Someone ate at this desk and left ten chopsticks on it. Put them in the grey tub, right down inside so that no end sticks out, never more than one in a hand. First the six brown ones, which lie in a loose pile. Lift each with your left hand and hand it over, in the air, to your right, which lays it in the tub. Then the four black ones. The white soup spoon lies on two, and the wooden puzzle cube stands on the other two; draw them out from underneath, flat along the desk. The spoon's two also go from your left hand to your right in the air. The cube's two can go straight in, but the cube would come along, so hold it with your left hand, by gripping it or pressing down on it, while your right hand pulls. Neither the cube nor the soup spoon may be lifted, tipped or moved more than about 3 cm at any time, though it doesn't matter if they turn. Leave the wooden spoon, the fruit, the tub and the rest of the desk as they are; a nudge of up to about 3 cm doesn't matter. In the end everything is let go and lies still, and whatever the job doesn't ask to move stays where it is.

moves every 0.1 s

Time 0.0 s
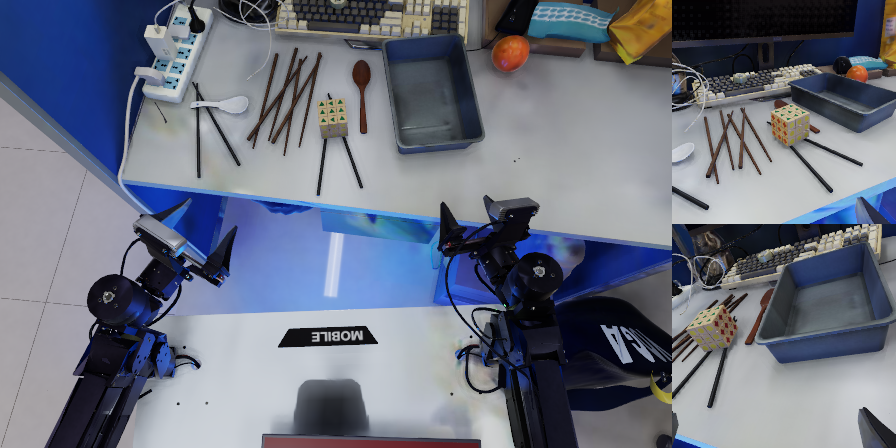C570 R555682327466518592591532527088 L450670315553502585585500447088

R501496509497496496500 L501498508495496503500
R503493517493492493500 L502497515491493506500
R503481528493486488500 L500491525487487508500
R502475534493482485500 L500488530484484510500
R503477537491480482500 L500489532481483510500
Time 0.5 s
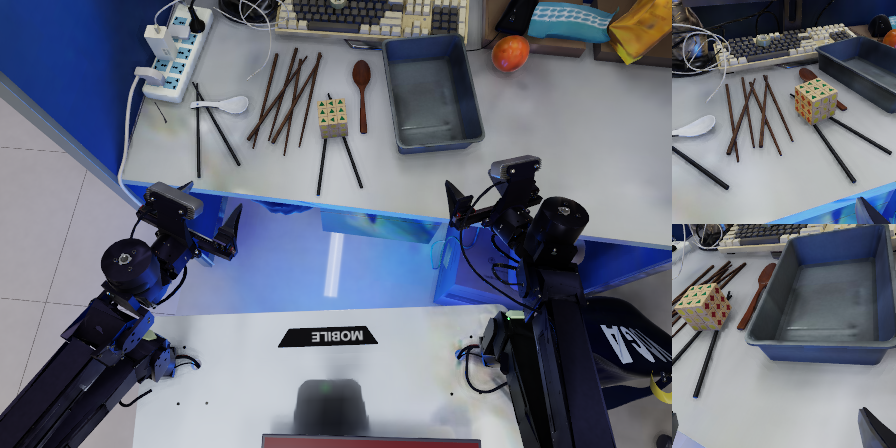C570 R557678338457538582590523536088 L451668325538526589592502460088

R503481536489480480500 L500493532479482509500
R504486534488481480500 L500495531477483507500
R504488533488483480500 L500495530477483506500
R503491527490485482500 L499496524480485505500
R504492521491488484500 L499498518483487504500
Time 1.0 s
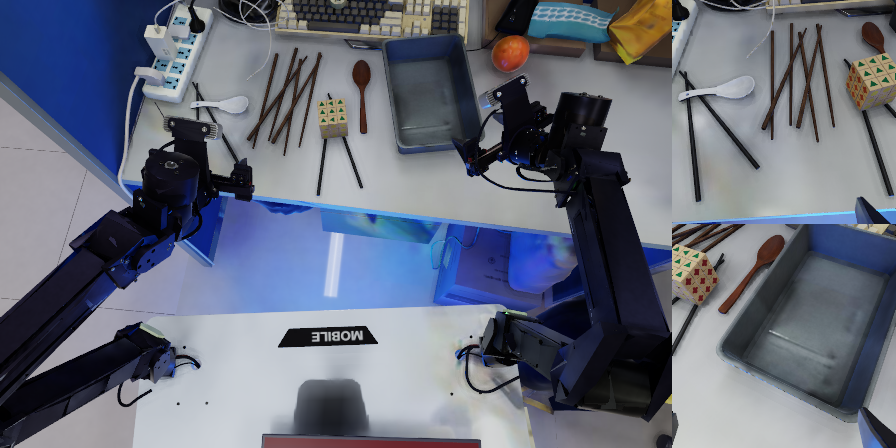C570 R559670356454563562582504557088 L452664340512558581599502484088

R502497509494493491500 L498500508490493502500
R500500500497497496500 L498502501496497500500
R499501497 L498501498
R499499499
R498499499
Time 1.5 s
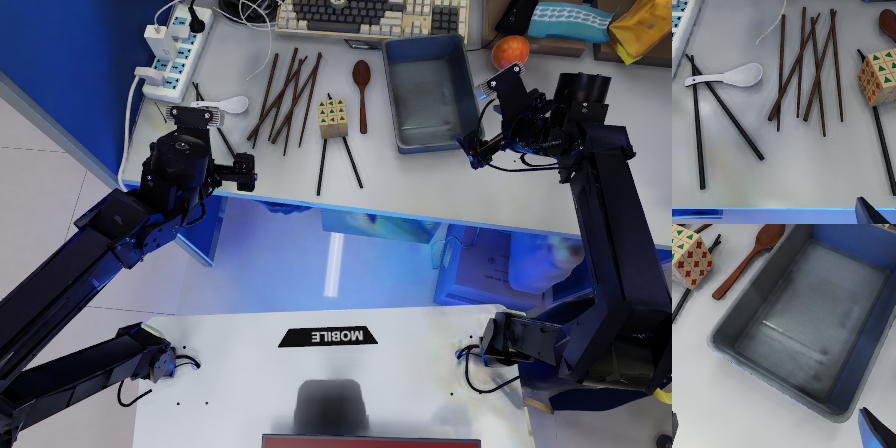C570 R559670357456568558580501560088 L452665341509563577599502488088

R498499499
hold
hold
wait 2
L504512509498502501460
L509524519496505501460
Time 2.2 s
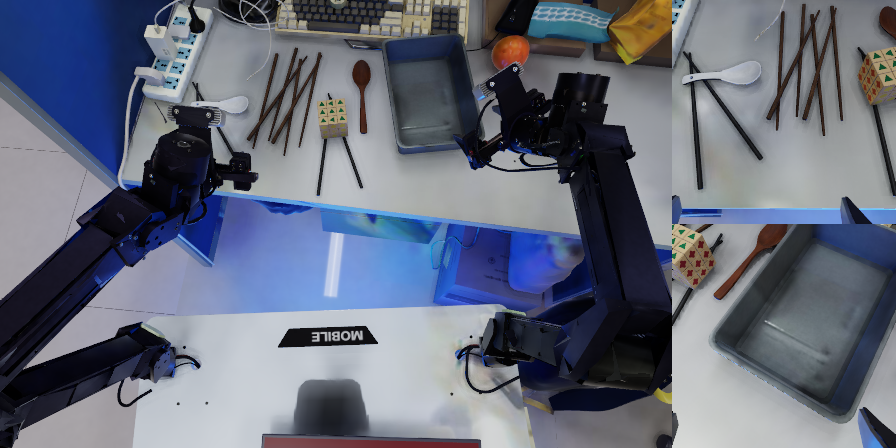C570 R559670357456569558580501560088 L452668343509565576599502487064

L516538530495508501460
L521543535495511501464
L523546538495512501476
L523545539495513501491
L524543541496513501500
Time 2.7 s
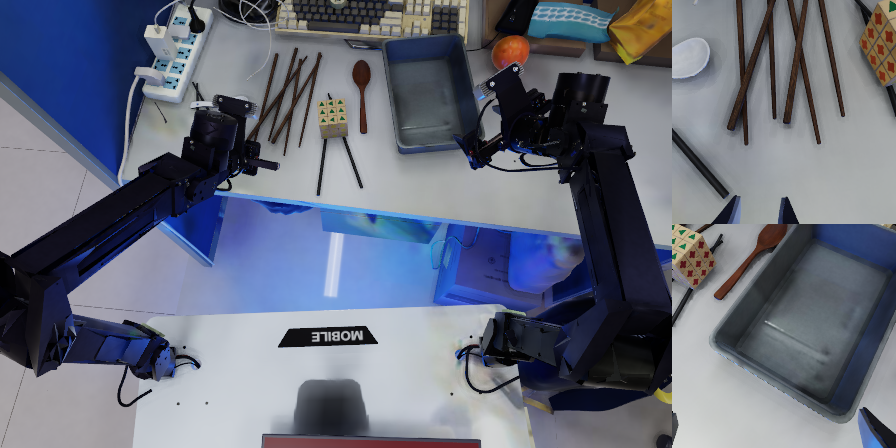C570 R559670357456569558580501560088 L459691359517574564596501472018

L524543541496512501500
L521536535497511501500
L517529529497510501500
L510513517499506500500
L505503507501503500500
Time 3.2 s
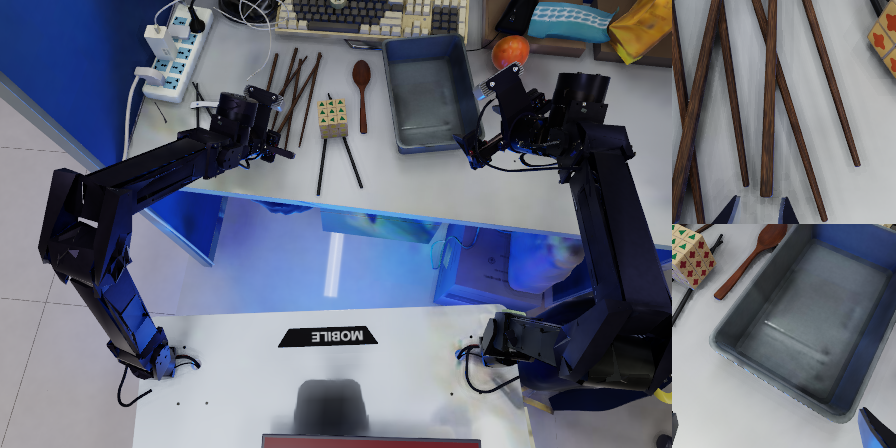C570 R559670357456569558580501560088 L465707371523579557592501461018

L503498502
L503498502
L502498502
L502499502
L502499501
L502498501
L502498502
L501499502
L502499501
L502499501
L502498501
L501499501
L501499501
L506503510
L510507519
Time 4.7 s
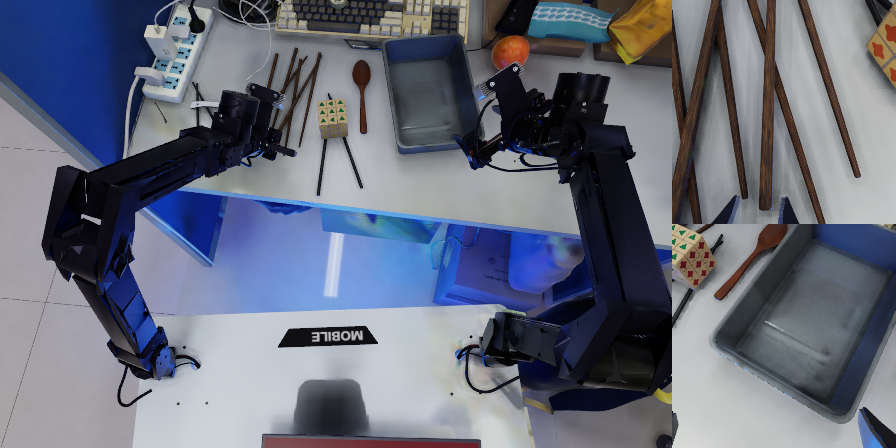C570 R559670357456568558580501560088 L466707373524579557592501461018

L510509519
L508508514
L506507510
L506508508
L505509506
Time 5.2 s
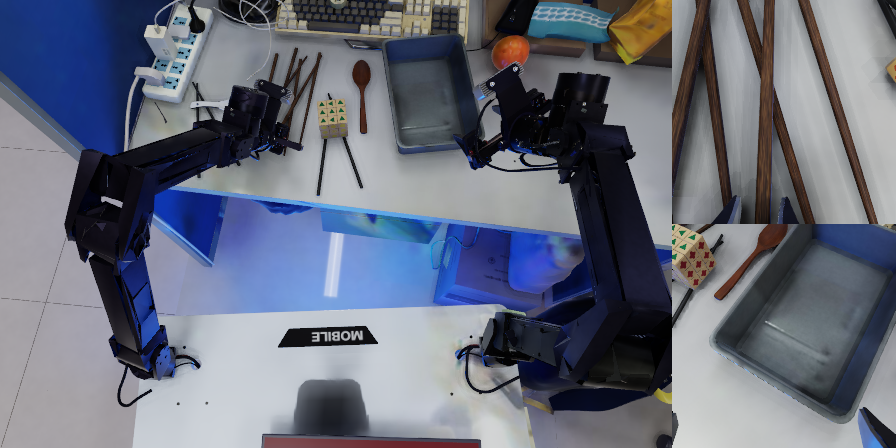C570 R559670357456568558580501560088 L469712378524579557592501460018

L504509506
L503504505
L502502502
L501502500499501500482
L501502499499501500481
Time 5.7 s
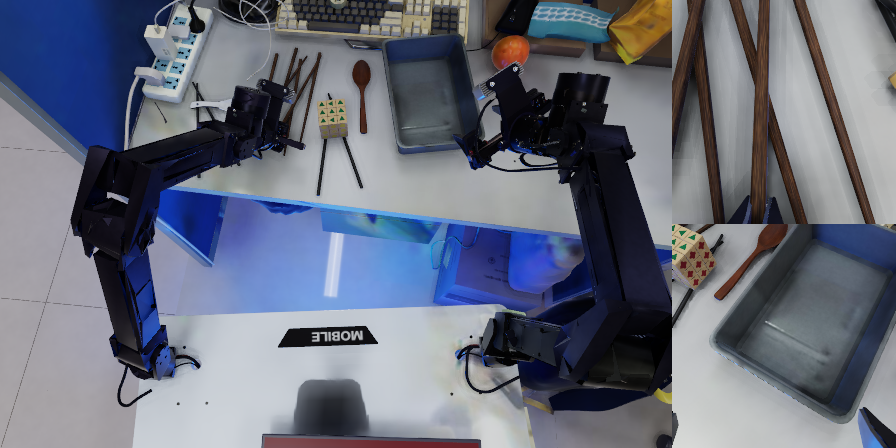C570 R559670357456568558580501560088 L470713380525578558592501460006

L500503499499501500494
L499503499499501500494
L499502499500501500495
R494501502499494498460 L499485498
R488503503499487496460 L500467498
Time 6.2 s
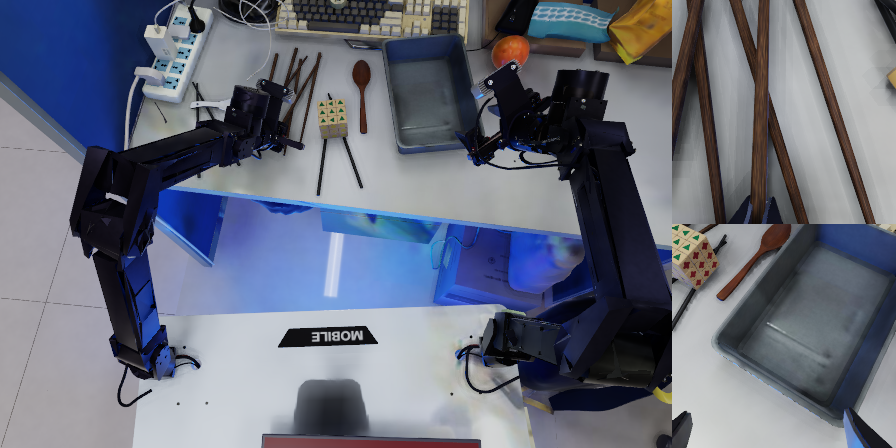C570 R557669358454569556577500564065 L469712380525579557592500460006

R480507505498479493460 L501450493500506502495
R476510505497474491477 L504440490502511502495
R474510505498471490490 L506459476503522504495
R474510504499470489500 L508479466504530506495
R473510504500470489500 L509490461505535507495
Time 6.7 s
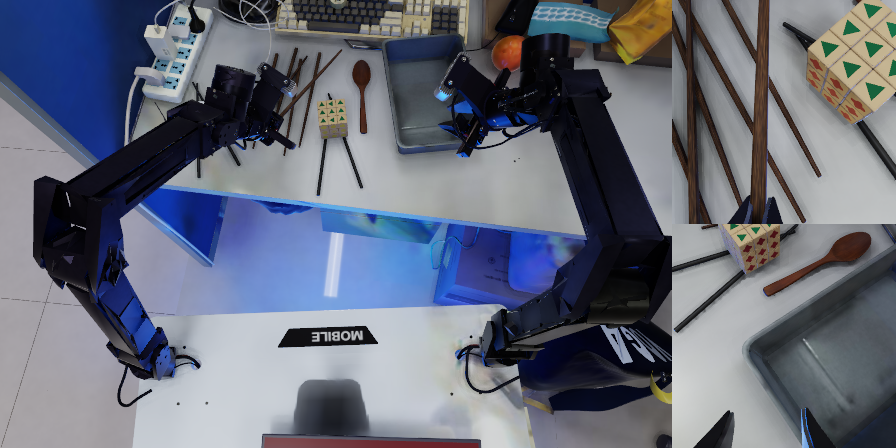C570 R545672361445577533544492590033 L471693371536578551577507436006

R474511504501470489500 L509489462506535506495
R475512504502471489500 L510486463508535505495
R477512504503471489500 L510487463509535504495
R476511504504471489500 L509490467508532503495
R477511504504471489500 L508491471506528502495
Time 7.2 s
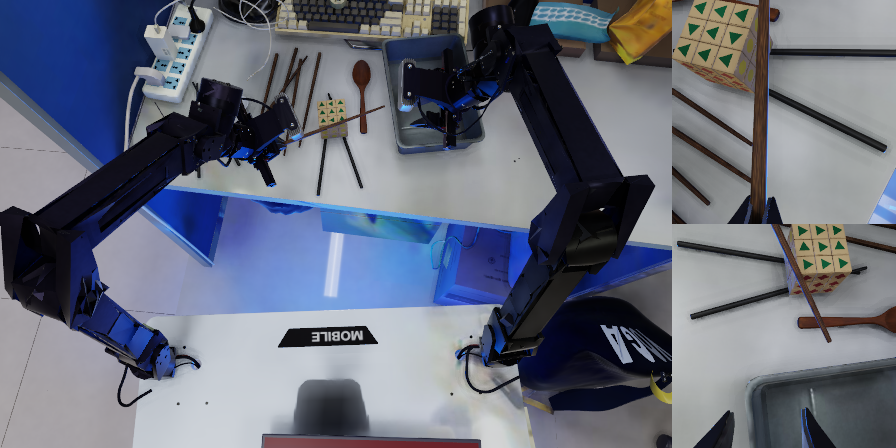C570 R532676364446583513497482598033 L475689355552577536535519408006

R481510503504475491500 L505494483504517500495
R485510502503479493500 L503496491501508499495
R494507500502488495500 L501498497
R500505497500495497500 L501497498
R503503498 L502497498
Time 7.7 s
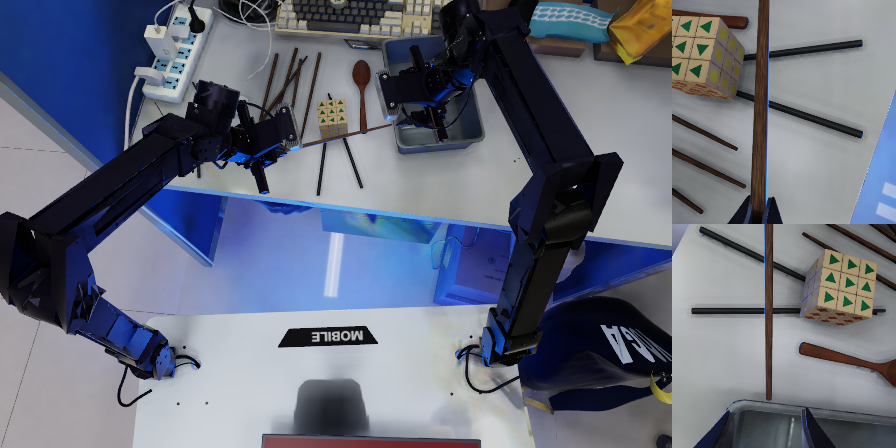C570 R526678365449586505473478594033 L475688352555577532526521406006

R503503498 L503497498
R503503498 L503497498
R503503498 L503497498
R503503498 L503497498
R503503498 L502497499
R503503498 L501497499
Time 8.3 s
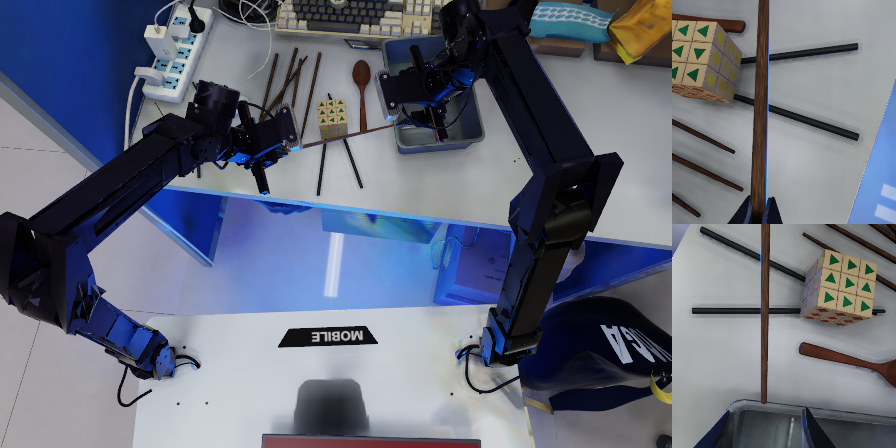C570 R526678365449586505473478594033 L476688352556576532526520406006

R503503498 L500498500
R502503499
R501502499
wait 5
R485506497
R469510494
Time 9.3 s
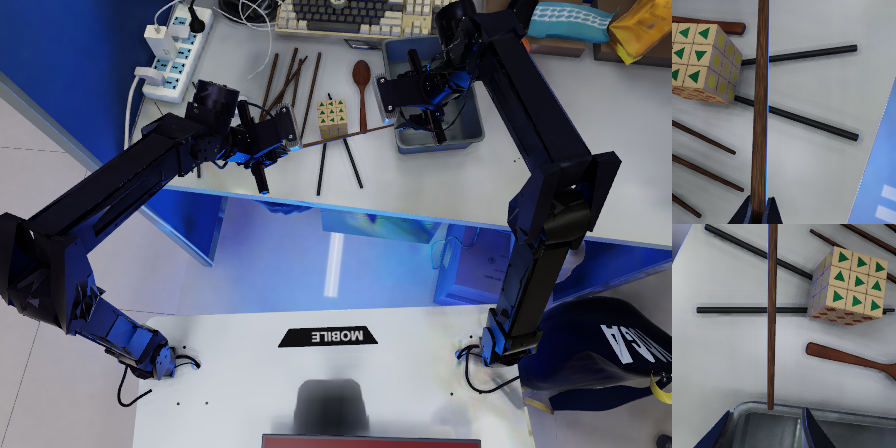C570 R524680364451587503472480594033 L476688352557576532525520405006

R453512493
R448511494501502501500
R454509496502503501500
R461508497502503501500
R472510500501503500500
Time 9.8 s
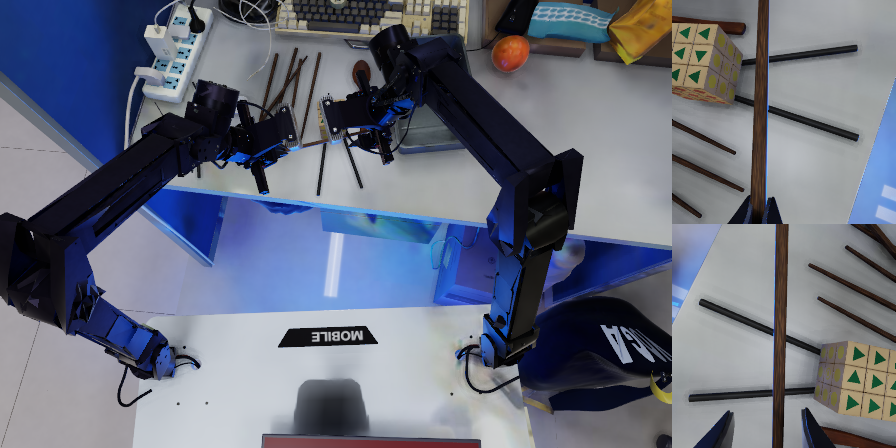C570 R503686359451587504472480594033 L476688352557576532525520405006

R478512502
R483514503
R485516504
R490509503501501501467
R495503503501501501467
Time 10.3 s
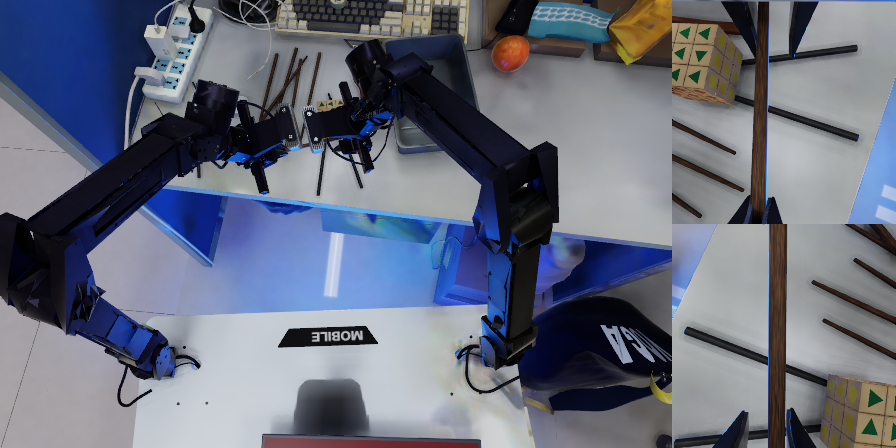C570 R497692358452588504473481594019 L476688352557576532525520405006

R498498503502501501482
R499498501
R499498501
R499498501
R499498501 L501498501501499500517
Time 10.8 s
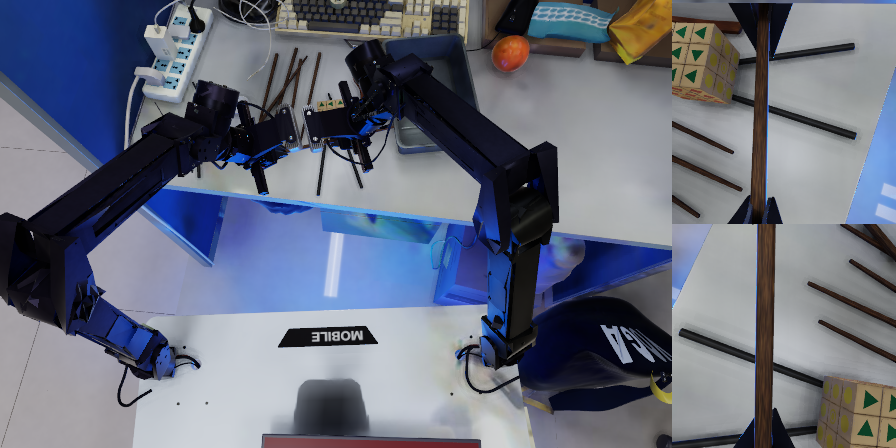C570 R497693359451587505473480594003 L476688351557576531524520405006

R499498501 L501497501501499500517
R499498500 L489489496500498500512
R499497500 L478483491499497500500
R515497506500501501498 L483493496497487498505
R531497511500503501498 L496508503494479497505
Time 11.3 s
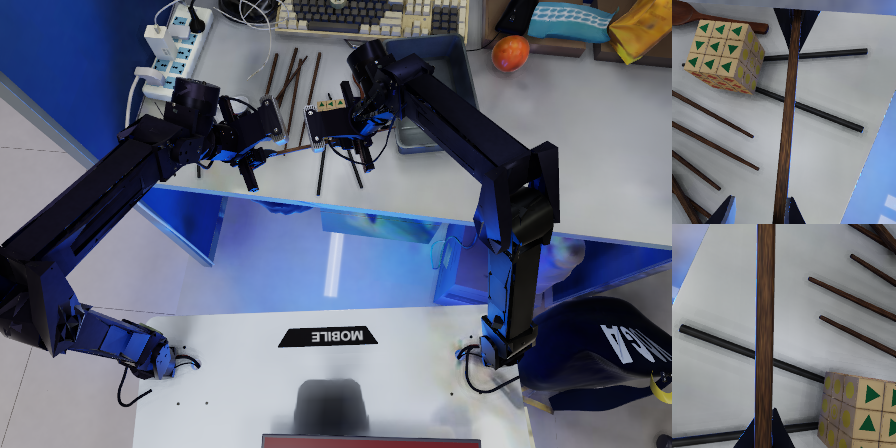C570 R500693360452587505475481595003 L471682351555574538536521409025

R545497520498513500498 L506518511493472496500
R548496526496522500498 L508517516495469494500
R544496529495529501498 L508519517496468493500
R541496531495532501498 L508519518497468493500
R539496533495533502498 L508519519498468493500
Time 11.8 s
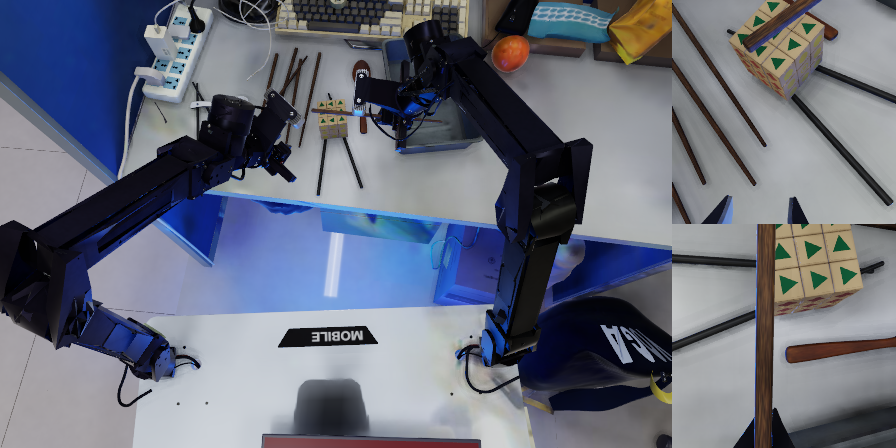C570 R521692373457589517513487598003 L476689359540572557574511434026

R539497535495533503498 L507520518498468493500
R540500534494533503498 L506523517499468493500
R540499533495534503498 L506525517500468494500
R540499532495534504498 L505523515501472495500
R539499532495534504498 L503520513502476495500
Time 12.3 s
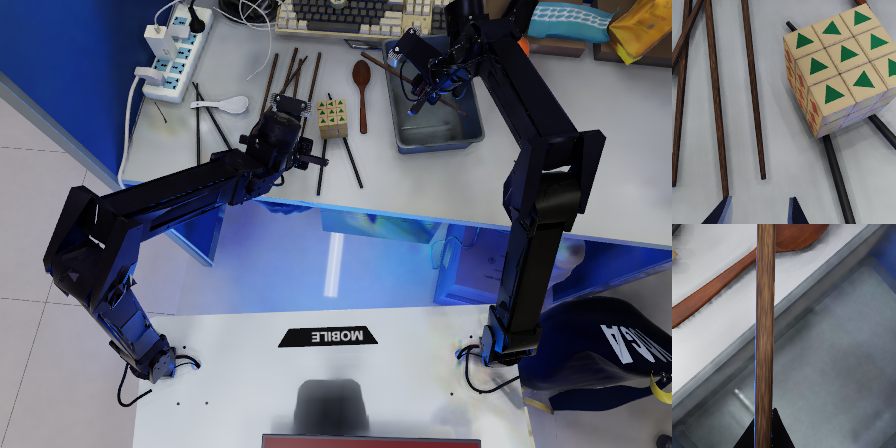C570 R539692390467589530562496579003 L480699366518570570596503473026

R534500528496529504498 L500513508501486497500
R530500523497525504498 L498506504501493500500
R516500513498514503498 L497501502
R506499505499506501498 L497502501
L498504500
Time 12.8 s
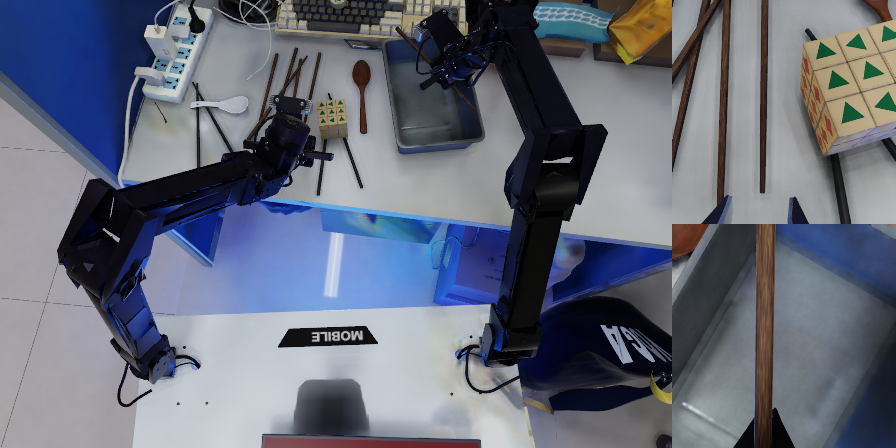C570 R548692398473590535580502560003 L481701368513568572598500482026

R499499502 L498504499
R500499502 L498504499
R500499502 L498504499
R500499502 L497504500
R500499502 L497504500
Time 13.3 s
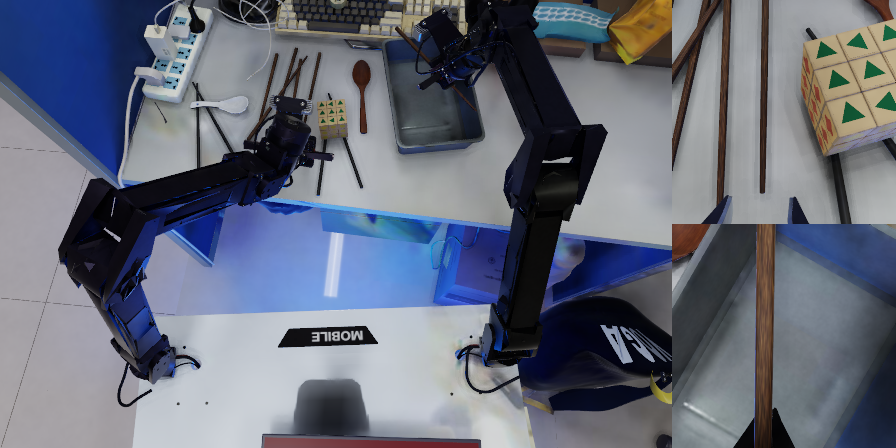C570 R548692398473590534580502559003 L481701368513568572598501482026

R500499502 L498503499
R500499502 L498502499
R500500502 L498503499
L498503500
L498502500
L498502499
L498502499
L498503500
L498503500
L498502499
L498502499
L498502500
R500512500 L500511512
R499526500 L501519524
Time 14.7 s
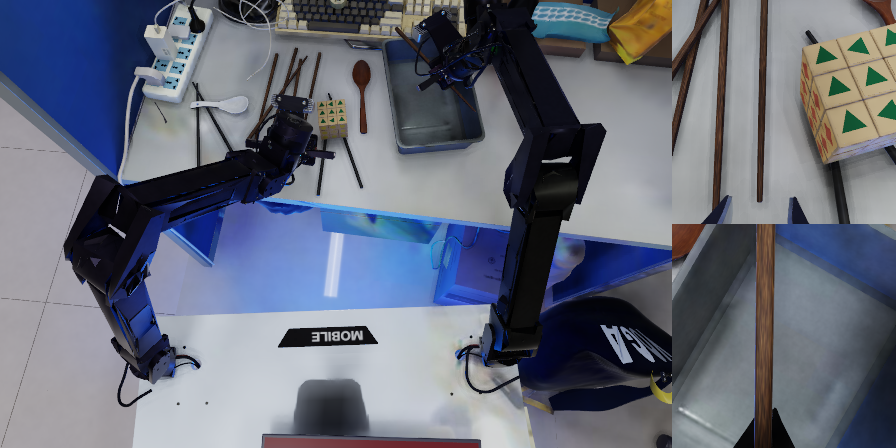C570 R548693398473590535580501559003 L481702369512568572598501482026

R499533499 L501522526499499501500
R499531501 L501519523
R499527501 L503515516
R500523501 L502515510
R500521501 L501515506
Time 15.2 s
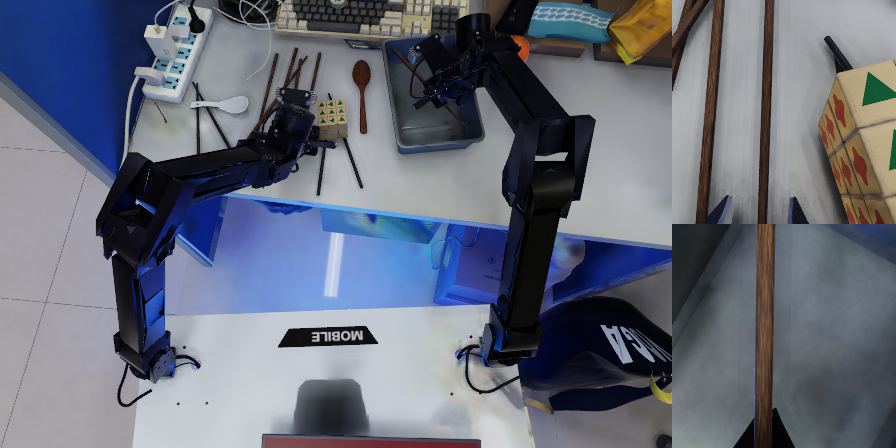C570 R548708398473590535581501559003 L481711379511569572599501484026

R500521500 L500516505
R500514499 L500510503
R500505500 L499504501
R500500500501500500514 L499504499500500501474
R500501499500500500514 L498504499500500501474
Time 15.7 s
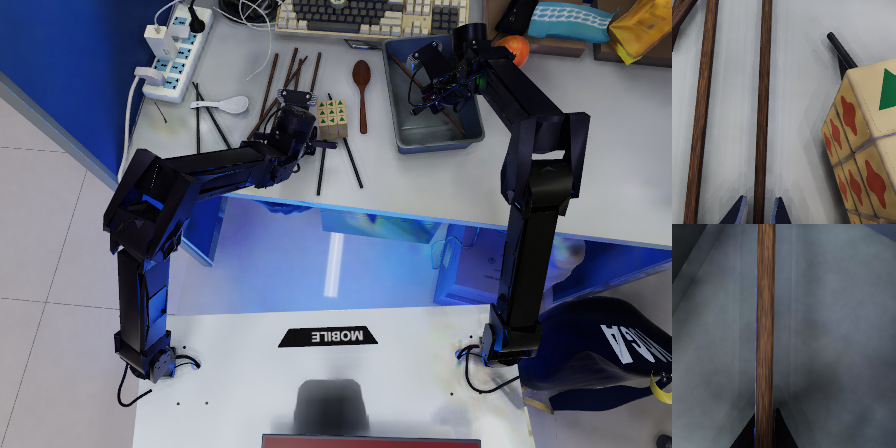C570 R548713398473590535581501559005 L482713380512568572599500484013

R500500499500500500511 L498504499499500502487
L498504499
L498504498
L498504498
L498505498
R500482499 L498487498
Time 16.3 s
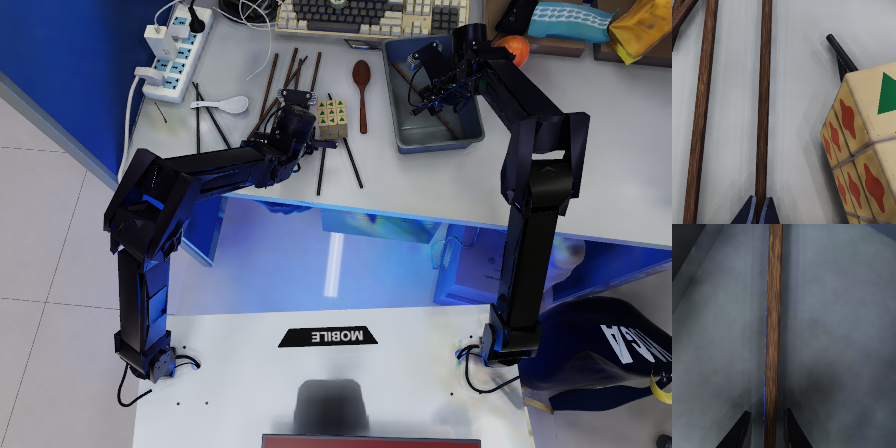C570 R548712398473590535581501559016 L482713381511568572599500484004

R500465499 L498469498
R500443499 L497452493500506503497
R499432498 L497445489501512503497
R492444485500488498516 L495465480501523506497
R486461473500477497516 L494485474501530508497
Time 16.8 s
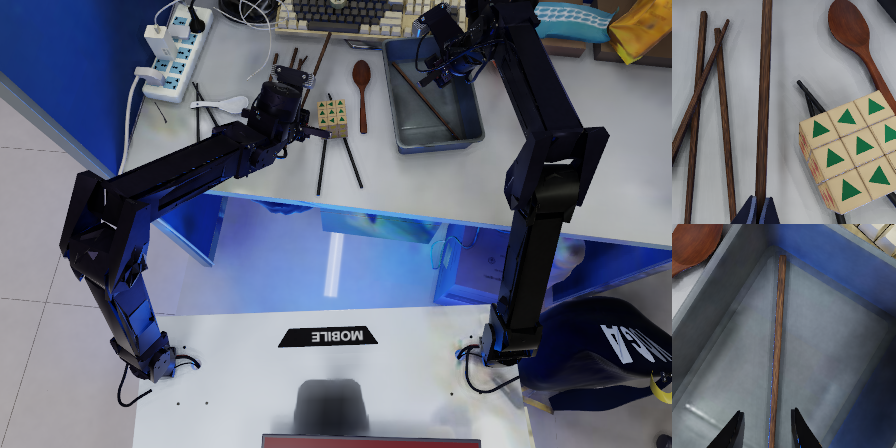C570 R547687397471589536576498565027 L481693376523568570594504466004

R480480467501468496509 L494497469502535509497
R478489467503465496500 L496495470504536508497
R477492467505464497500 L498491471506537506497
R477493467505464498500 L498491471506537505497
R477492468506464498500 L497493469506537505497
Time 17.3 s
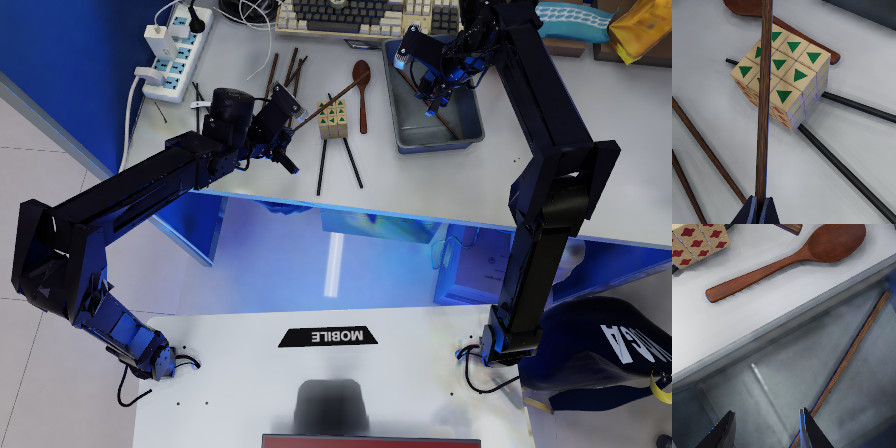C570 R538682382461589523533491594031 L478690363551567554563514423004

R477493467506464499500 L497495468506537505497
R477494467506464500500 L498496470505533504497
R478493467506464501500 L498497473504529503497
R481494471505468501500 L499498483503518501497
R483494474504473502500 L501499491501509500497
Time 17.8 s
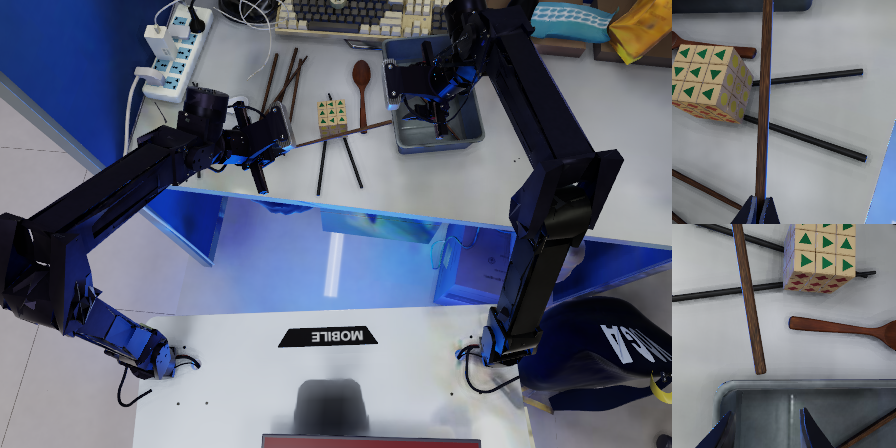C570 R529679369453588509483481597031 L477687353566567535528521406004

R490497483502484502500 L501500495500503500497
R495498490501492501500 L501500496
R498499495500497501500 L501500496
R498498496 L501501496
R499498497 L501500496
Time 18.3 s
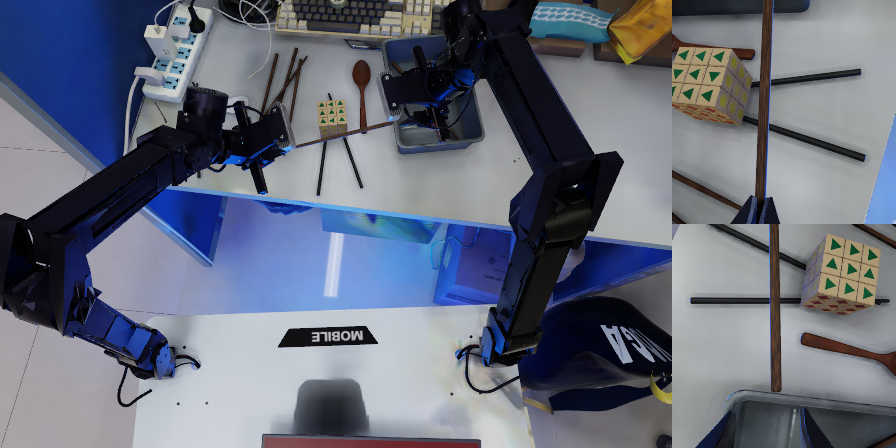C570 R528679366451587506473479594031 L477687353566567534527522406004

R499499497 L501501496
R499499497 L501501496
R499498497 L501501496
R499498497 L501501496
R499499497 L501501496
R499499497 L501501497
R499498497 L501501497
R499498497
R499498497
R499499497
R499499497
R499498497
R499498497
R499499497
R499499498
R499499498
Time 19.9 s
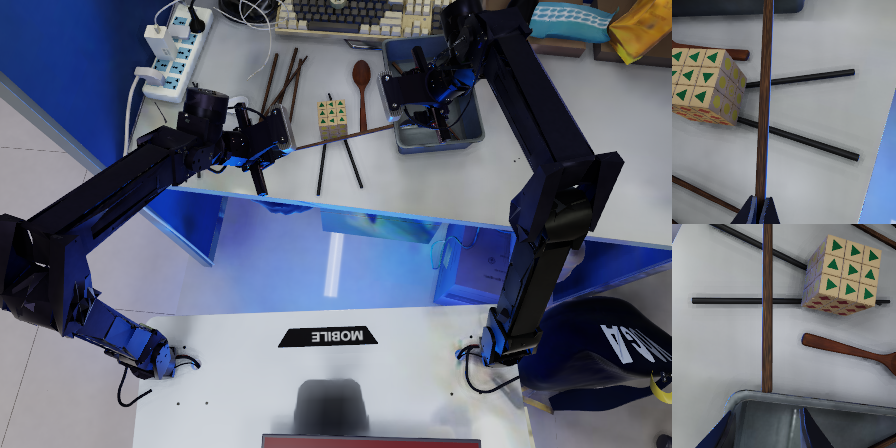C570 R528679366451587506473479594031 L477687352567567533526521406004

R482503495
R466508492
R451512490
R449513492
R454512494
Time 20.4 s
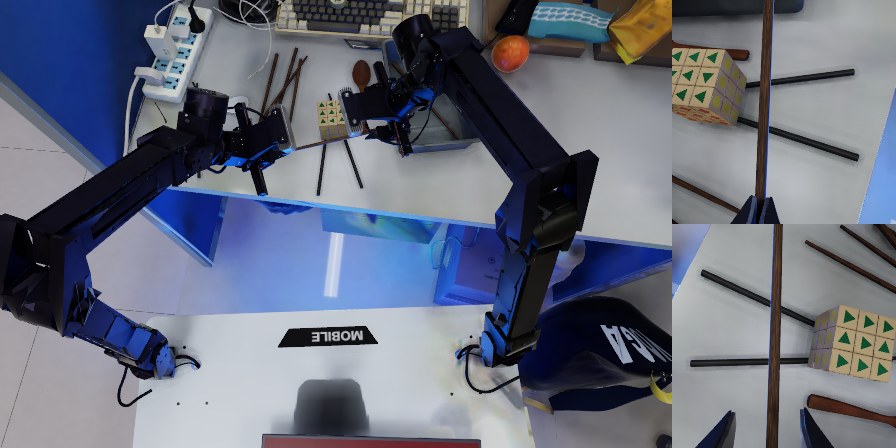C570 R510683361450587504471479593031 L477687352567567533526521406004

R459512495500503500500
R471515498499503500500
R478516500
R484518502
R486520502
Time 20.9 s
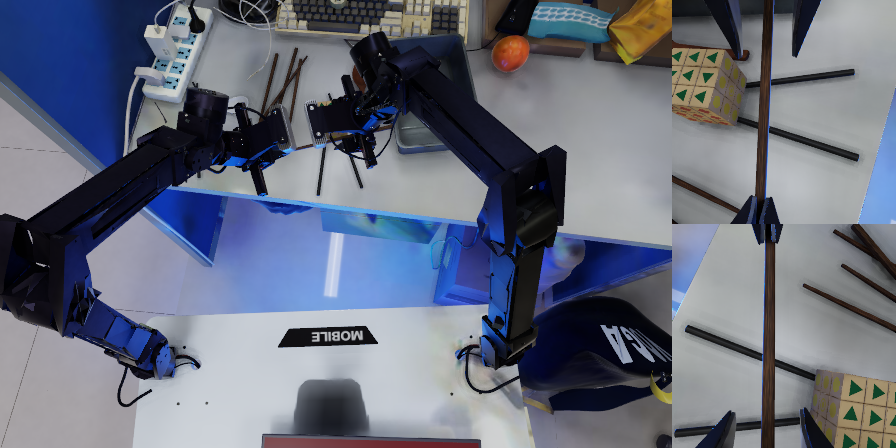C570 R498688359450587505473479594031 L477687352567567533526521406004

R492514502499501499469
R497507502500501499469
R500502501500501500483
R500502501
hold
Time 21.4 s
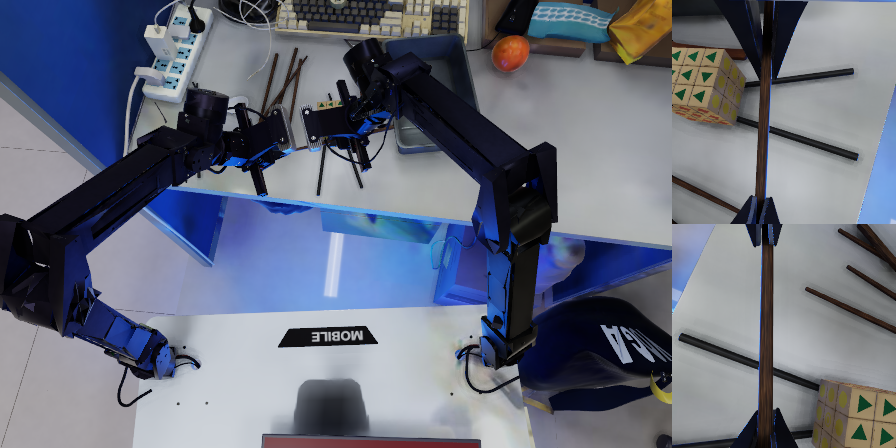C570 R496692359451587505473480594005 L477688352567567533526521406004

hold
L500498500500500500519
L500497500500500500519
L487489499499498500513
L473481499499495500500
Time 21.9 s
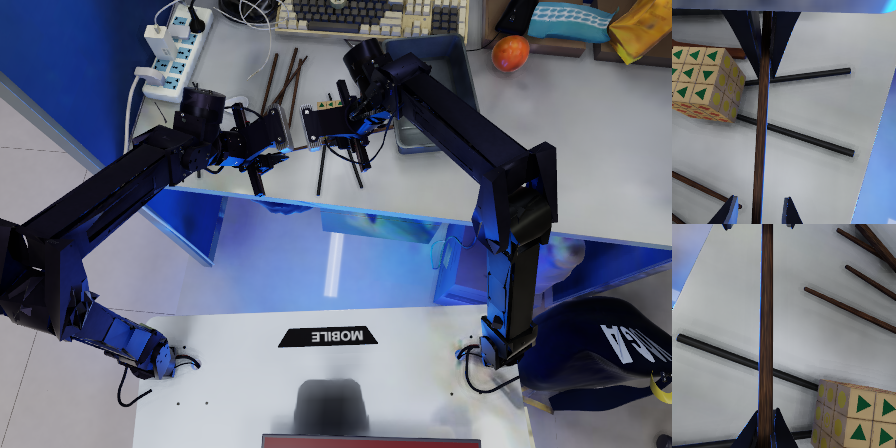C570 R496692359451587505473479594005 L474685351566567534527520406021

R517501505499502499496 L473495521495484501495
R533500509499503499496 L481515543492474502495
R546499519497513500496 L485530556489467502500
R548497524496522501496 L484530561489464501500
R543496528495528501496 L485530563490464499500
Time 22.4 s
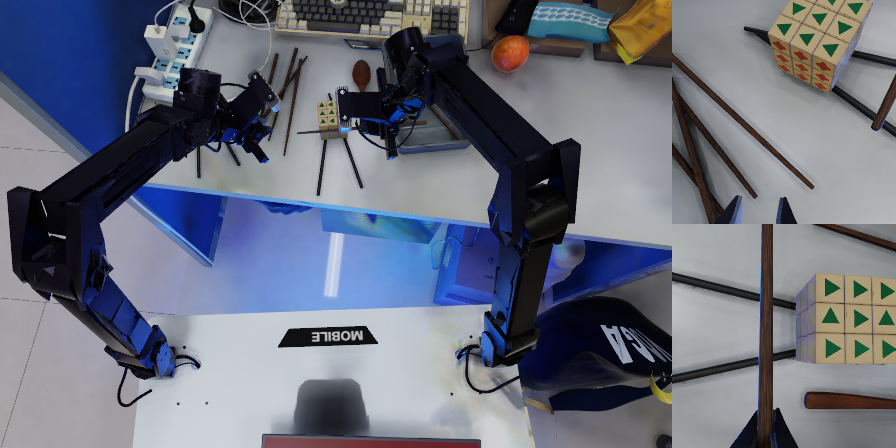C570 R513693368454588512494484598005 L466693371548574548563509423017

R539497530494531501496 L485532561490464498500
R538496532494532502496 L486533552491469498500
R539500532494533502496 L488531544493473498500
R540500531494533502496 L492518525496484499500
R540499532494534503496 L494506511499492500500
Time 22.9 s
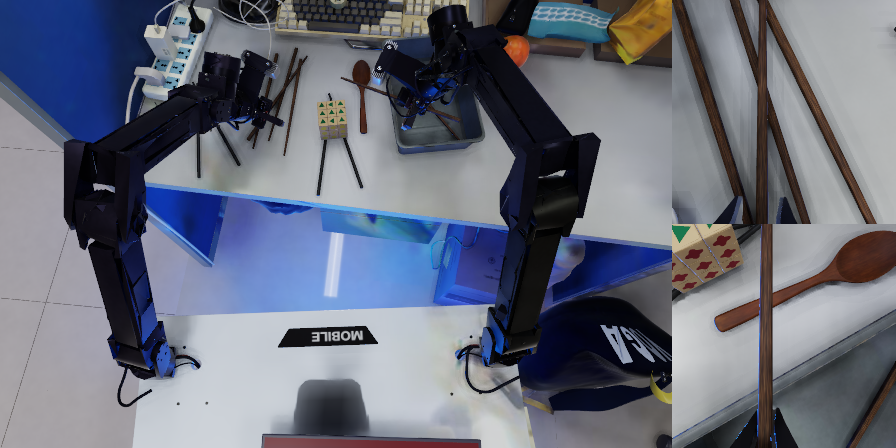C570 R531692384462589526544492590005 L462706390531579553587500450017

R539499532495533504496 L496499504501497500500
R539500530494533504496 L496500504
R534501525495529504496 L496500503
R529500520496525504496 L497500503
R515500511498514502496 L497500503
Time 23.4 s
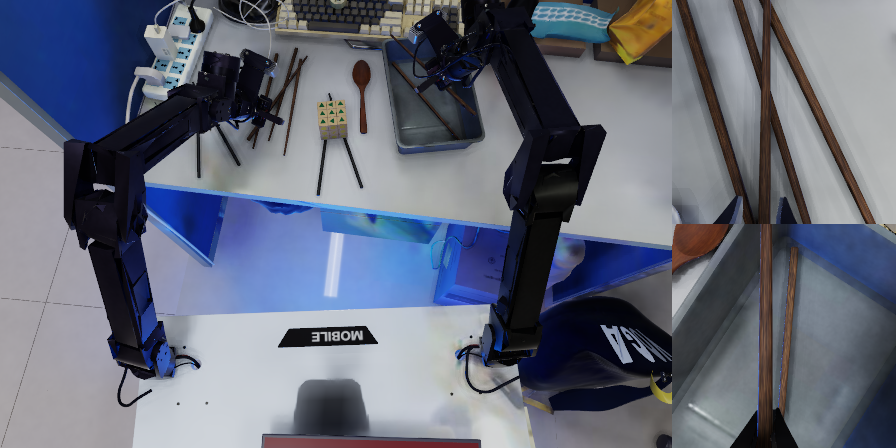C570 R547692398472589535579500562005 L462706390531578554587499451017

R505500504499506501496 L497500503
L497500503
L497500503
L497500503
L497500502
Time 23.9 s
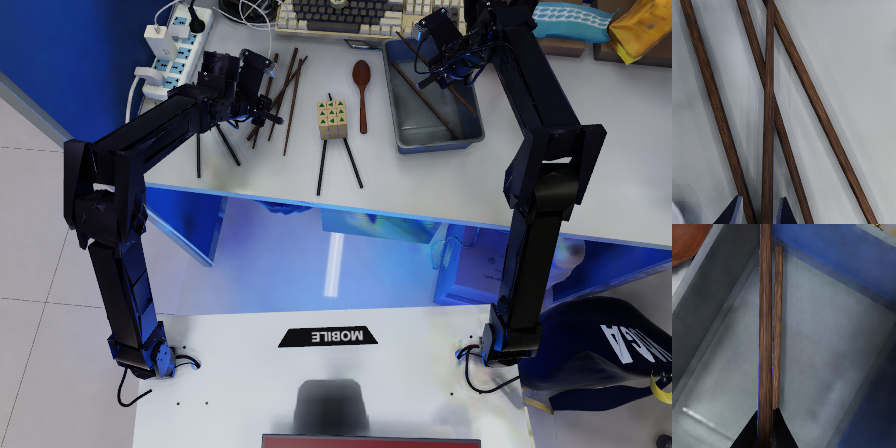C570 R548692398473589536581501559005 L461706390530578554587500451017

L498500501
hold
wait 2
R500513500 L503507504
R500526500 L506514507
R499533500 L507517507
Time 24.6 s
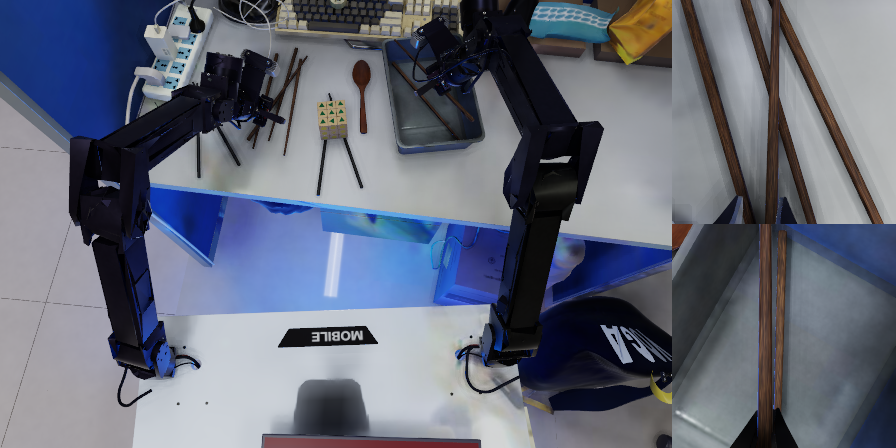C570 R548698397473590534581502559005 L462709392529578555588500452017

R499530503 L506514505
R499525504 L505511505
R500522503 L504511504
R500520502 L503507502
R500520502 L502503501
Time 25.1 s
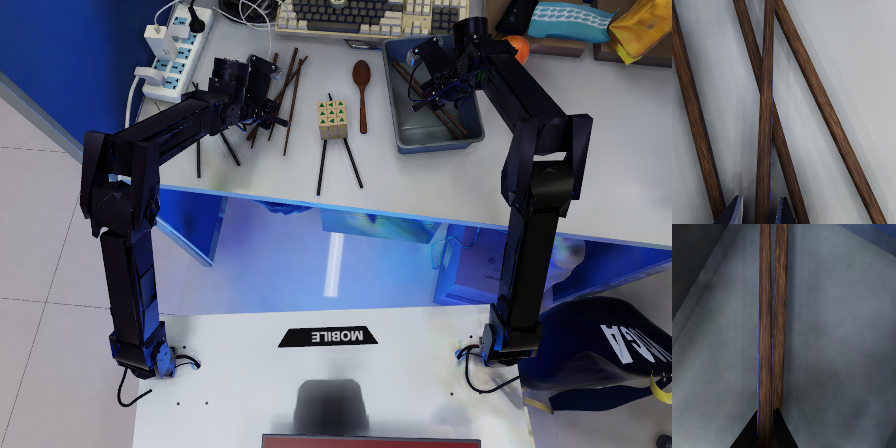C570 R547710397473590535581502559005 L463713394529578555588500452017

R500513502
R500505502
R500503500500500500514 L501501500500501500483
R500503499500500500512 L501501500500501500483
R500502499500500500508 L501501500500501500495
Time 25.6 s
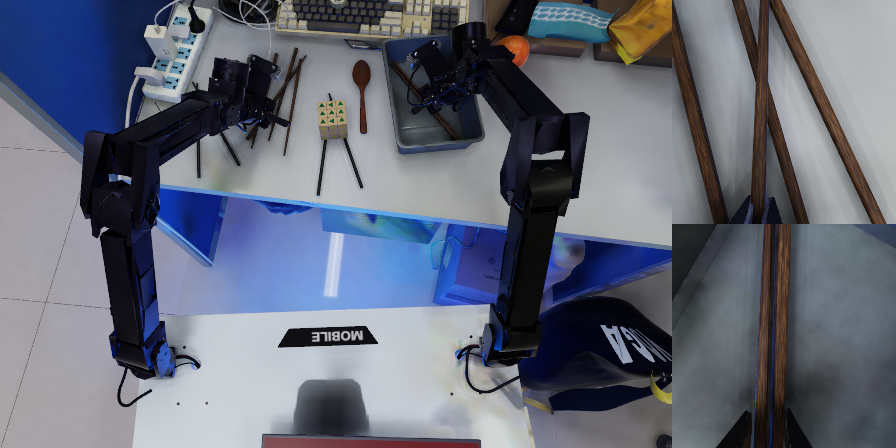C570 R547712398473589536581501559016 L463713394530578555588500452006

L501501500499501500495
L501501500499500500495
hold
R501483501 L501485499
R500466500 L501469499
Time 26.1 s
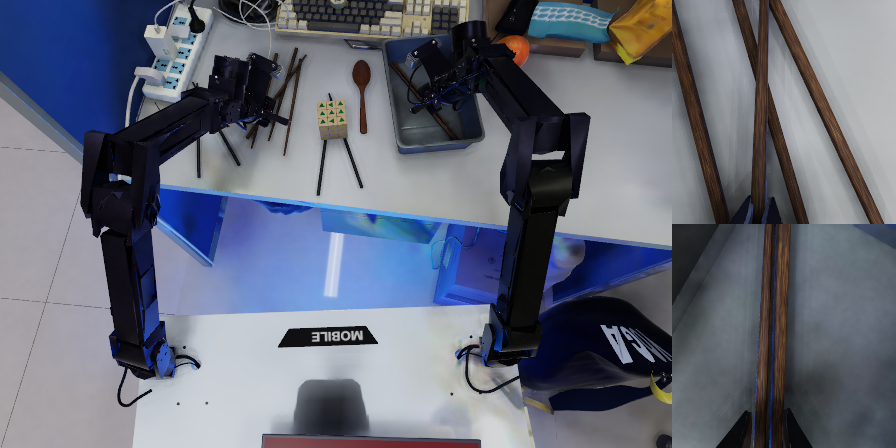C570 R547711398473590535581501559016 L463713394529579554588500452006

R500444499 L502451491501504501495
R500431498500499500500 L504440485502508502495
R489442485500488498516 L510458466503519504495
R478460471500477496516 L515480449503528506495
R468479464502468496509 L518493440504533507495
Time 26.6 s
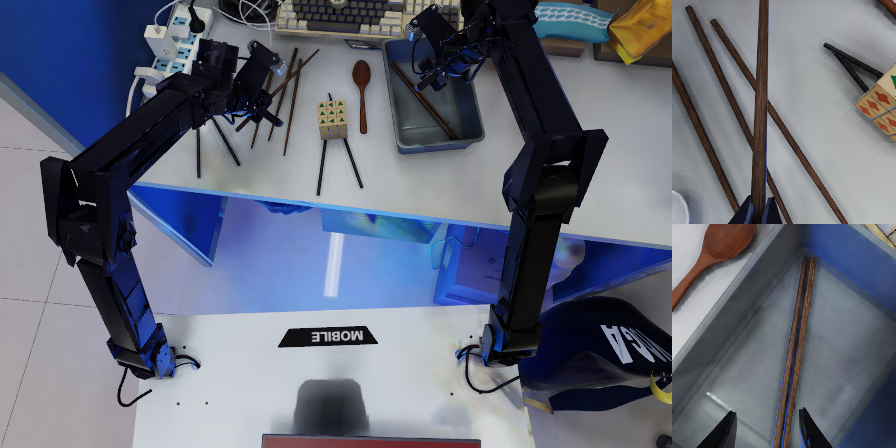C570 R544687395470589534573499568030 L466693384536578551578506437006

R466487464504465496500 L518492440506533506495
R467491465506465497500 L518488442508533505495
R467492465506465497500 L518488443508533504495
R467491466506465498500 L515491450507529503495
R467491465506464499500 L513493457506525502495
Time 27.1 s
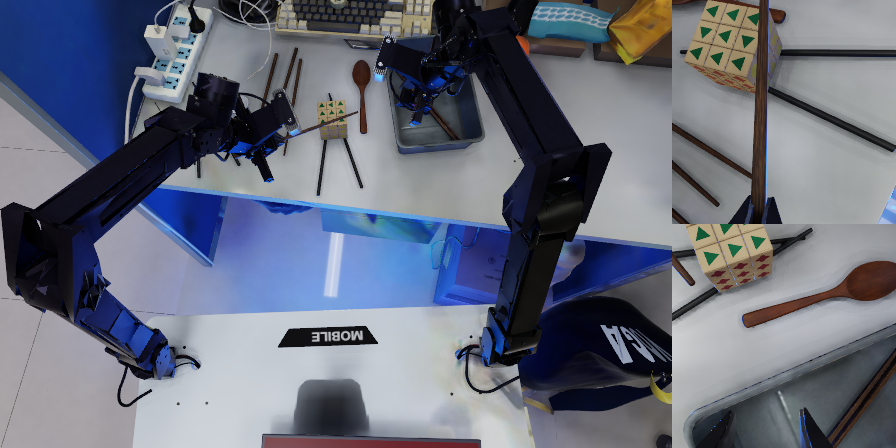C570 R528682377458589520522489597031 L474688356553577536535519408006

R467492464506464500500 L508497475503515501495
R467492464507464500500 L504499488501508500495
R472492468506469501500 L501500495
R477493473505474501500 L501500496
R488496483502485501500 L501500496
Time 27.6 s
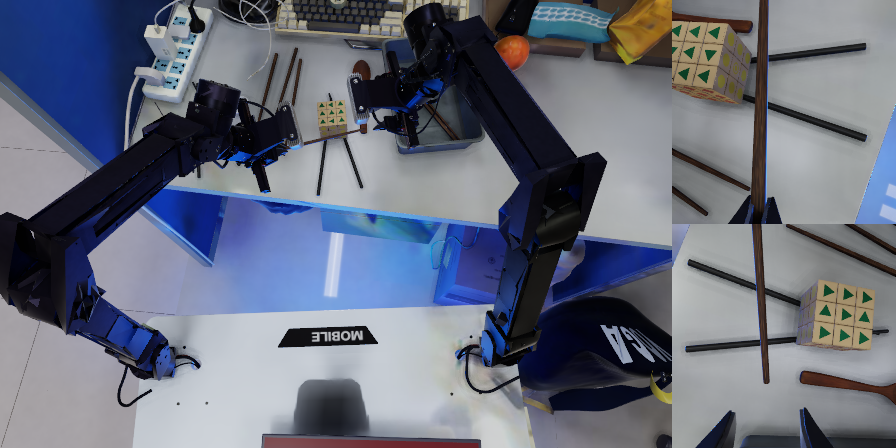C570 R515679363452587506476480595031 L476688353555576534527522406006

R495497491501493501500 L501500496
R499498496 L501500496
R500498497 L501499496
R500497497 L501499496
R499497498 L501500497
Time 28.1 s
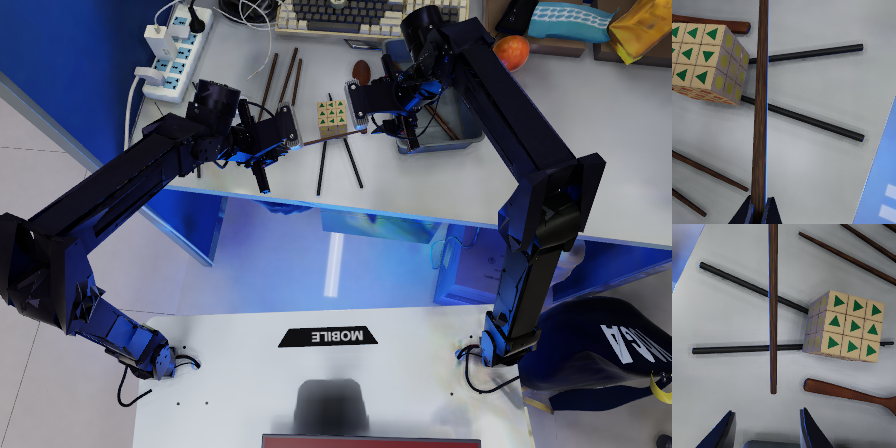C570 R515679362452587505473480594031 L476688352556576533526522406006

R499497498 L500500497
R499497498 L500500497
R499497498 L501500498
R499497498 L501500498
R499497498 L501500498
R499497498 L501500498
R500497498 L501500498
R500498498 L500500498
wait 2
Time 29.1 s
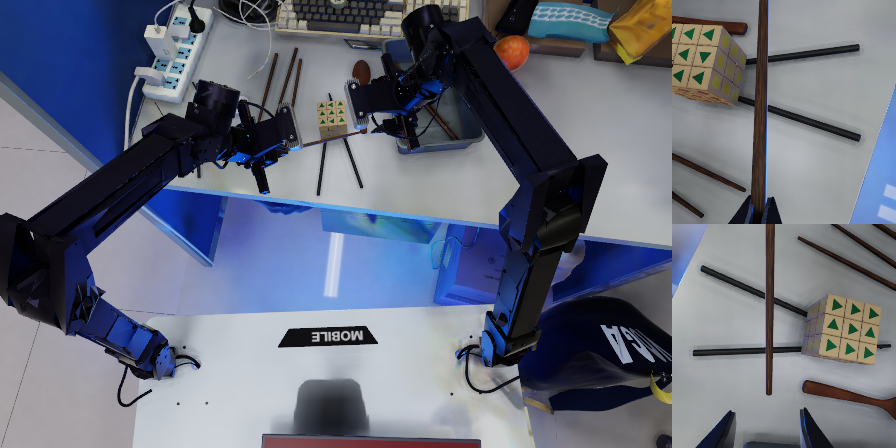C570 R515679362451587505473479594031 L476688352556576532525521406006

hold
R487507497
R473515496
R464519497
R466520500500502499500
R476520502500503499500
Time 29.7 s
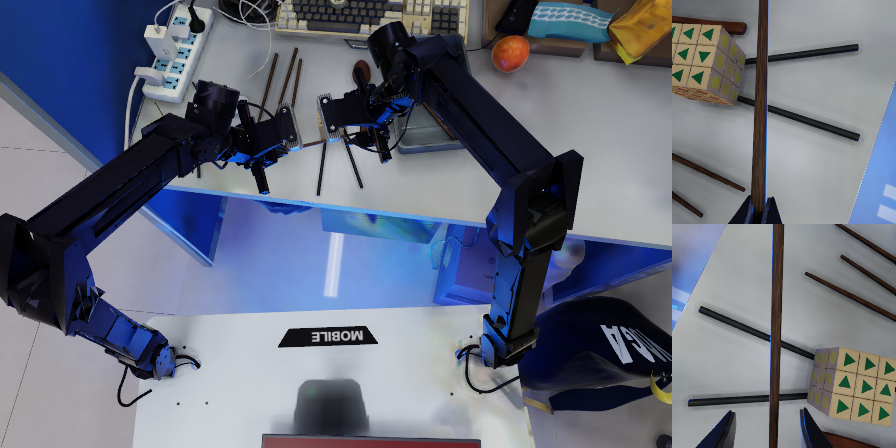C570 R502684358450587504471479594031 L476688352556576532525521406006

R482519503500503499500
R487520505
R488521505
R493515504500501499469
R498507504501501499469
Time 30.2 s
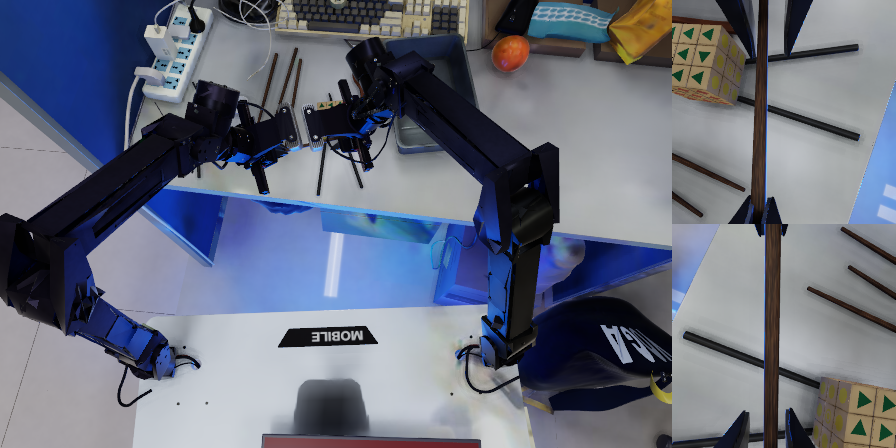C570 R496691359450587504473480594011 L476688352556576532525521406006

R501503503501501499483
R501503502
R501503502
R501503502
R501503502 L501499501500499500517
R501503502 L501498500500499500517
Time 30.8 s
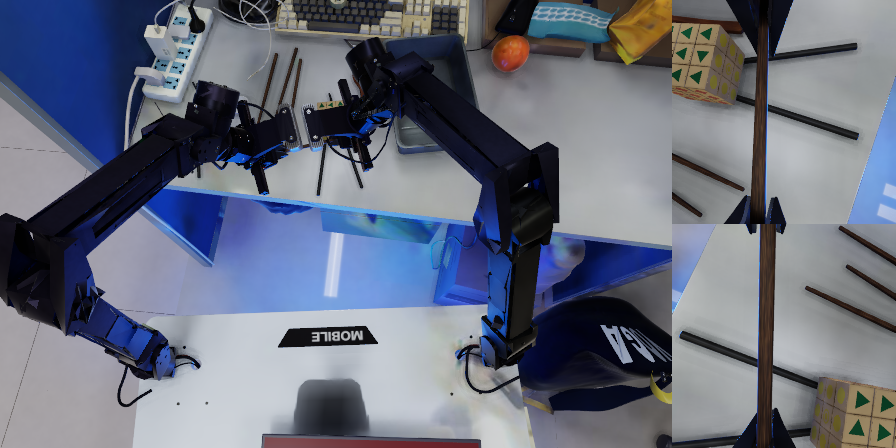C570 R496691359450587505473479594003 L476688352556576532525521406009

R501502502 L489489496500498500512
L476480493
R516500504499502500498 L473490500497487499506
R533500509499504500498 L478505508494477498506
R548499515498514500498 L484515516493470498500
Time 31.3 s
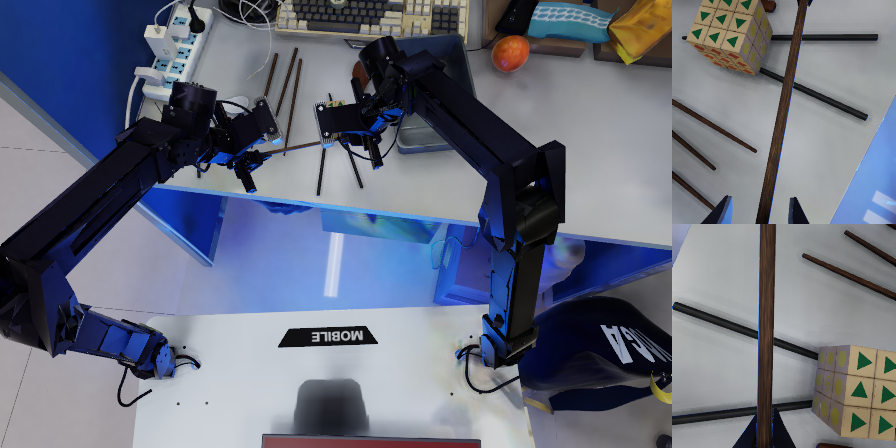C570 R505693362453588507479481596003 L467684352550577540543517411026

R551496518498523501498 L485514522495468498500
R547495520498530502498 L486514523496467497500
R545496521498533501498 L486517522495467496500
R543496522497534501498 L486518522495467495500
R544496522497534502498 L486518522496467495500
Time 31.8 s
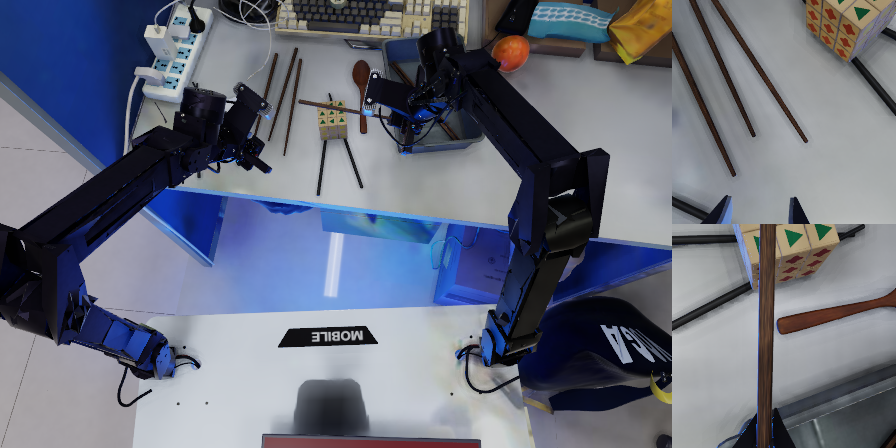C570 R525693371459589522520485597003 L461690360532578554578510438027

R545496521497535503498 L486521522497467495500
R545496521497535503498 L486524522498467495500
R544496521498535503498 L487524519499471495500
R544496522498535503498 L489522516500476496500
R538496520499530503498 L493512510500486497500
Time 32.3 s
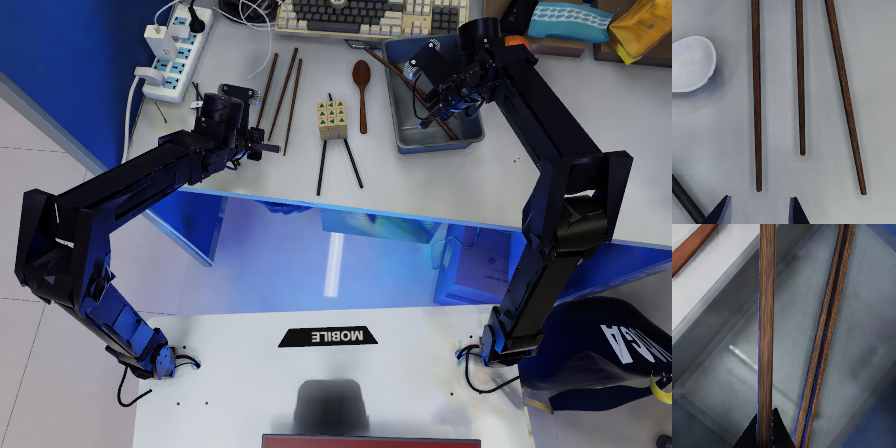C570 R547692382475589537572491569003 L456701369511579561598501480027

R533498517499525502498 L496505505501493499500
R519499510500515501498 L499501502
R507499505500506501498 L498501502
R500498503 L499501501
R500498502 L498501501
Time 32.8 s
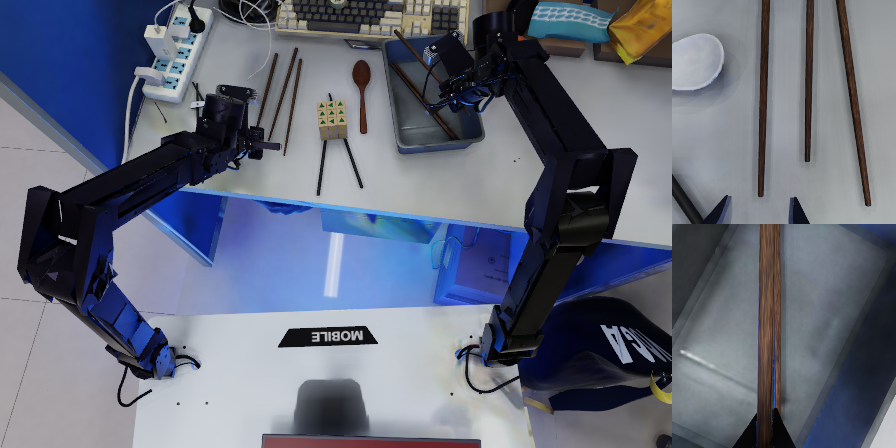C570 R554692386481590540583492555003 L455701370510578562599500484027

L498501501
L498501501
L498501501
L498501501
hold
hold
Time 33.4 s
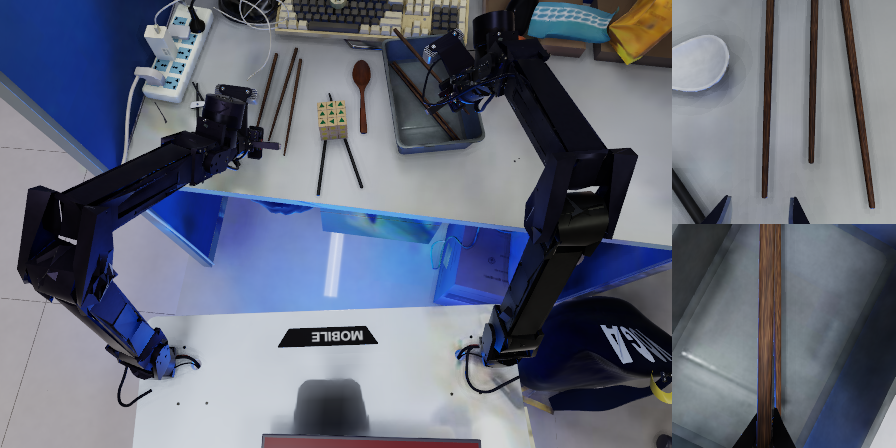C570 R554692386481589541583493556003 L455701370509578562599501484027

hold
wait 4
R500513500500501500498 L502510510
R501526500 L503519520499501500500
R502533500501502500498 L502519521
R502531502 L502513518
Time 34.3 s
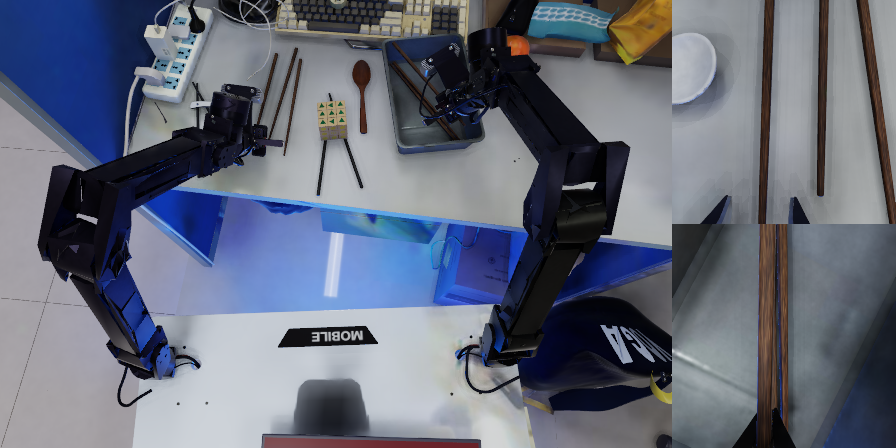C570 R554701385481590540583494555003 L455709375508579561599501485027

R502524504 L501510513
R502521504 L502510509
R501520502 L502510507
R501521502 L502510507
R501513502 L501505505
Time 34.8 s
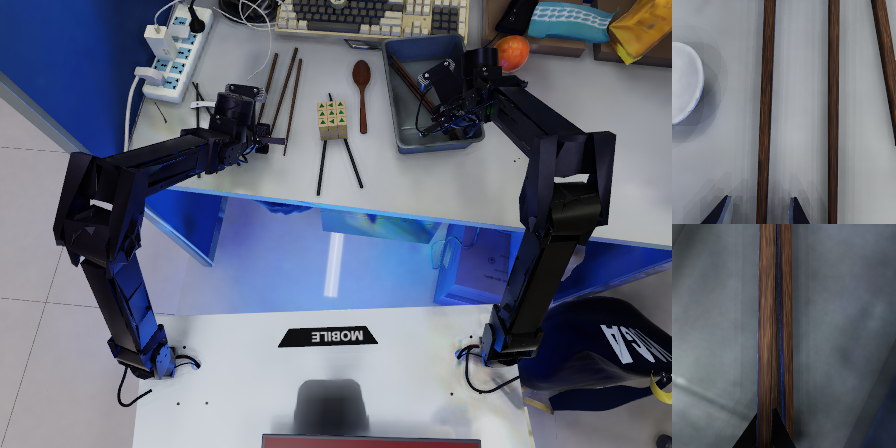C570 R554711385481589541583493555003 L456713379509578562599501485027

R502504502 L500504501
R502501501500501499514 L499504498499502501473
R501501500500501499514 L499504498499502501473
R501501500500501499510 L498504497498501501487
R502501500 L498504497
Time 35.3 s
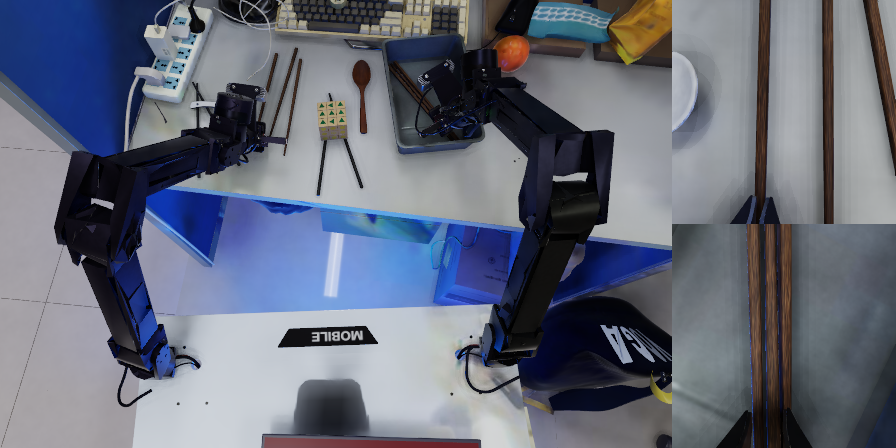C570 R554712386481589541584493554016 L456713380510577563599501484004

R502500500 L498504497
R502500500 L498504497
R502482500 L498486497
R502464500 L498468497
R501442499 L502452492499506502497
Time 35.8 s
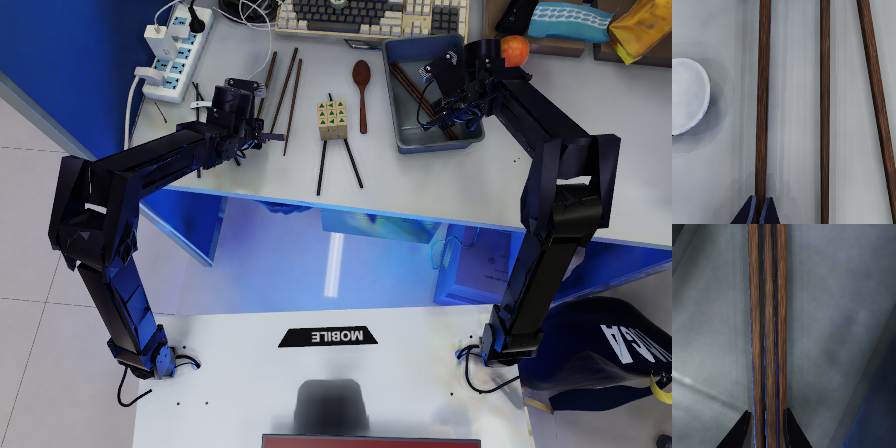C570 R554703387481589541584493554016 L456707379509578561599501483004

R501431497500499499500 L507443490501512502497
R492447488500487498516 L514461480501523504497
R482466480500475497516 L519481472501531506497
R474485477500467496509 L521493468502536507497
R471490478502464497500 L522492469503537506497
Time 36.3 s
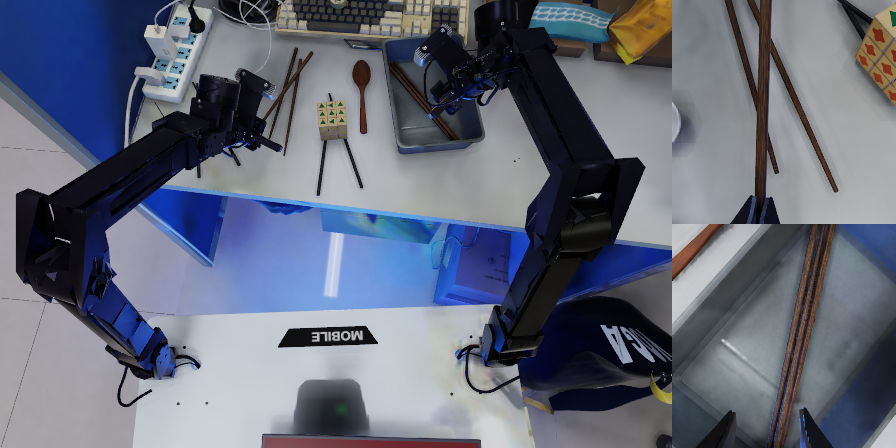C570 R548684381472589536564490576031 L463694369527578556584508447004

R471492480503463497500 L523488471505537505497
R472492480504463498500 L523488470505537505497
R472492479504463498500 L523489468506537504497
R472493478504463499500 L522490467506537503497
R472494479504463500500 L520490471505533502497
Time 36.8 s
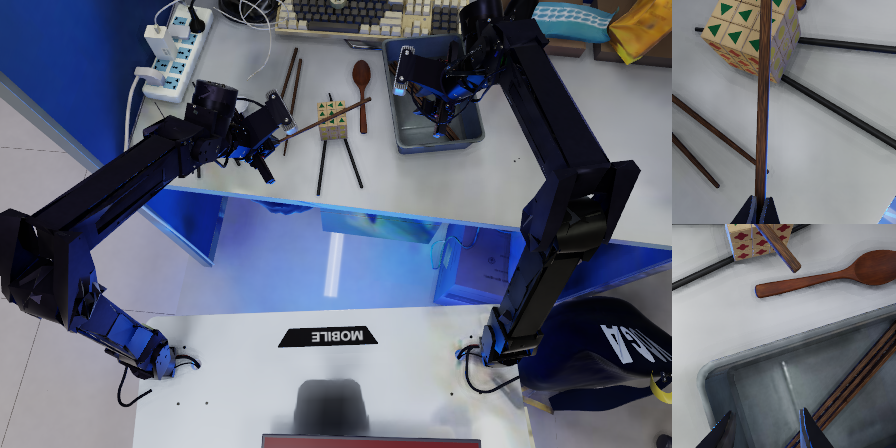C570 R537680373458588523519484597031 L472690358548577542548517414004

R472496478503463500500 L517491475505528501497
R476497480503467500500 L511493485503517500497
R479497481502472500500 L506494492502508499497
R488499488501483500500 L503495497500503499497
R495500493500493501500 L502495498
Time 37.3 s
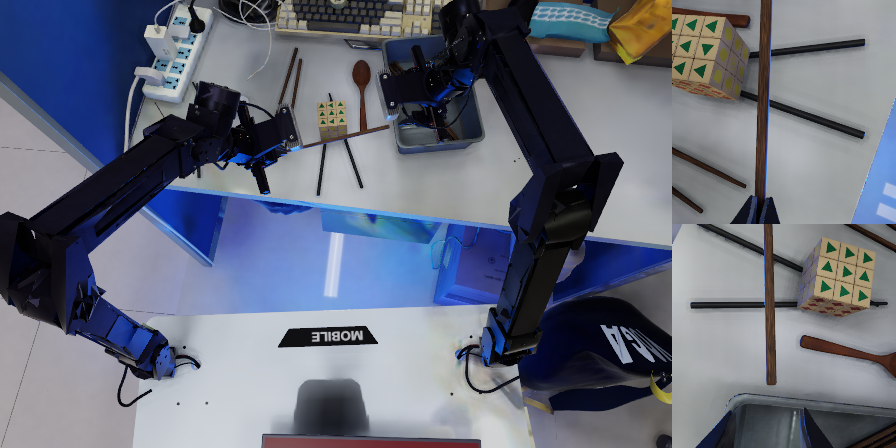C570 R527678366451587506474479594031 L475689352555577533527521406004

R499500497 L502495497
R499500497 L502497497
R499501497 L502496498
R499501497 L502496498
R499499498 L502496498
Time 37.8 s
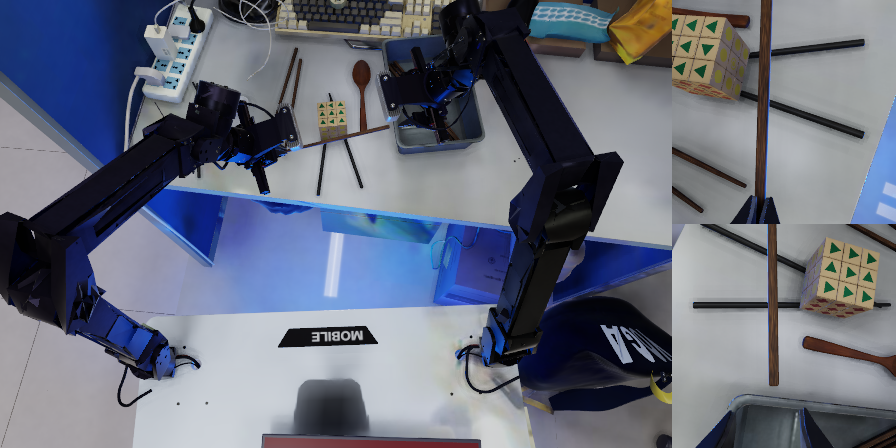C570 R527679365451587505474479594031 L475688352555577533527521406004

R499499498 L503496498
R499499498 L503496498
R498499498 L502496497
R499499498 L502497497
R499499498 L502497498
R499499498 L502497497
R482504496 L502497497
R466509494 L502497497
R452512492 L502497498
R450514494 L502497497
R456513496 L502497498
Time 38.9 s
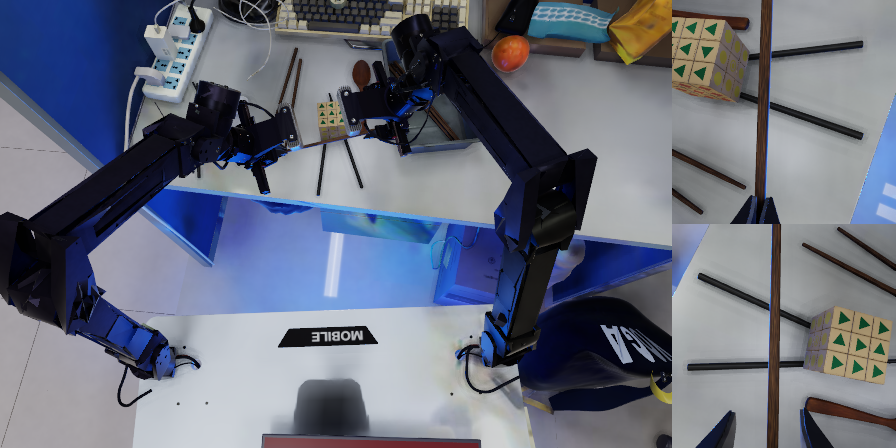C570 R509683361450586504471479593031 L476688352555577533527521406004

R461514497 L502497498
R473515499 L501497498
R479516500 L502497498
R485518501 L502497498
R487520502 L502497498
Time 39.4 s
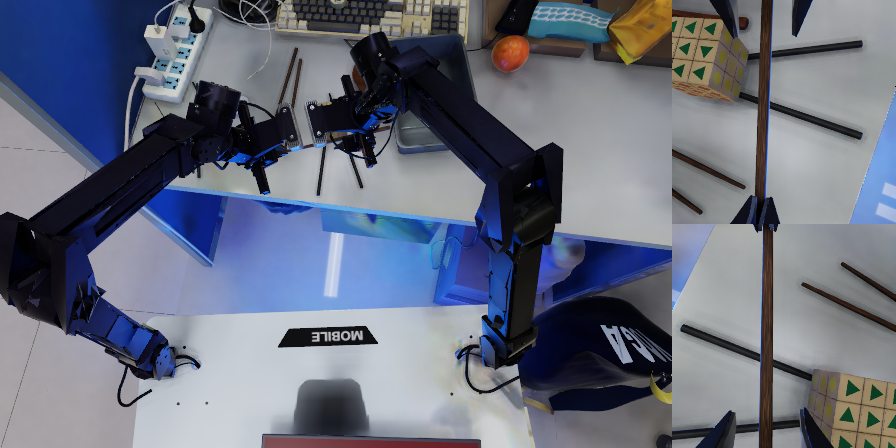C570 R498689360450586504472479594031 L476688352555577533527521406004

R493513502500501499469 L501497499
R498505502500501499469 L501497499
R500501501500501499483 L501497499
L501497499
L501498499
L501498499
L501497498500501499519
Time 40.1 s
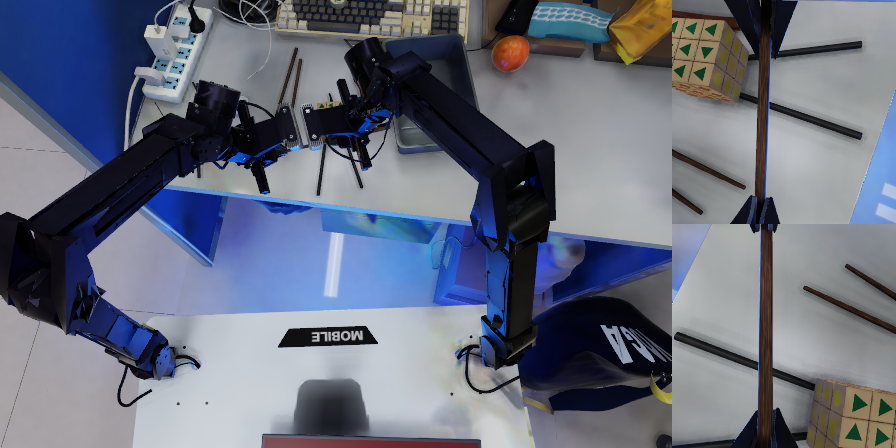C570 R496692360450587504473480594005 L475688352555577533527521406004

L502496498500501499519
L488487495500498499513
L474479492499495499500
R516500505500501500496 L475490504497484499508
R533500510500503500496 L485509516493473498508
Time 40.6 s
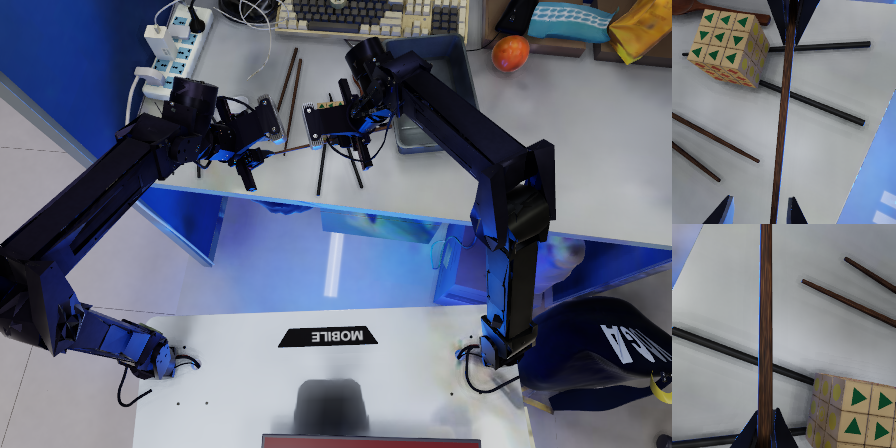C570 R496693360451587505473480594005 L470682351554575537534521408025

R548499518497513500496 L491521525492466497505
R551496523496523500496 L492520529493464496500
R546496525494529501496 L492518531495463495500
R542497526494532501496 L492518530495463495500
R542496528494533502496 L491521530496462494500
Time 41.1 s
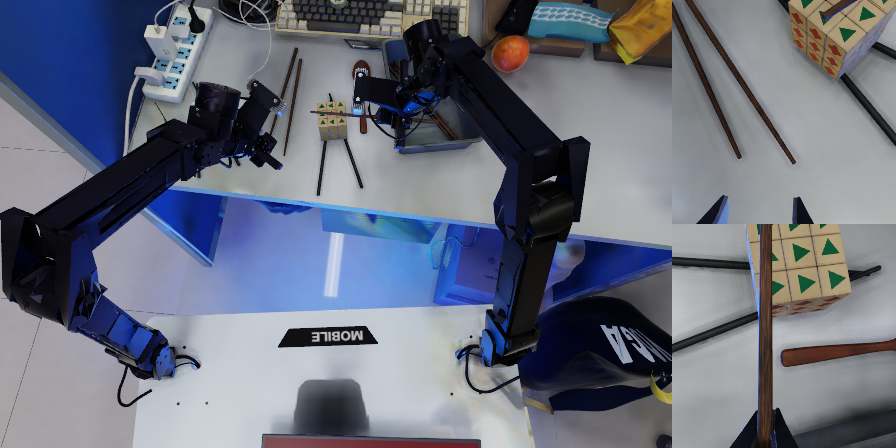C570 R519693373456588516508486599005 L466691363534578552577509436030

R542497529494534502496 L491524530497462494500
R542498529494534503496 L492523528499467494500
R543500529494535503496 L493522524500472494500
R542499528495534504496 L495512515501483496500
R542499528495534504496 L497503508501491499500
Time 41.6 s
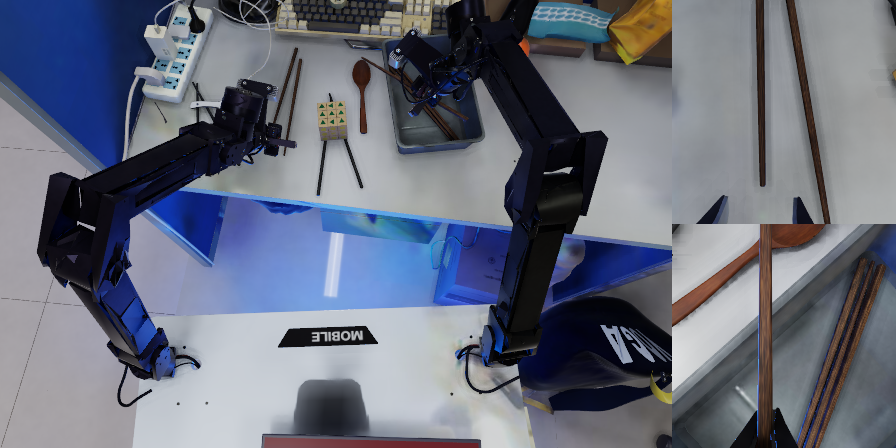C570 R540692390467589531563496578005 L464702373514579560597501476030

R537499525496530504496 L498498505501496500500
R532499520496526504496 L498499503
R517500509497515503496 L497501501
R507500502499506501496 L497501502
L497501502
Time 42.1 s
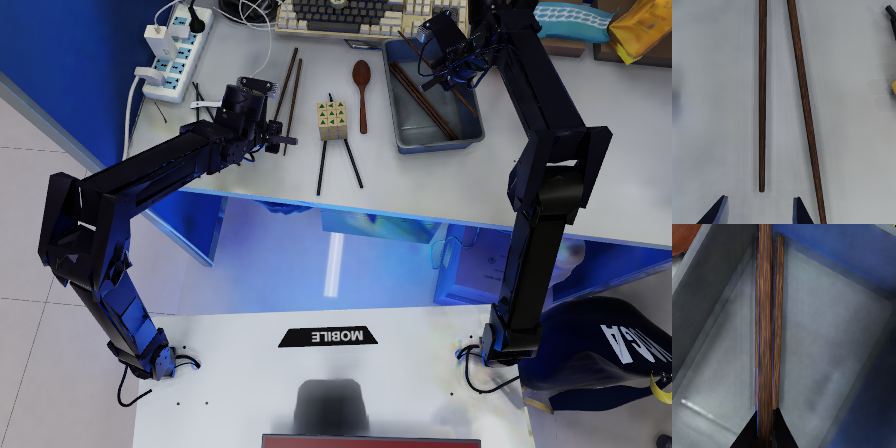C570 R549692397473589536582501558005 L464701373514578561597500477030

L497501502
L497502501
L497502501
L497502501
L497501501
L497501501
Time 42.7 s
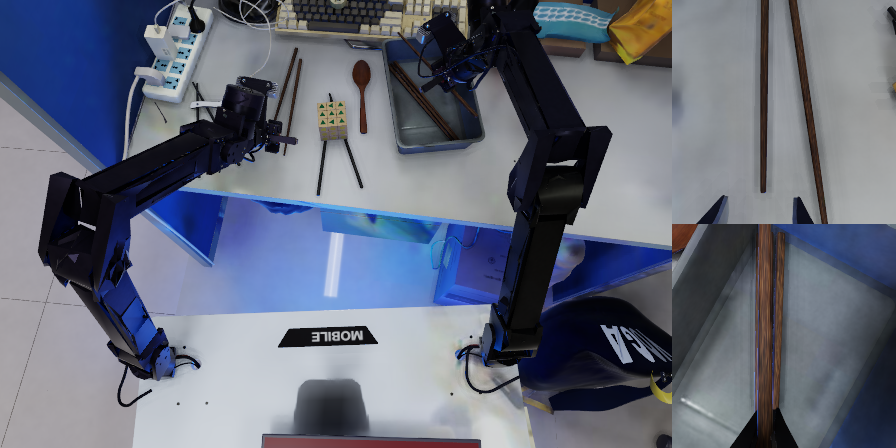C570 R550692396473590536582501558005 L464701373513578561598500478030

L498501501
L498501501
L498501501
L498501501
L498501501
hold
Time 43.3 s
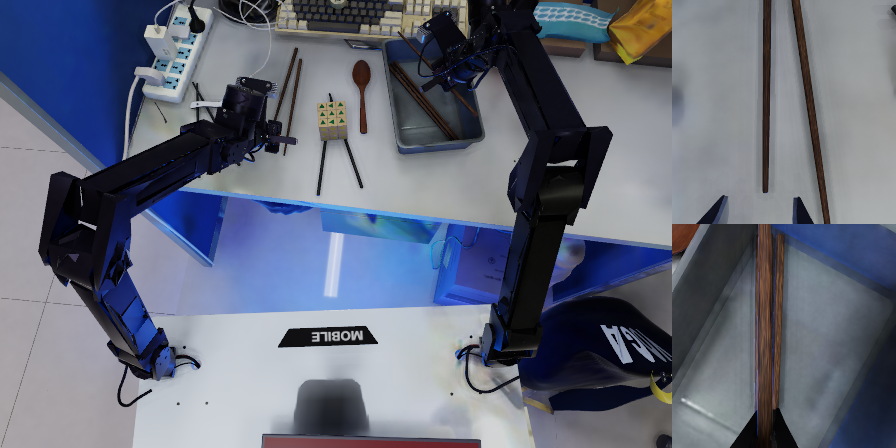C570 R550692397473589536582501558005 L464702373513578561598501478030

hold
hold
hold
R499513500 L502509510
R498526500 L504518521
R498532500500499500496 L504521522
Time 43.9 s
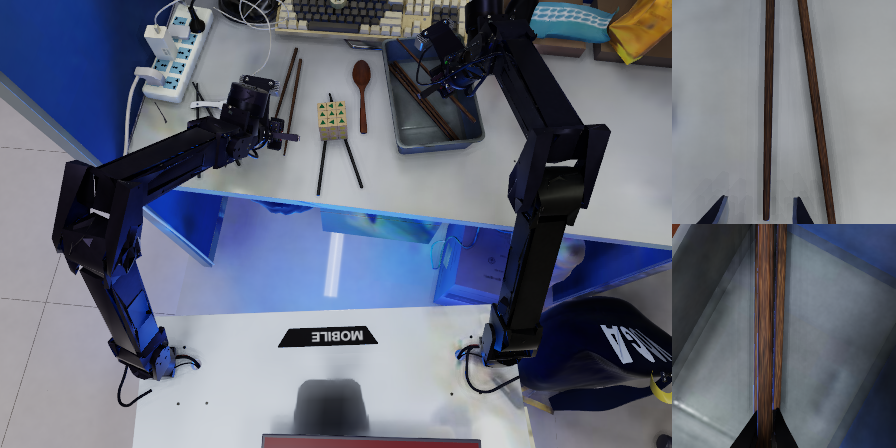C570 R549696396473590536582501558005 L464705377512579560598501479030

R498531502 L504516518
R499528502 L505511513
R498526502 L504510509
R498524502 L503511506
R499524501 L503511506
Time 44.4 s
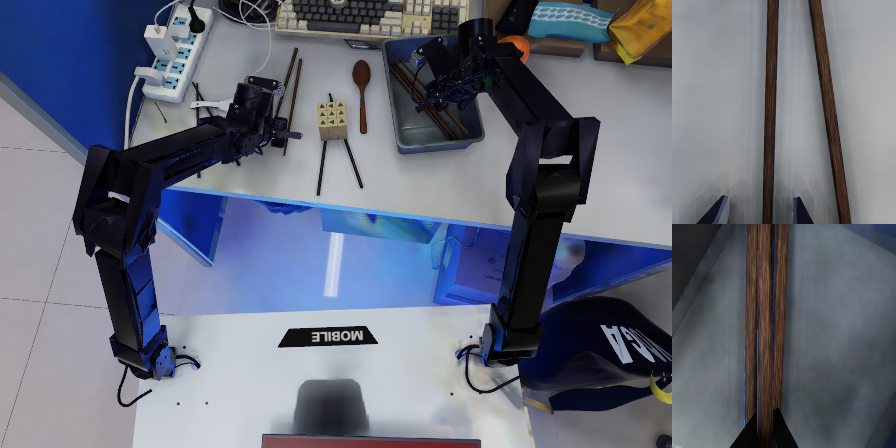C570 R549709396473589536581501558005 L464713383511579561598501480030

R499517500 L503506504
R499508500 L502504501
R499504501499499500514 L501504498499501500470
R499504500499499500512 L500504498499501500470
R499504499499499500508 L499504498499501501484
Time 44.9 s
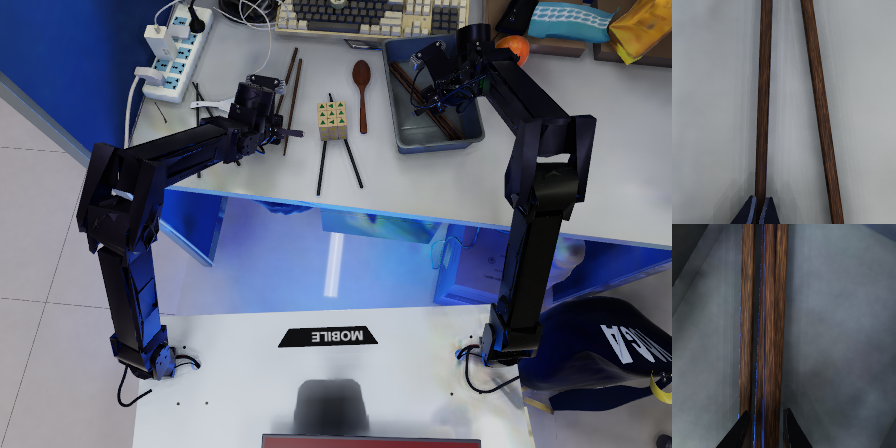C570 R549711396473589537581500558016 L465713384513578562598500480004

R499504498 L499504497
R500504498 L499504497
R499504499 L499504497
R499487499 L499487497
R499469499 L499470497
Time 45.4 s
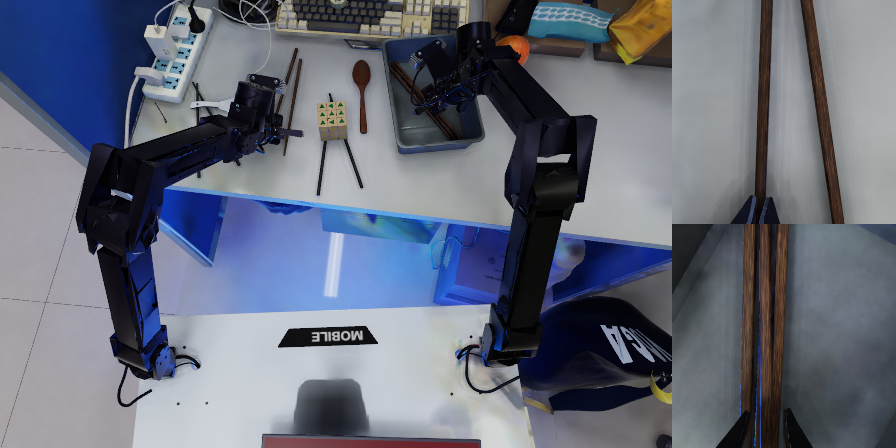C570 R549710396473589536581501559016 L465713384512578561598501480004

R499448498 L501452492500505502497
R499435496499498500500 L504440490502511502497
R491448485499487499516 L509458479502522503497
R483466473499476497516 L512479470502530505497
R477486467500468496509 L513492465502534506497
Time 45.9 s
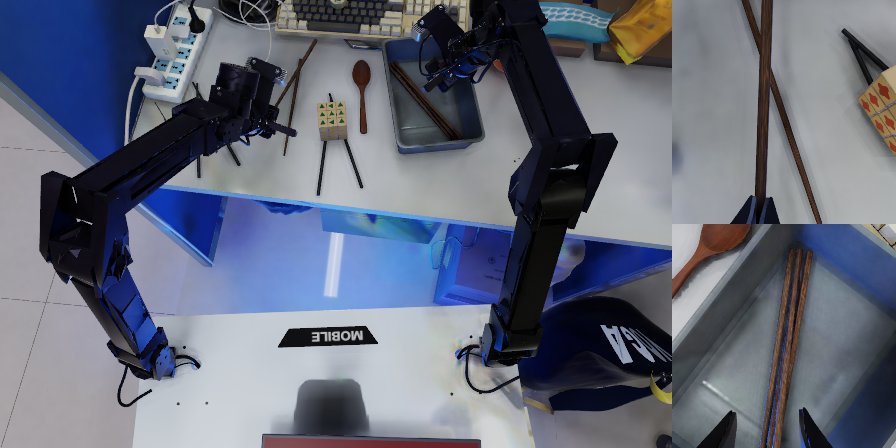C570 R546684392469589533569497572031 L467694375524579557589506454004

R475492468503465496500 L513490465504535506497
R476495469504465497500 L514487467506536504497
R476496469504465497500 L514488467507536504497
R476496469505464498500 L513489466507536503497
R475496469505464499500 L514488465507536503497
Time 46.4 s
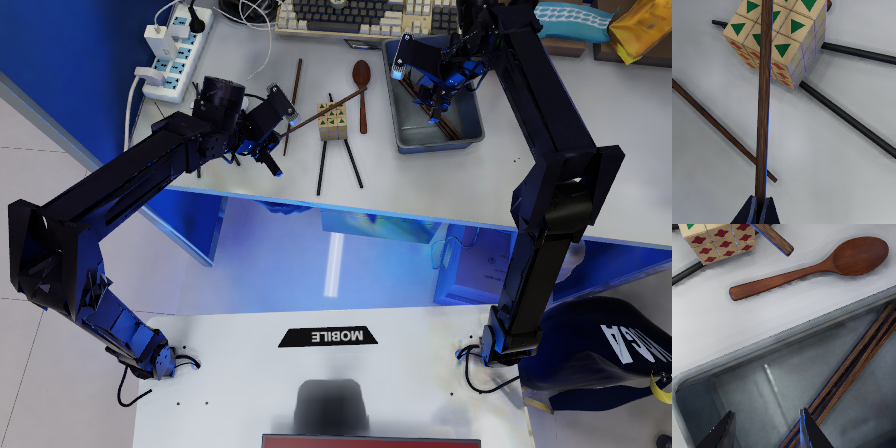C570 R536681378459589521522487597031 L473690360546578543552516416004

R476495468505464500500 L512489469506531502497
R476495468505464501500 L511491472505527501497
R479496471504469501500 L507495482503517500497
R482497475503474502500 L505497491501509499497
R489499484501484502500 L503497496500503498497
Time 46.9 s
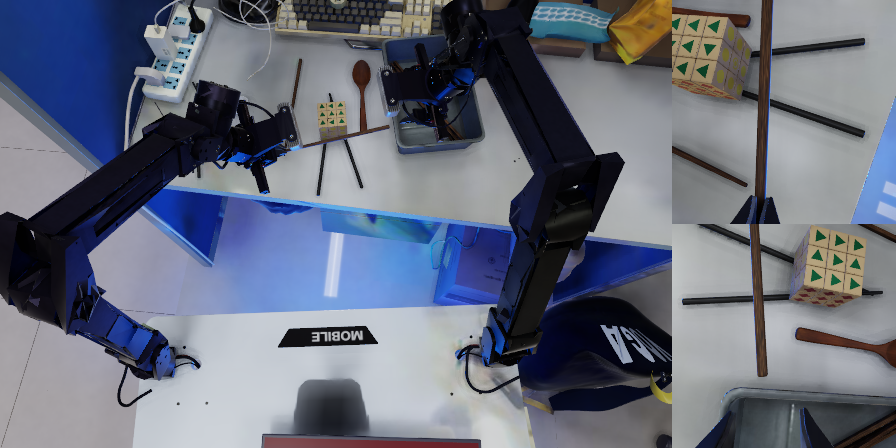C570 R528678367452587507476479595031 L475688352554577533527521406004

R494500491499493502500 L503497497
R497501495 L503497498
R498501496 L503497498
R498501496 L503497498
R498501496 L503497498
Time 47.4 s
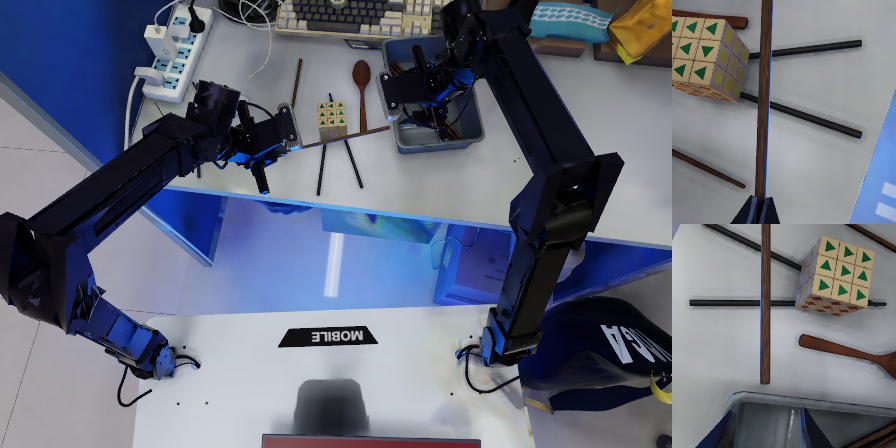C570 R527678366451587506473478594031 L475688352555577532526521406004

R498501496 L502497498
R498501496 L502497499
R498501497 L501498500
R498501498
R499501498
R499501497
R499501498
R498501498
R498501498
R499501498
R499501498
R498501498
R483505495
R467510492
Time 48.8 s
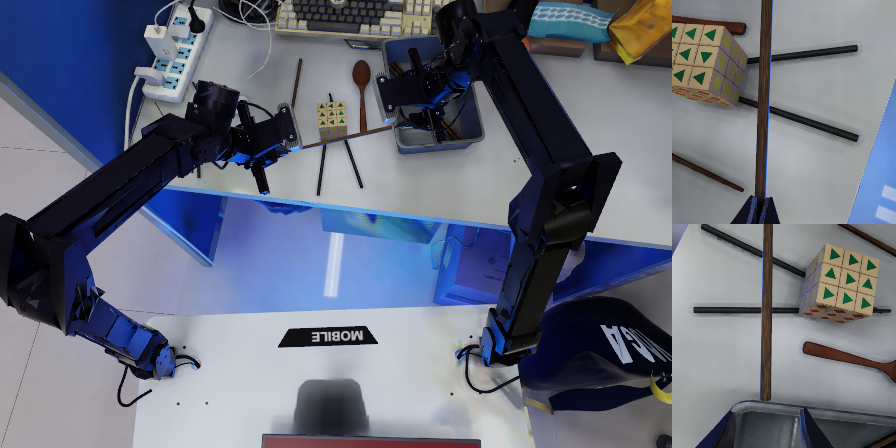C570 R524680364450587505472479594031 L476688352556576532526521406004

R453513491
R450514492500502500500
R456513494500503499500
R462512496500503500500
R473514499500503500500
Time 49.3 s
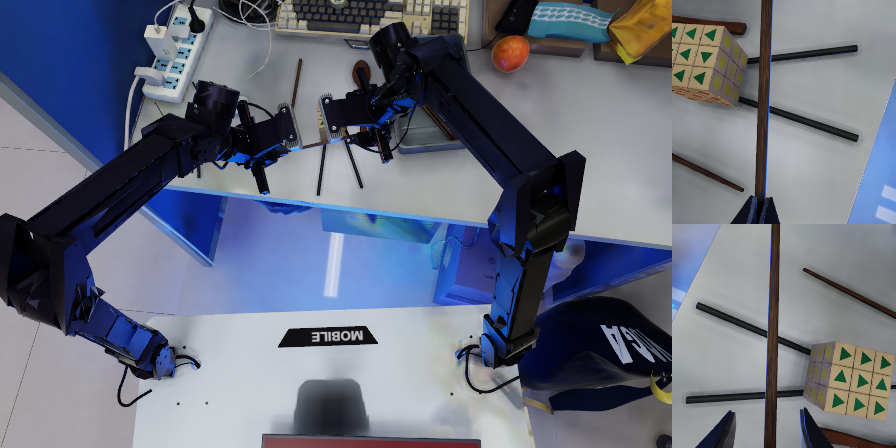C570 R503684359450586505472478594031 L476688352556576532526521406004

R480517500499503499500
R485519502
R486521502
R492516502499501500469
R497508502499501500469
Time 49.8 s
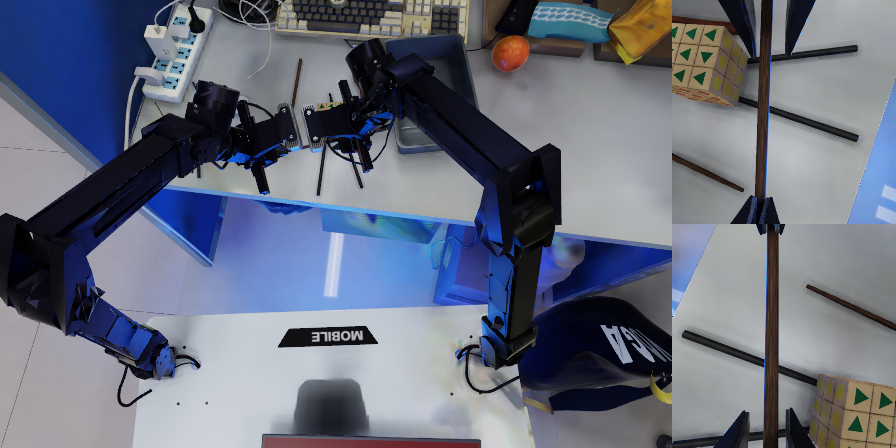C570 R496691359451587506473479594012 L476688352556576532526521406004

R500503502500501500483
R500503500
R500503501
R501503500
R501503500 L500499500500500500519
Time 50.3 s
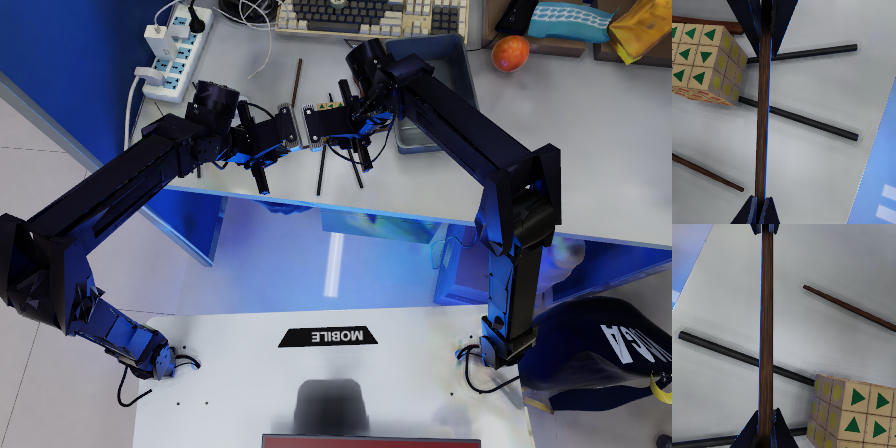C570 R496691359450587506474479594006 L476688352556576532526521406006

R501503500 L500498500500500500519
R501503500 L489489496500499500513
R501502500 L476481491500497500500
R517502505499502499496 L480490496497486500508
R533502510499504499496 L490508503493476500508
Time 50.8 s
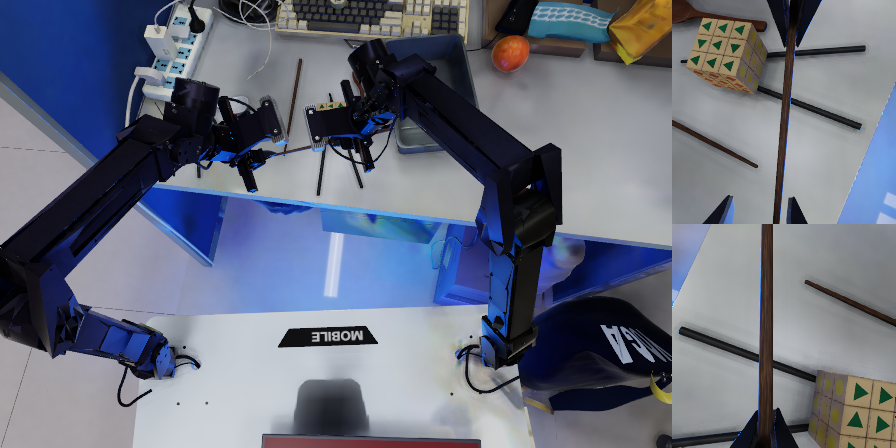C570 R499692360451587506475479595005 L471682351554575538536520409027

R546501519497514499496 L497519510492469499505
R549500525495522500496 L498517515494466498500
R545500527493529501496 L500517517495466497500
R542500529493532501496 L500519517495466496500
R539499531493533501496 L499520516495465496500
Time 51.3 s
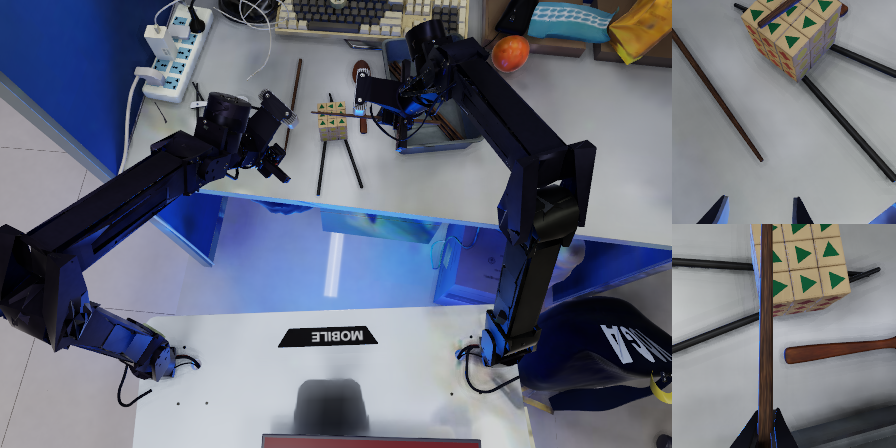C570 R521691373456588518513486598005 L472689357534577554576511436030

R540501532494534502496 L498519516495465496500
R541504531493534502496 L498522516496465496500
R541503531493534503496 L498523517498465495500
R541502531494534504496 L498524514499470496500
R541503529494534504496 L497521512500474496500
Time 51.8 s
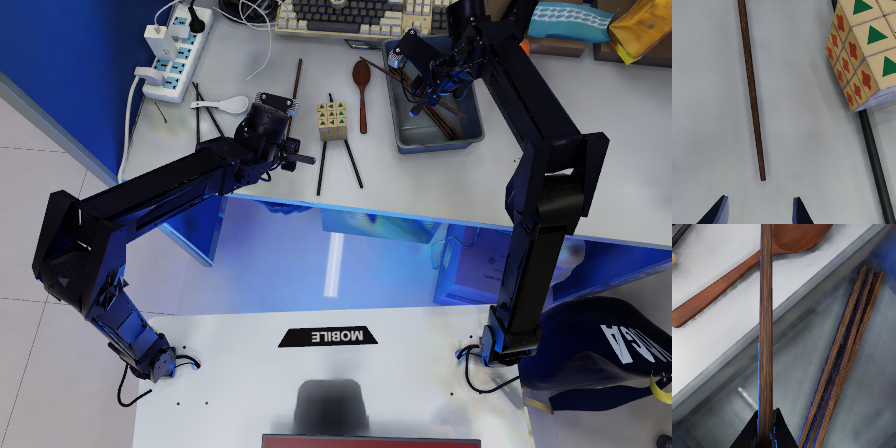C570 R537691388465589530557495582005 L473699363514579560597503474030

R535503526495530504496 L497512508501484498500
R530503521495525503496 L496504504501492500500
R516503511496515502496 L497500503501497501500
R507504503498507501496 L497501502
R501504500 L496502501
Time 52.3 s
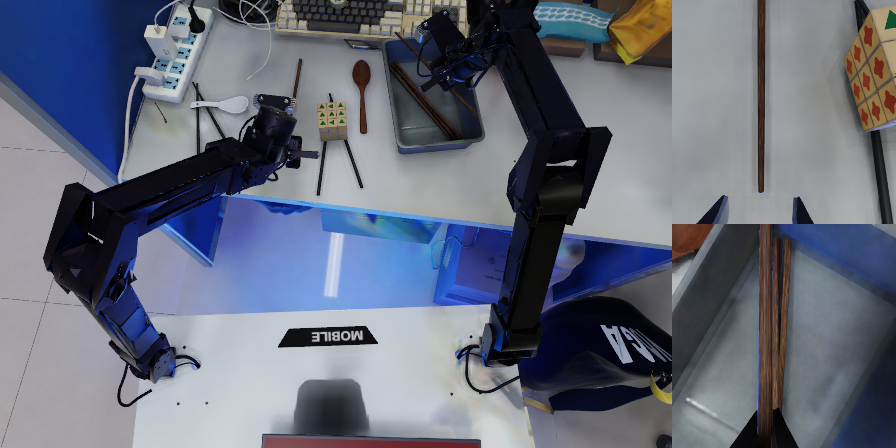C570 R549691396472589535580501560005 L473701365509578562599500487030

R500503501 L496502501
L496502501500498503500
L496502501500499503500
L496503500500499503500
L496504500
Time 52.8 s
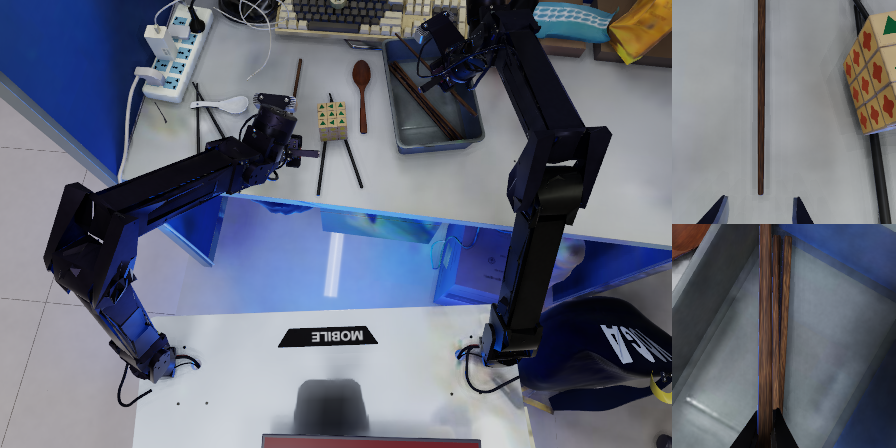C570 R549692396472589535581501559005 L473701365509578562599499487030

L496504500
L496504500
L496503500
L496503500
L496502499
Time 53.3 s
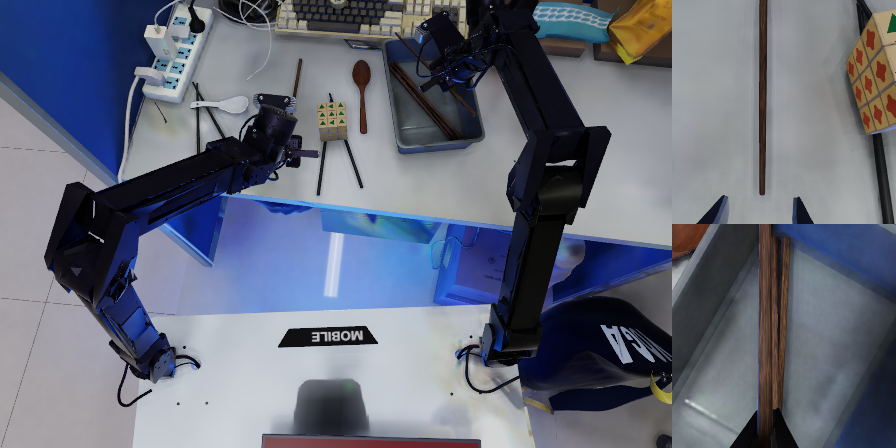C570 R549692397473589536581501559005 L473701365508578562599500487030

L497502499
R501512500 L498511510
R500525500 L498520521
R500532499 L499522522
R500530501500499500496 L499517519
R500525501 L501513514
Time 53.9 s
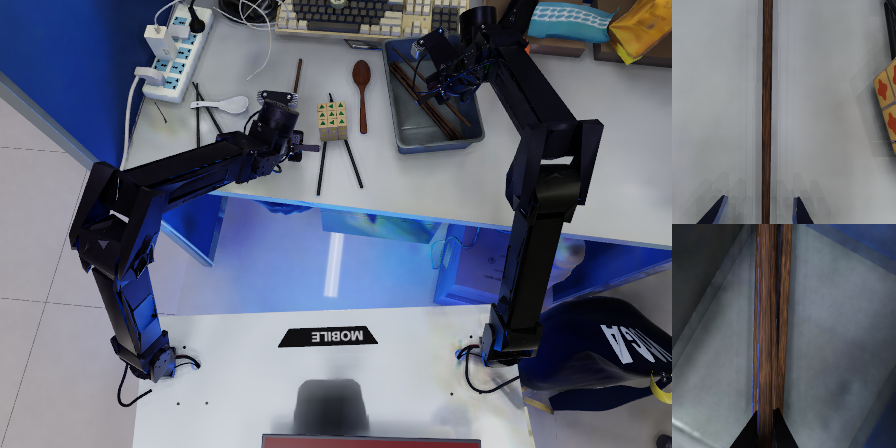C570 R549702396473590535581501559005 L472709372507578562599501488030

R500522501 L500513510501499500500
R500520500 L500513507
R500520500 L500514506
R500513500 L499509504
R500506500 L498504502
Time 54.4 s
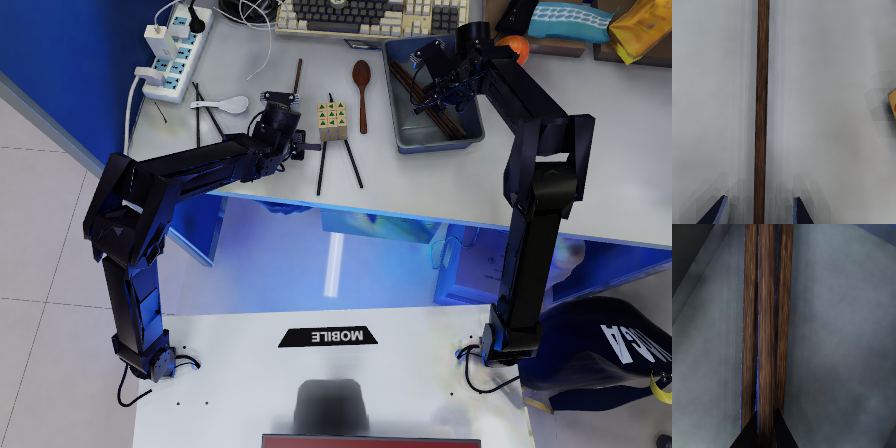C570 R548711397473589536581501559005 L473713375507577563599500489030

R500504498499499500514 L497504499499500502470
R500503497499499500512 L498504499499500502470
R500502498499499500508 L498504498499500502484
R500501498 L498504498
R500501498 L497504498
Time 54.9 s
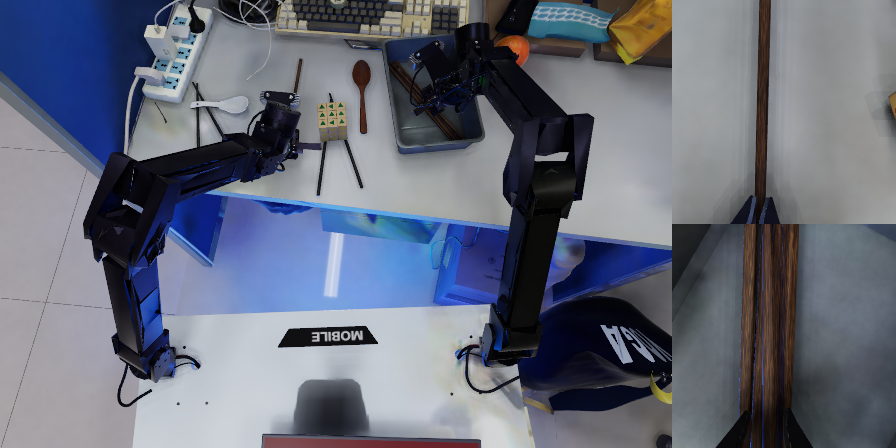C570 R548711397473589536581501559016 L473713376507577563599500489004

R500501497 L497504498
R500484498 L497489498
R501467498 L498473498
R500446497 L498454496499503502497
R499433495500498500500 L499443495500507502497
R492445483501487498516 L499462486500517505497
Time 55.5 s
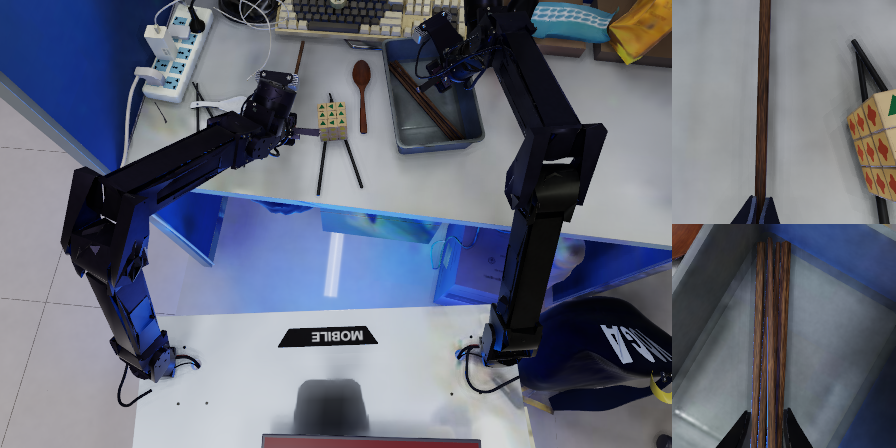C570 R548691398472589537579499561019 L474696375511577563598501482004

R485462472501476496516 L499483480500526507497
R478481467501468496509 L500497477501531508497
R476489467503465497500 L501496478502532508497
R477492467504465497500 L503491480505532506497
R477493467505465497500 L504491480505532506497
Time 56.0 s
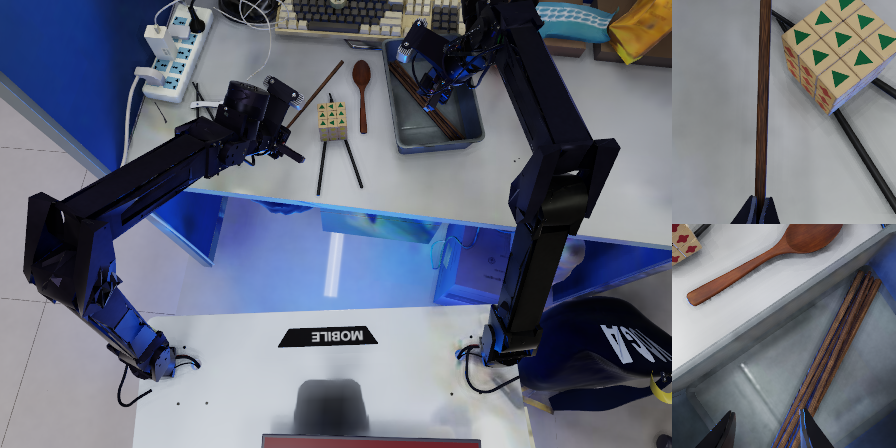C570 R540683384463589525543492590031 L474692365532578554580509440004

R476492467506464498500 L504492479505533505497
R476492467506464499500 L503494478505533505497
R476493466506464500500 L502495477505533505497
R477493466505464501500 L503494477505533504497
R480493470504469501500 L503495479505528503497
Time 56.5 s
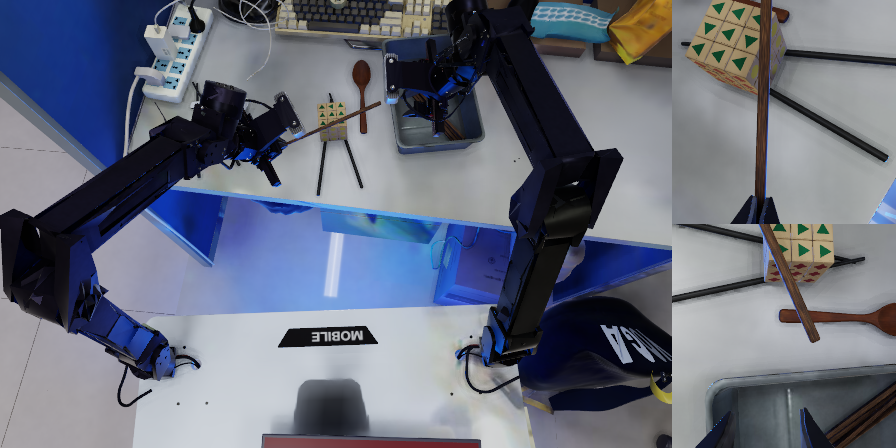C570 R530680371454588511490483598031 L475689355551577539542518411004

R483494473504474502500 L503495482504524502497
R490495483502484502500 L502496489503515501497
R495497490500492502500 L500499494501507500497
R499498495 L500499497
R499499495 L500500498
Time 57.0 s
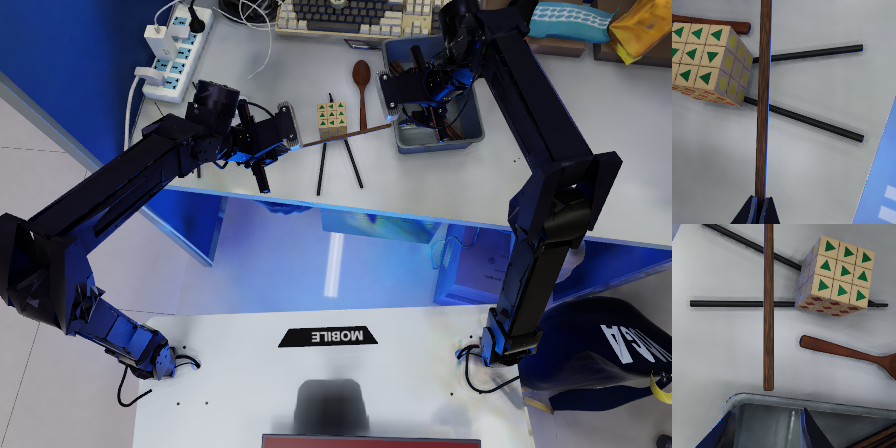C570 R527679366451587506473479594031 L476688352556576533526522406004

R499499496 L501500497
R499500496 L500500497
R499500495 L500500498
R499500495 L501500498
R499500496 L501500498
R499500495 L500500498
R499500495 L500500498
R499500496 L501500497
R499500496 L501500497
R499500496 L501500498
R483504493 L501500498
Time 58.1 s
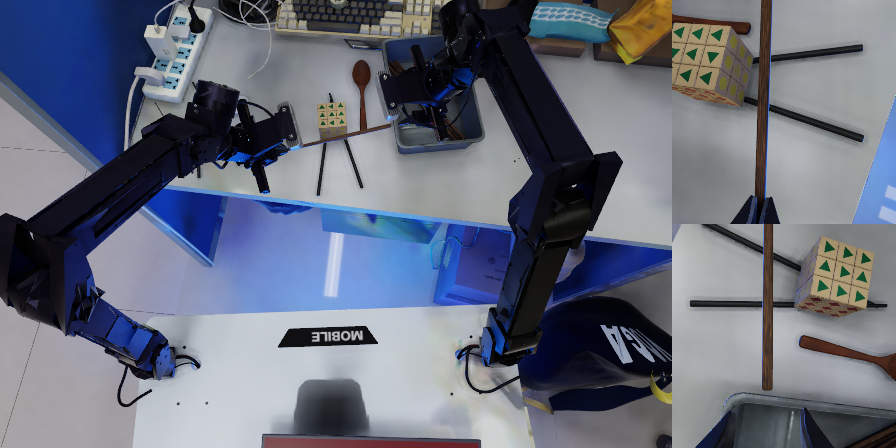C570 R526679366451587506473479594032 L476688352556576533526522406004

R467509491 L501500497
R452512490499500501500 L501500497
R450512492 L501500498
R456512494 L501501498
R463512496 L501500497
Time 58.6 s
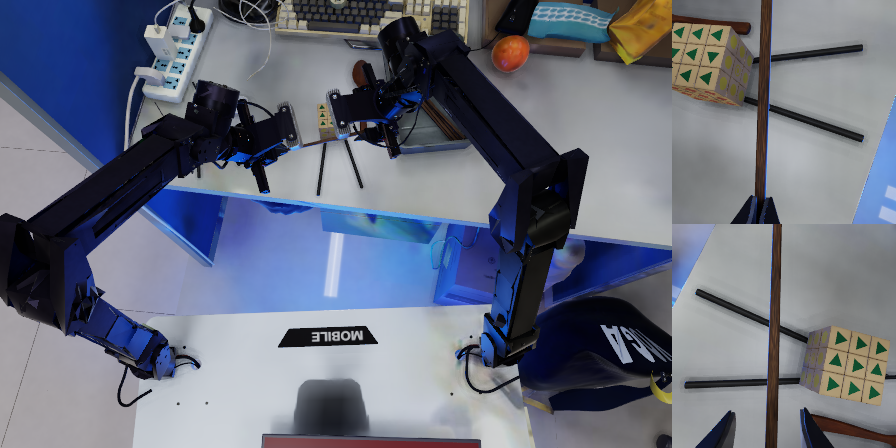C570 R505684360450587504471479593032 L476688352556576533526522406004

R473514498500503499500 L501500497
R480515499 L501500498
R485516501 L501501498
R488518502 L501500498
R493513501499501500469 L501500498
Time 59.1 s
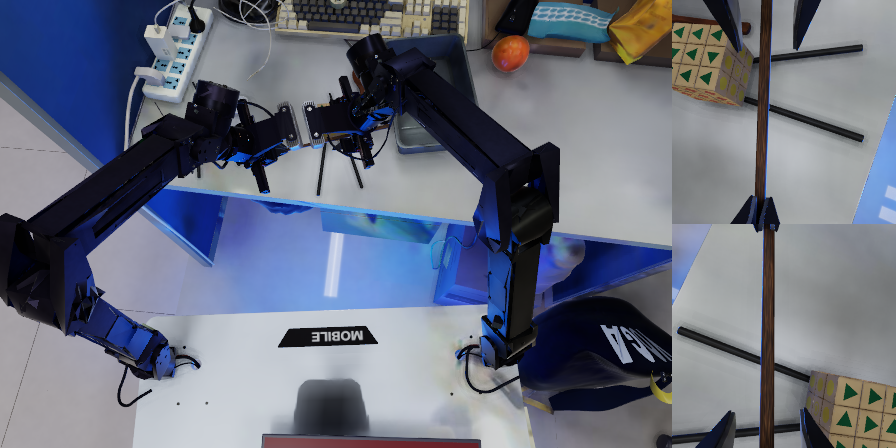C570 R497690360451587505473479594032 L476688352556576533526522406004

R498506500499501500469 L501500497
R500501500500501500483 L501500497
L501500498
L501500498
L501500497
L501499497499501500519
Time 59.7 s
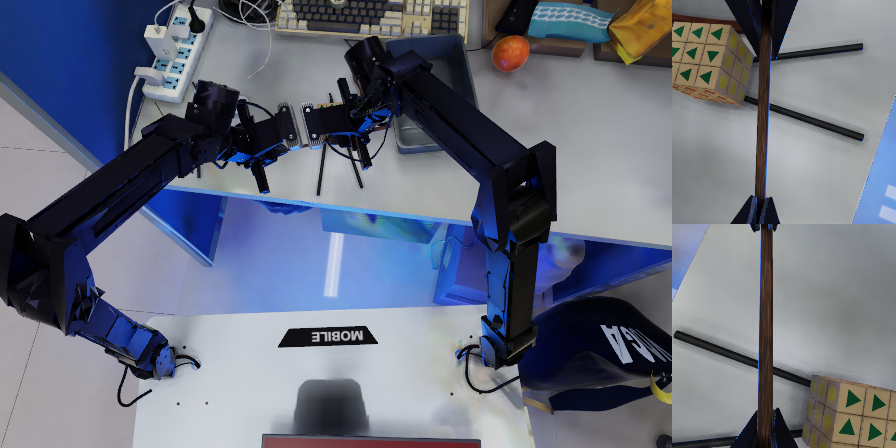C570 R496692360451587505473479594005 L476688352556576533526522406006

L501498497499501500519
L489489493499500500513
L477480488499498500500
R516499504500501500496 L474486493498486499509
R532499509499503500496 L478499498495476500509
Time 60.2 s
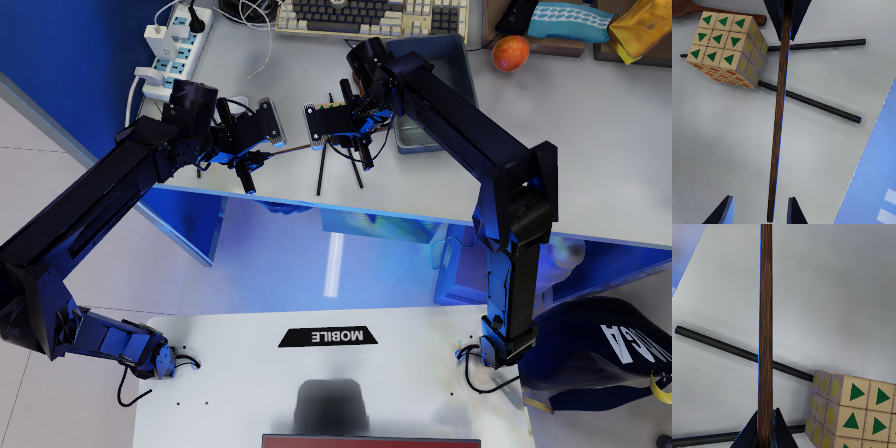C570 R499692361451587506475480595005 L469682350552576538536521409027

R546499519497513500496 L483509504494469500505
R550499524495522500496 L485509508495467499500
R546499527494528501496 L486509509496466498500
R542499528494531501496 L485508509496466498500
R540498529494533501496 L485508509496465497500
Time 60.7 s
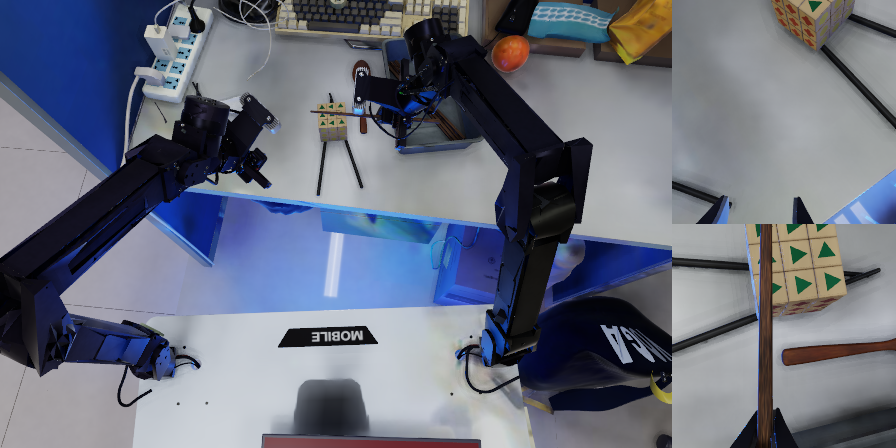C570 R521692374456588518513487598005 L463686353530579554576515436030

R540499531494533502496 L484508509497465497500
R541501531494533503496 L484510509497465497500
R541503530494534503496 L484511508497465497500
R541501530494534504496 L484510508497465497500
R541501530495533504496 L484509508498465497500
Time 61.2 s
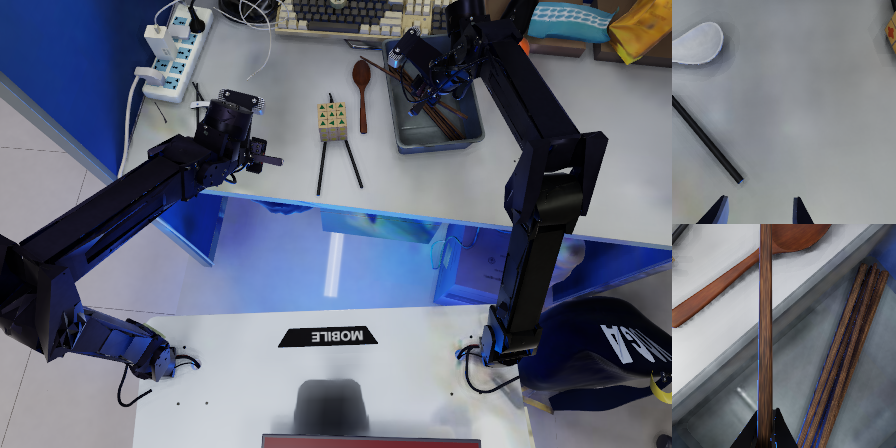C570 R539691390466589531561496579005 L457689357503580560598509483030

R535502525495529504496 L483512507498466497500
R530502520496525504496 L482513506498466497500
R517502511497514502496 L482516505499465497500
R507502504498506501496 L482519504499465497500
R501502500 L484519503500470498500
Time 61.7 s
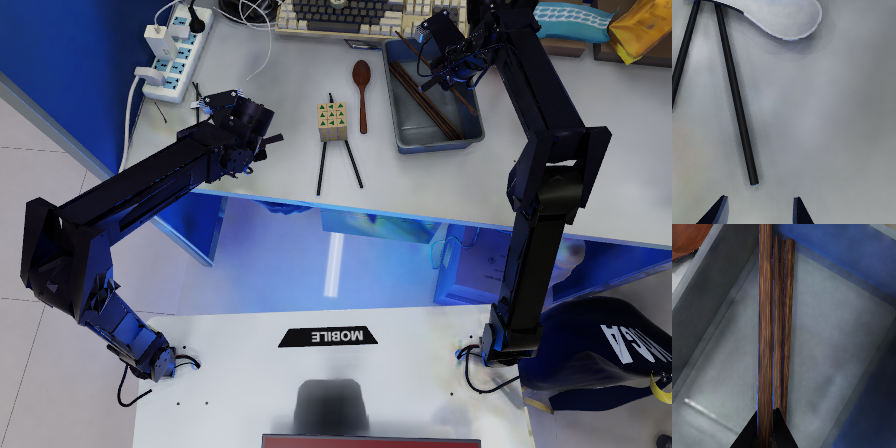C570 R549691397472589536580501560005 L451696361479582553594503533030

R500502500 L485516503500474499500
L489508501500484500500
R500502500 L492503499500493501500
L494500499500497502500
L495500499500498503500
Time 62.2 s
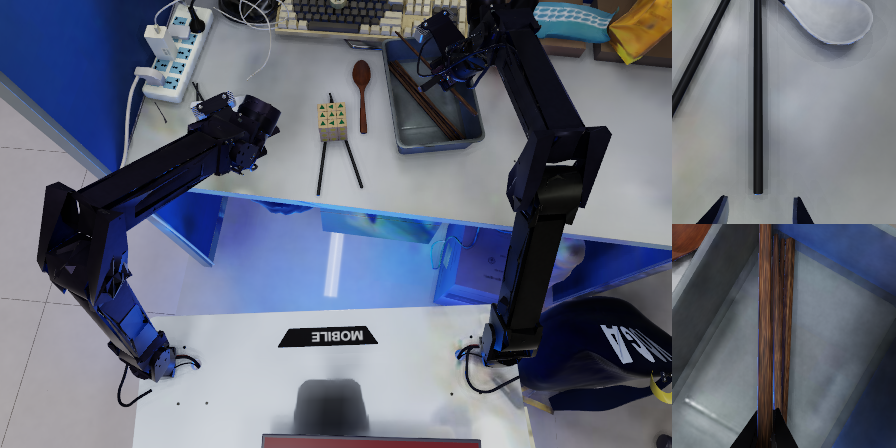C570 R549691397472589535580501560005 L449699362472582549587500549030

L495500499500499503500
L495500499500499503500
L495500499500499503500
L495500499500499503500
L495500499500499503500
L495500499500499503500
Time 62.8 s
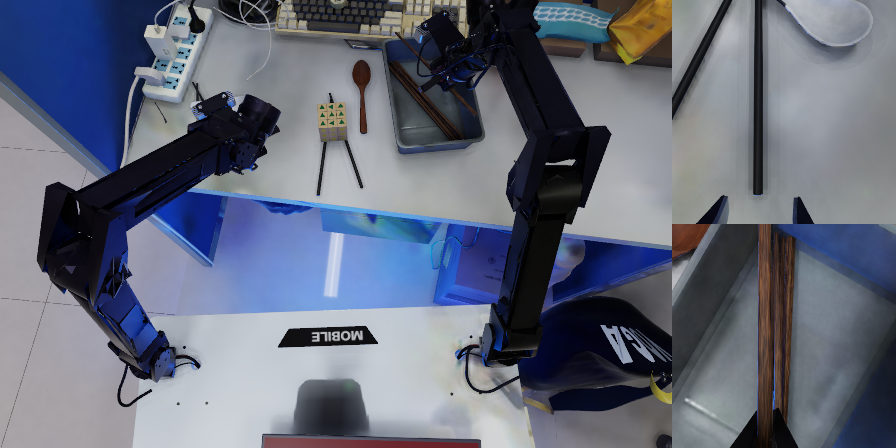C570 R549692397473589535580501560005 L449699362471582550587500549030

L495500499500499503500
L496501498
L498501498
L499501499
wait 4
R500512499
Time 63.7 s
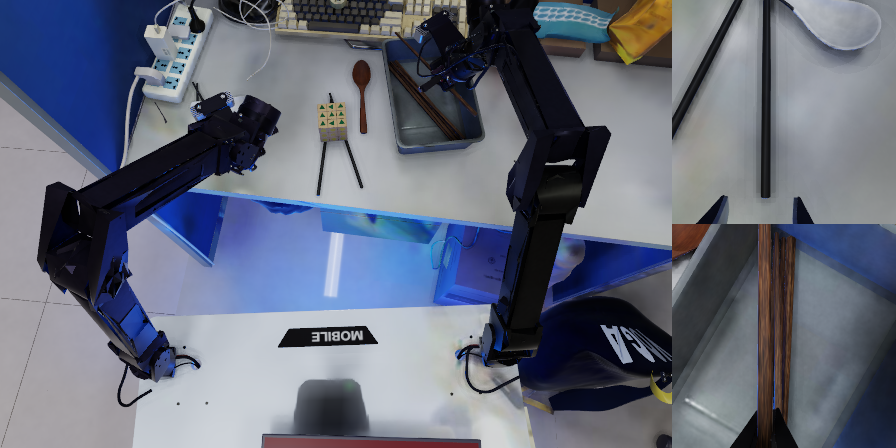C570 R549693396472590535580502560005 L448699362469581549587502550030

R500524497
R500530497
R500526500
R500520502503499500496 L495512507
R500518502 L490524515
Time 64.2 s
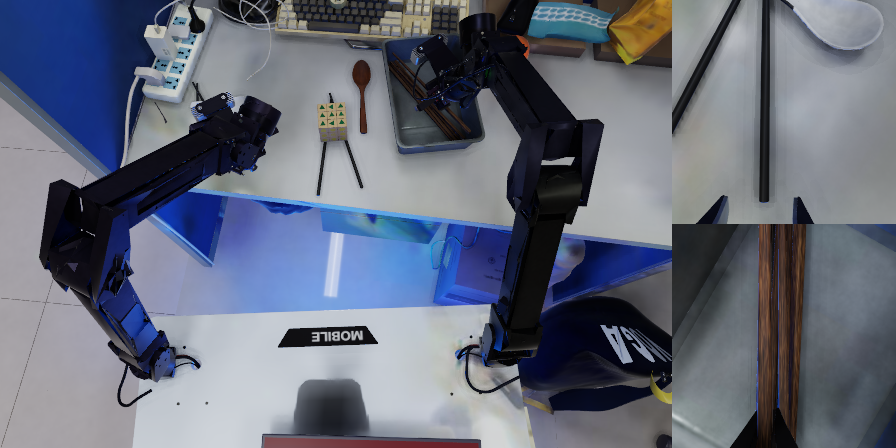C570 R549705394472590534580502560005 L447702363469581549586503550030

R500518502 L489526517
R500520501 L492522516
R500513501 L497517512
R500505501 L499515508
R500500502501500500514 L500514505
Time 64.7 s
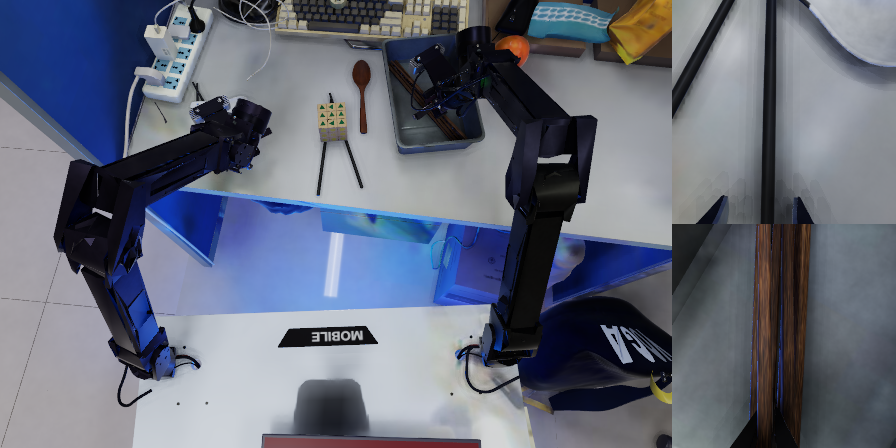C570 R549711394472590534580502560006 L442711368468581549586503551030

R501500501501500500512 L500514505
R501483500501500500508 L500509504
R500466500 L501504502
R499443500 L501504499499501499470
R499431498501499499500 L501504499499501499470
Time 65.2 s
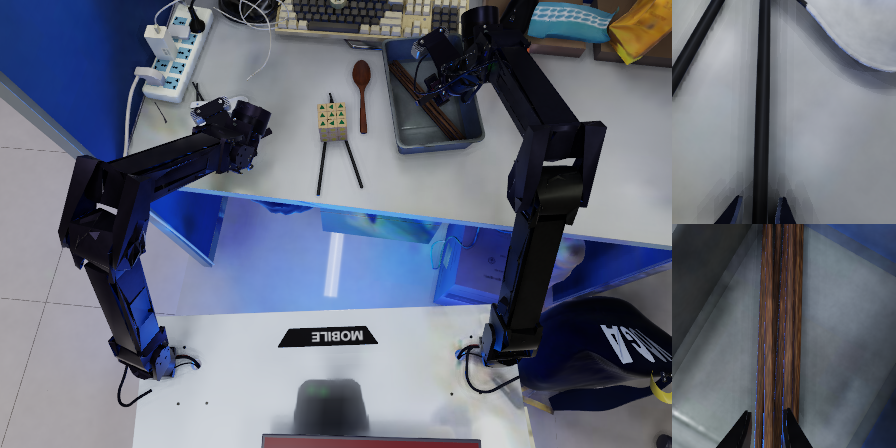C570 R548701396472589535580501560016 L442713370468581550586502551016

R491445486501487498516 L506503487498501499484
R482464474501476496516 L512502476498501499494
R474482468502469495509 L517502468498501499494
R472489469504466495500 L518502467498500499494
R472491470505465496500 L516502467
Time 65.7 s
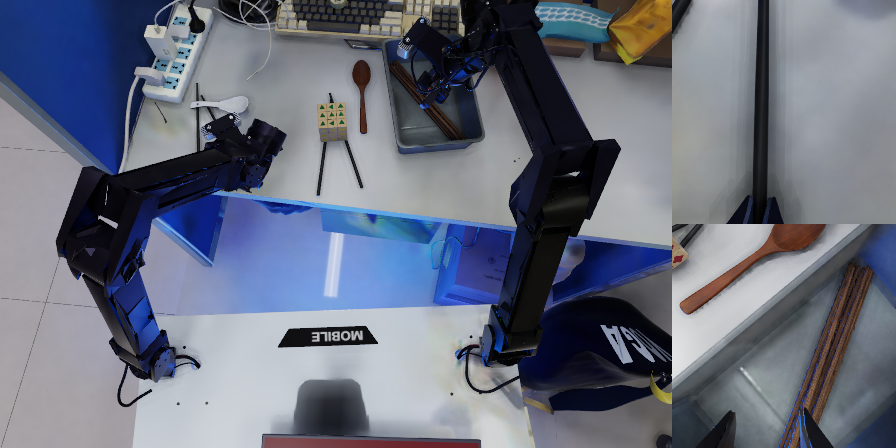C570 R540683385464589527551495586031 L449713359468581550587503550007

R473493470506465497500 L515501467
R473493469506466498500 L515501468
R473492469507465498500 L515501469
R473493469507465499500 L508483480
R473493469507465500500 L502465491
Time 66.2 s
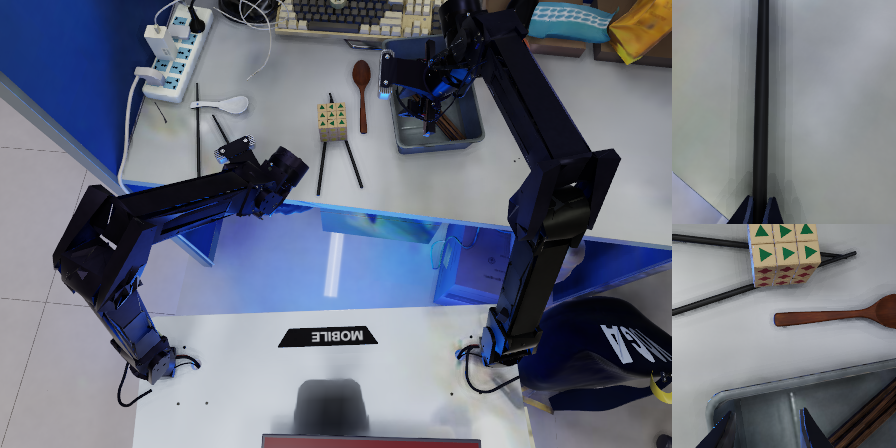C570 R528680371454588513500485599031 L455710347468581549587504550007

R476494473505470501500 L502450500500506500494
R480494476504474501500 L503447501499512501494
R489496485503485500500 L507466500498523503494
R495497492502493500500 L511485501497531504494
R499498497 L514496502497536505494
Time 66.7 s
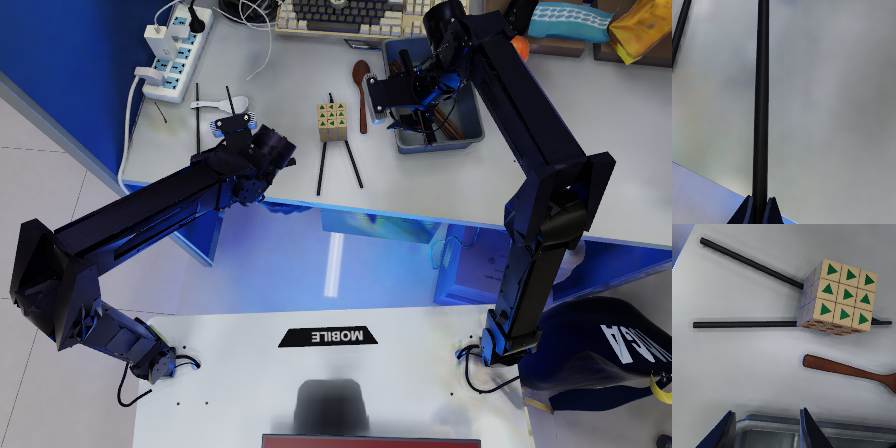C570 R522679364451587505473480594031 L457694348479581554595506529007

R500499498 L516495504499538504494
R500499498 L517493505501538504494
R500499498 L518493505501538504494
R500499498 L518492505502538503494
R500499498 L518492504502538503494
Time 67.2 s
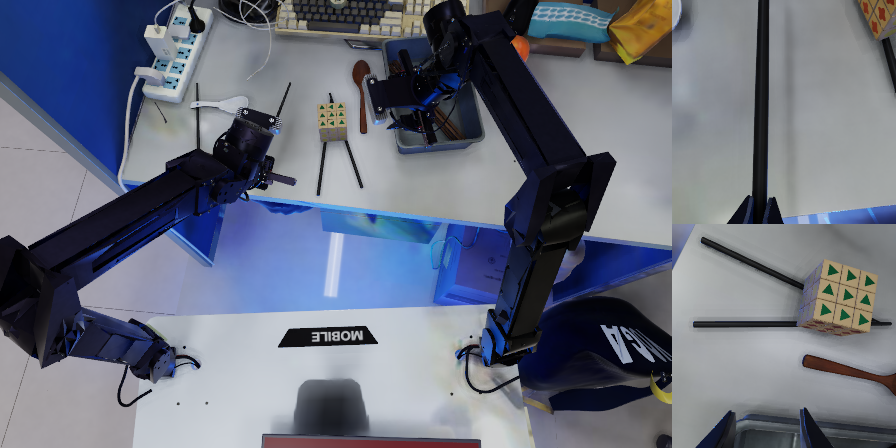C570 R522679364451587505473479594031 L463692349505582556596512473007

R500499498 L518492504503538502494
L519492504503538502494
L519489504505538501494
L519490504505538501494
L519492503505538501494
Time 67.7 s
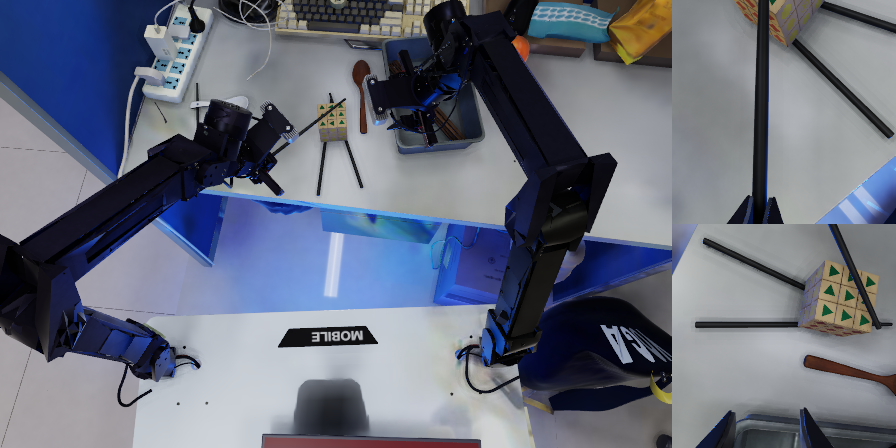C570 R522679364451587505473479594031 L470690351534582547563518424007

L519492501504539501494
L517493499504534500494
L515494498503530499494
L510496498502518498494
L506496498501509498494
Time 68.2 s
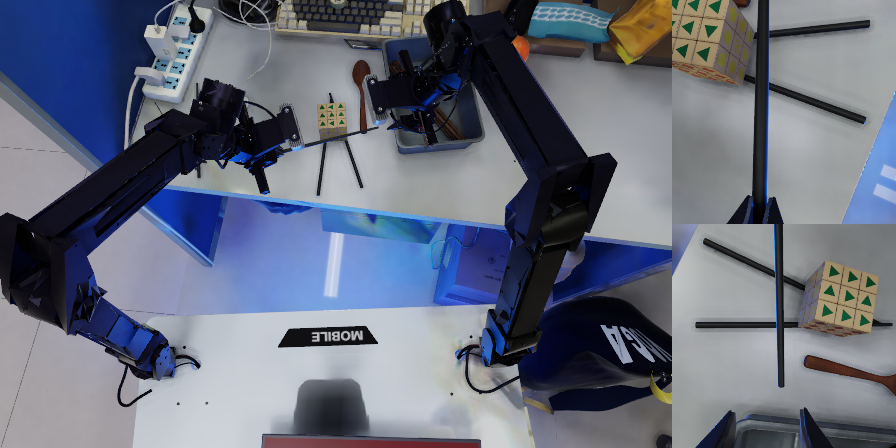C570 R522679364451587505473479594031 L474689352548581533528521406007

L505496498501504498494
L505496499500503497494
L505496499500503497494
L505496499500502497494
L504496499500502497494
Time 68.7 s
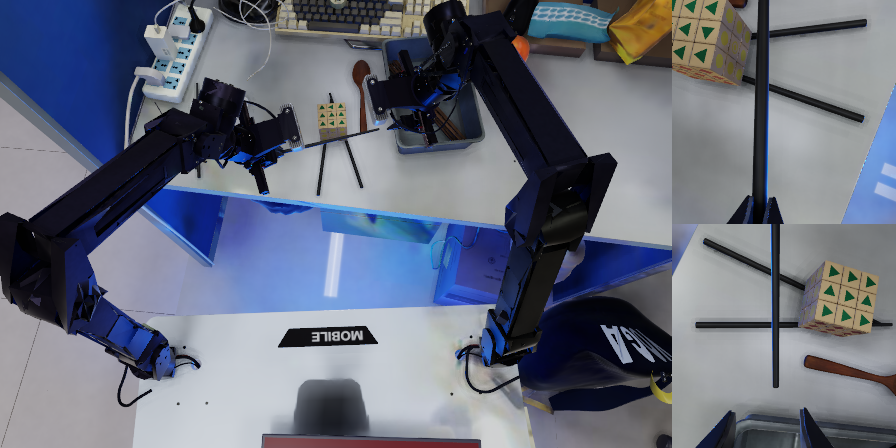C570 R522679364451587505473479594031 L474689352548582532527522406007

L504496499500502497494
L504496499500502497494
L504496499500502497494
L504496499500502497494
L504497499
L503498500
L502498500
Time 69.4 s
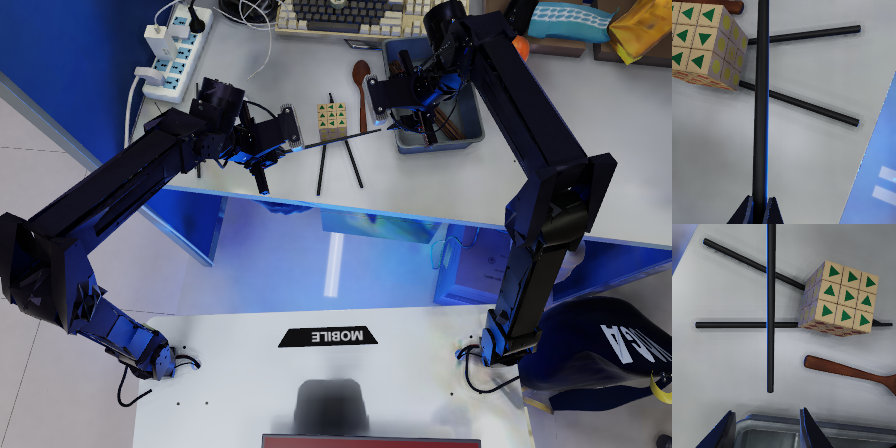C570 R522679364451587505473479594031 L474688351550581531526521406007

L501498500
L501498501
L502498501
L501498500
L501499500
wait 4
R486505498
R472510496
R460514495
R459516497501502500500
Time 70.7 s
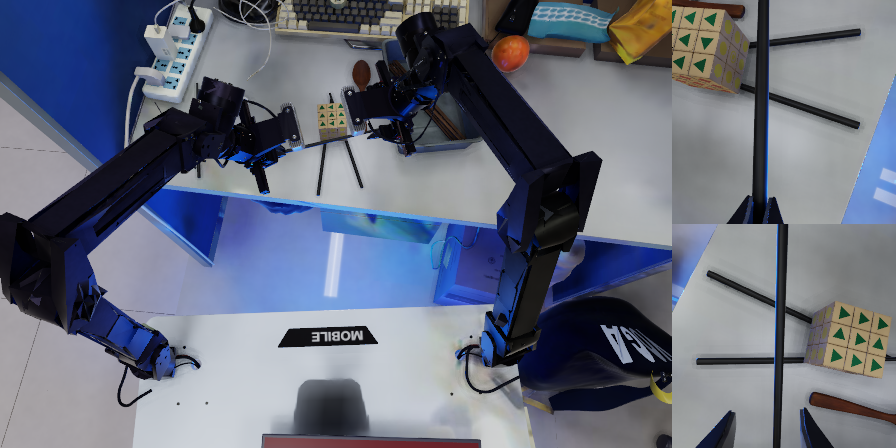C570 R511682360450587503471480593031 L475688351551580531526521406007

R466515500501503499500
R473514502501503499500
R481515503500503499500
R484516504
R487518505
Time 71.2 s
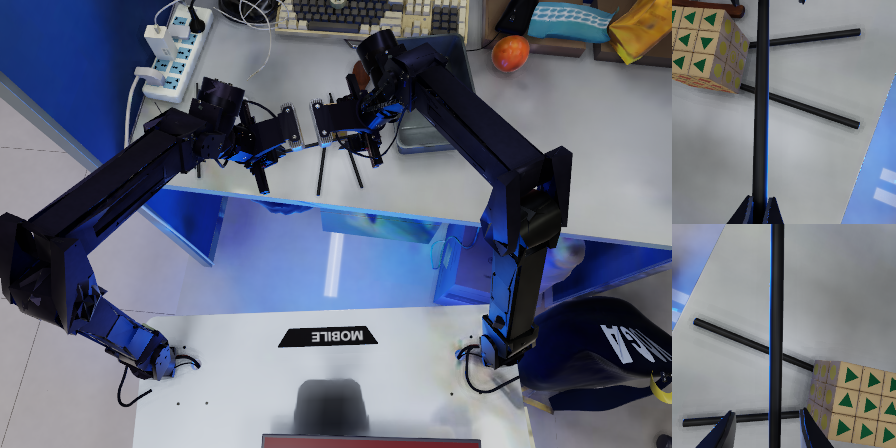C570 R499688358450586503472480594031 L475688351551580531526521406007

R489519505
R494513505501502499469
R498507505501501499469
R500503504501501499483
R500503502501501499495
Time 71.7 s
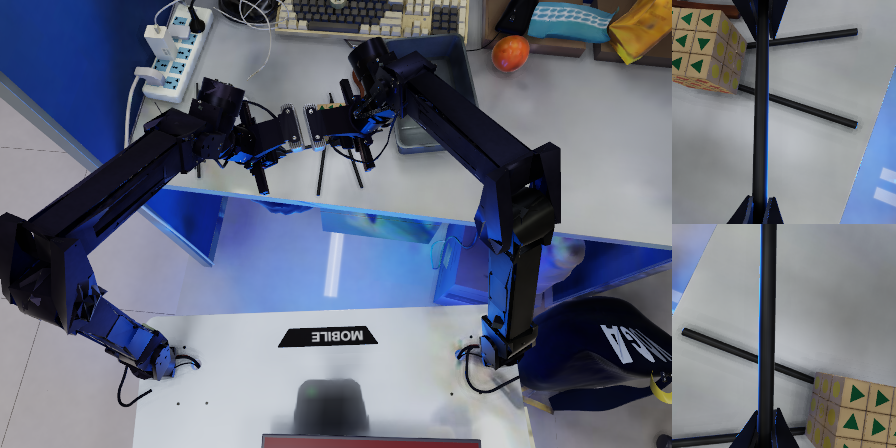C570 R497691359450587504473480594006 L475688351551580531525521405007

R500503502501501499495
R501503502500501499495
R501502502 L501498501500500500516
R501503502 L501497500500500500516
R501502502 L487488495500498500512
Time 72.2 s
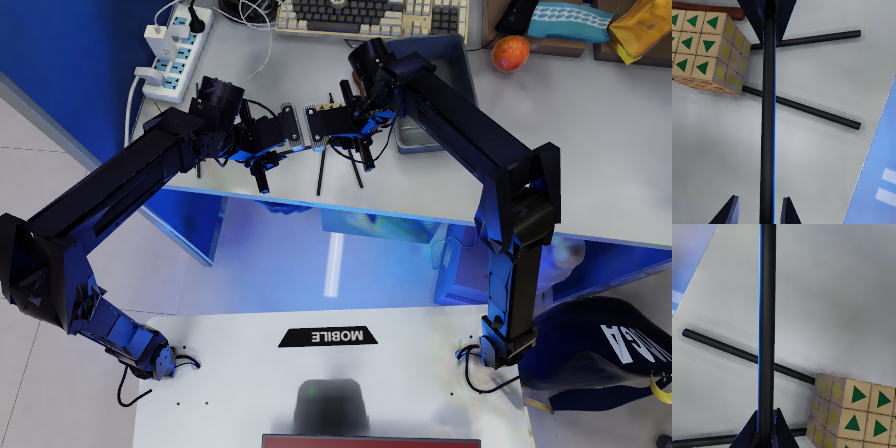C570 R497692359450586504473480594006 L475687352551580532525521406020

R501502503 L474482489499497500500
R517502507500502499495 L464490492497486500508
R534502512500504498495 L463503495494476499508
R548502520498515498495 L464513499493469499505
R551499524497524499495 L465512504494467498500
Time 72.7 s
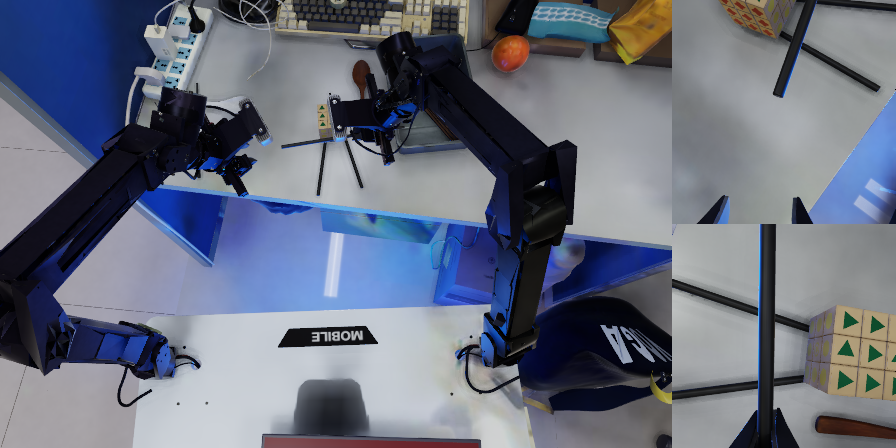C570 R510692364452587507484483597006 L459684349541581543553517417029

R547498527496530500495 L466512506495466497500
R543498528495533500495 L466512506496465497500
R542499528495534500495 L466512506496465497500
R542499528495535501495 L466512506497465496500
R543498530496535502495 L465513505497465496500
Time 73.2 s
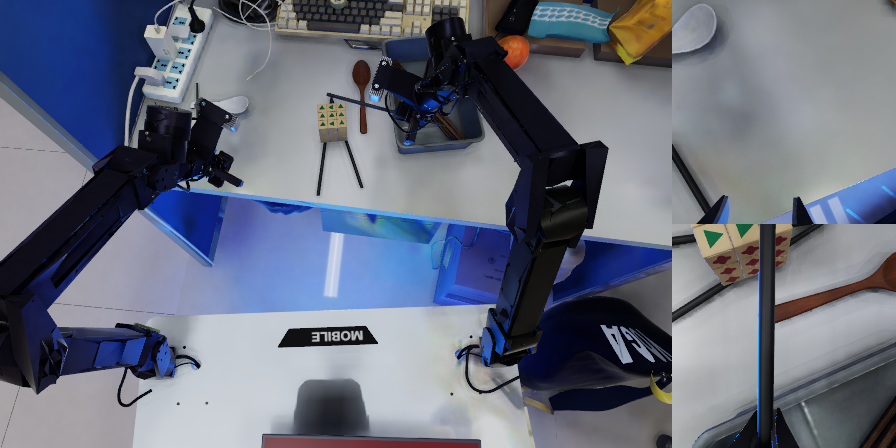C570 R530692376459589522534492594006 L445689351519582554589509455029

R543498531496535502495 L465514505498465496500
R543500530496535502495 L465518505498466495500
R543501529495535503495 L465521504499466495500
R538501526497531503495 L469522504499470496500
R532501521497526503495 L473521503499474497500
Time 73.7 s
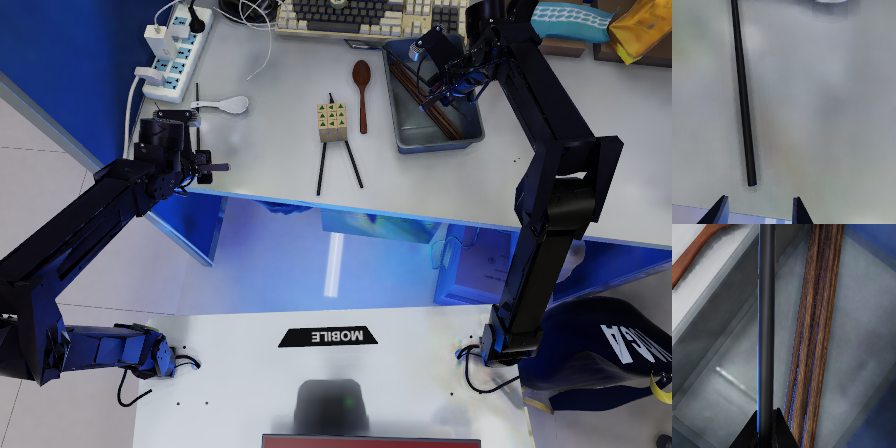C570 R548691389470589533575501566006 L430697352497582557600501503029

R520501514499516501495 L484513502500484499500
R508501507500507500495 L492507501500493501500
R502501504 L497503500
R502501504 L498503499
R502501504 L497504498
R502501504 L497504498
R502501504 L497504498
R502501504 L497503499
R502501504 L497503499
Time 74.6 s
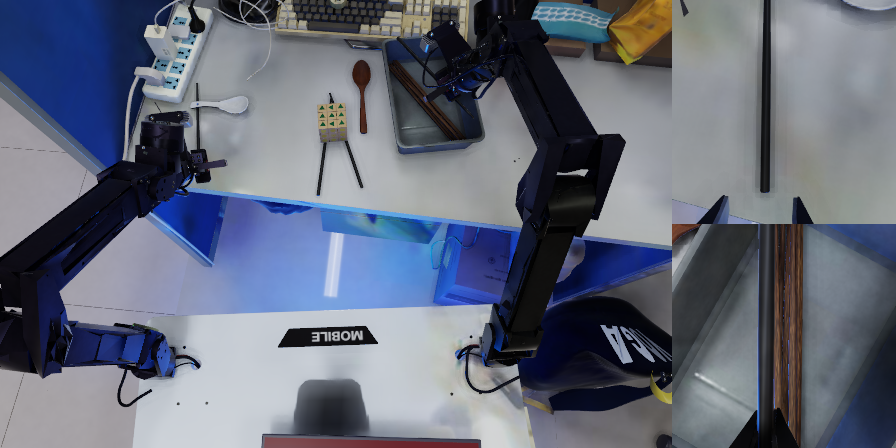C570 R551692391472589535581502559006 L428699353493582557599500512029

R502500503 L497503499
R501500502 L497503499
L497503499
L498503499
L499502499
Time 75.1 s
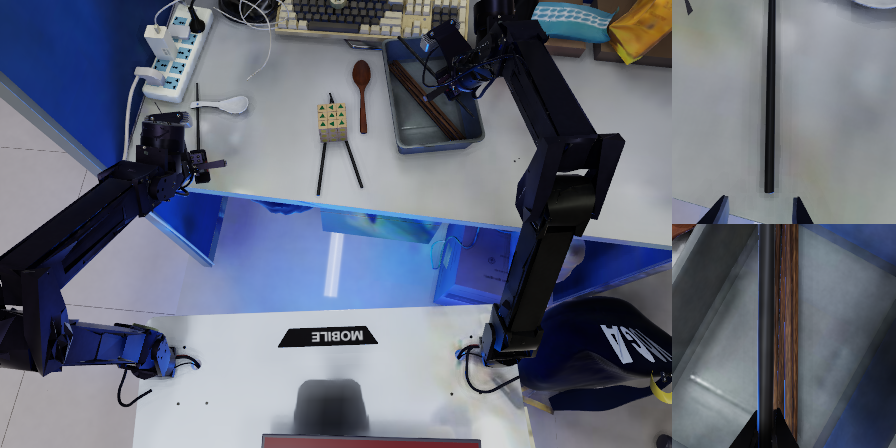C570 R551692391473589536581502558006 L428699353492582557599501513029

hold
hold
R500512502499500499495 L498512509
R500524503 L497524519
R500532502498500499495 L498524523
R501531502498501499495 L500518522
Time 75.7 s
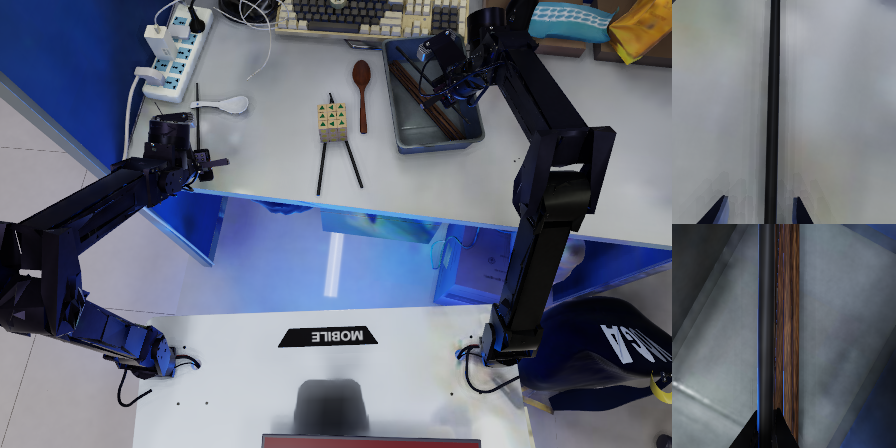C570 R551699392474590534581502558006 L426707357490583555599502514029

R500524503499501499495 L501513517
R500521503499500499495 L500512512
R500519502 L500512509
R500520501499500499495 L500512508
R500513500 L501507505
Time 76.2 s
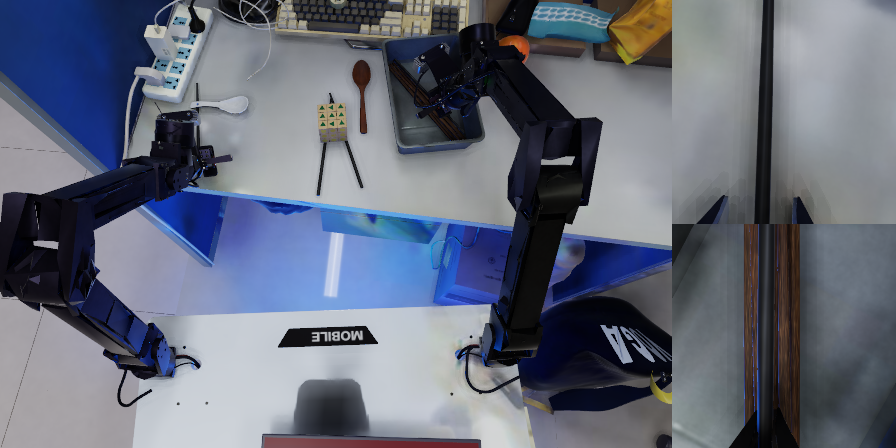C570 R551710393475591533582501557006 L426713363491581557599501514029

R500506500 L501504501
R500504498499500499514 L500504497498501500470
R500504498498500499511 L500505497498501500470
R500504497498500500508 L499504496498501500484
R500503497 L499504496498501500494
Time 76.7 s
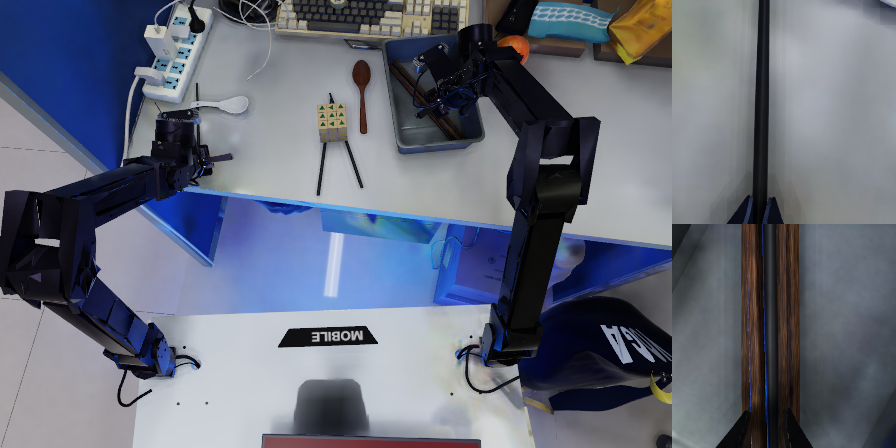C570 R551710393476591533582500557016 L426713364492581558599501513007

R501503497 L499505496498501500494
R501503497 L500504496498501500494
R500485497499500500500 L501503484
R500468497500500501500 L502503472
R500445497502499502500 L502503465
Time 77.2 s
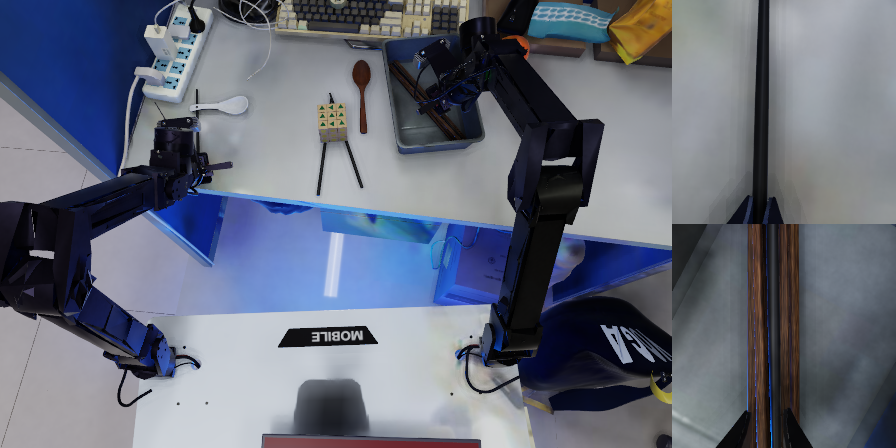C570 R551703393476591533582501558016 L427713358492581558599501512007

R499431497504498502500 L503502465
R488445486503486501516 L503502466
R478464476502475498516 L503502466
R472484470502467496509 L502502467
R469490470504464496500 L502502467
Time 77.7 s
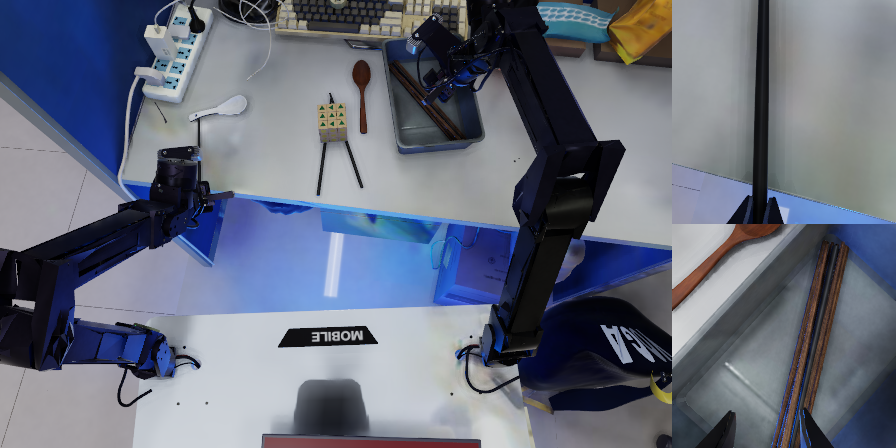C570 R545684388469589532566496575031 L429713344492582557599501512007

R470492471505464497500 L500486479
R471493471505464498500 L499470492
R471492470505464499500 L503453500500503501494
R471492470506464499500 L508448500499507502494
R471492470506464499500 L520465501498518504494
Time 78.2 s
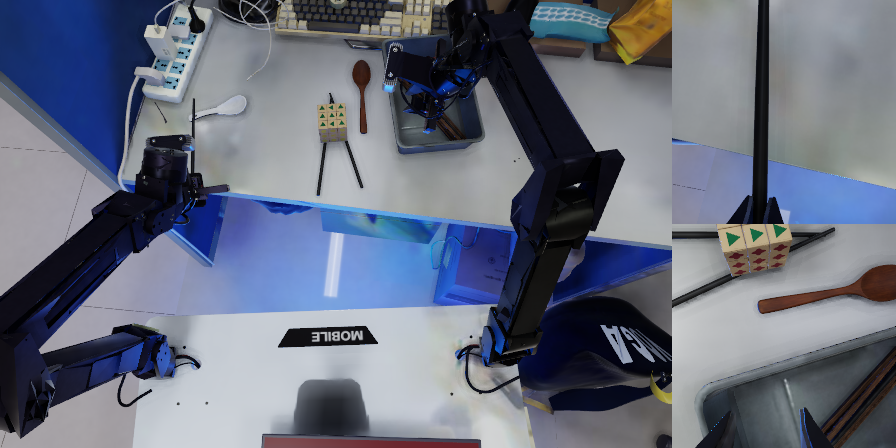C570 R532681375457588519517487598031 L431697341494581559600501509007

R470493470506464500500 L530486502497527505494
R475493473505469501500 L536497503498533506494
R479492477504473502500 L537495506500534505494
R488494485502484502500 L537494508502533505494
R494496492500493502500 L538493509503534505494
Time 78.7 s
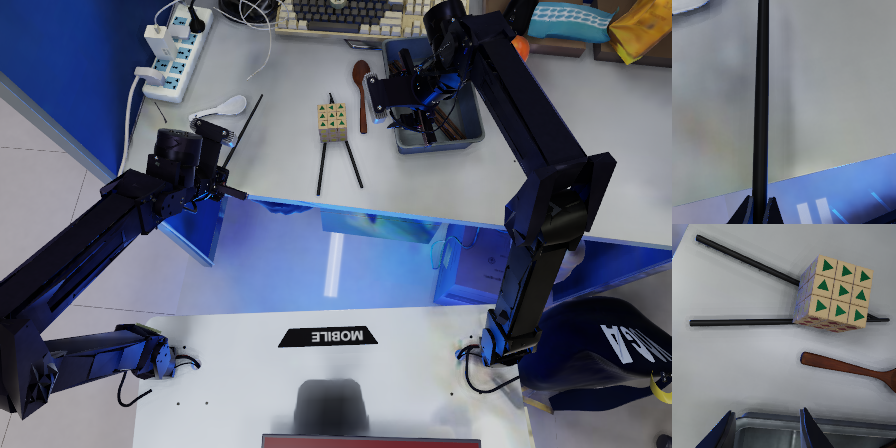C570 R522679365451587506474479594031 L447692344516582555591509460007

R498498496 L538493508503534504494
R499499496 L538492508504534504494
R499498496 L538493507504534503494
R499498496 L538493506504534503494
R499499496 L538493506504534502494
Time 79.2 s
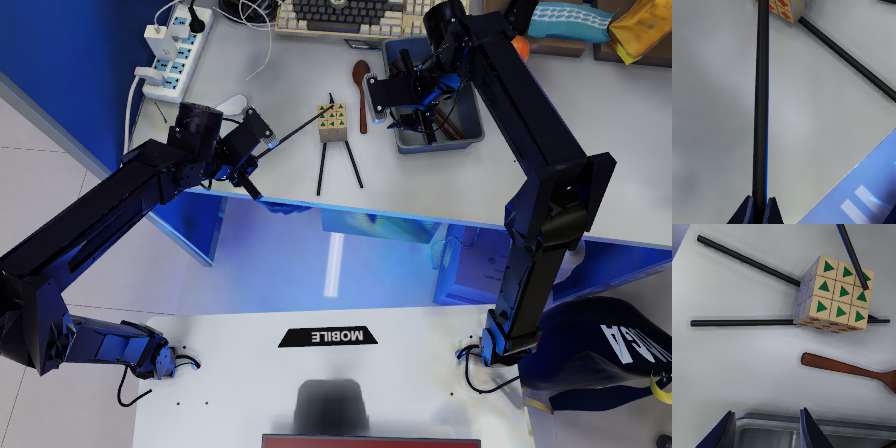C570 R522679365451587506474479594031 L463690349537581545559517421007

R499498496 L538493505504534502494
R499498496 L533495503504529501494
R499498496 L528495501503525501494
R499498496 L516497499501516500494
R499498496 L508498497500508499494
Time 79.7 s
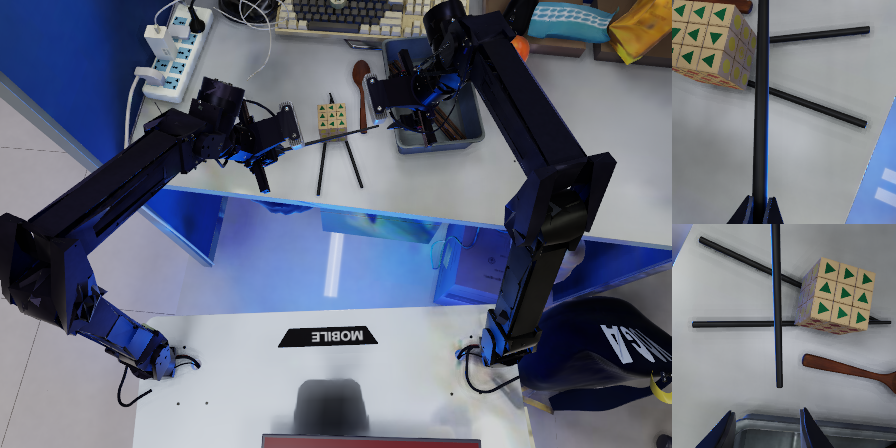C570 R522679364451587505473479594031 L474688352549581533527522406007

R499499497 L503499496500503499494
R499499498 L502499498
R500499498 L502498498
R500499498 L502498498
R500499498 L502498498
R499499497 L502498498
R499499498 L502498498
R500499498 L502498498
R500499498 L502498498
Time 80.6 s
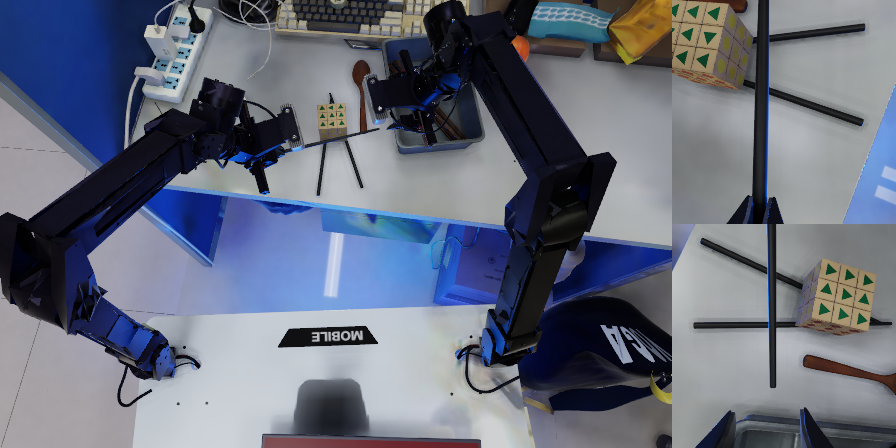C570 R522679364451587505473480594031 L474688352549581532526522406007

R500499498 L502498499
R499499498 L502498499
R499499498 L501498500
R500499498
R499499498
R499499498
R500499498
R486504496
R472509494
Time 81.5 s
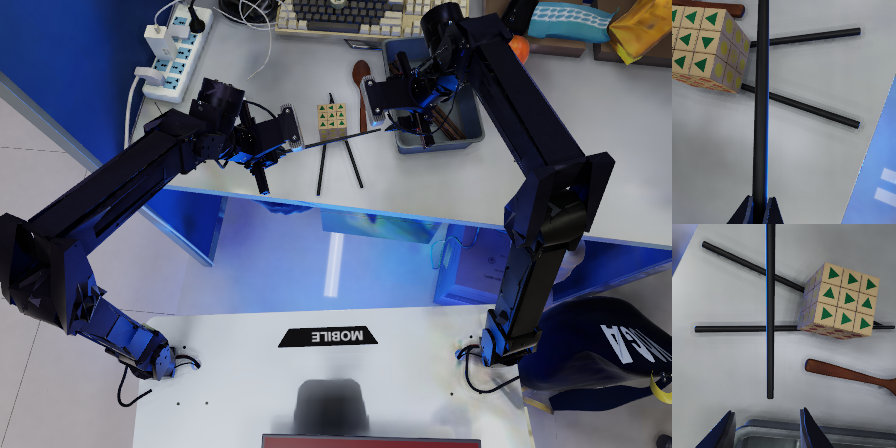C570 R519680363450587504473480594031 L475688351550580532526521406007

R460513494
R458514495
R465514497
R473514499
R482515501
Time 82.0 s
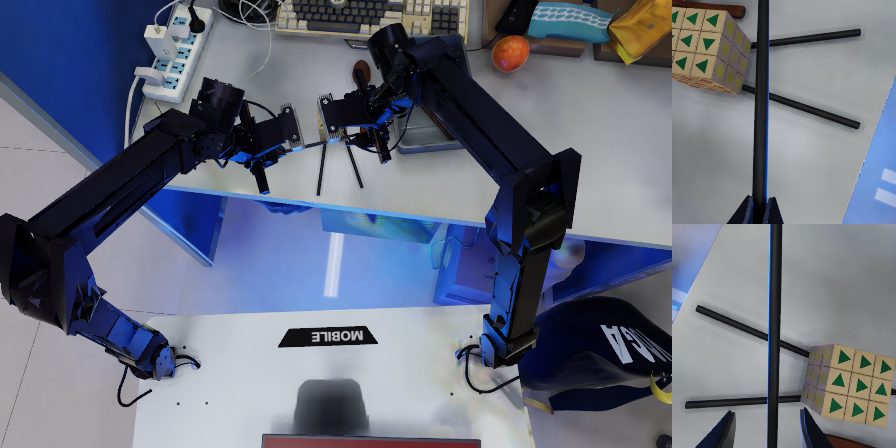C570 R503685359450586504472479594031 L475688351551580532526521406007

R485515502
R487517502
R488518503
R493513502500501499469
R497506502501501499469
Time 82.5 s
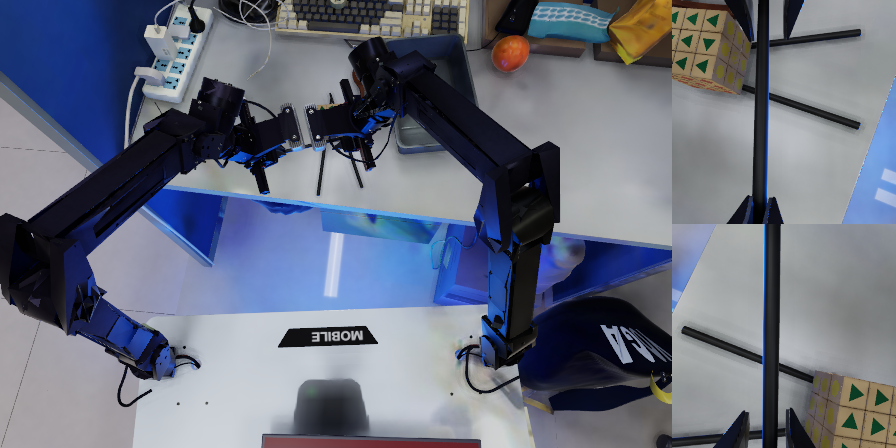C570 R497692359450587504472480594012 L475688351551580532525521406007

R500502502501501499482
R501502501500501499495
R501502501500501499495
R501502501500501499495
R501502501 L500499500500500500516
R501502501 L501498500500500500516
R501502501 L490489497499501499512
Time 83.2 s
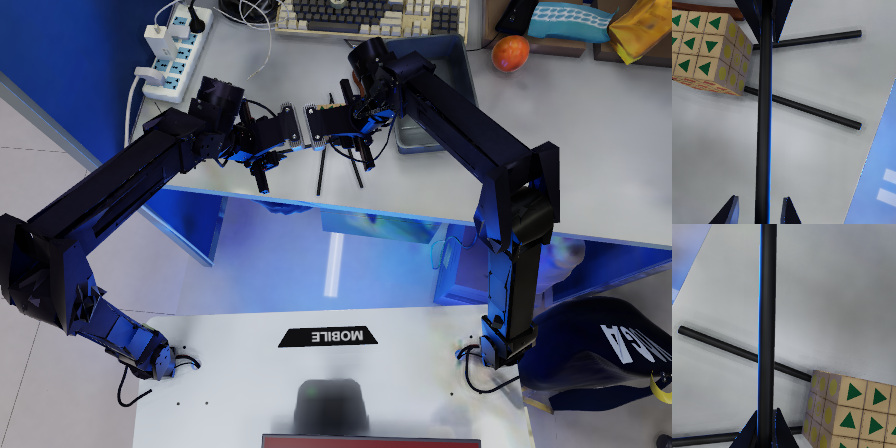C570 R497692359451587505473480594006 L475687351551580532525522406021

L478482493499501497500
R516501505500502500495 L487490509497507488540
R533501509499504500495 L503503525496512480540
R547498518498514500495 L515514534494515475540
R550494522497523500495 L519512538495515473526
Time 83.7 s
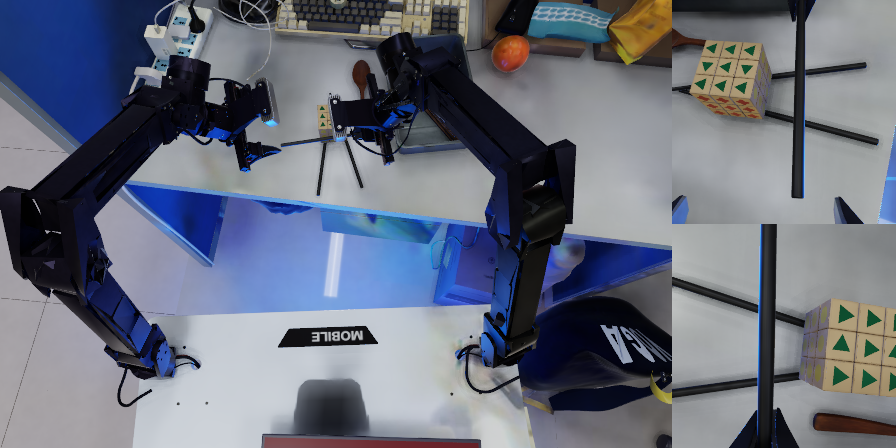C570 R508693364452588507481482596006 L471685360570568523521512403068

R546495524495529501495 L521513539495515471514
R543496526494532501495 L520518538493514471500
R541496526494533502495 L517522530493512476500
R541496527495534502495 L514524523494509480500
R542497527495534502495 L508514511497505488500
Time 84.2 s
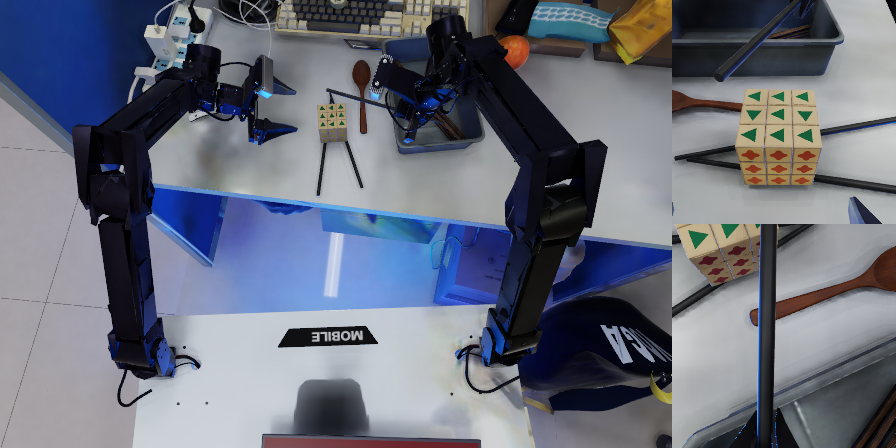C570 R528692376459589522530490595006 L479694378594535505506499400081

R543498527495534503495 L503504502499503494500
R542498527495534504495 L501497499
R542498527496534504495 L501499498
R536498523497530504495 L500502497
R531498520498525504495 L500503497
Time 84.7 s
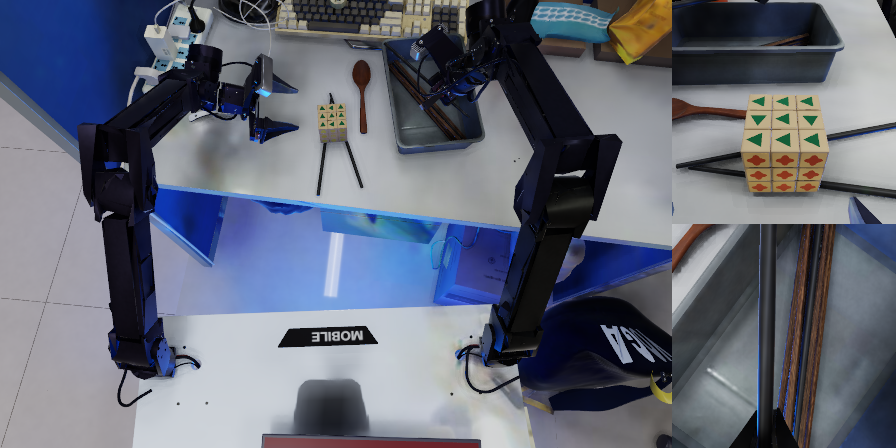C570 R548692390471590534576500565006 L480695380595531504504499400081

R517498512499514502495 L500503497
R507498506500506501495 L500502497
R500498502 L500502497
R500498501 L500503497
R500498501 L500503497
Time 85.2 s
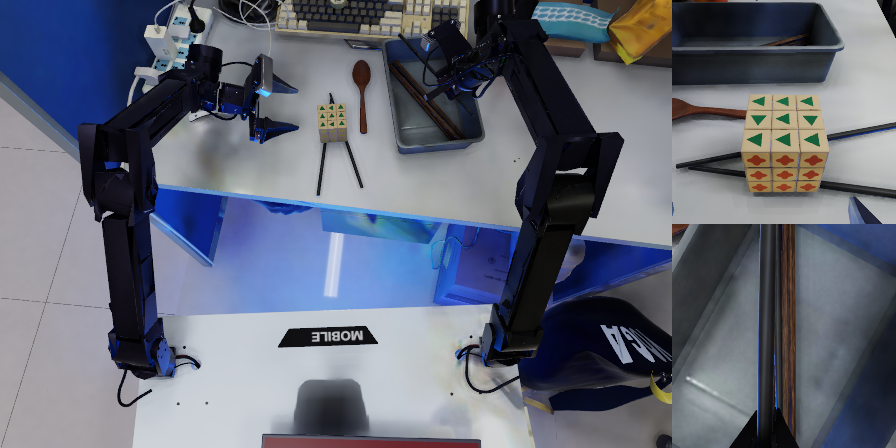C570 R551692392473590536582501558006 L480695380595531504504499400081

R500498502 L500502497
R500498501 L500503497
R500498501 L500503497
R500498501 L500503497
R500498501 L500502497
R500498501 L500502497
R500498501 L500503498
R500498501 L500503498
L500502498
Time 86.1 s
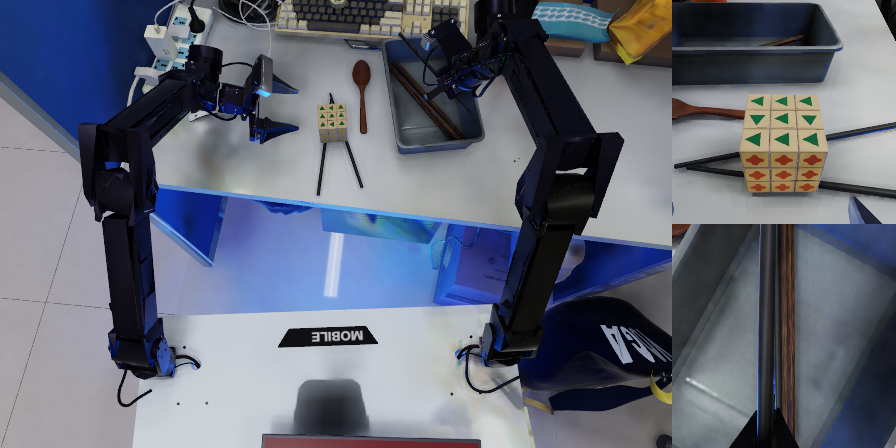C570 R551692392473589536582501558006 L480695380595530503504499400081

L500502498
L500502498
L500502498
R500517498499500499495 L507510497
R500533496498500498495 L514519495
R500538496497500498495 L521524494
R500534499 L523525496
R501529501499500498495 L520521499
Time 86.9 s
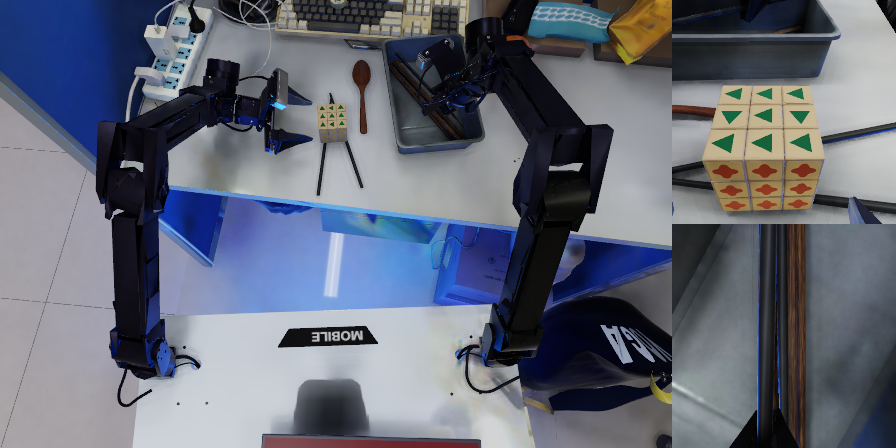C570 R551705390475591533582502558006 L487703377596529502502498400081

R501528501 L517518500
R500518500 L516513501
R500508500 L517512501
R500502501500500499514 L518511500
R500502500499500499511 L518510501
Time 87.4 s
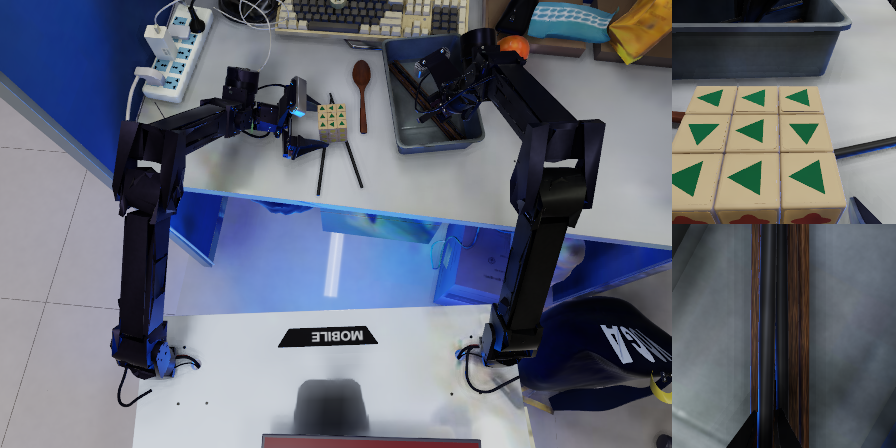C570 R551710391475591533582502558012 L495708377596529502502499400081

R501502500499500499508 L511506501
R501503498 L504504502
R501487498500500500500 L500502503500498501465
R501470498 L499502503500498501465
R499447498503501501500 L499502503500498501479
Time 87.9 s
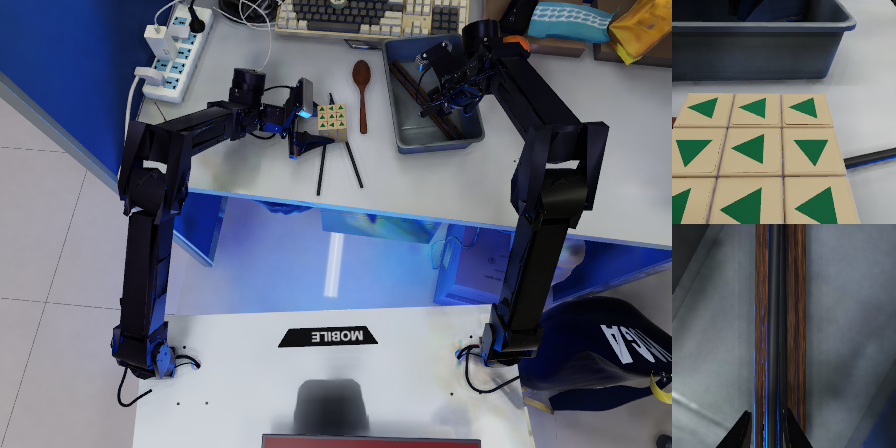C570 R551703391475591533582501558016 L497709377596529502503498400058

R498435496504501502500 L499502502500498501490
R482456478502505502512 L499502502500498501490
R465481460499508501512 L499503502500499502490
R454504452498510500507 L499503502
R455511455500512500500 L499503501
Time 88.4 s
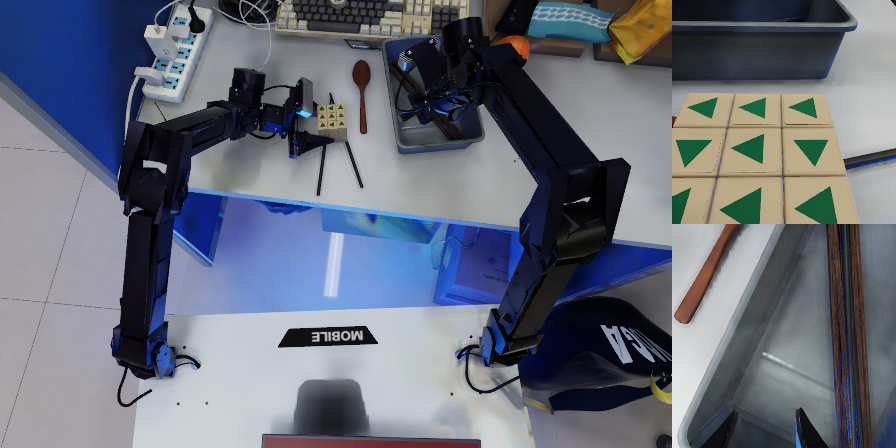C570 R540689378476590536585501553027 L497709377596529502503497400058

R458513458502514500500 L499503501
R457513458502515500500 L499503502
R458517459502515500500 L500503501
R460522459502514500500 L499503501
R468523467502513500500 L499503502
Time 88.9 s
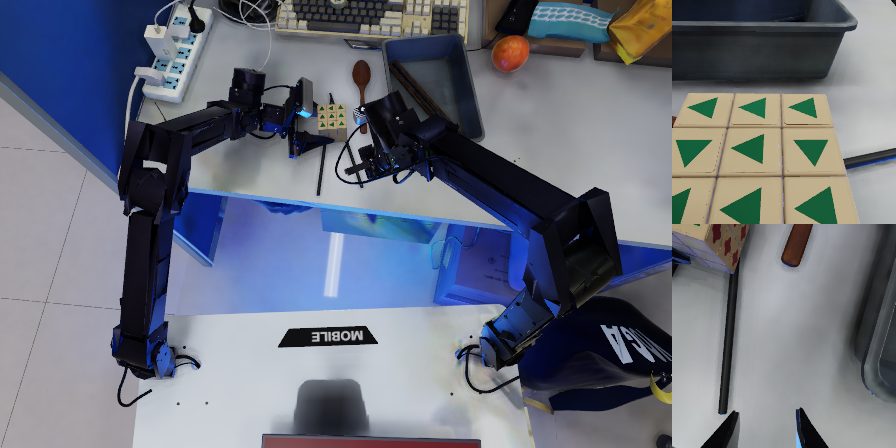C570 R518698352484590540593500537027 L497709377596530502503498400058

R474520474502511501500 L500503502
R488511489502508500500 L500502501
R498505498502505500500 L500503501
R504502503502503499500 L499503501
R504502502 L499503502
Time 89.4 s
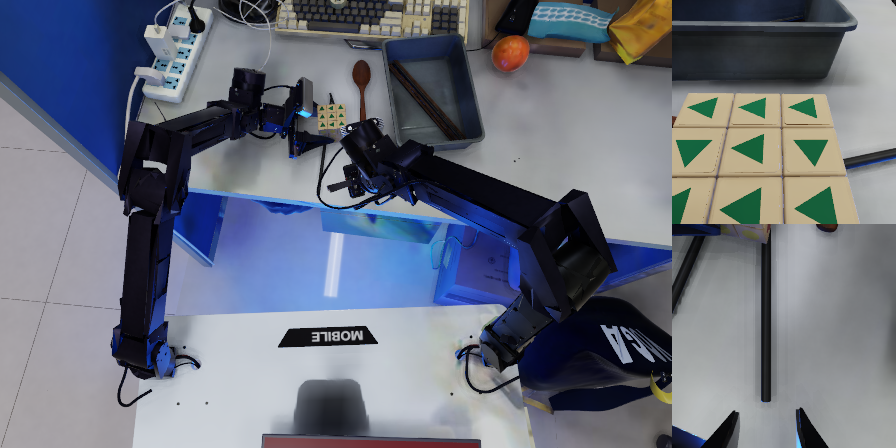C570 R513702347486590542595501530027 L497709377596530502503497400058

R503501501 L500503502
R503501501 L500502501
R503501501 L500503501
R503501501 L499503502
R503501501 L499502502
R502501501 L500503501
L499503501
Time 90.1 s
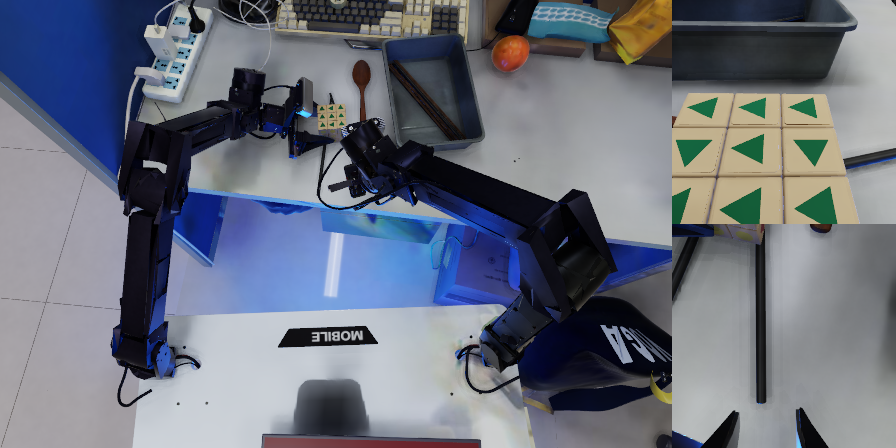C570 R513702348487589543596500529027 L497709377596530502503497400058

L499503501
L500503502
L500503501
R496506510 L500503501
R491512521 L500503502
R488515528 L499503502
R487515529500498501500 L499503501
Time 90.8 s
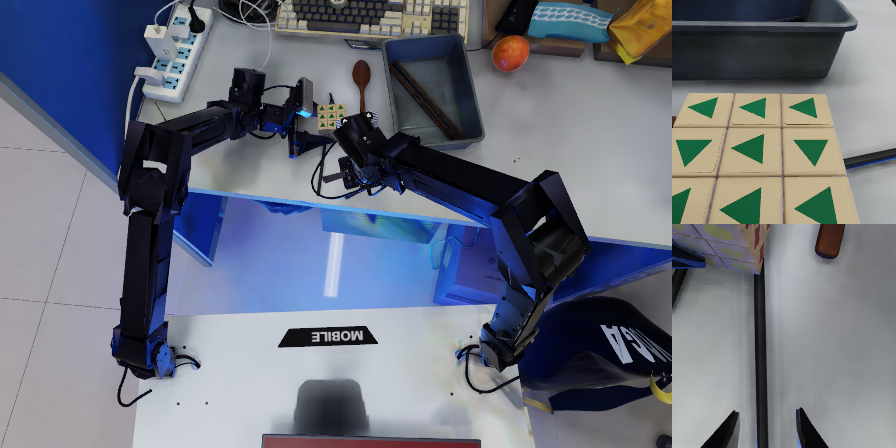C570 R510707355489590543596499528028 L497709377596530502503497400058

R489512522 L500503501
R492509515 L500503501
R495508509 L499503501
R496510508 L499502502
R497511506 L499503502
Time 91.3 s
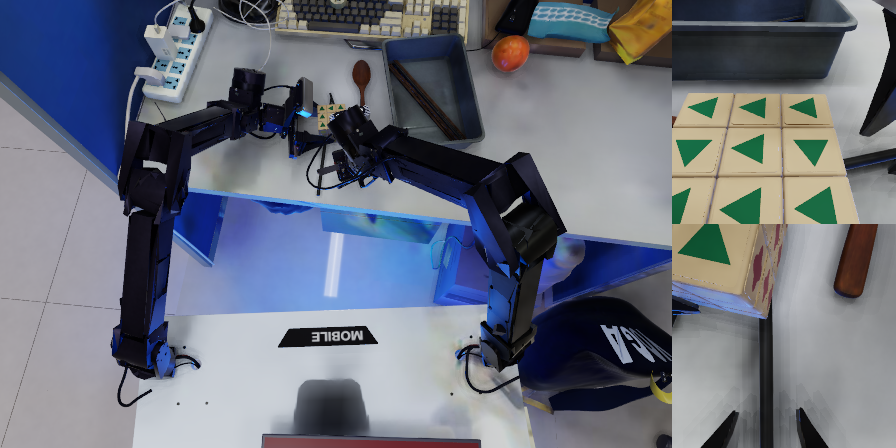C570 R508713361488590543596499529028 L497709377596530502503497400058

R497511506 L500503501
R497506504 L500503501
R499505501 L500503501
R500505497498499499473 L499502501
R501505497498499499473 L499503502
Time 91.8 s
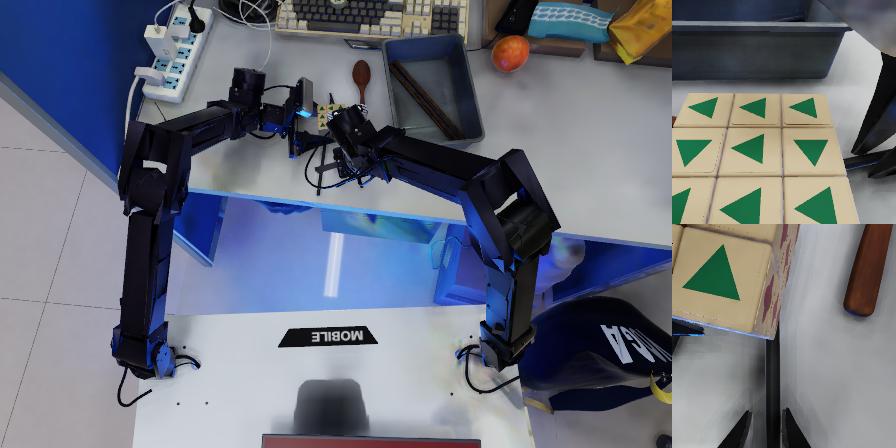C570 R506714363486589544596500529011 L497709377596530502503497400058

R502505497498499499486 L500503501
R503505497498499499494 L500502501
R502505497498499499494 L500503501
R502505497498499499494 L500503501
R505504486 L499503501
R508503475 L500503501
R510503466497499498494 L500503501
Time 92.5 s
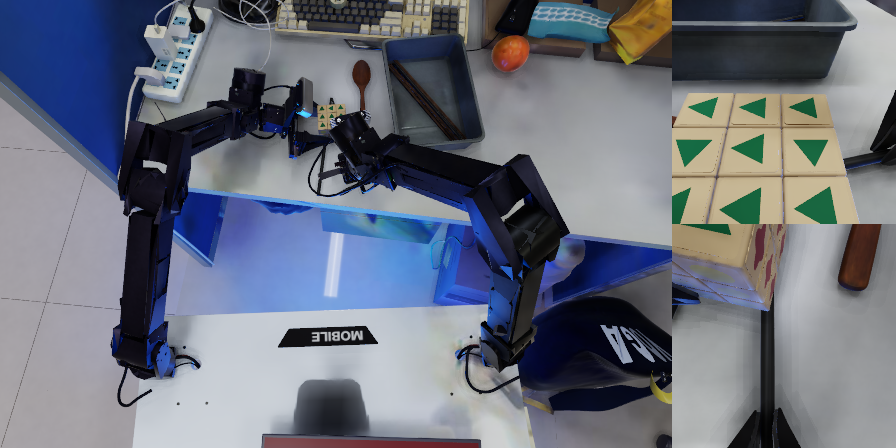C570 R508714358486588545596500529007 L497709377595530502503498400058

R508503464497499499494 L500502501
R508503465 L500502501
R508503467 L500502501
R509502467 L500502501
R509502467 L500502501
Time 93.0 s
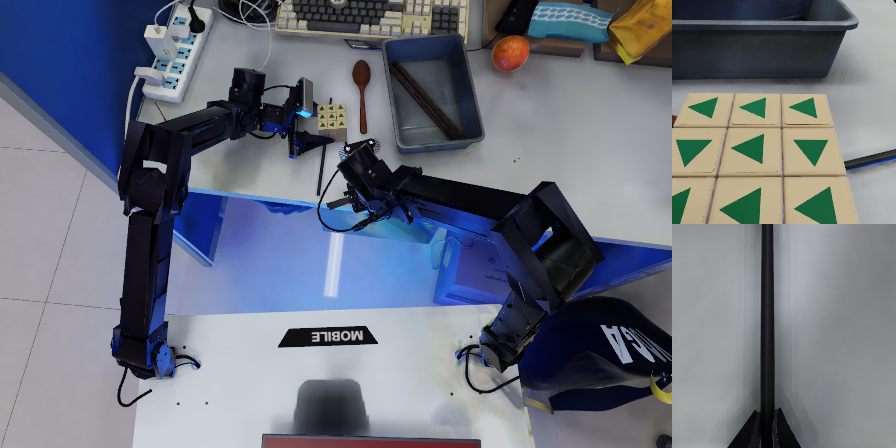C570 R513714343487589544595500530007 L497709377595530502503498400058

R508502467 L500502501
R508501468 L500502501
R509501469 L500502501
R509501470 L500502501
R507485479 L500502501
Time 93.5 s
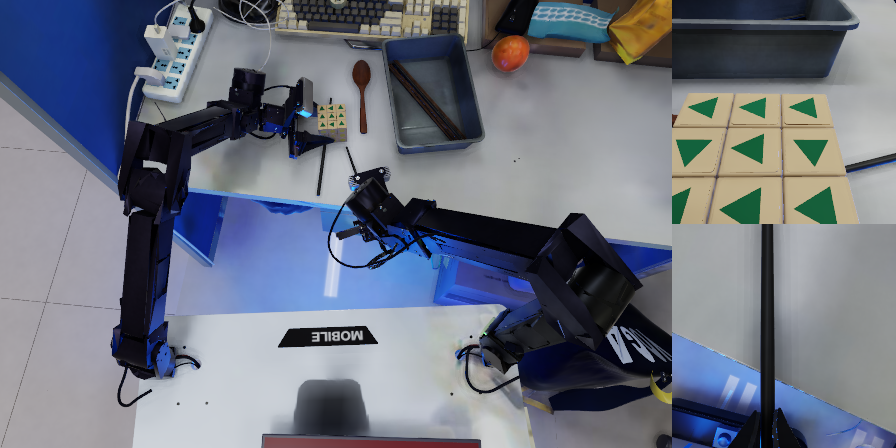C570 R517713329486589543595500531007 L497709377595530502503497400058

R505469487 L500502501
R508452497
R512443501
R523453517499498498494
R532469531498495497494
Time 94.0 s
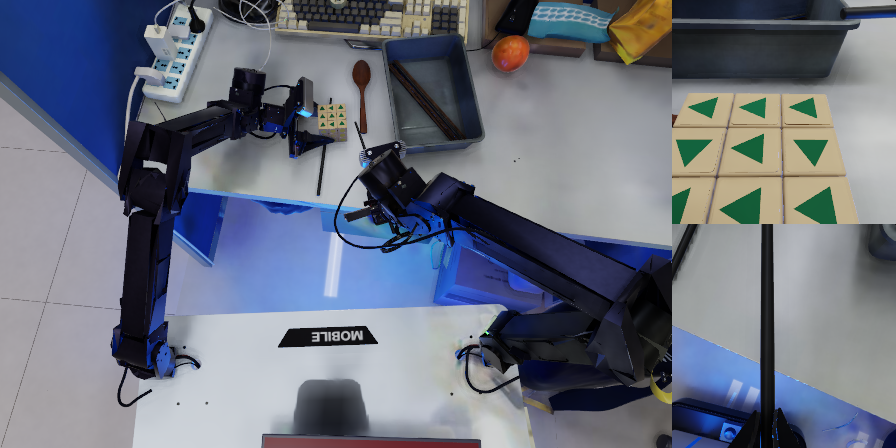C570 R522691333486588545596501529007 L497709377595530503503497400058

R536487543498491498494
R533496549498489499494
R530500551499487500494
R529498554500487500494
R529497554501487501494
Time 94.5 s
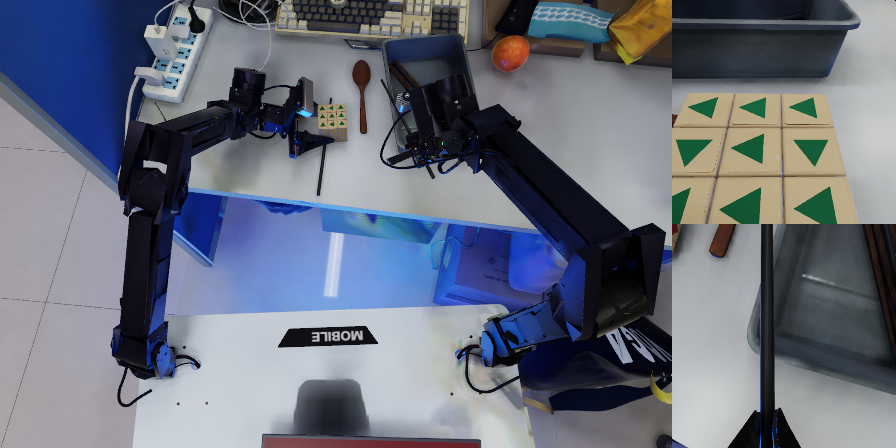C570 R539689359483590541592500539007 L497709377595530503504497400058

R530498553500488501494
R530499552500488501494
R530499551500488500494
R525499543499489501494
R520499534499490501494
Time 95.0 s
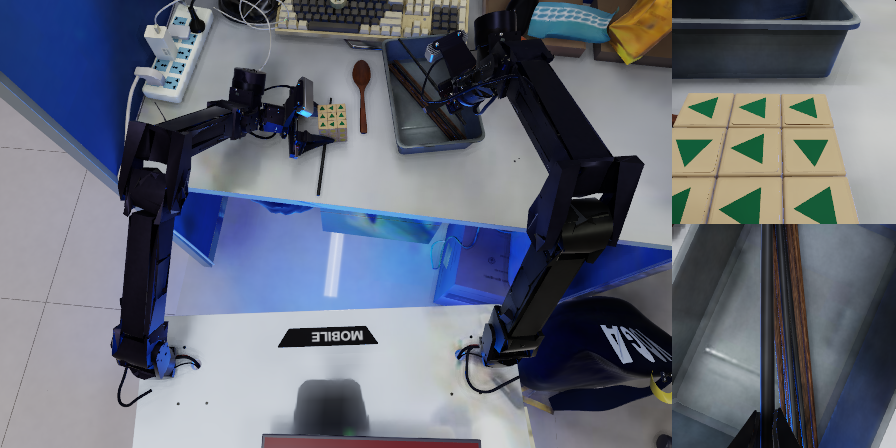C570 R552689383478589539587499550007 L497709377595530503504497400058

R508500516499493502494
R500500503499496502494
R495498498499497502494
R496498499
R496499499
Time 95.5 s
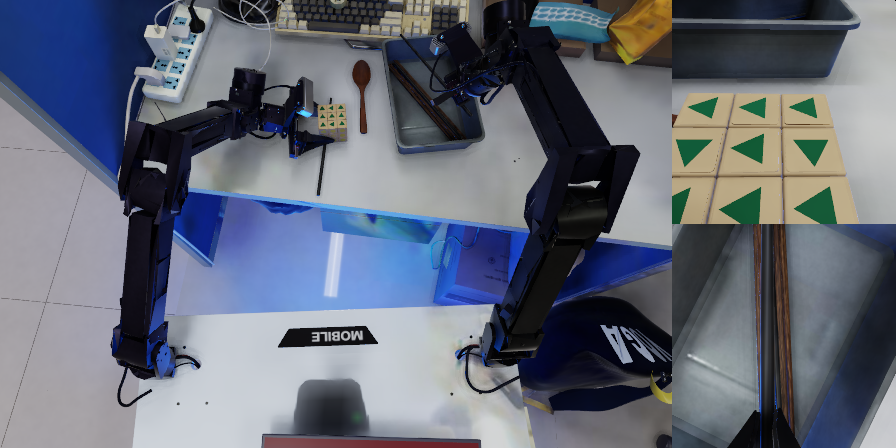C570 R555689387476590537584500554007 L497709377595530503504497400058

R496499499
R496499499
R496499499
R496499499
R496498499
R496499499
R498499499
R498499500
R498499500
R498499499
R498499499
R498499499
R498499499
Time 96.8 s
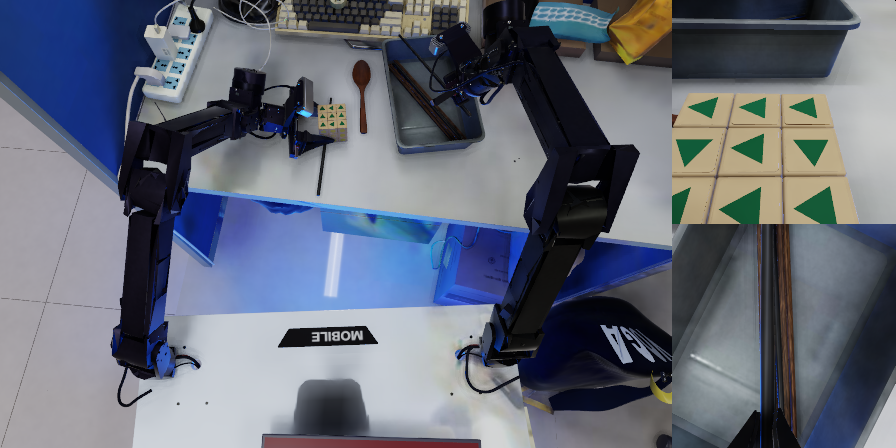C570 R554689387475590537584500555007 L497709377595530503504497400058

R498499499
hold
hold
hold
hold
R501512501
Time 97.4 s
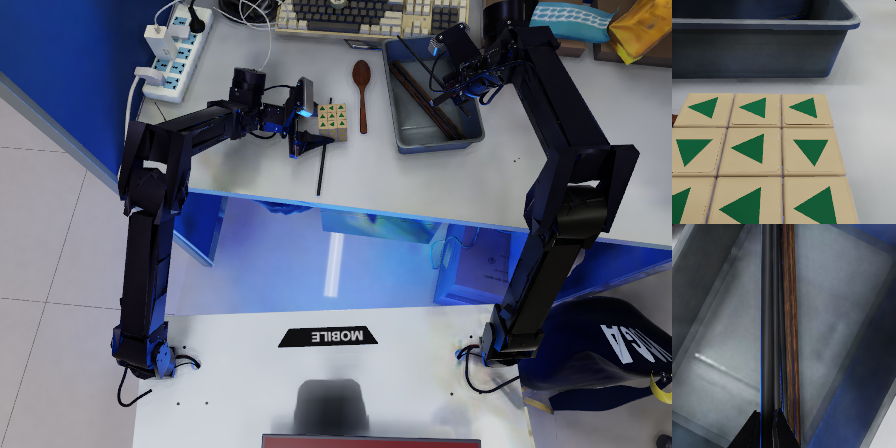C570 R554690387474589536583502555007 L497709377595530503504497400058

R501525501
R501534501
R501535502
R501529503
R501524503
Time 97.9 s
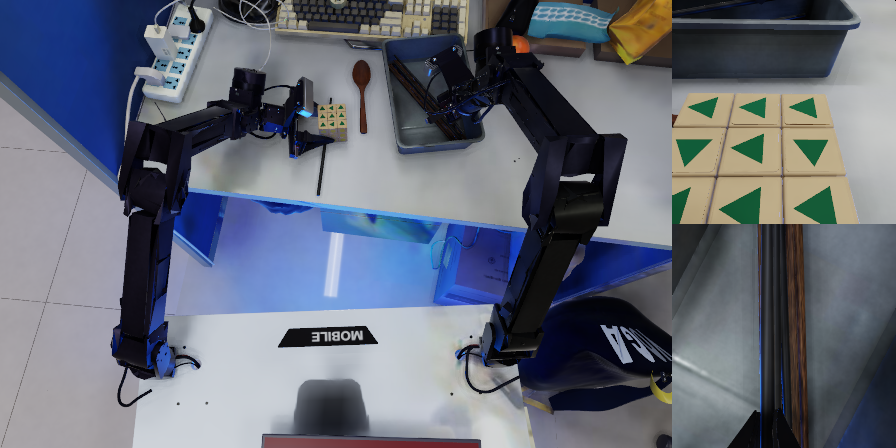C570 R554703386474590535583502556007 L497709377595530503504497400058

R501521503
R501521503
R500513502
R501506501
R502505498499501499514
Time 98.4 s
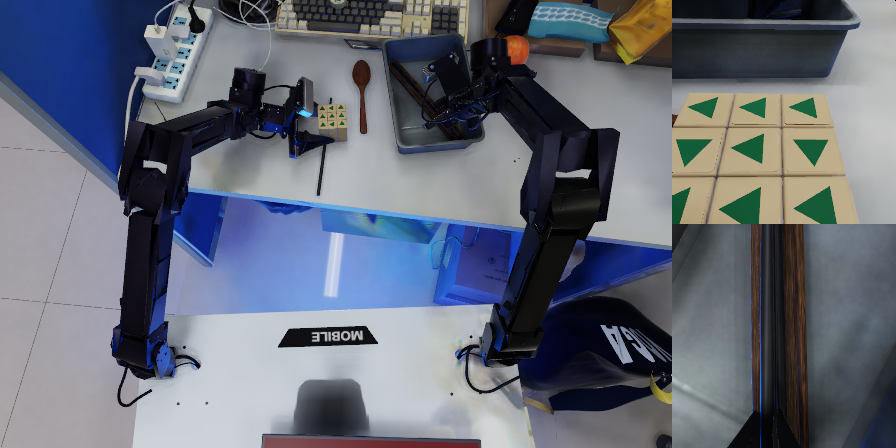C570 R554709387473589537583501556007 L497709377595530503504497400058

R502505498499501499510
R502505498499501499507
R502504499
R503504500
R503504500
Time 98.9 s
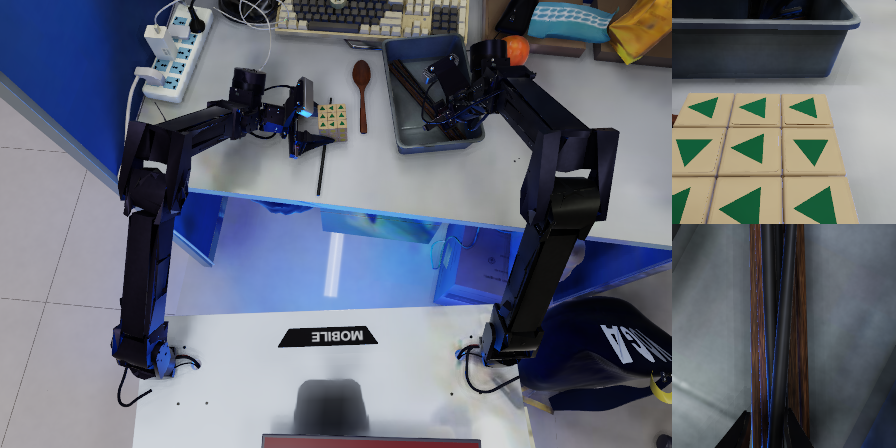C570 R554709387474589537583502556017 L497709377595530503504497400058

R502487500
R501470500
R500449499
R499436498
R481453484501506501508
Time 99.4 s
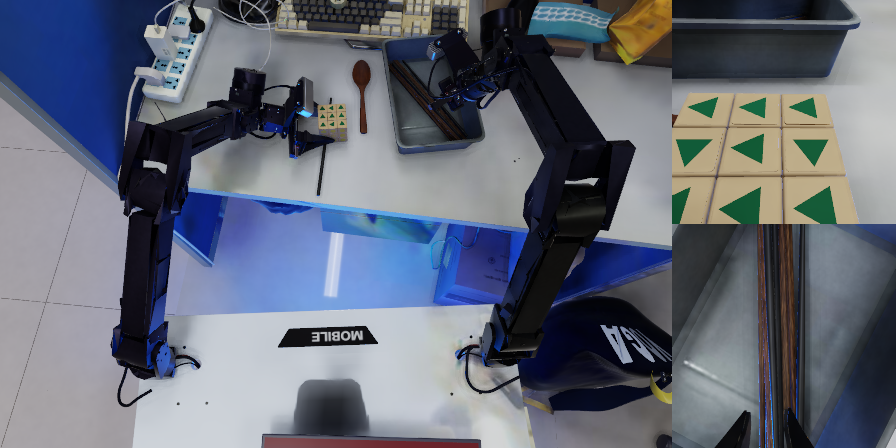C570 R553691387474589539584500555018 L497709377595530503504497400058

R463474470501512503508
R448495465502515505505
R448503469505518505500
R450506471507520505500
R449505472508520505500
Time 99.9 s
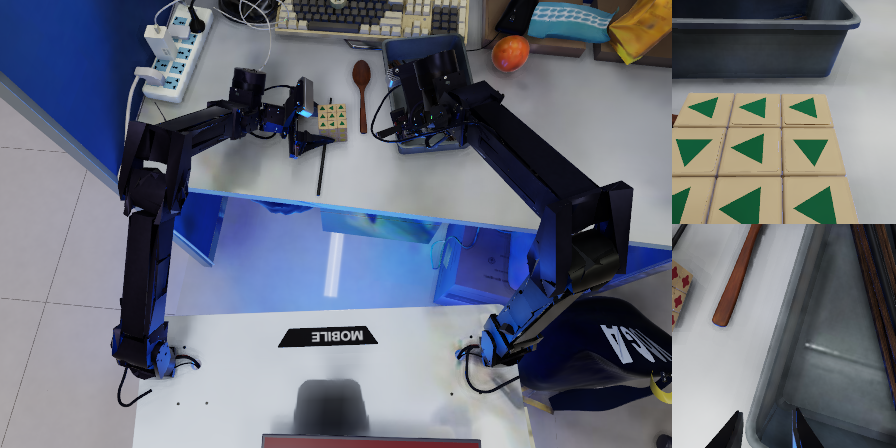C570 R529691368479586546593503537024 L497709378595530503504497400058

R450504472508521505500
R450505472508521505500
R451507471508521504500
R451508471509521504500
R453513471508522504500
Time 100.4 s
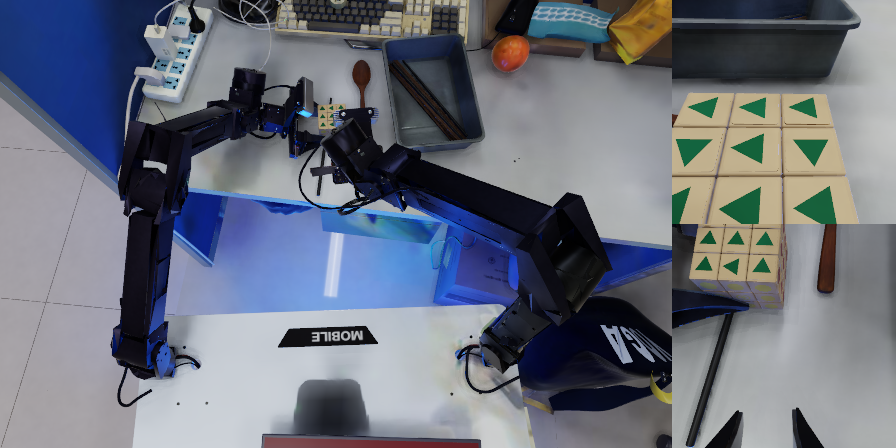C570 R504695351488580559599506512024 L497709378595530503504497400058

R455518471508522503500
R463516477508519503500
R472514482507516502500
R488507493505511501500
R499501499504506500500
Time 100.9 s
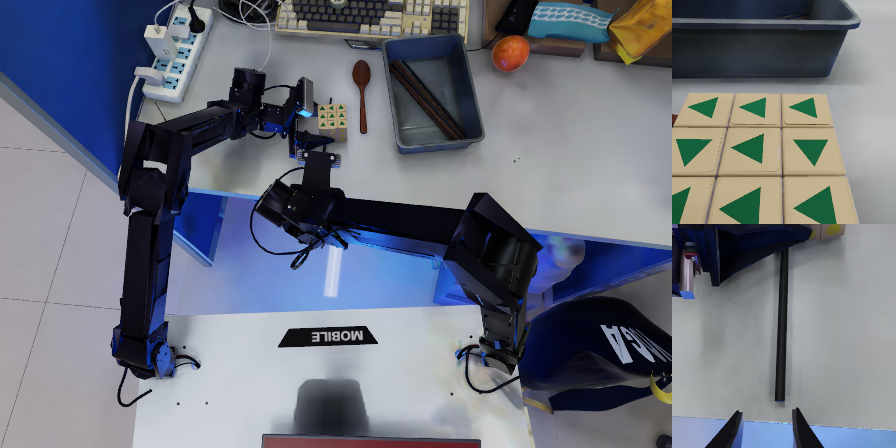C570 R489703340498576565599509493024 L497709378595530503504497400058

R504496503503504499500
R504496504503503499500
R504497503502502499500
R504498503
R504498502
R503498502
R503498502
R503499502
R503499502
R503498502
R503498502
R503499502
R503498502
R504507514497501496500
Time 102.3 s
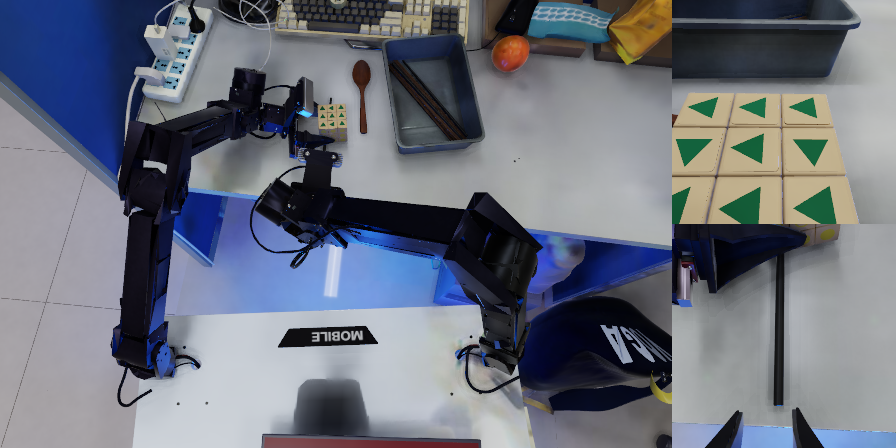C570 R489702341499575566599509492024 L497709378595530503504497400058

R505515527493501493500
R507519529491500493500
R507518524491499493500
R503515515494499495500
R503515510496499496500
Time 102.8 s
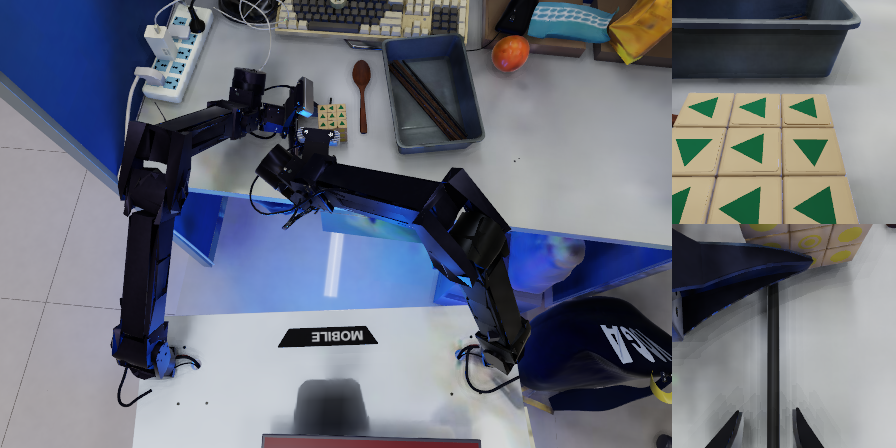C570 R490711352505583556600500490024 L497709378595530503504497400058

R503514506498500497500
R503514506
R502508504
R502505502
R503505500500500498476
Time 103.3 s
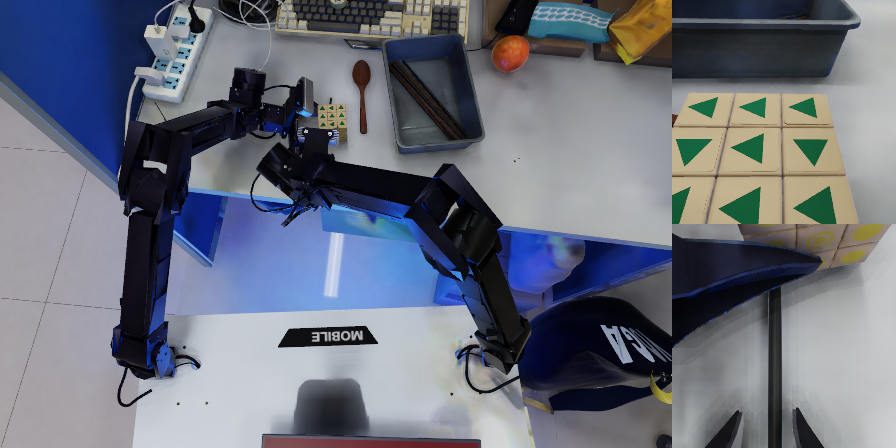C570 R490713354506583556600500490024 L497709378595530503504497400058

R503505499500500498476
R504505499499500498489
R504505498499500498494
R504505498499500498494
R504505498499500498494
R502504486
R500503473
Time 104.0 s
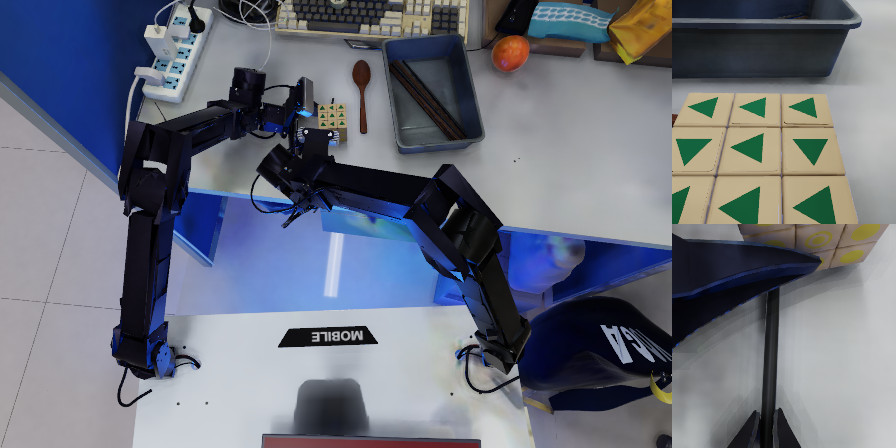C570 R490713354505582557599501490007 L497709378595530503504498400058

R498503461
R495503457497499499494
R494503458497499500494
R495503458497499500494
R494503458497499500494 L500498499
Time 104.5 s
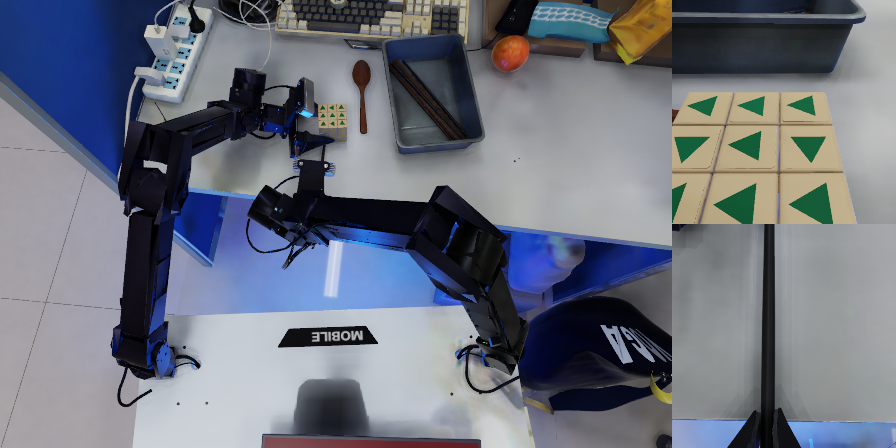C570 R489713337507581558600498491007 L497710378595532504505498400057

R495502459497500500494 L500498499
R496502460 L500500499
R497502460 L500501499
R499484471 L500502499
R501466480 L500504500
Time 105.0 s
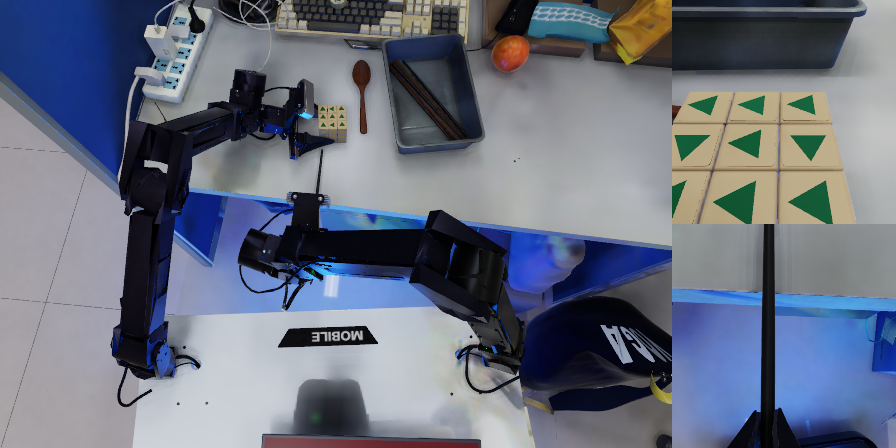C570 R487713321507583556600497492007 L497711378595532504504499400057

R509444495
R517432503502500500494
R536448520502495499494 L501501498
R550469535501489498494
R555488546501486498494
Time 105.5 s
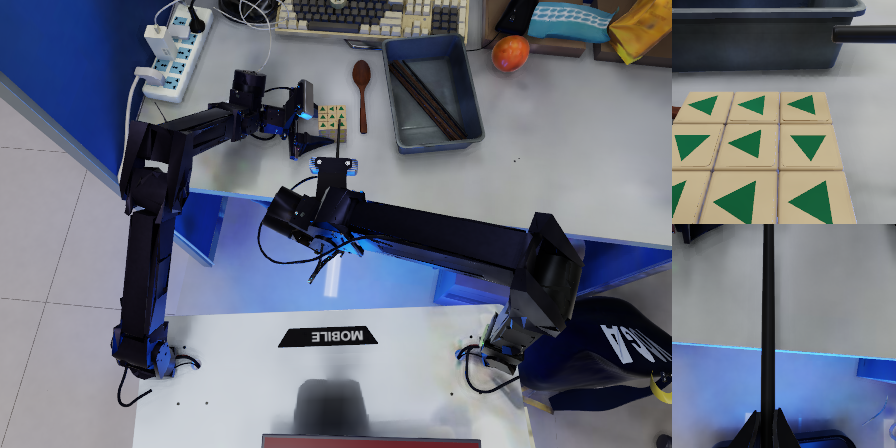C570 R501690329503584554600499498007 L497711378595531504504500400057

R550493549502483499494
R548495549502481500494
R548495549502480500494
R548495549503480500494
R547495549503480500494
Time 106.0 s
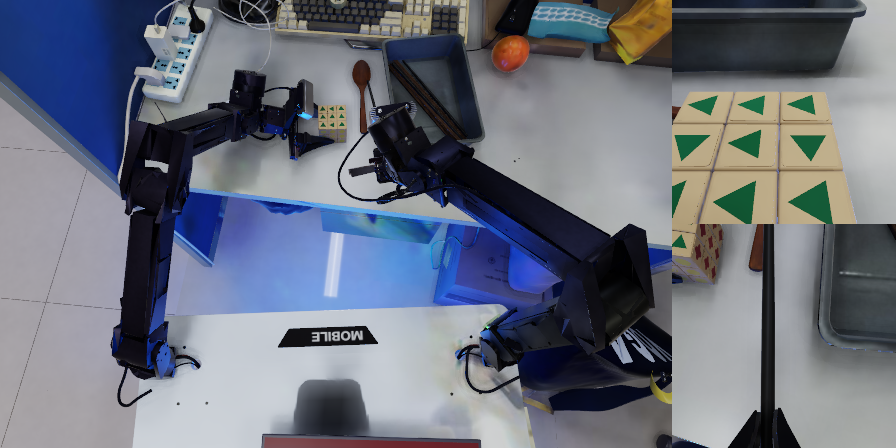C570 R526690352488585552598500522007 L497711378595531504504499400057

R548495549503480500494
R547495549503480500494
R548495549503480500494
R548495548502480500494
R541497540502483500494
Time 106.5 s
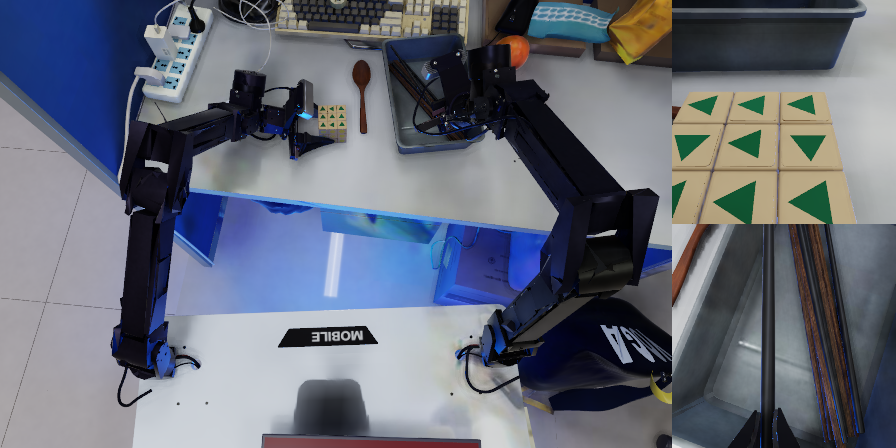C570 R548689375475584549590501544007 L497711378595531504504499400057

R534498532501485500494
R516498517501490500494
R503497505501494500494
R496497500501497500494
R497496501
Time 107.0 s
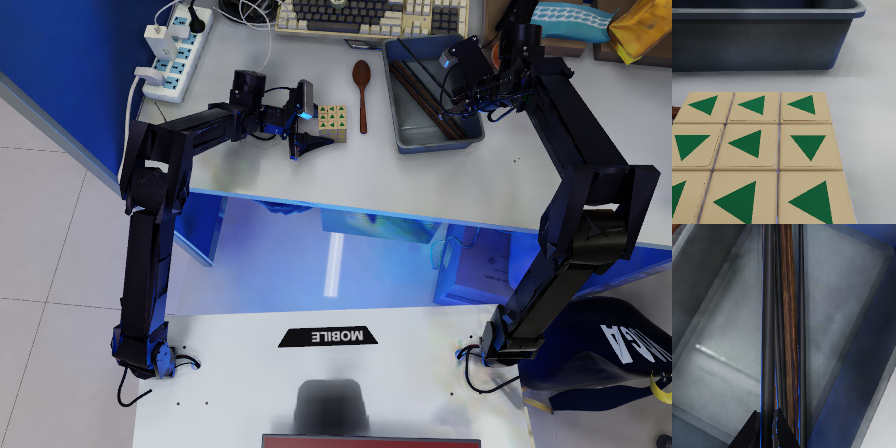C570 R557690383469584545584501555007 L497711378595531503504499400057

R498496502
R498496502
R498496502
R498496502
R499496502
R499497501
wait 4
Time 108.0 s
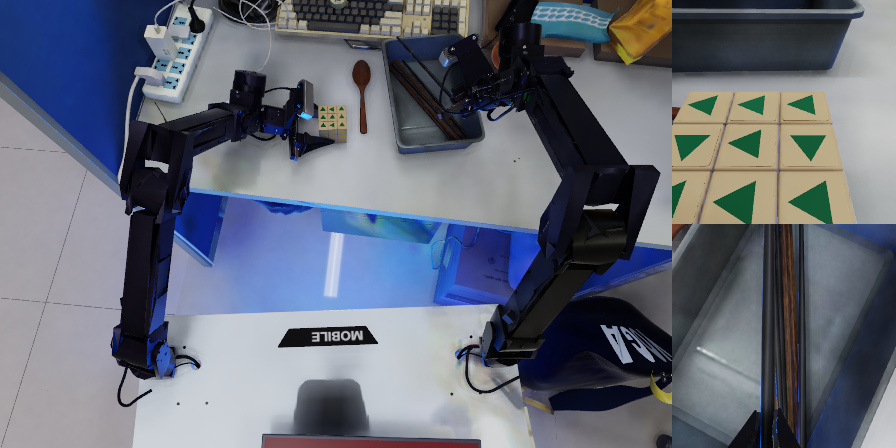C570 R556689383469584546584501555007 L497711378595530503504499400057

R499515500499500500494 L499500500500500500523
R499531500498501499494 L500500500500500500523
R500538500 L500496502502500498515
R502535501498501498494 L499495504
R503528503 L499495504
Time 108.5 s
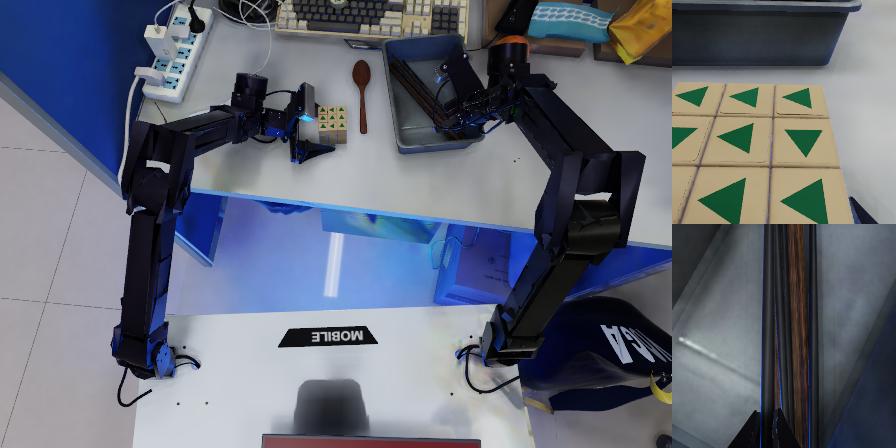C570 R556702382470585543583502555007 L498712377595531503504497400079

R502527502499501498494 L498495504
R502517501 L483488504
R502507501 L469481504
R502503501499501499514 L459466504
R502503500499501499510 L458452505504500498500
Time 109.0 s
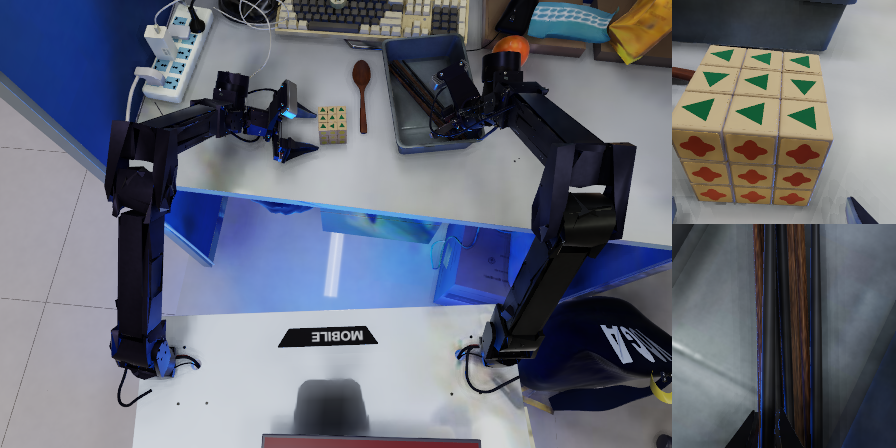C570 R556707382471586542583501555009 L488711376594534503506491401079

R502503500499501499506 L465440489506497501500
R502503499 L470436474507494505500
R501487499500501500500 L471444462507488512500
R501471499501501500500 L469456456506484516500
R502451499503502501500 L469463453503481518500
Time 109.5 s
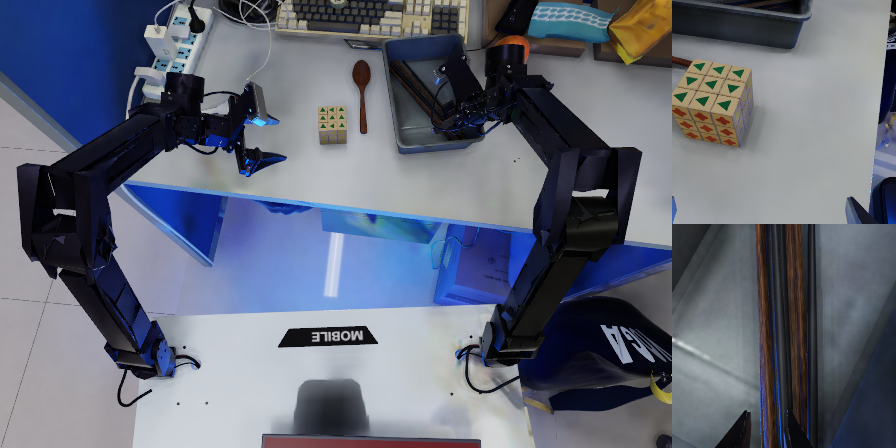C570 R556702383471586543583501555016 L473690359586549515521493403079

R501440498504502502500 L470463453501480518500
R502439489505507504534 L475467460500483515500
R502441481506512505534 L478472467500486512500
R503455478506515505521 L487482484501492506500
R505470478506516504500 L496487498503497501500
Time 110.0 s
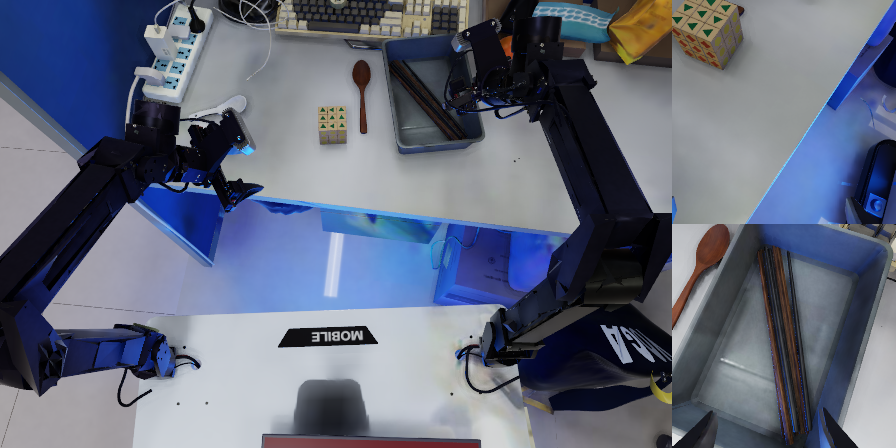C570 R556672377472577557590501544049 L463680339564571530545496411079

R504489487503511502500 L501491506504499498500
R504496497502506500500 L502489507505500498500
R503501502 L502488507506501498500
R502501501 L502488507506501497500
R502501501 L502487508506501497500
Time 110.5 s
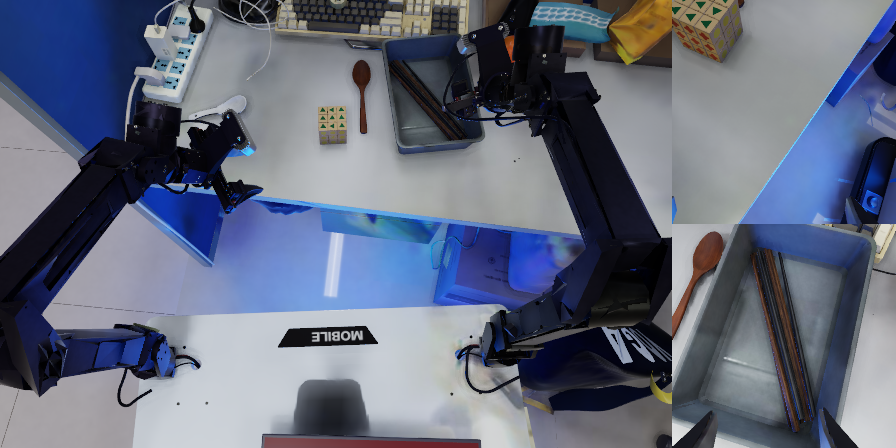C570 R557670375475576560592501538049 L463680338563571529546495412079

R503500501 L502487508506501497500
R503500501 L503487508507501497500
R503500501 L503487508507501497500
R503500501 L503487508507501497500
R503500501 L502487508506501497500
R503500501 L502487508506501497500
R503500501 L502489506505501497500
R502500501 L503489505505501497500
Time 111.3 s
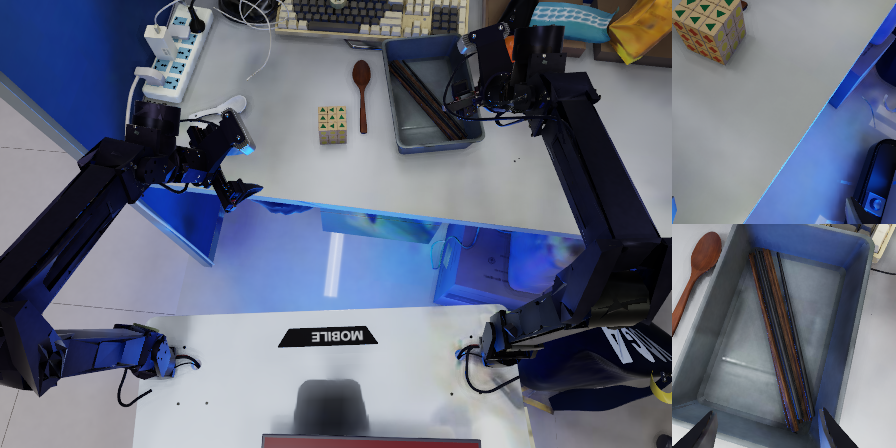C570 R557670375475576560593500538049 L462680339564571530547496412079

L503489505505501497500
L503489505505501498500
L503490504504501498500
L502491504504501498500
L501491505504501498500
L502491505504501498500
L502491505504501498500
L502490505504501498500
L502490505504501498500
L502491504504501498500
L502491504504501498500
L502491504504501498500
L502491504504501498500
L502491504504501498500
L502491504504501498500
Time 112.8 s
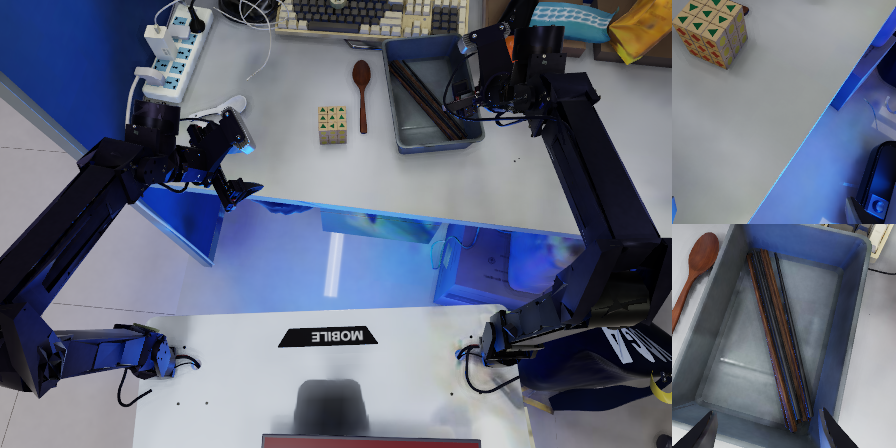C570 R557670375476576560593500537049 L463679339564570531546497412079

L502492504503501498500
L501494503502501498500
L500497502
L500498501
L501498501
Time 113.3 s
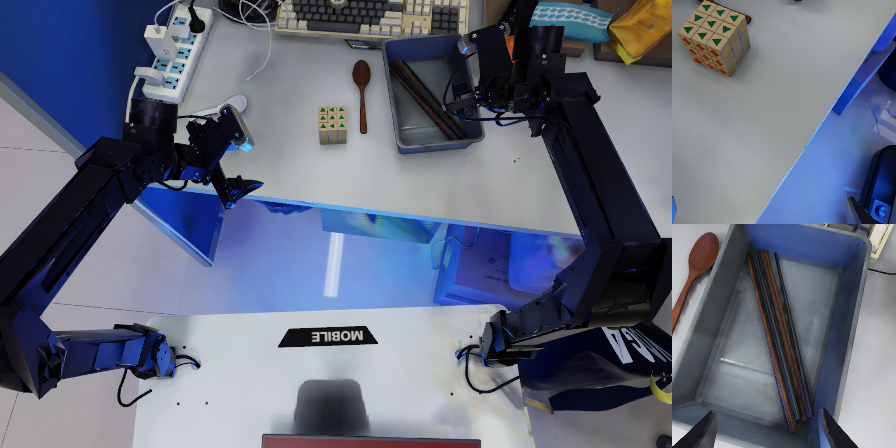C570 R557670375476576560593500537049 L463678340565569532546498411079

L501498501
L501498501
hold
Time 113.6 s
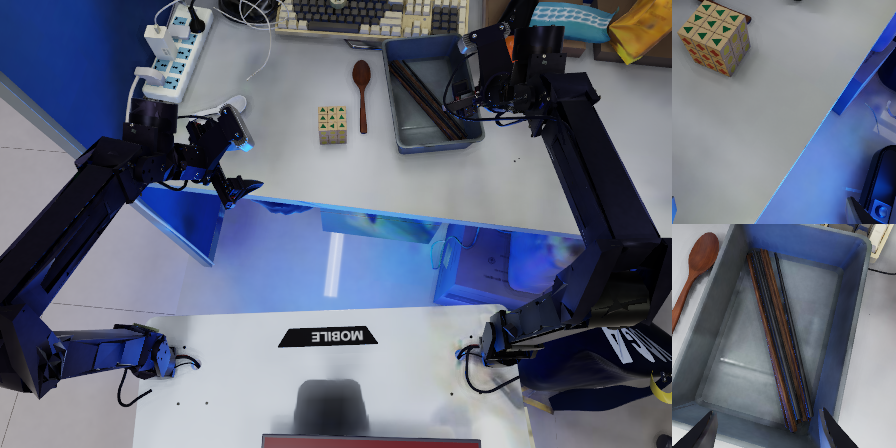C570 R557670375476576560593500537049 L463678340565569532546498411079

done
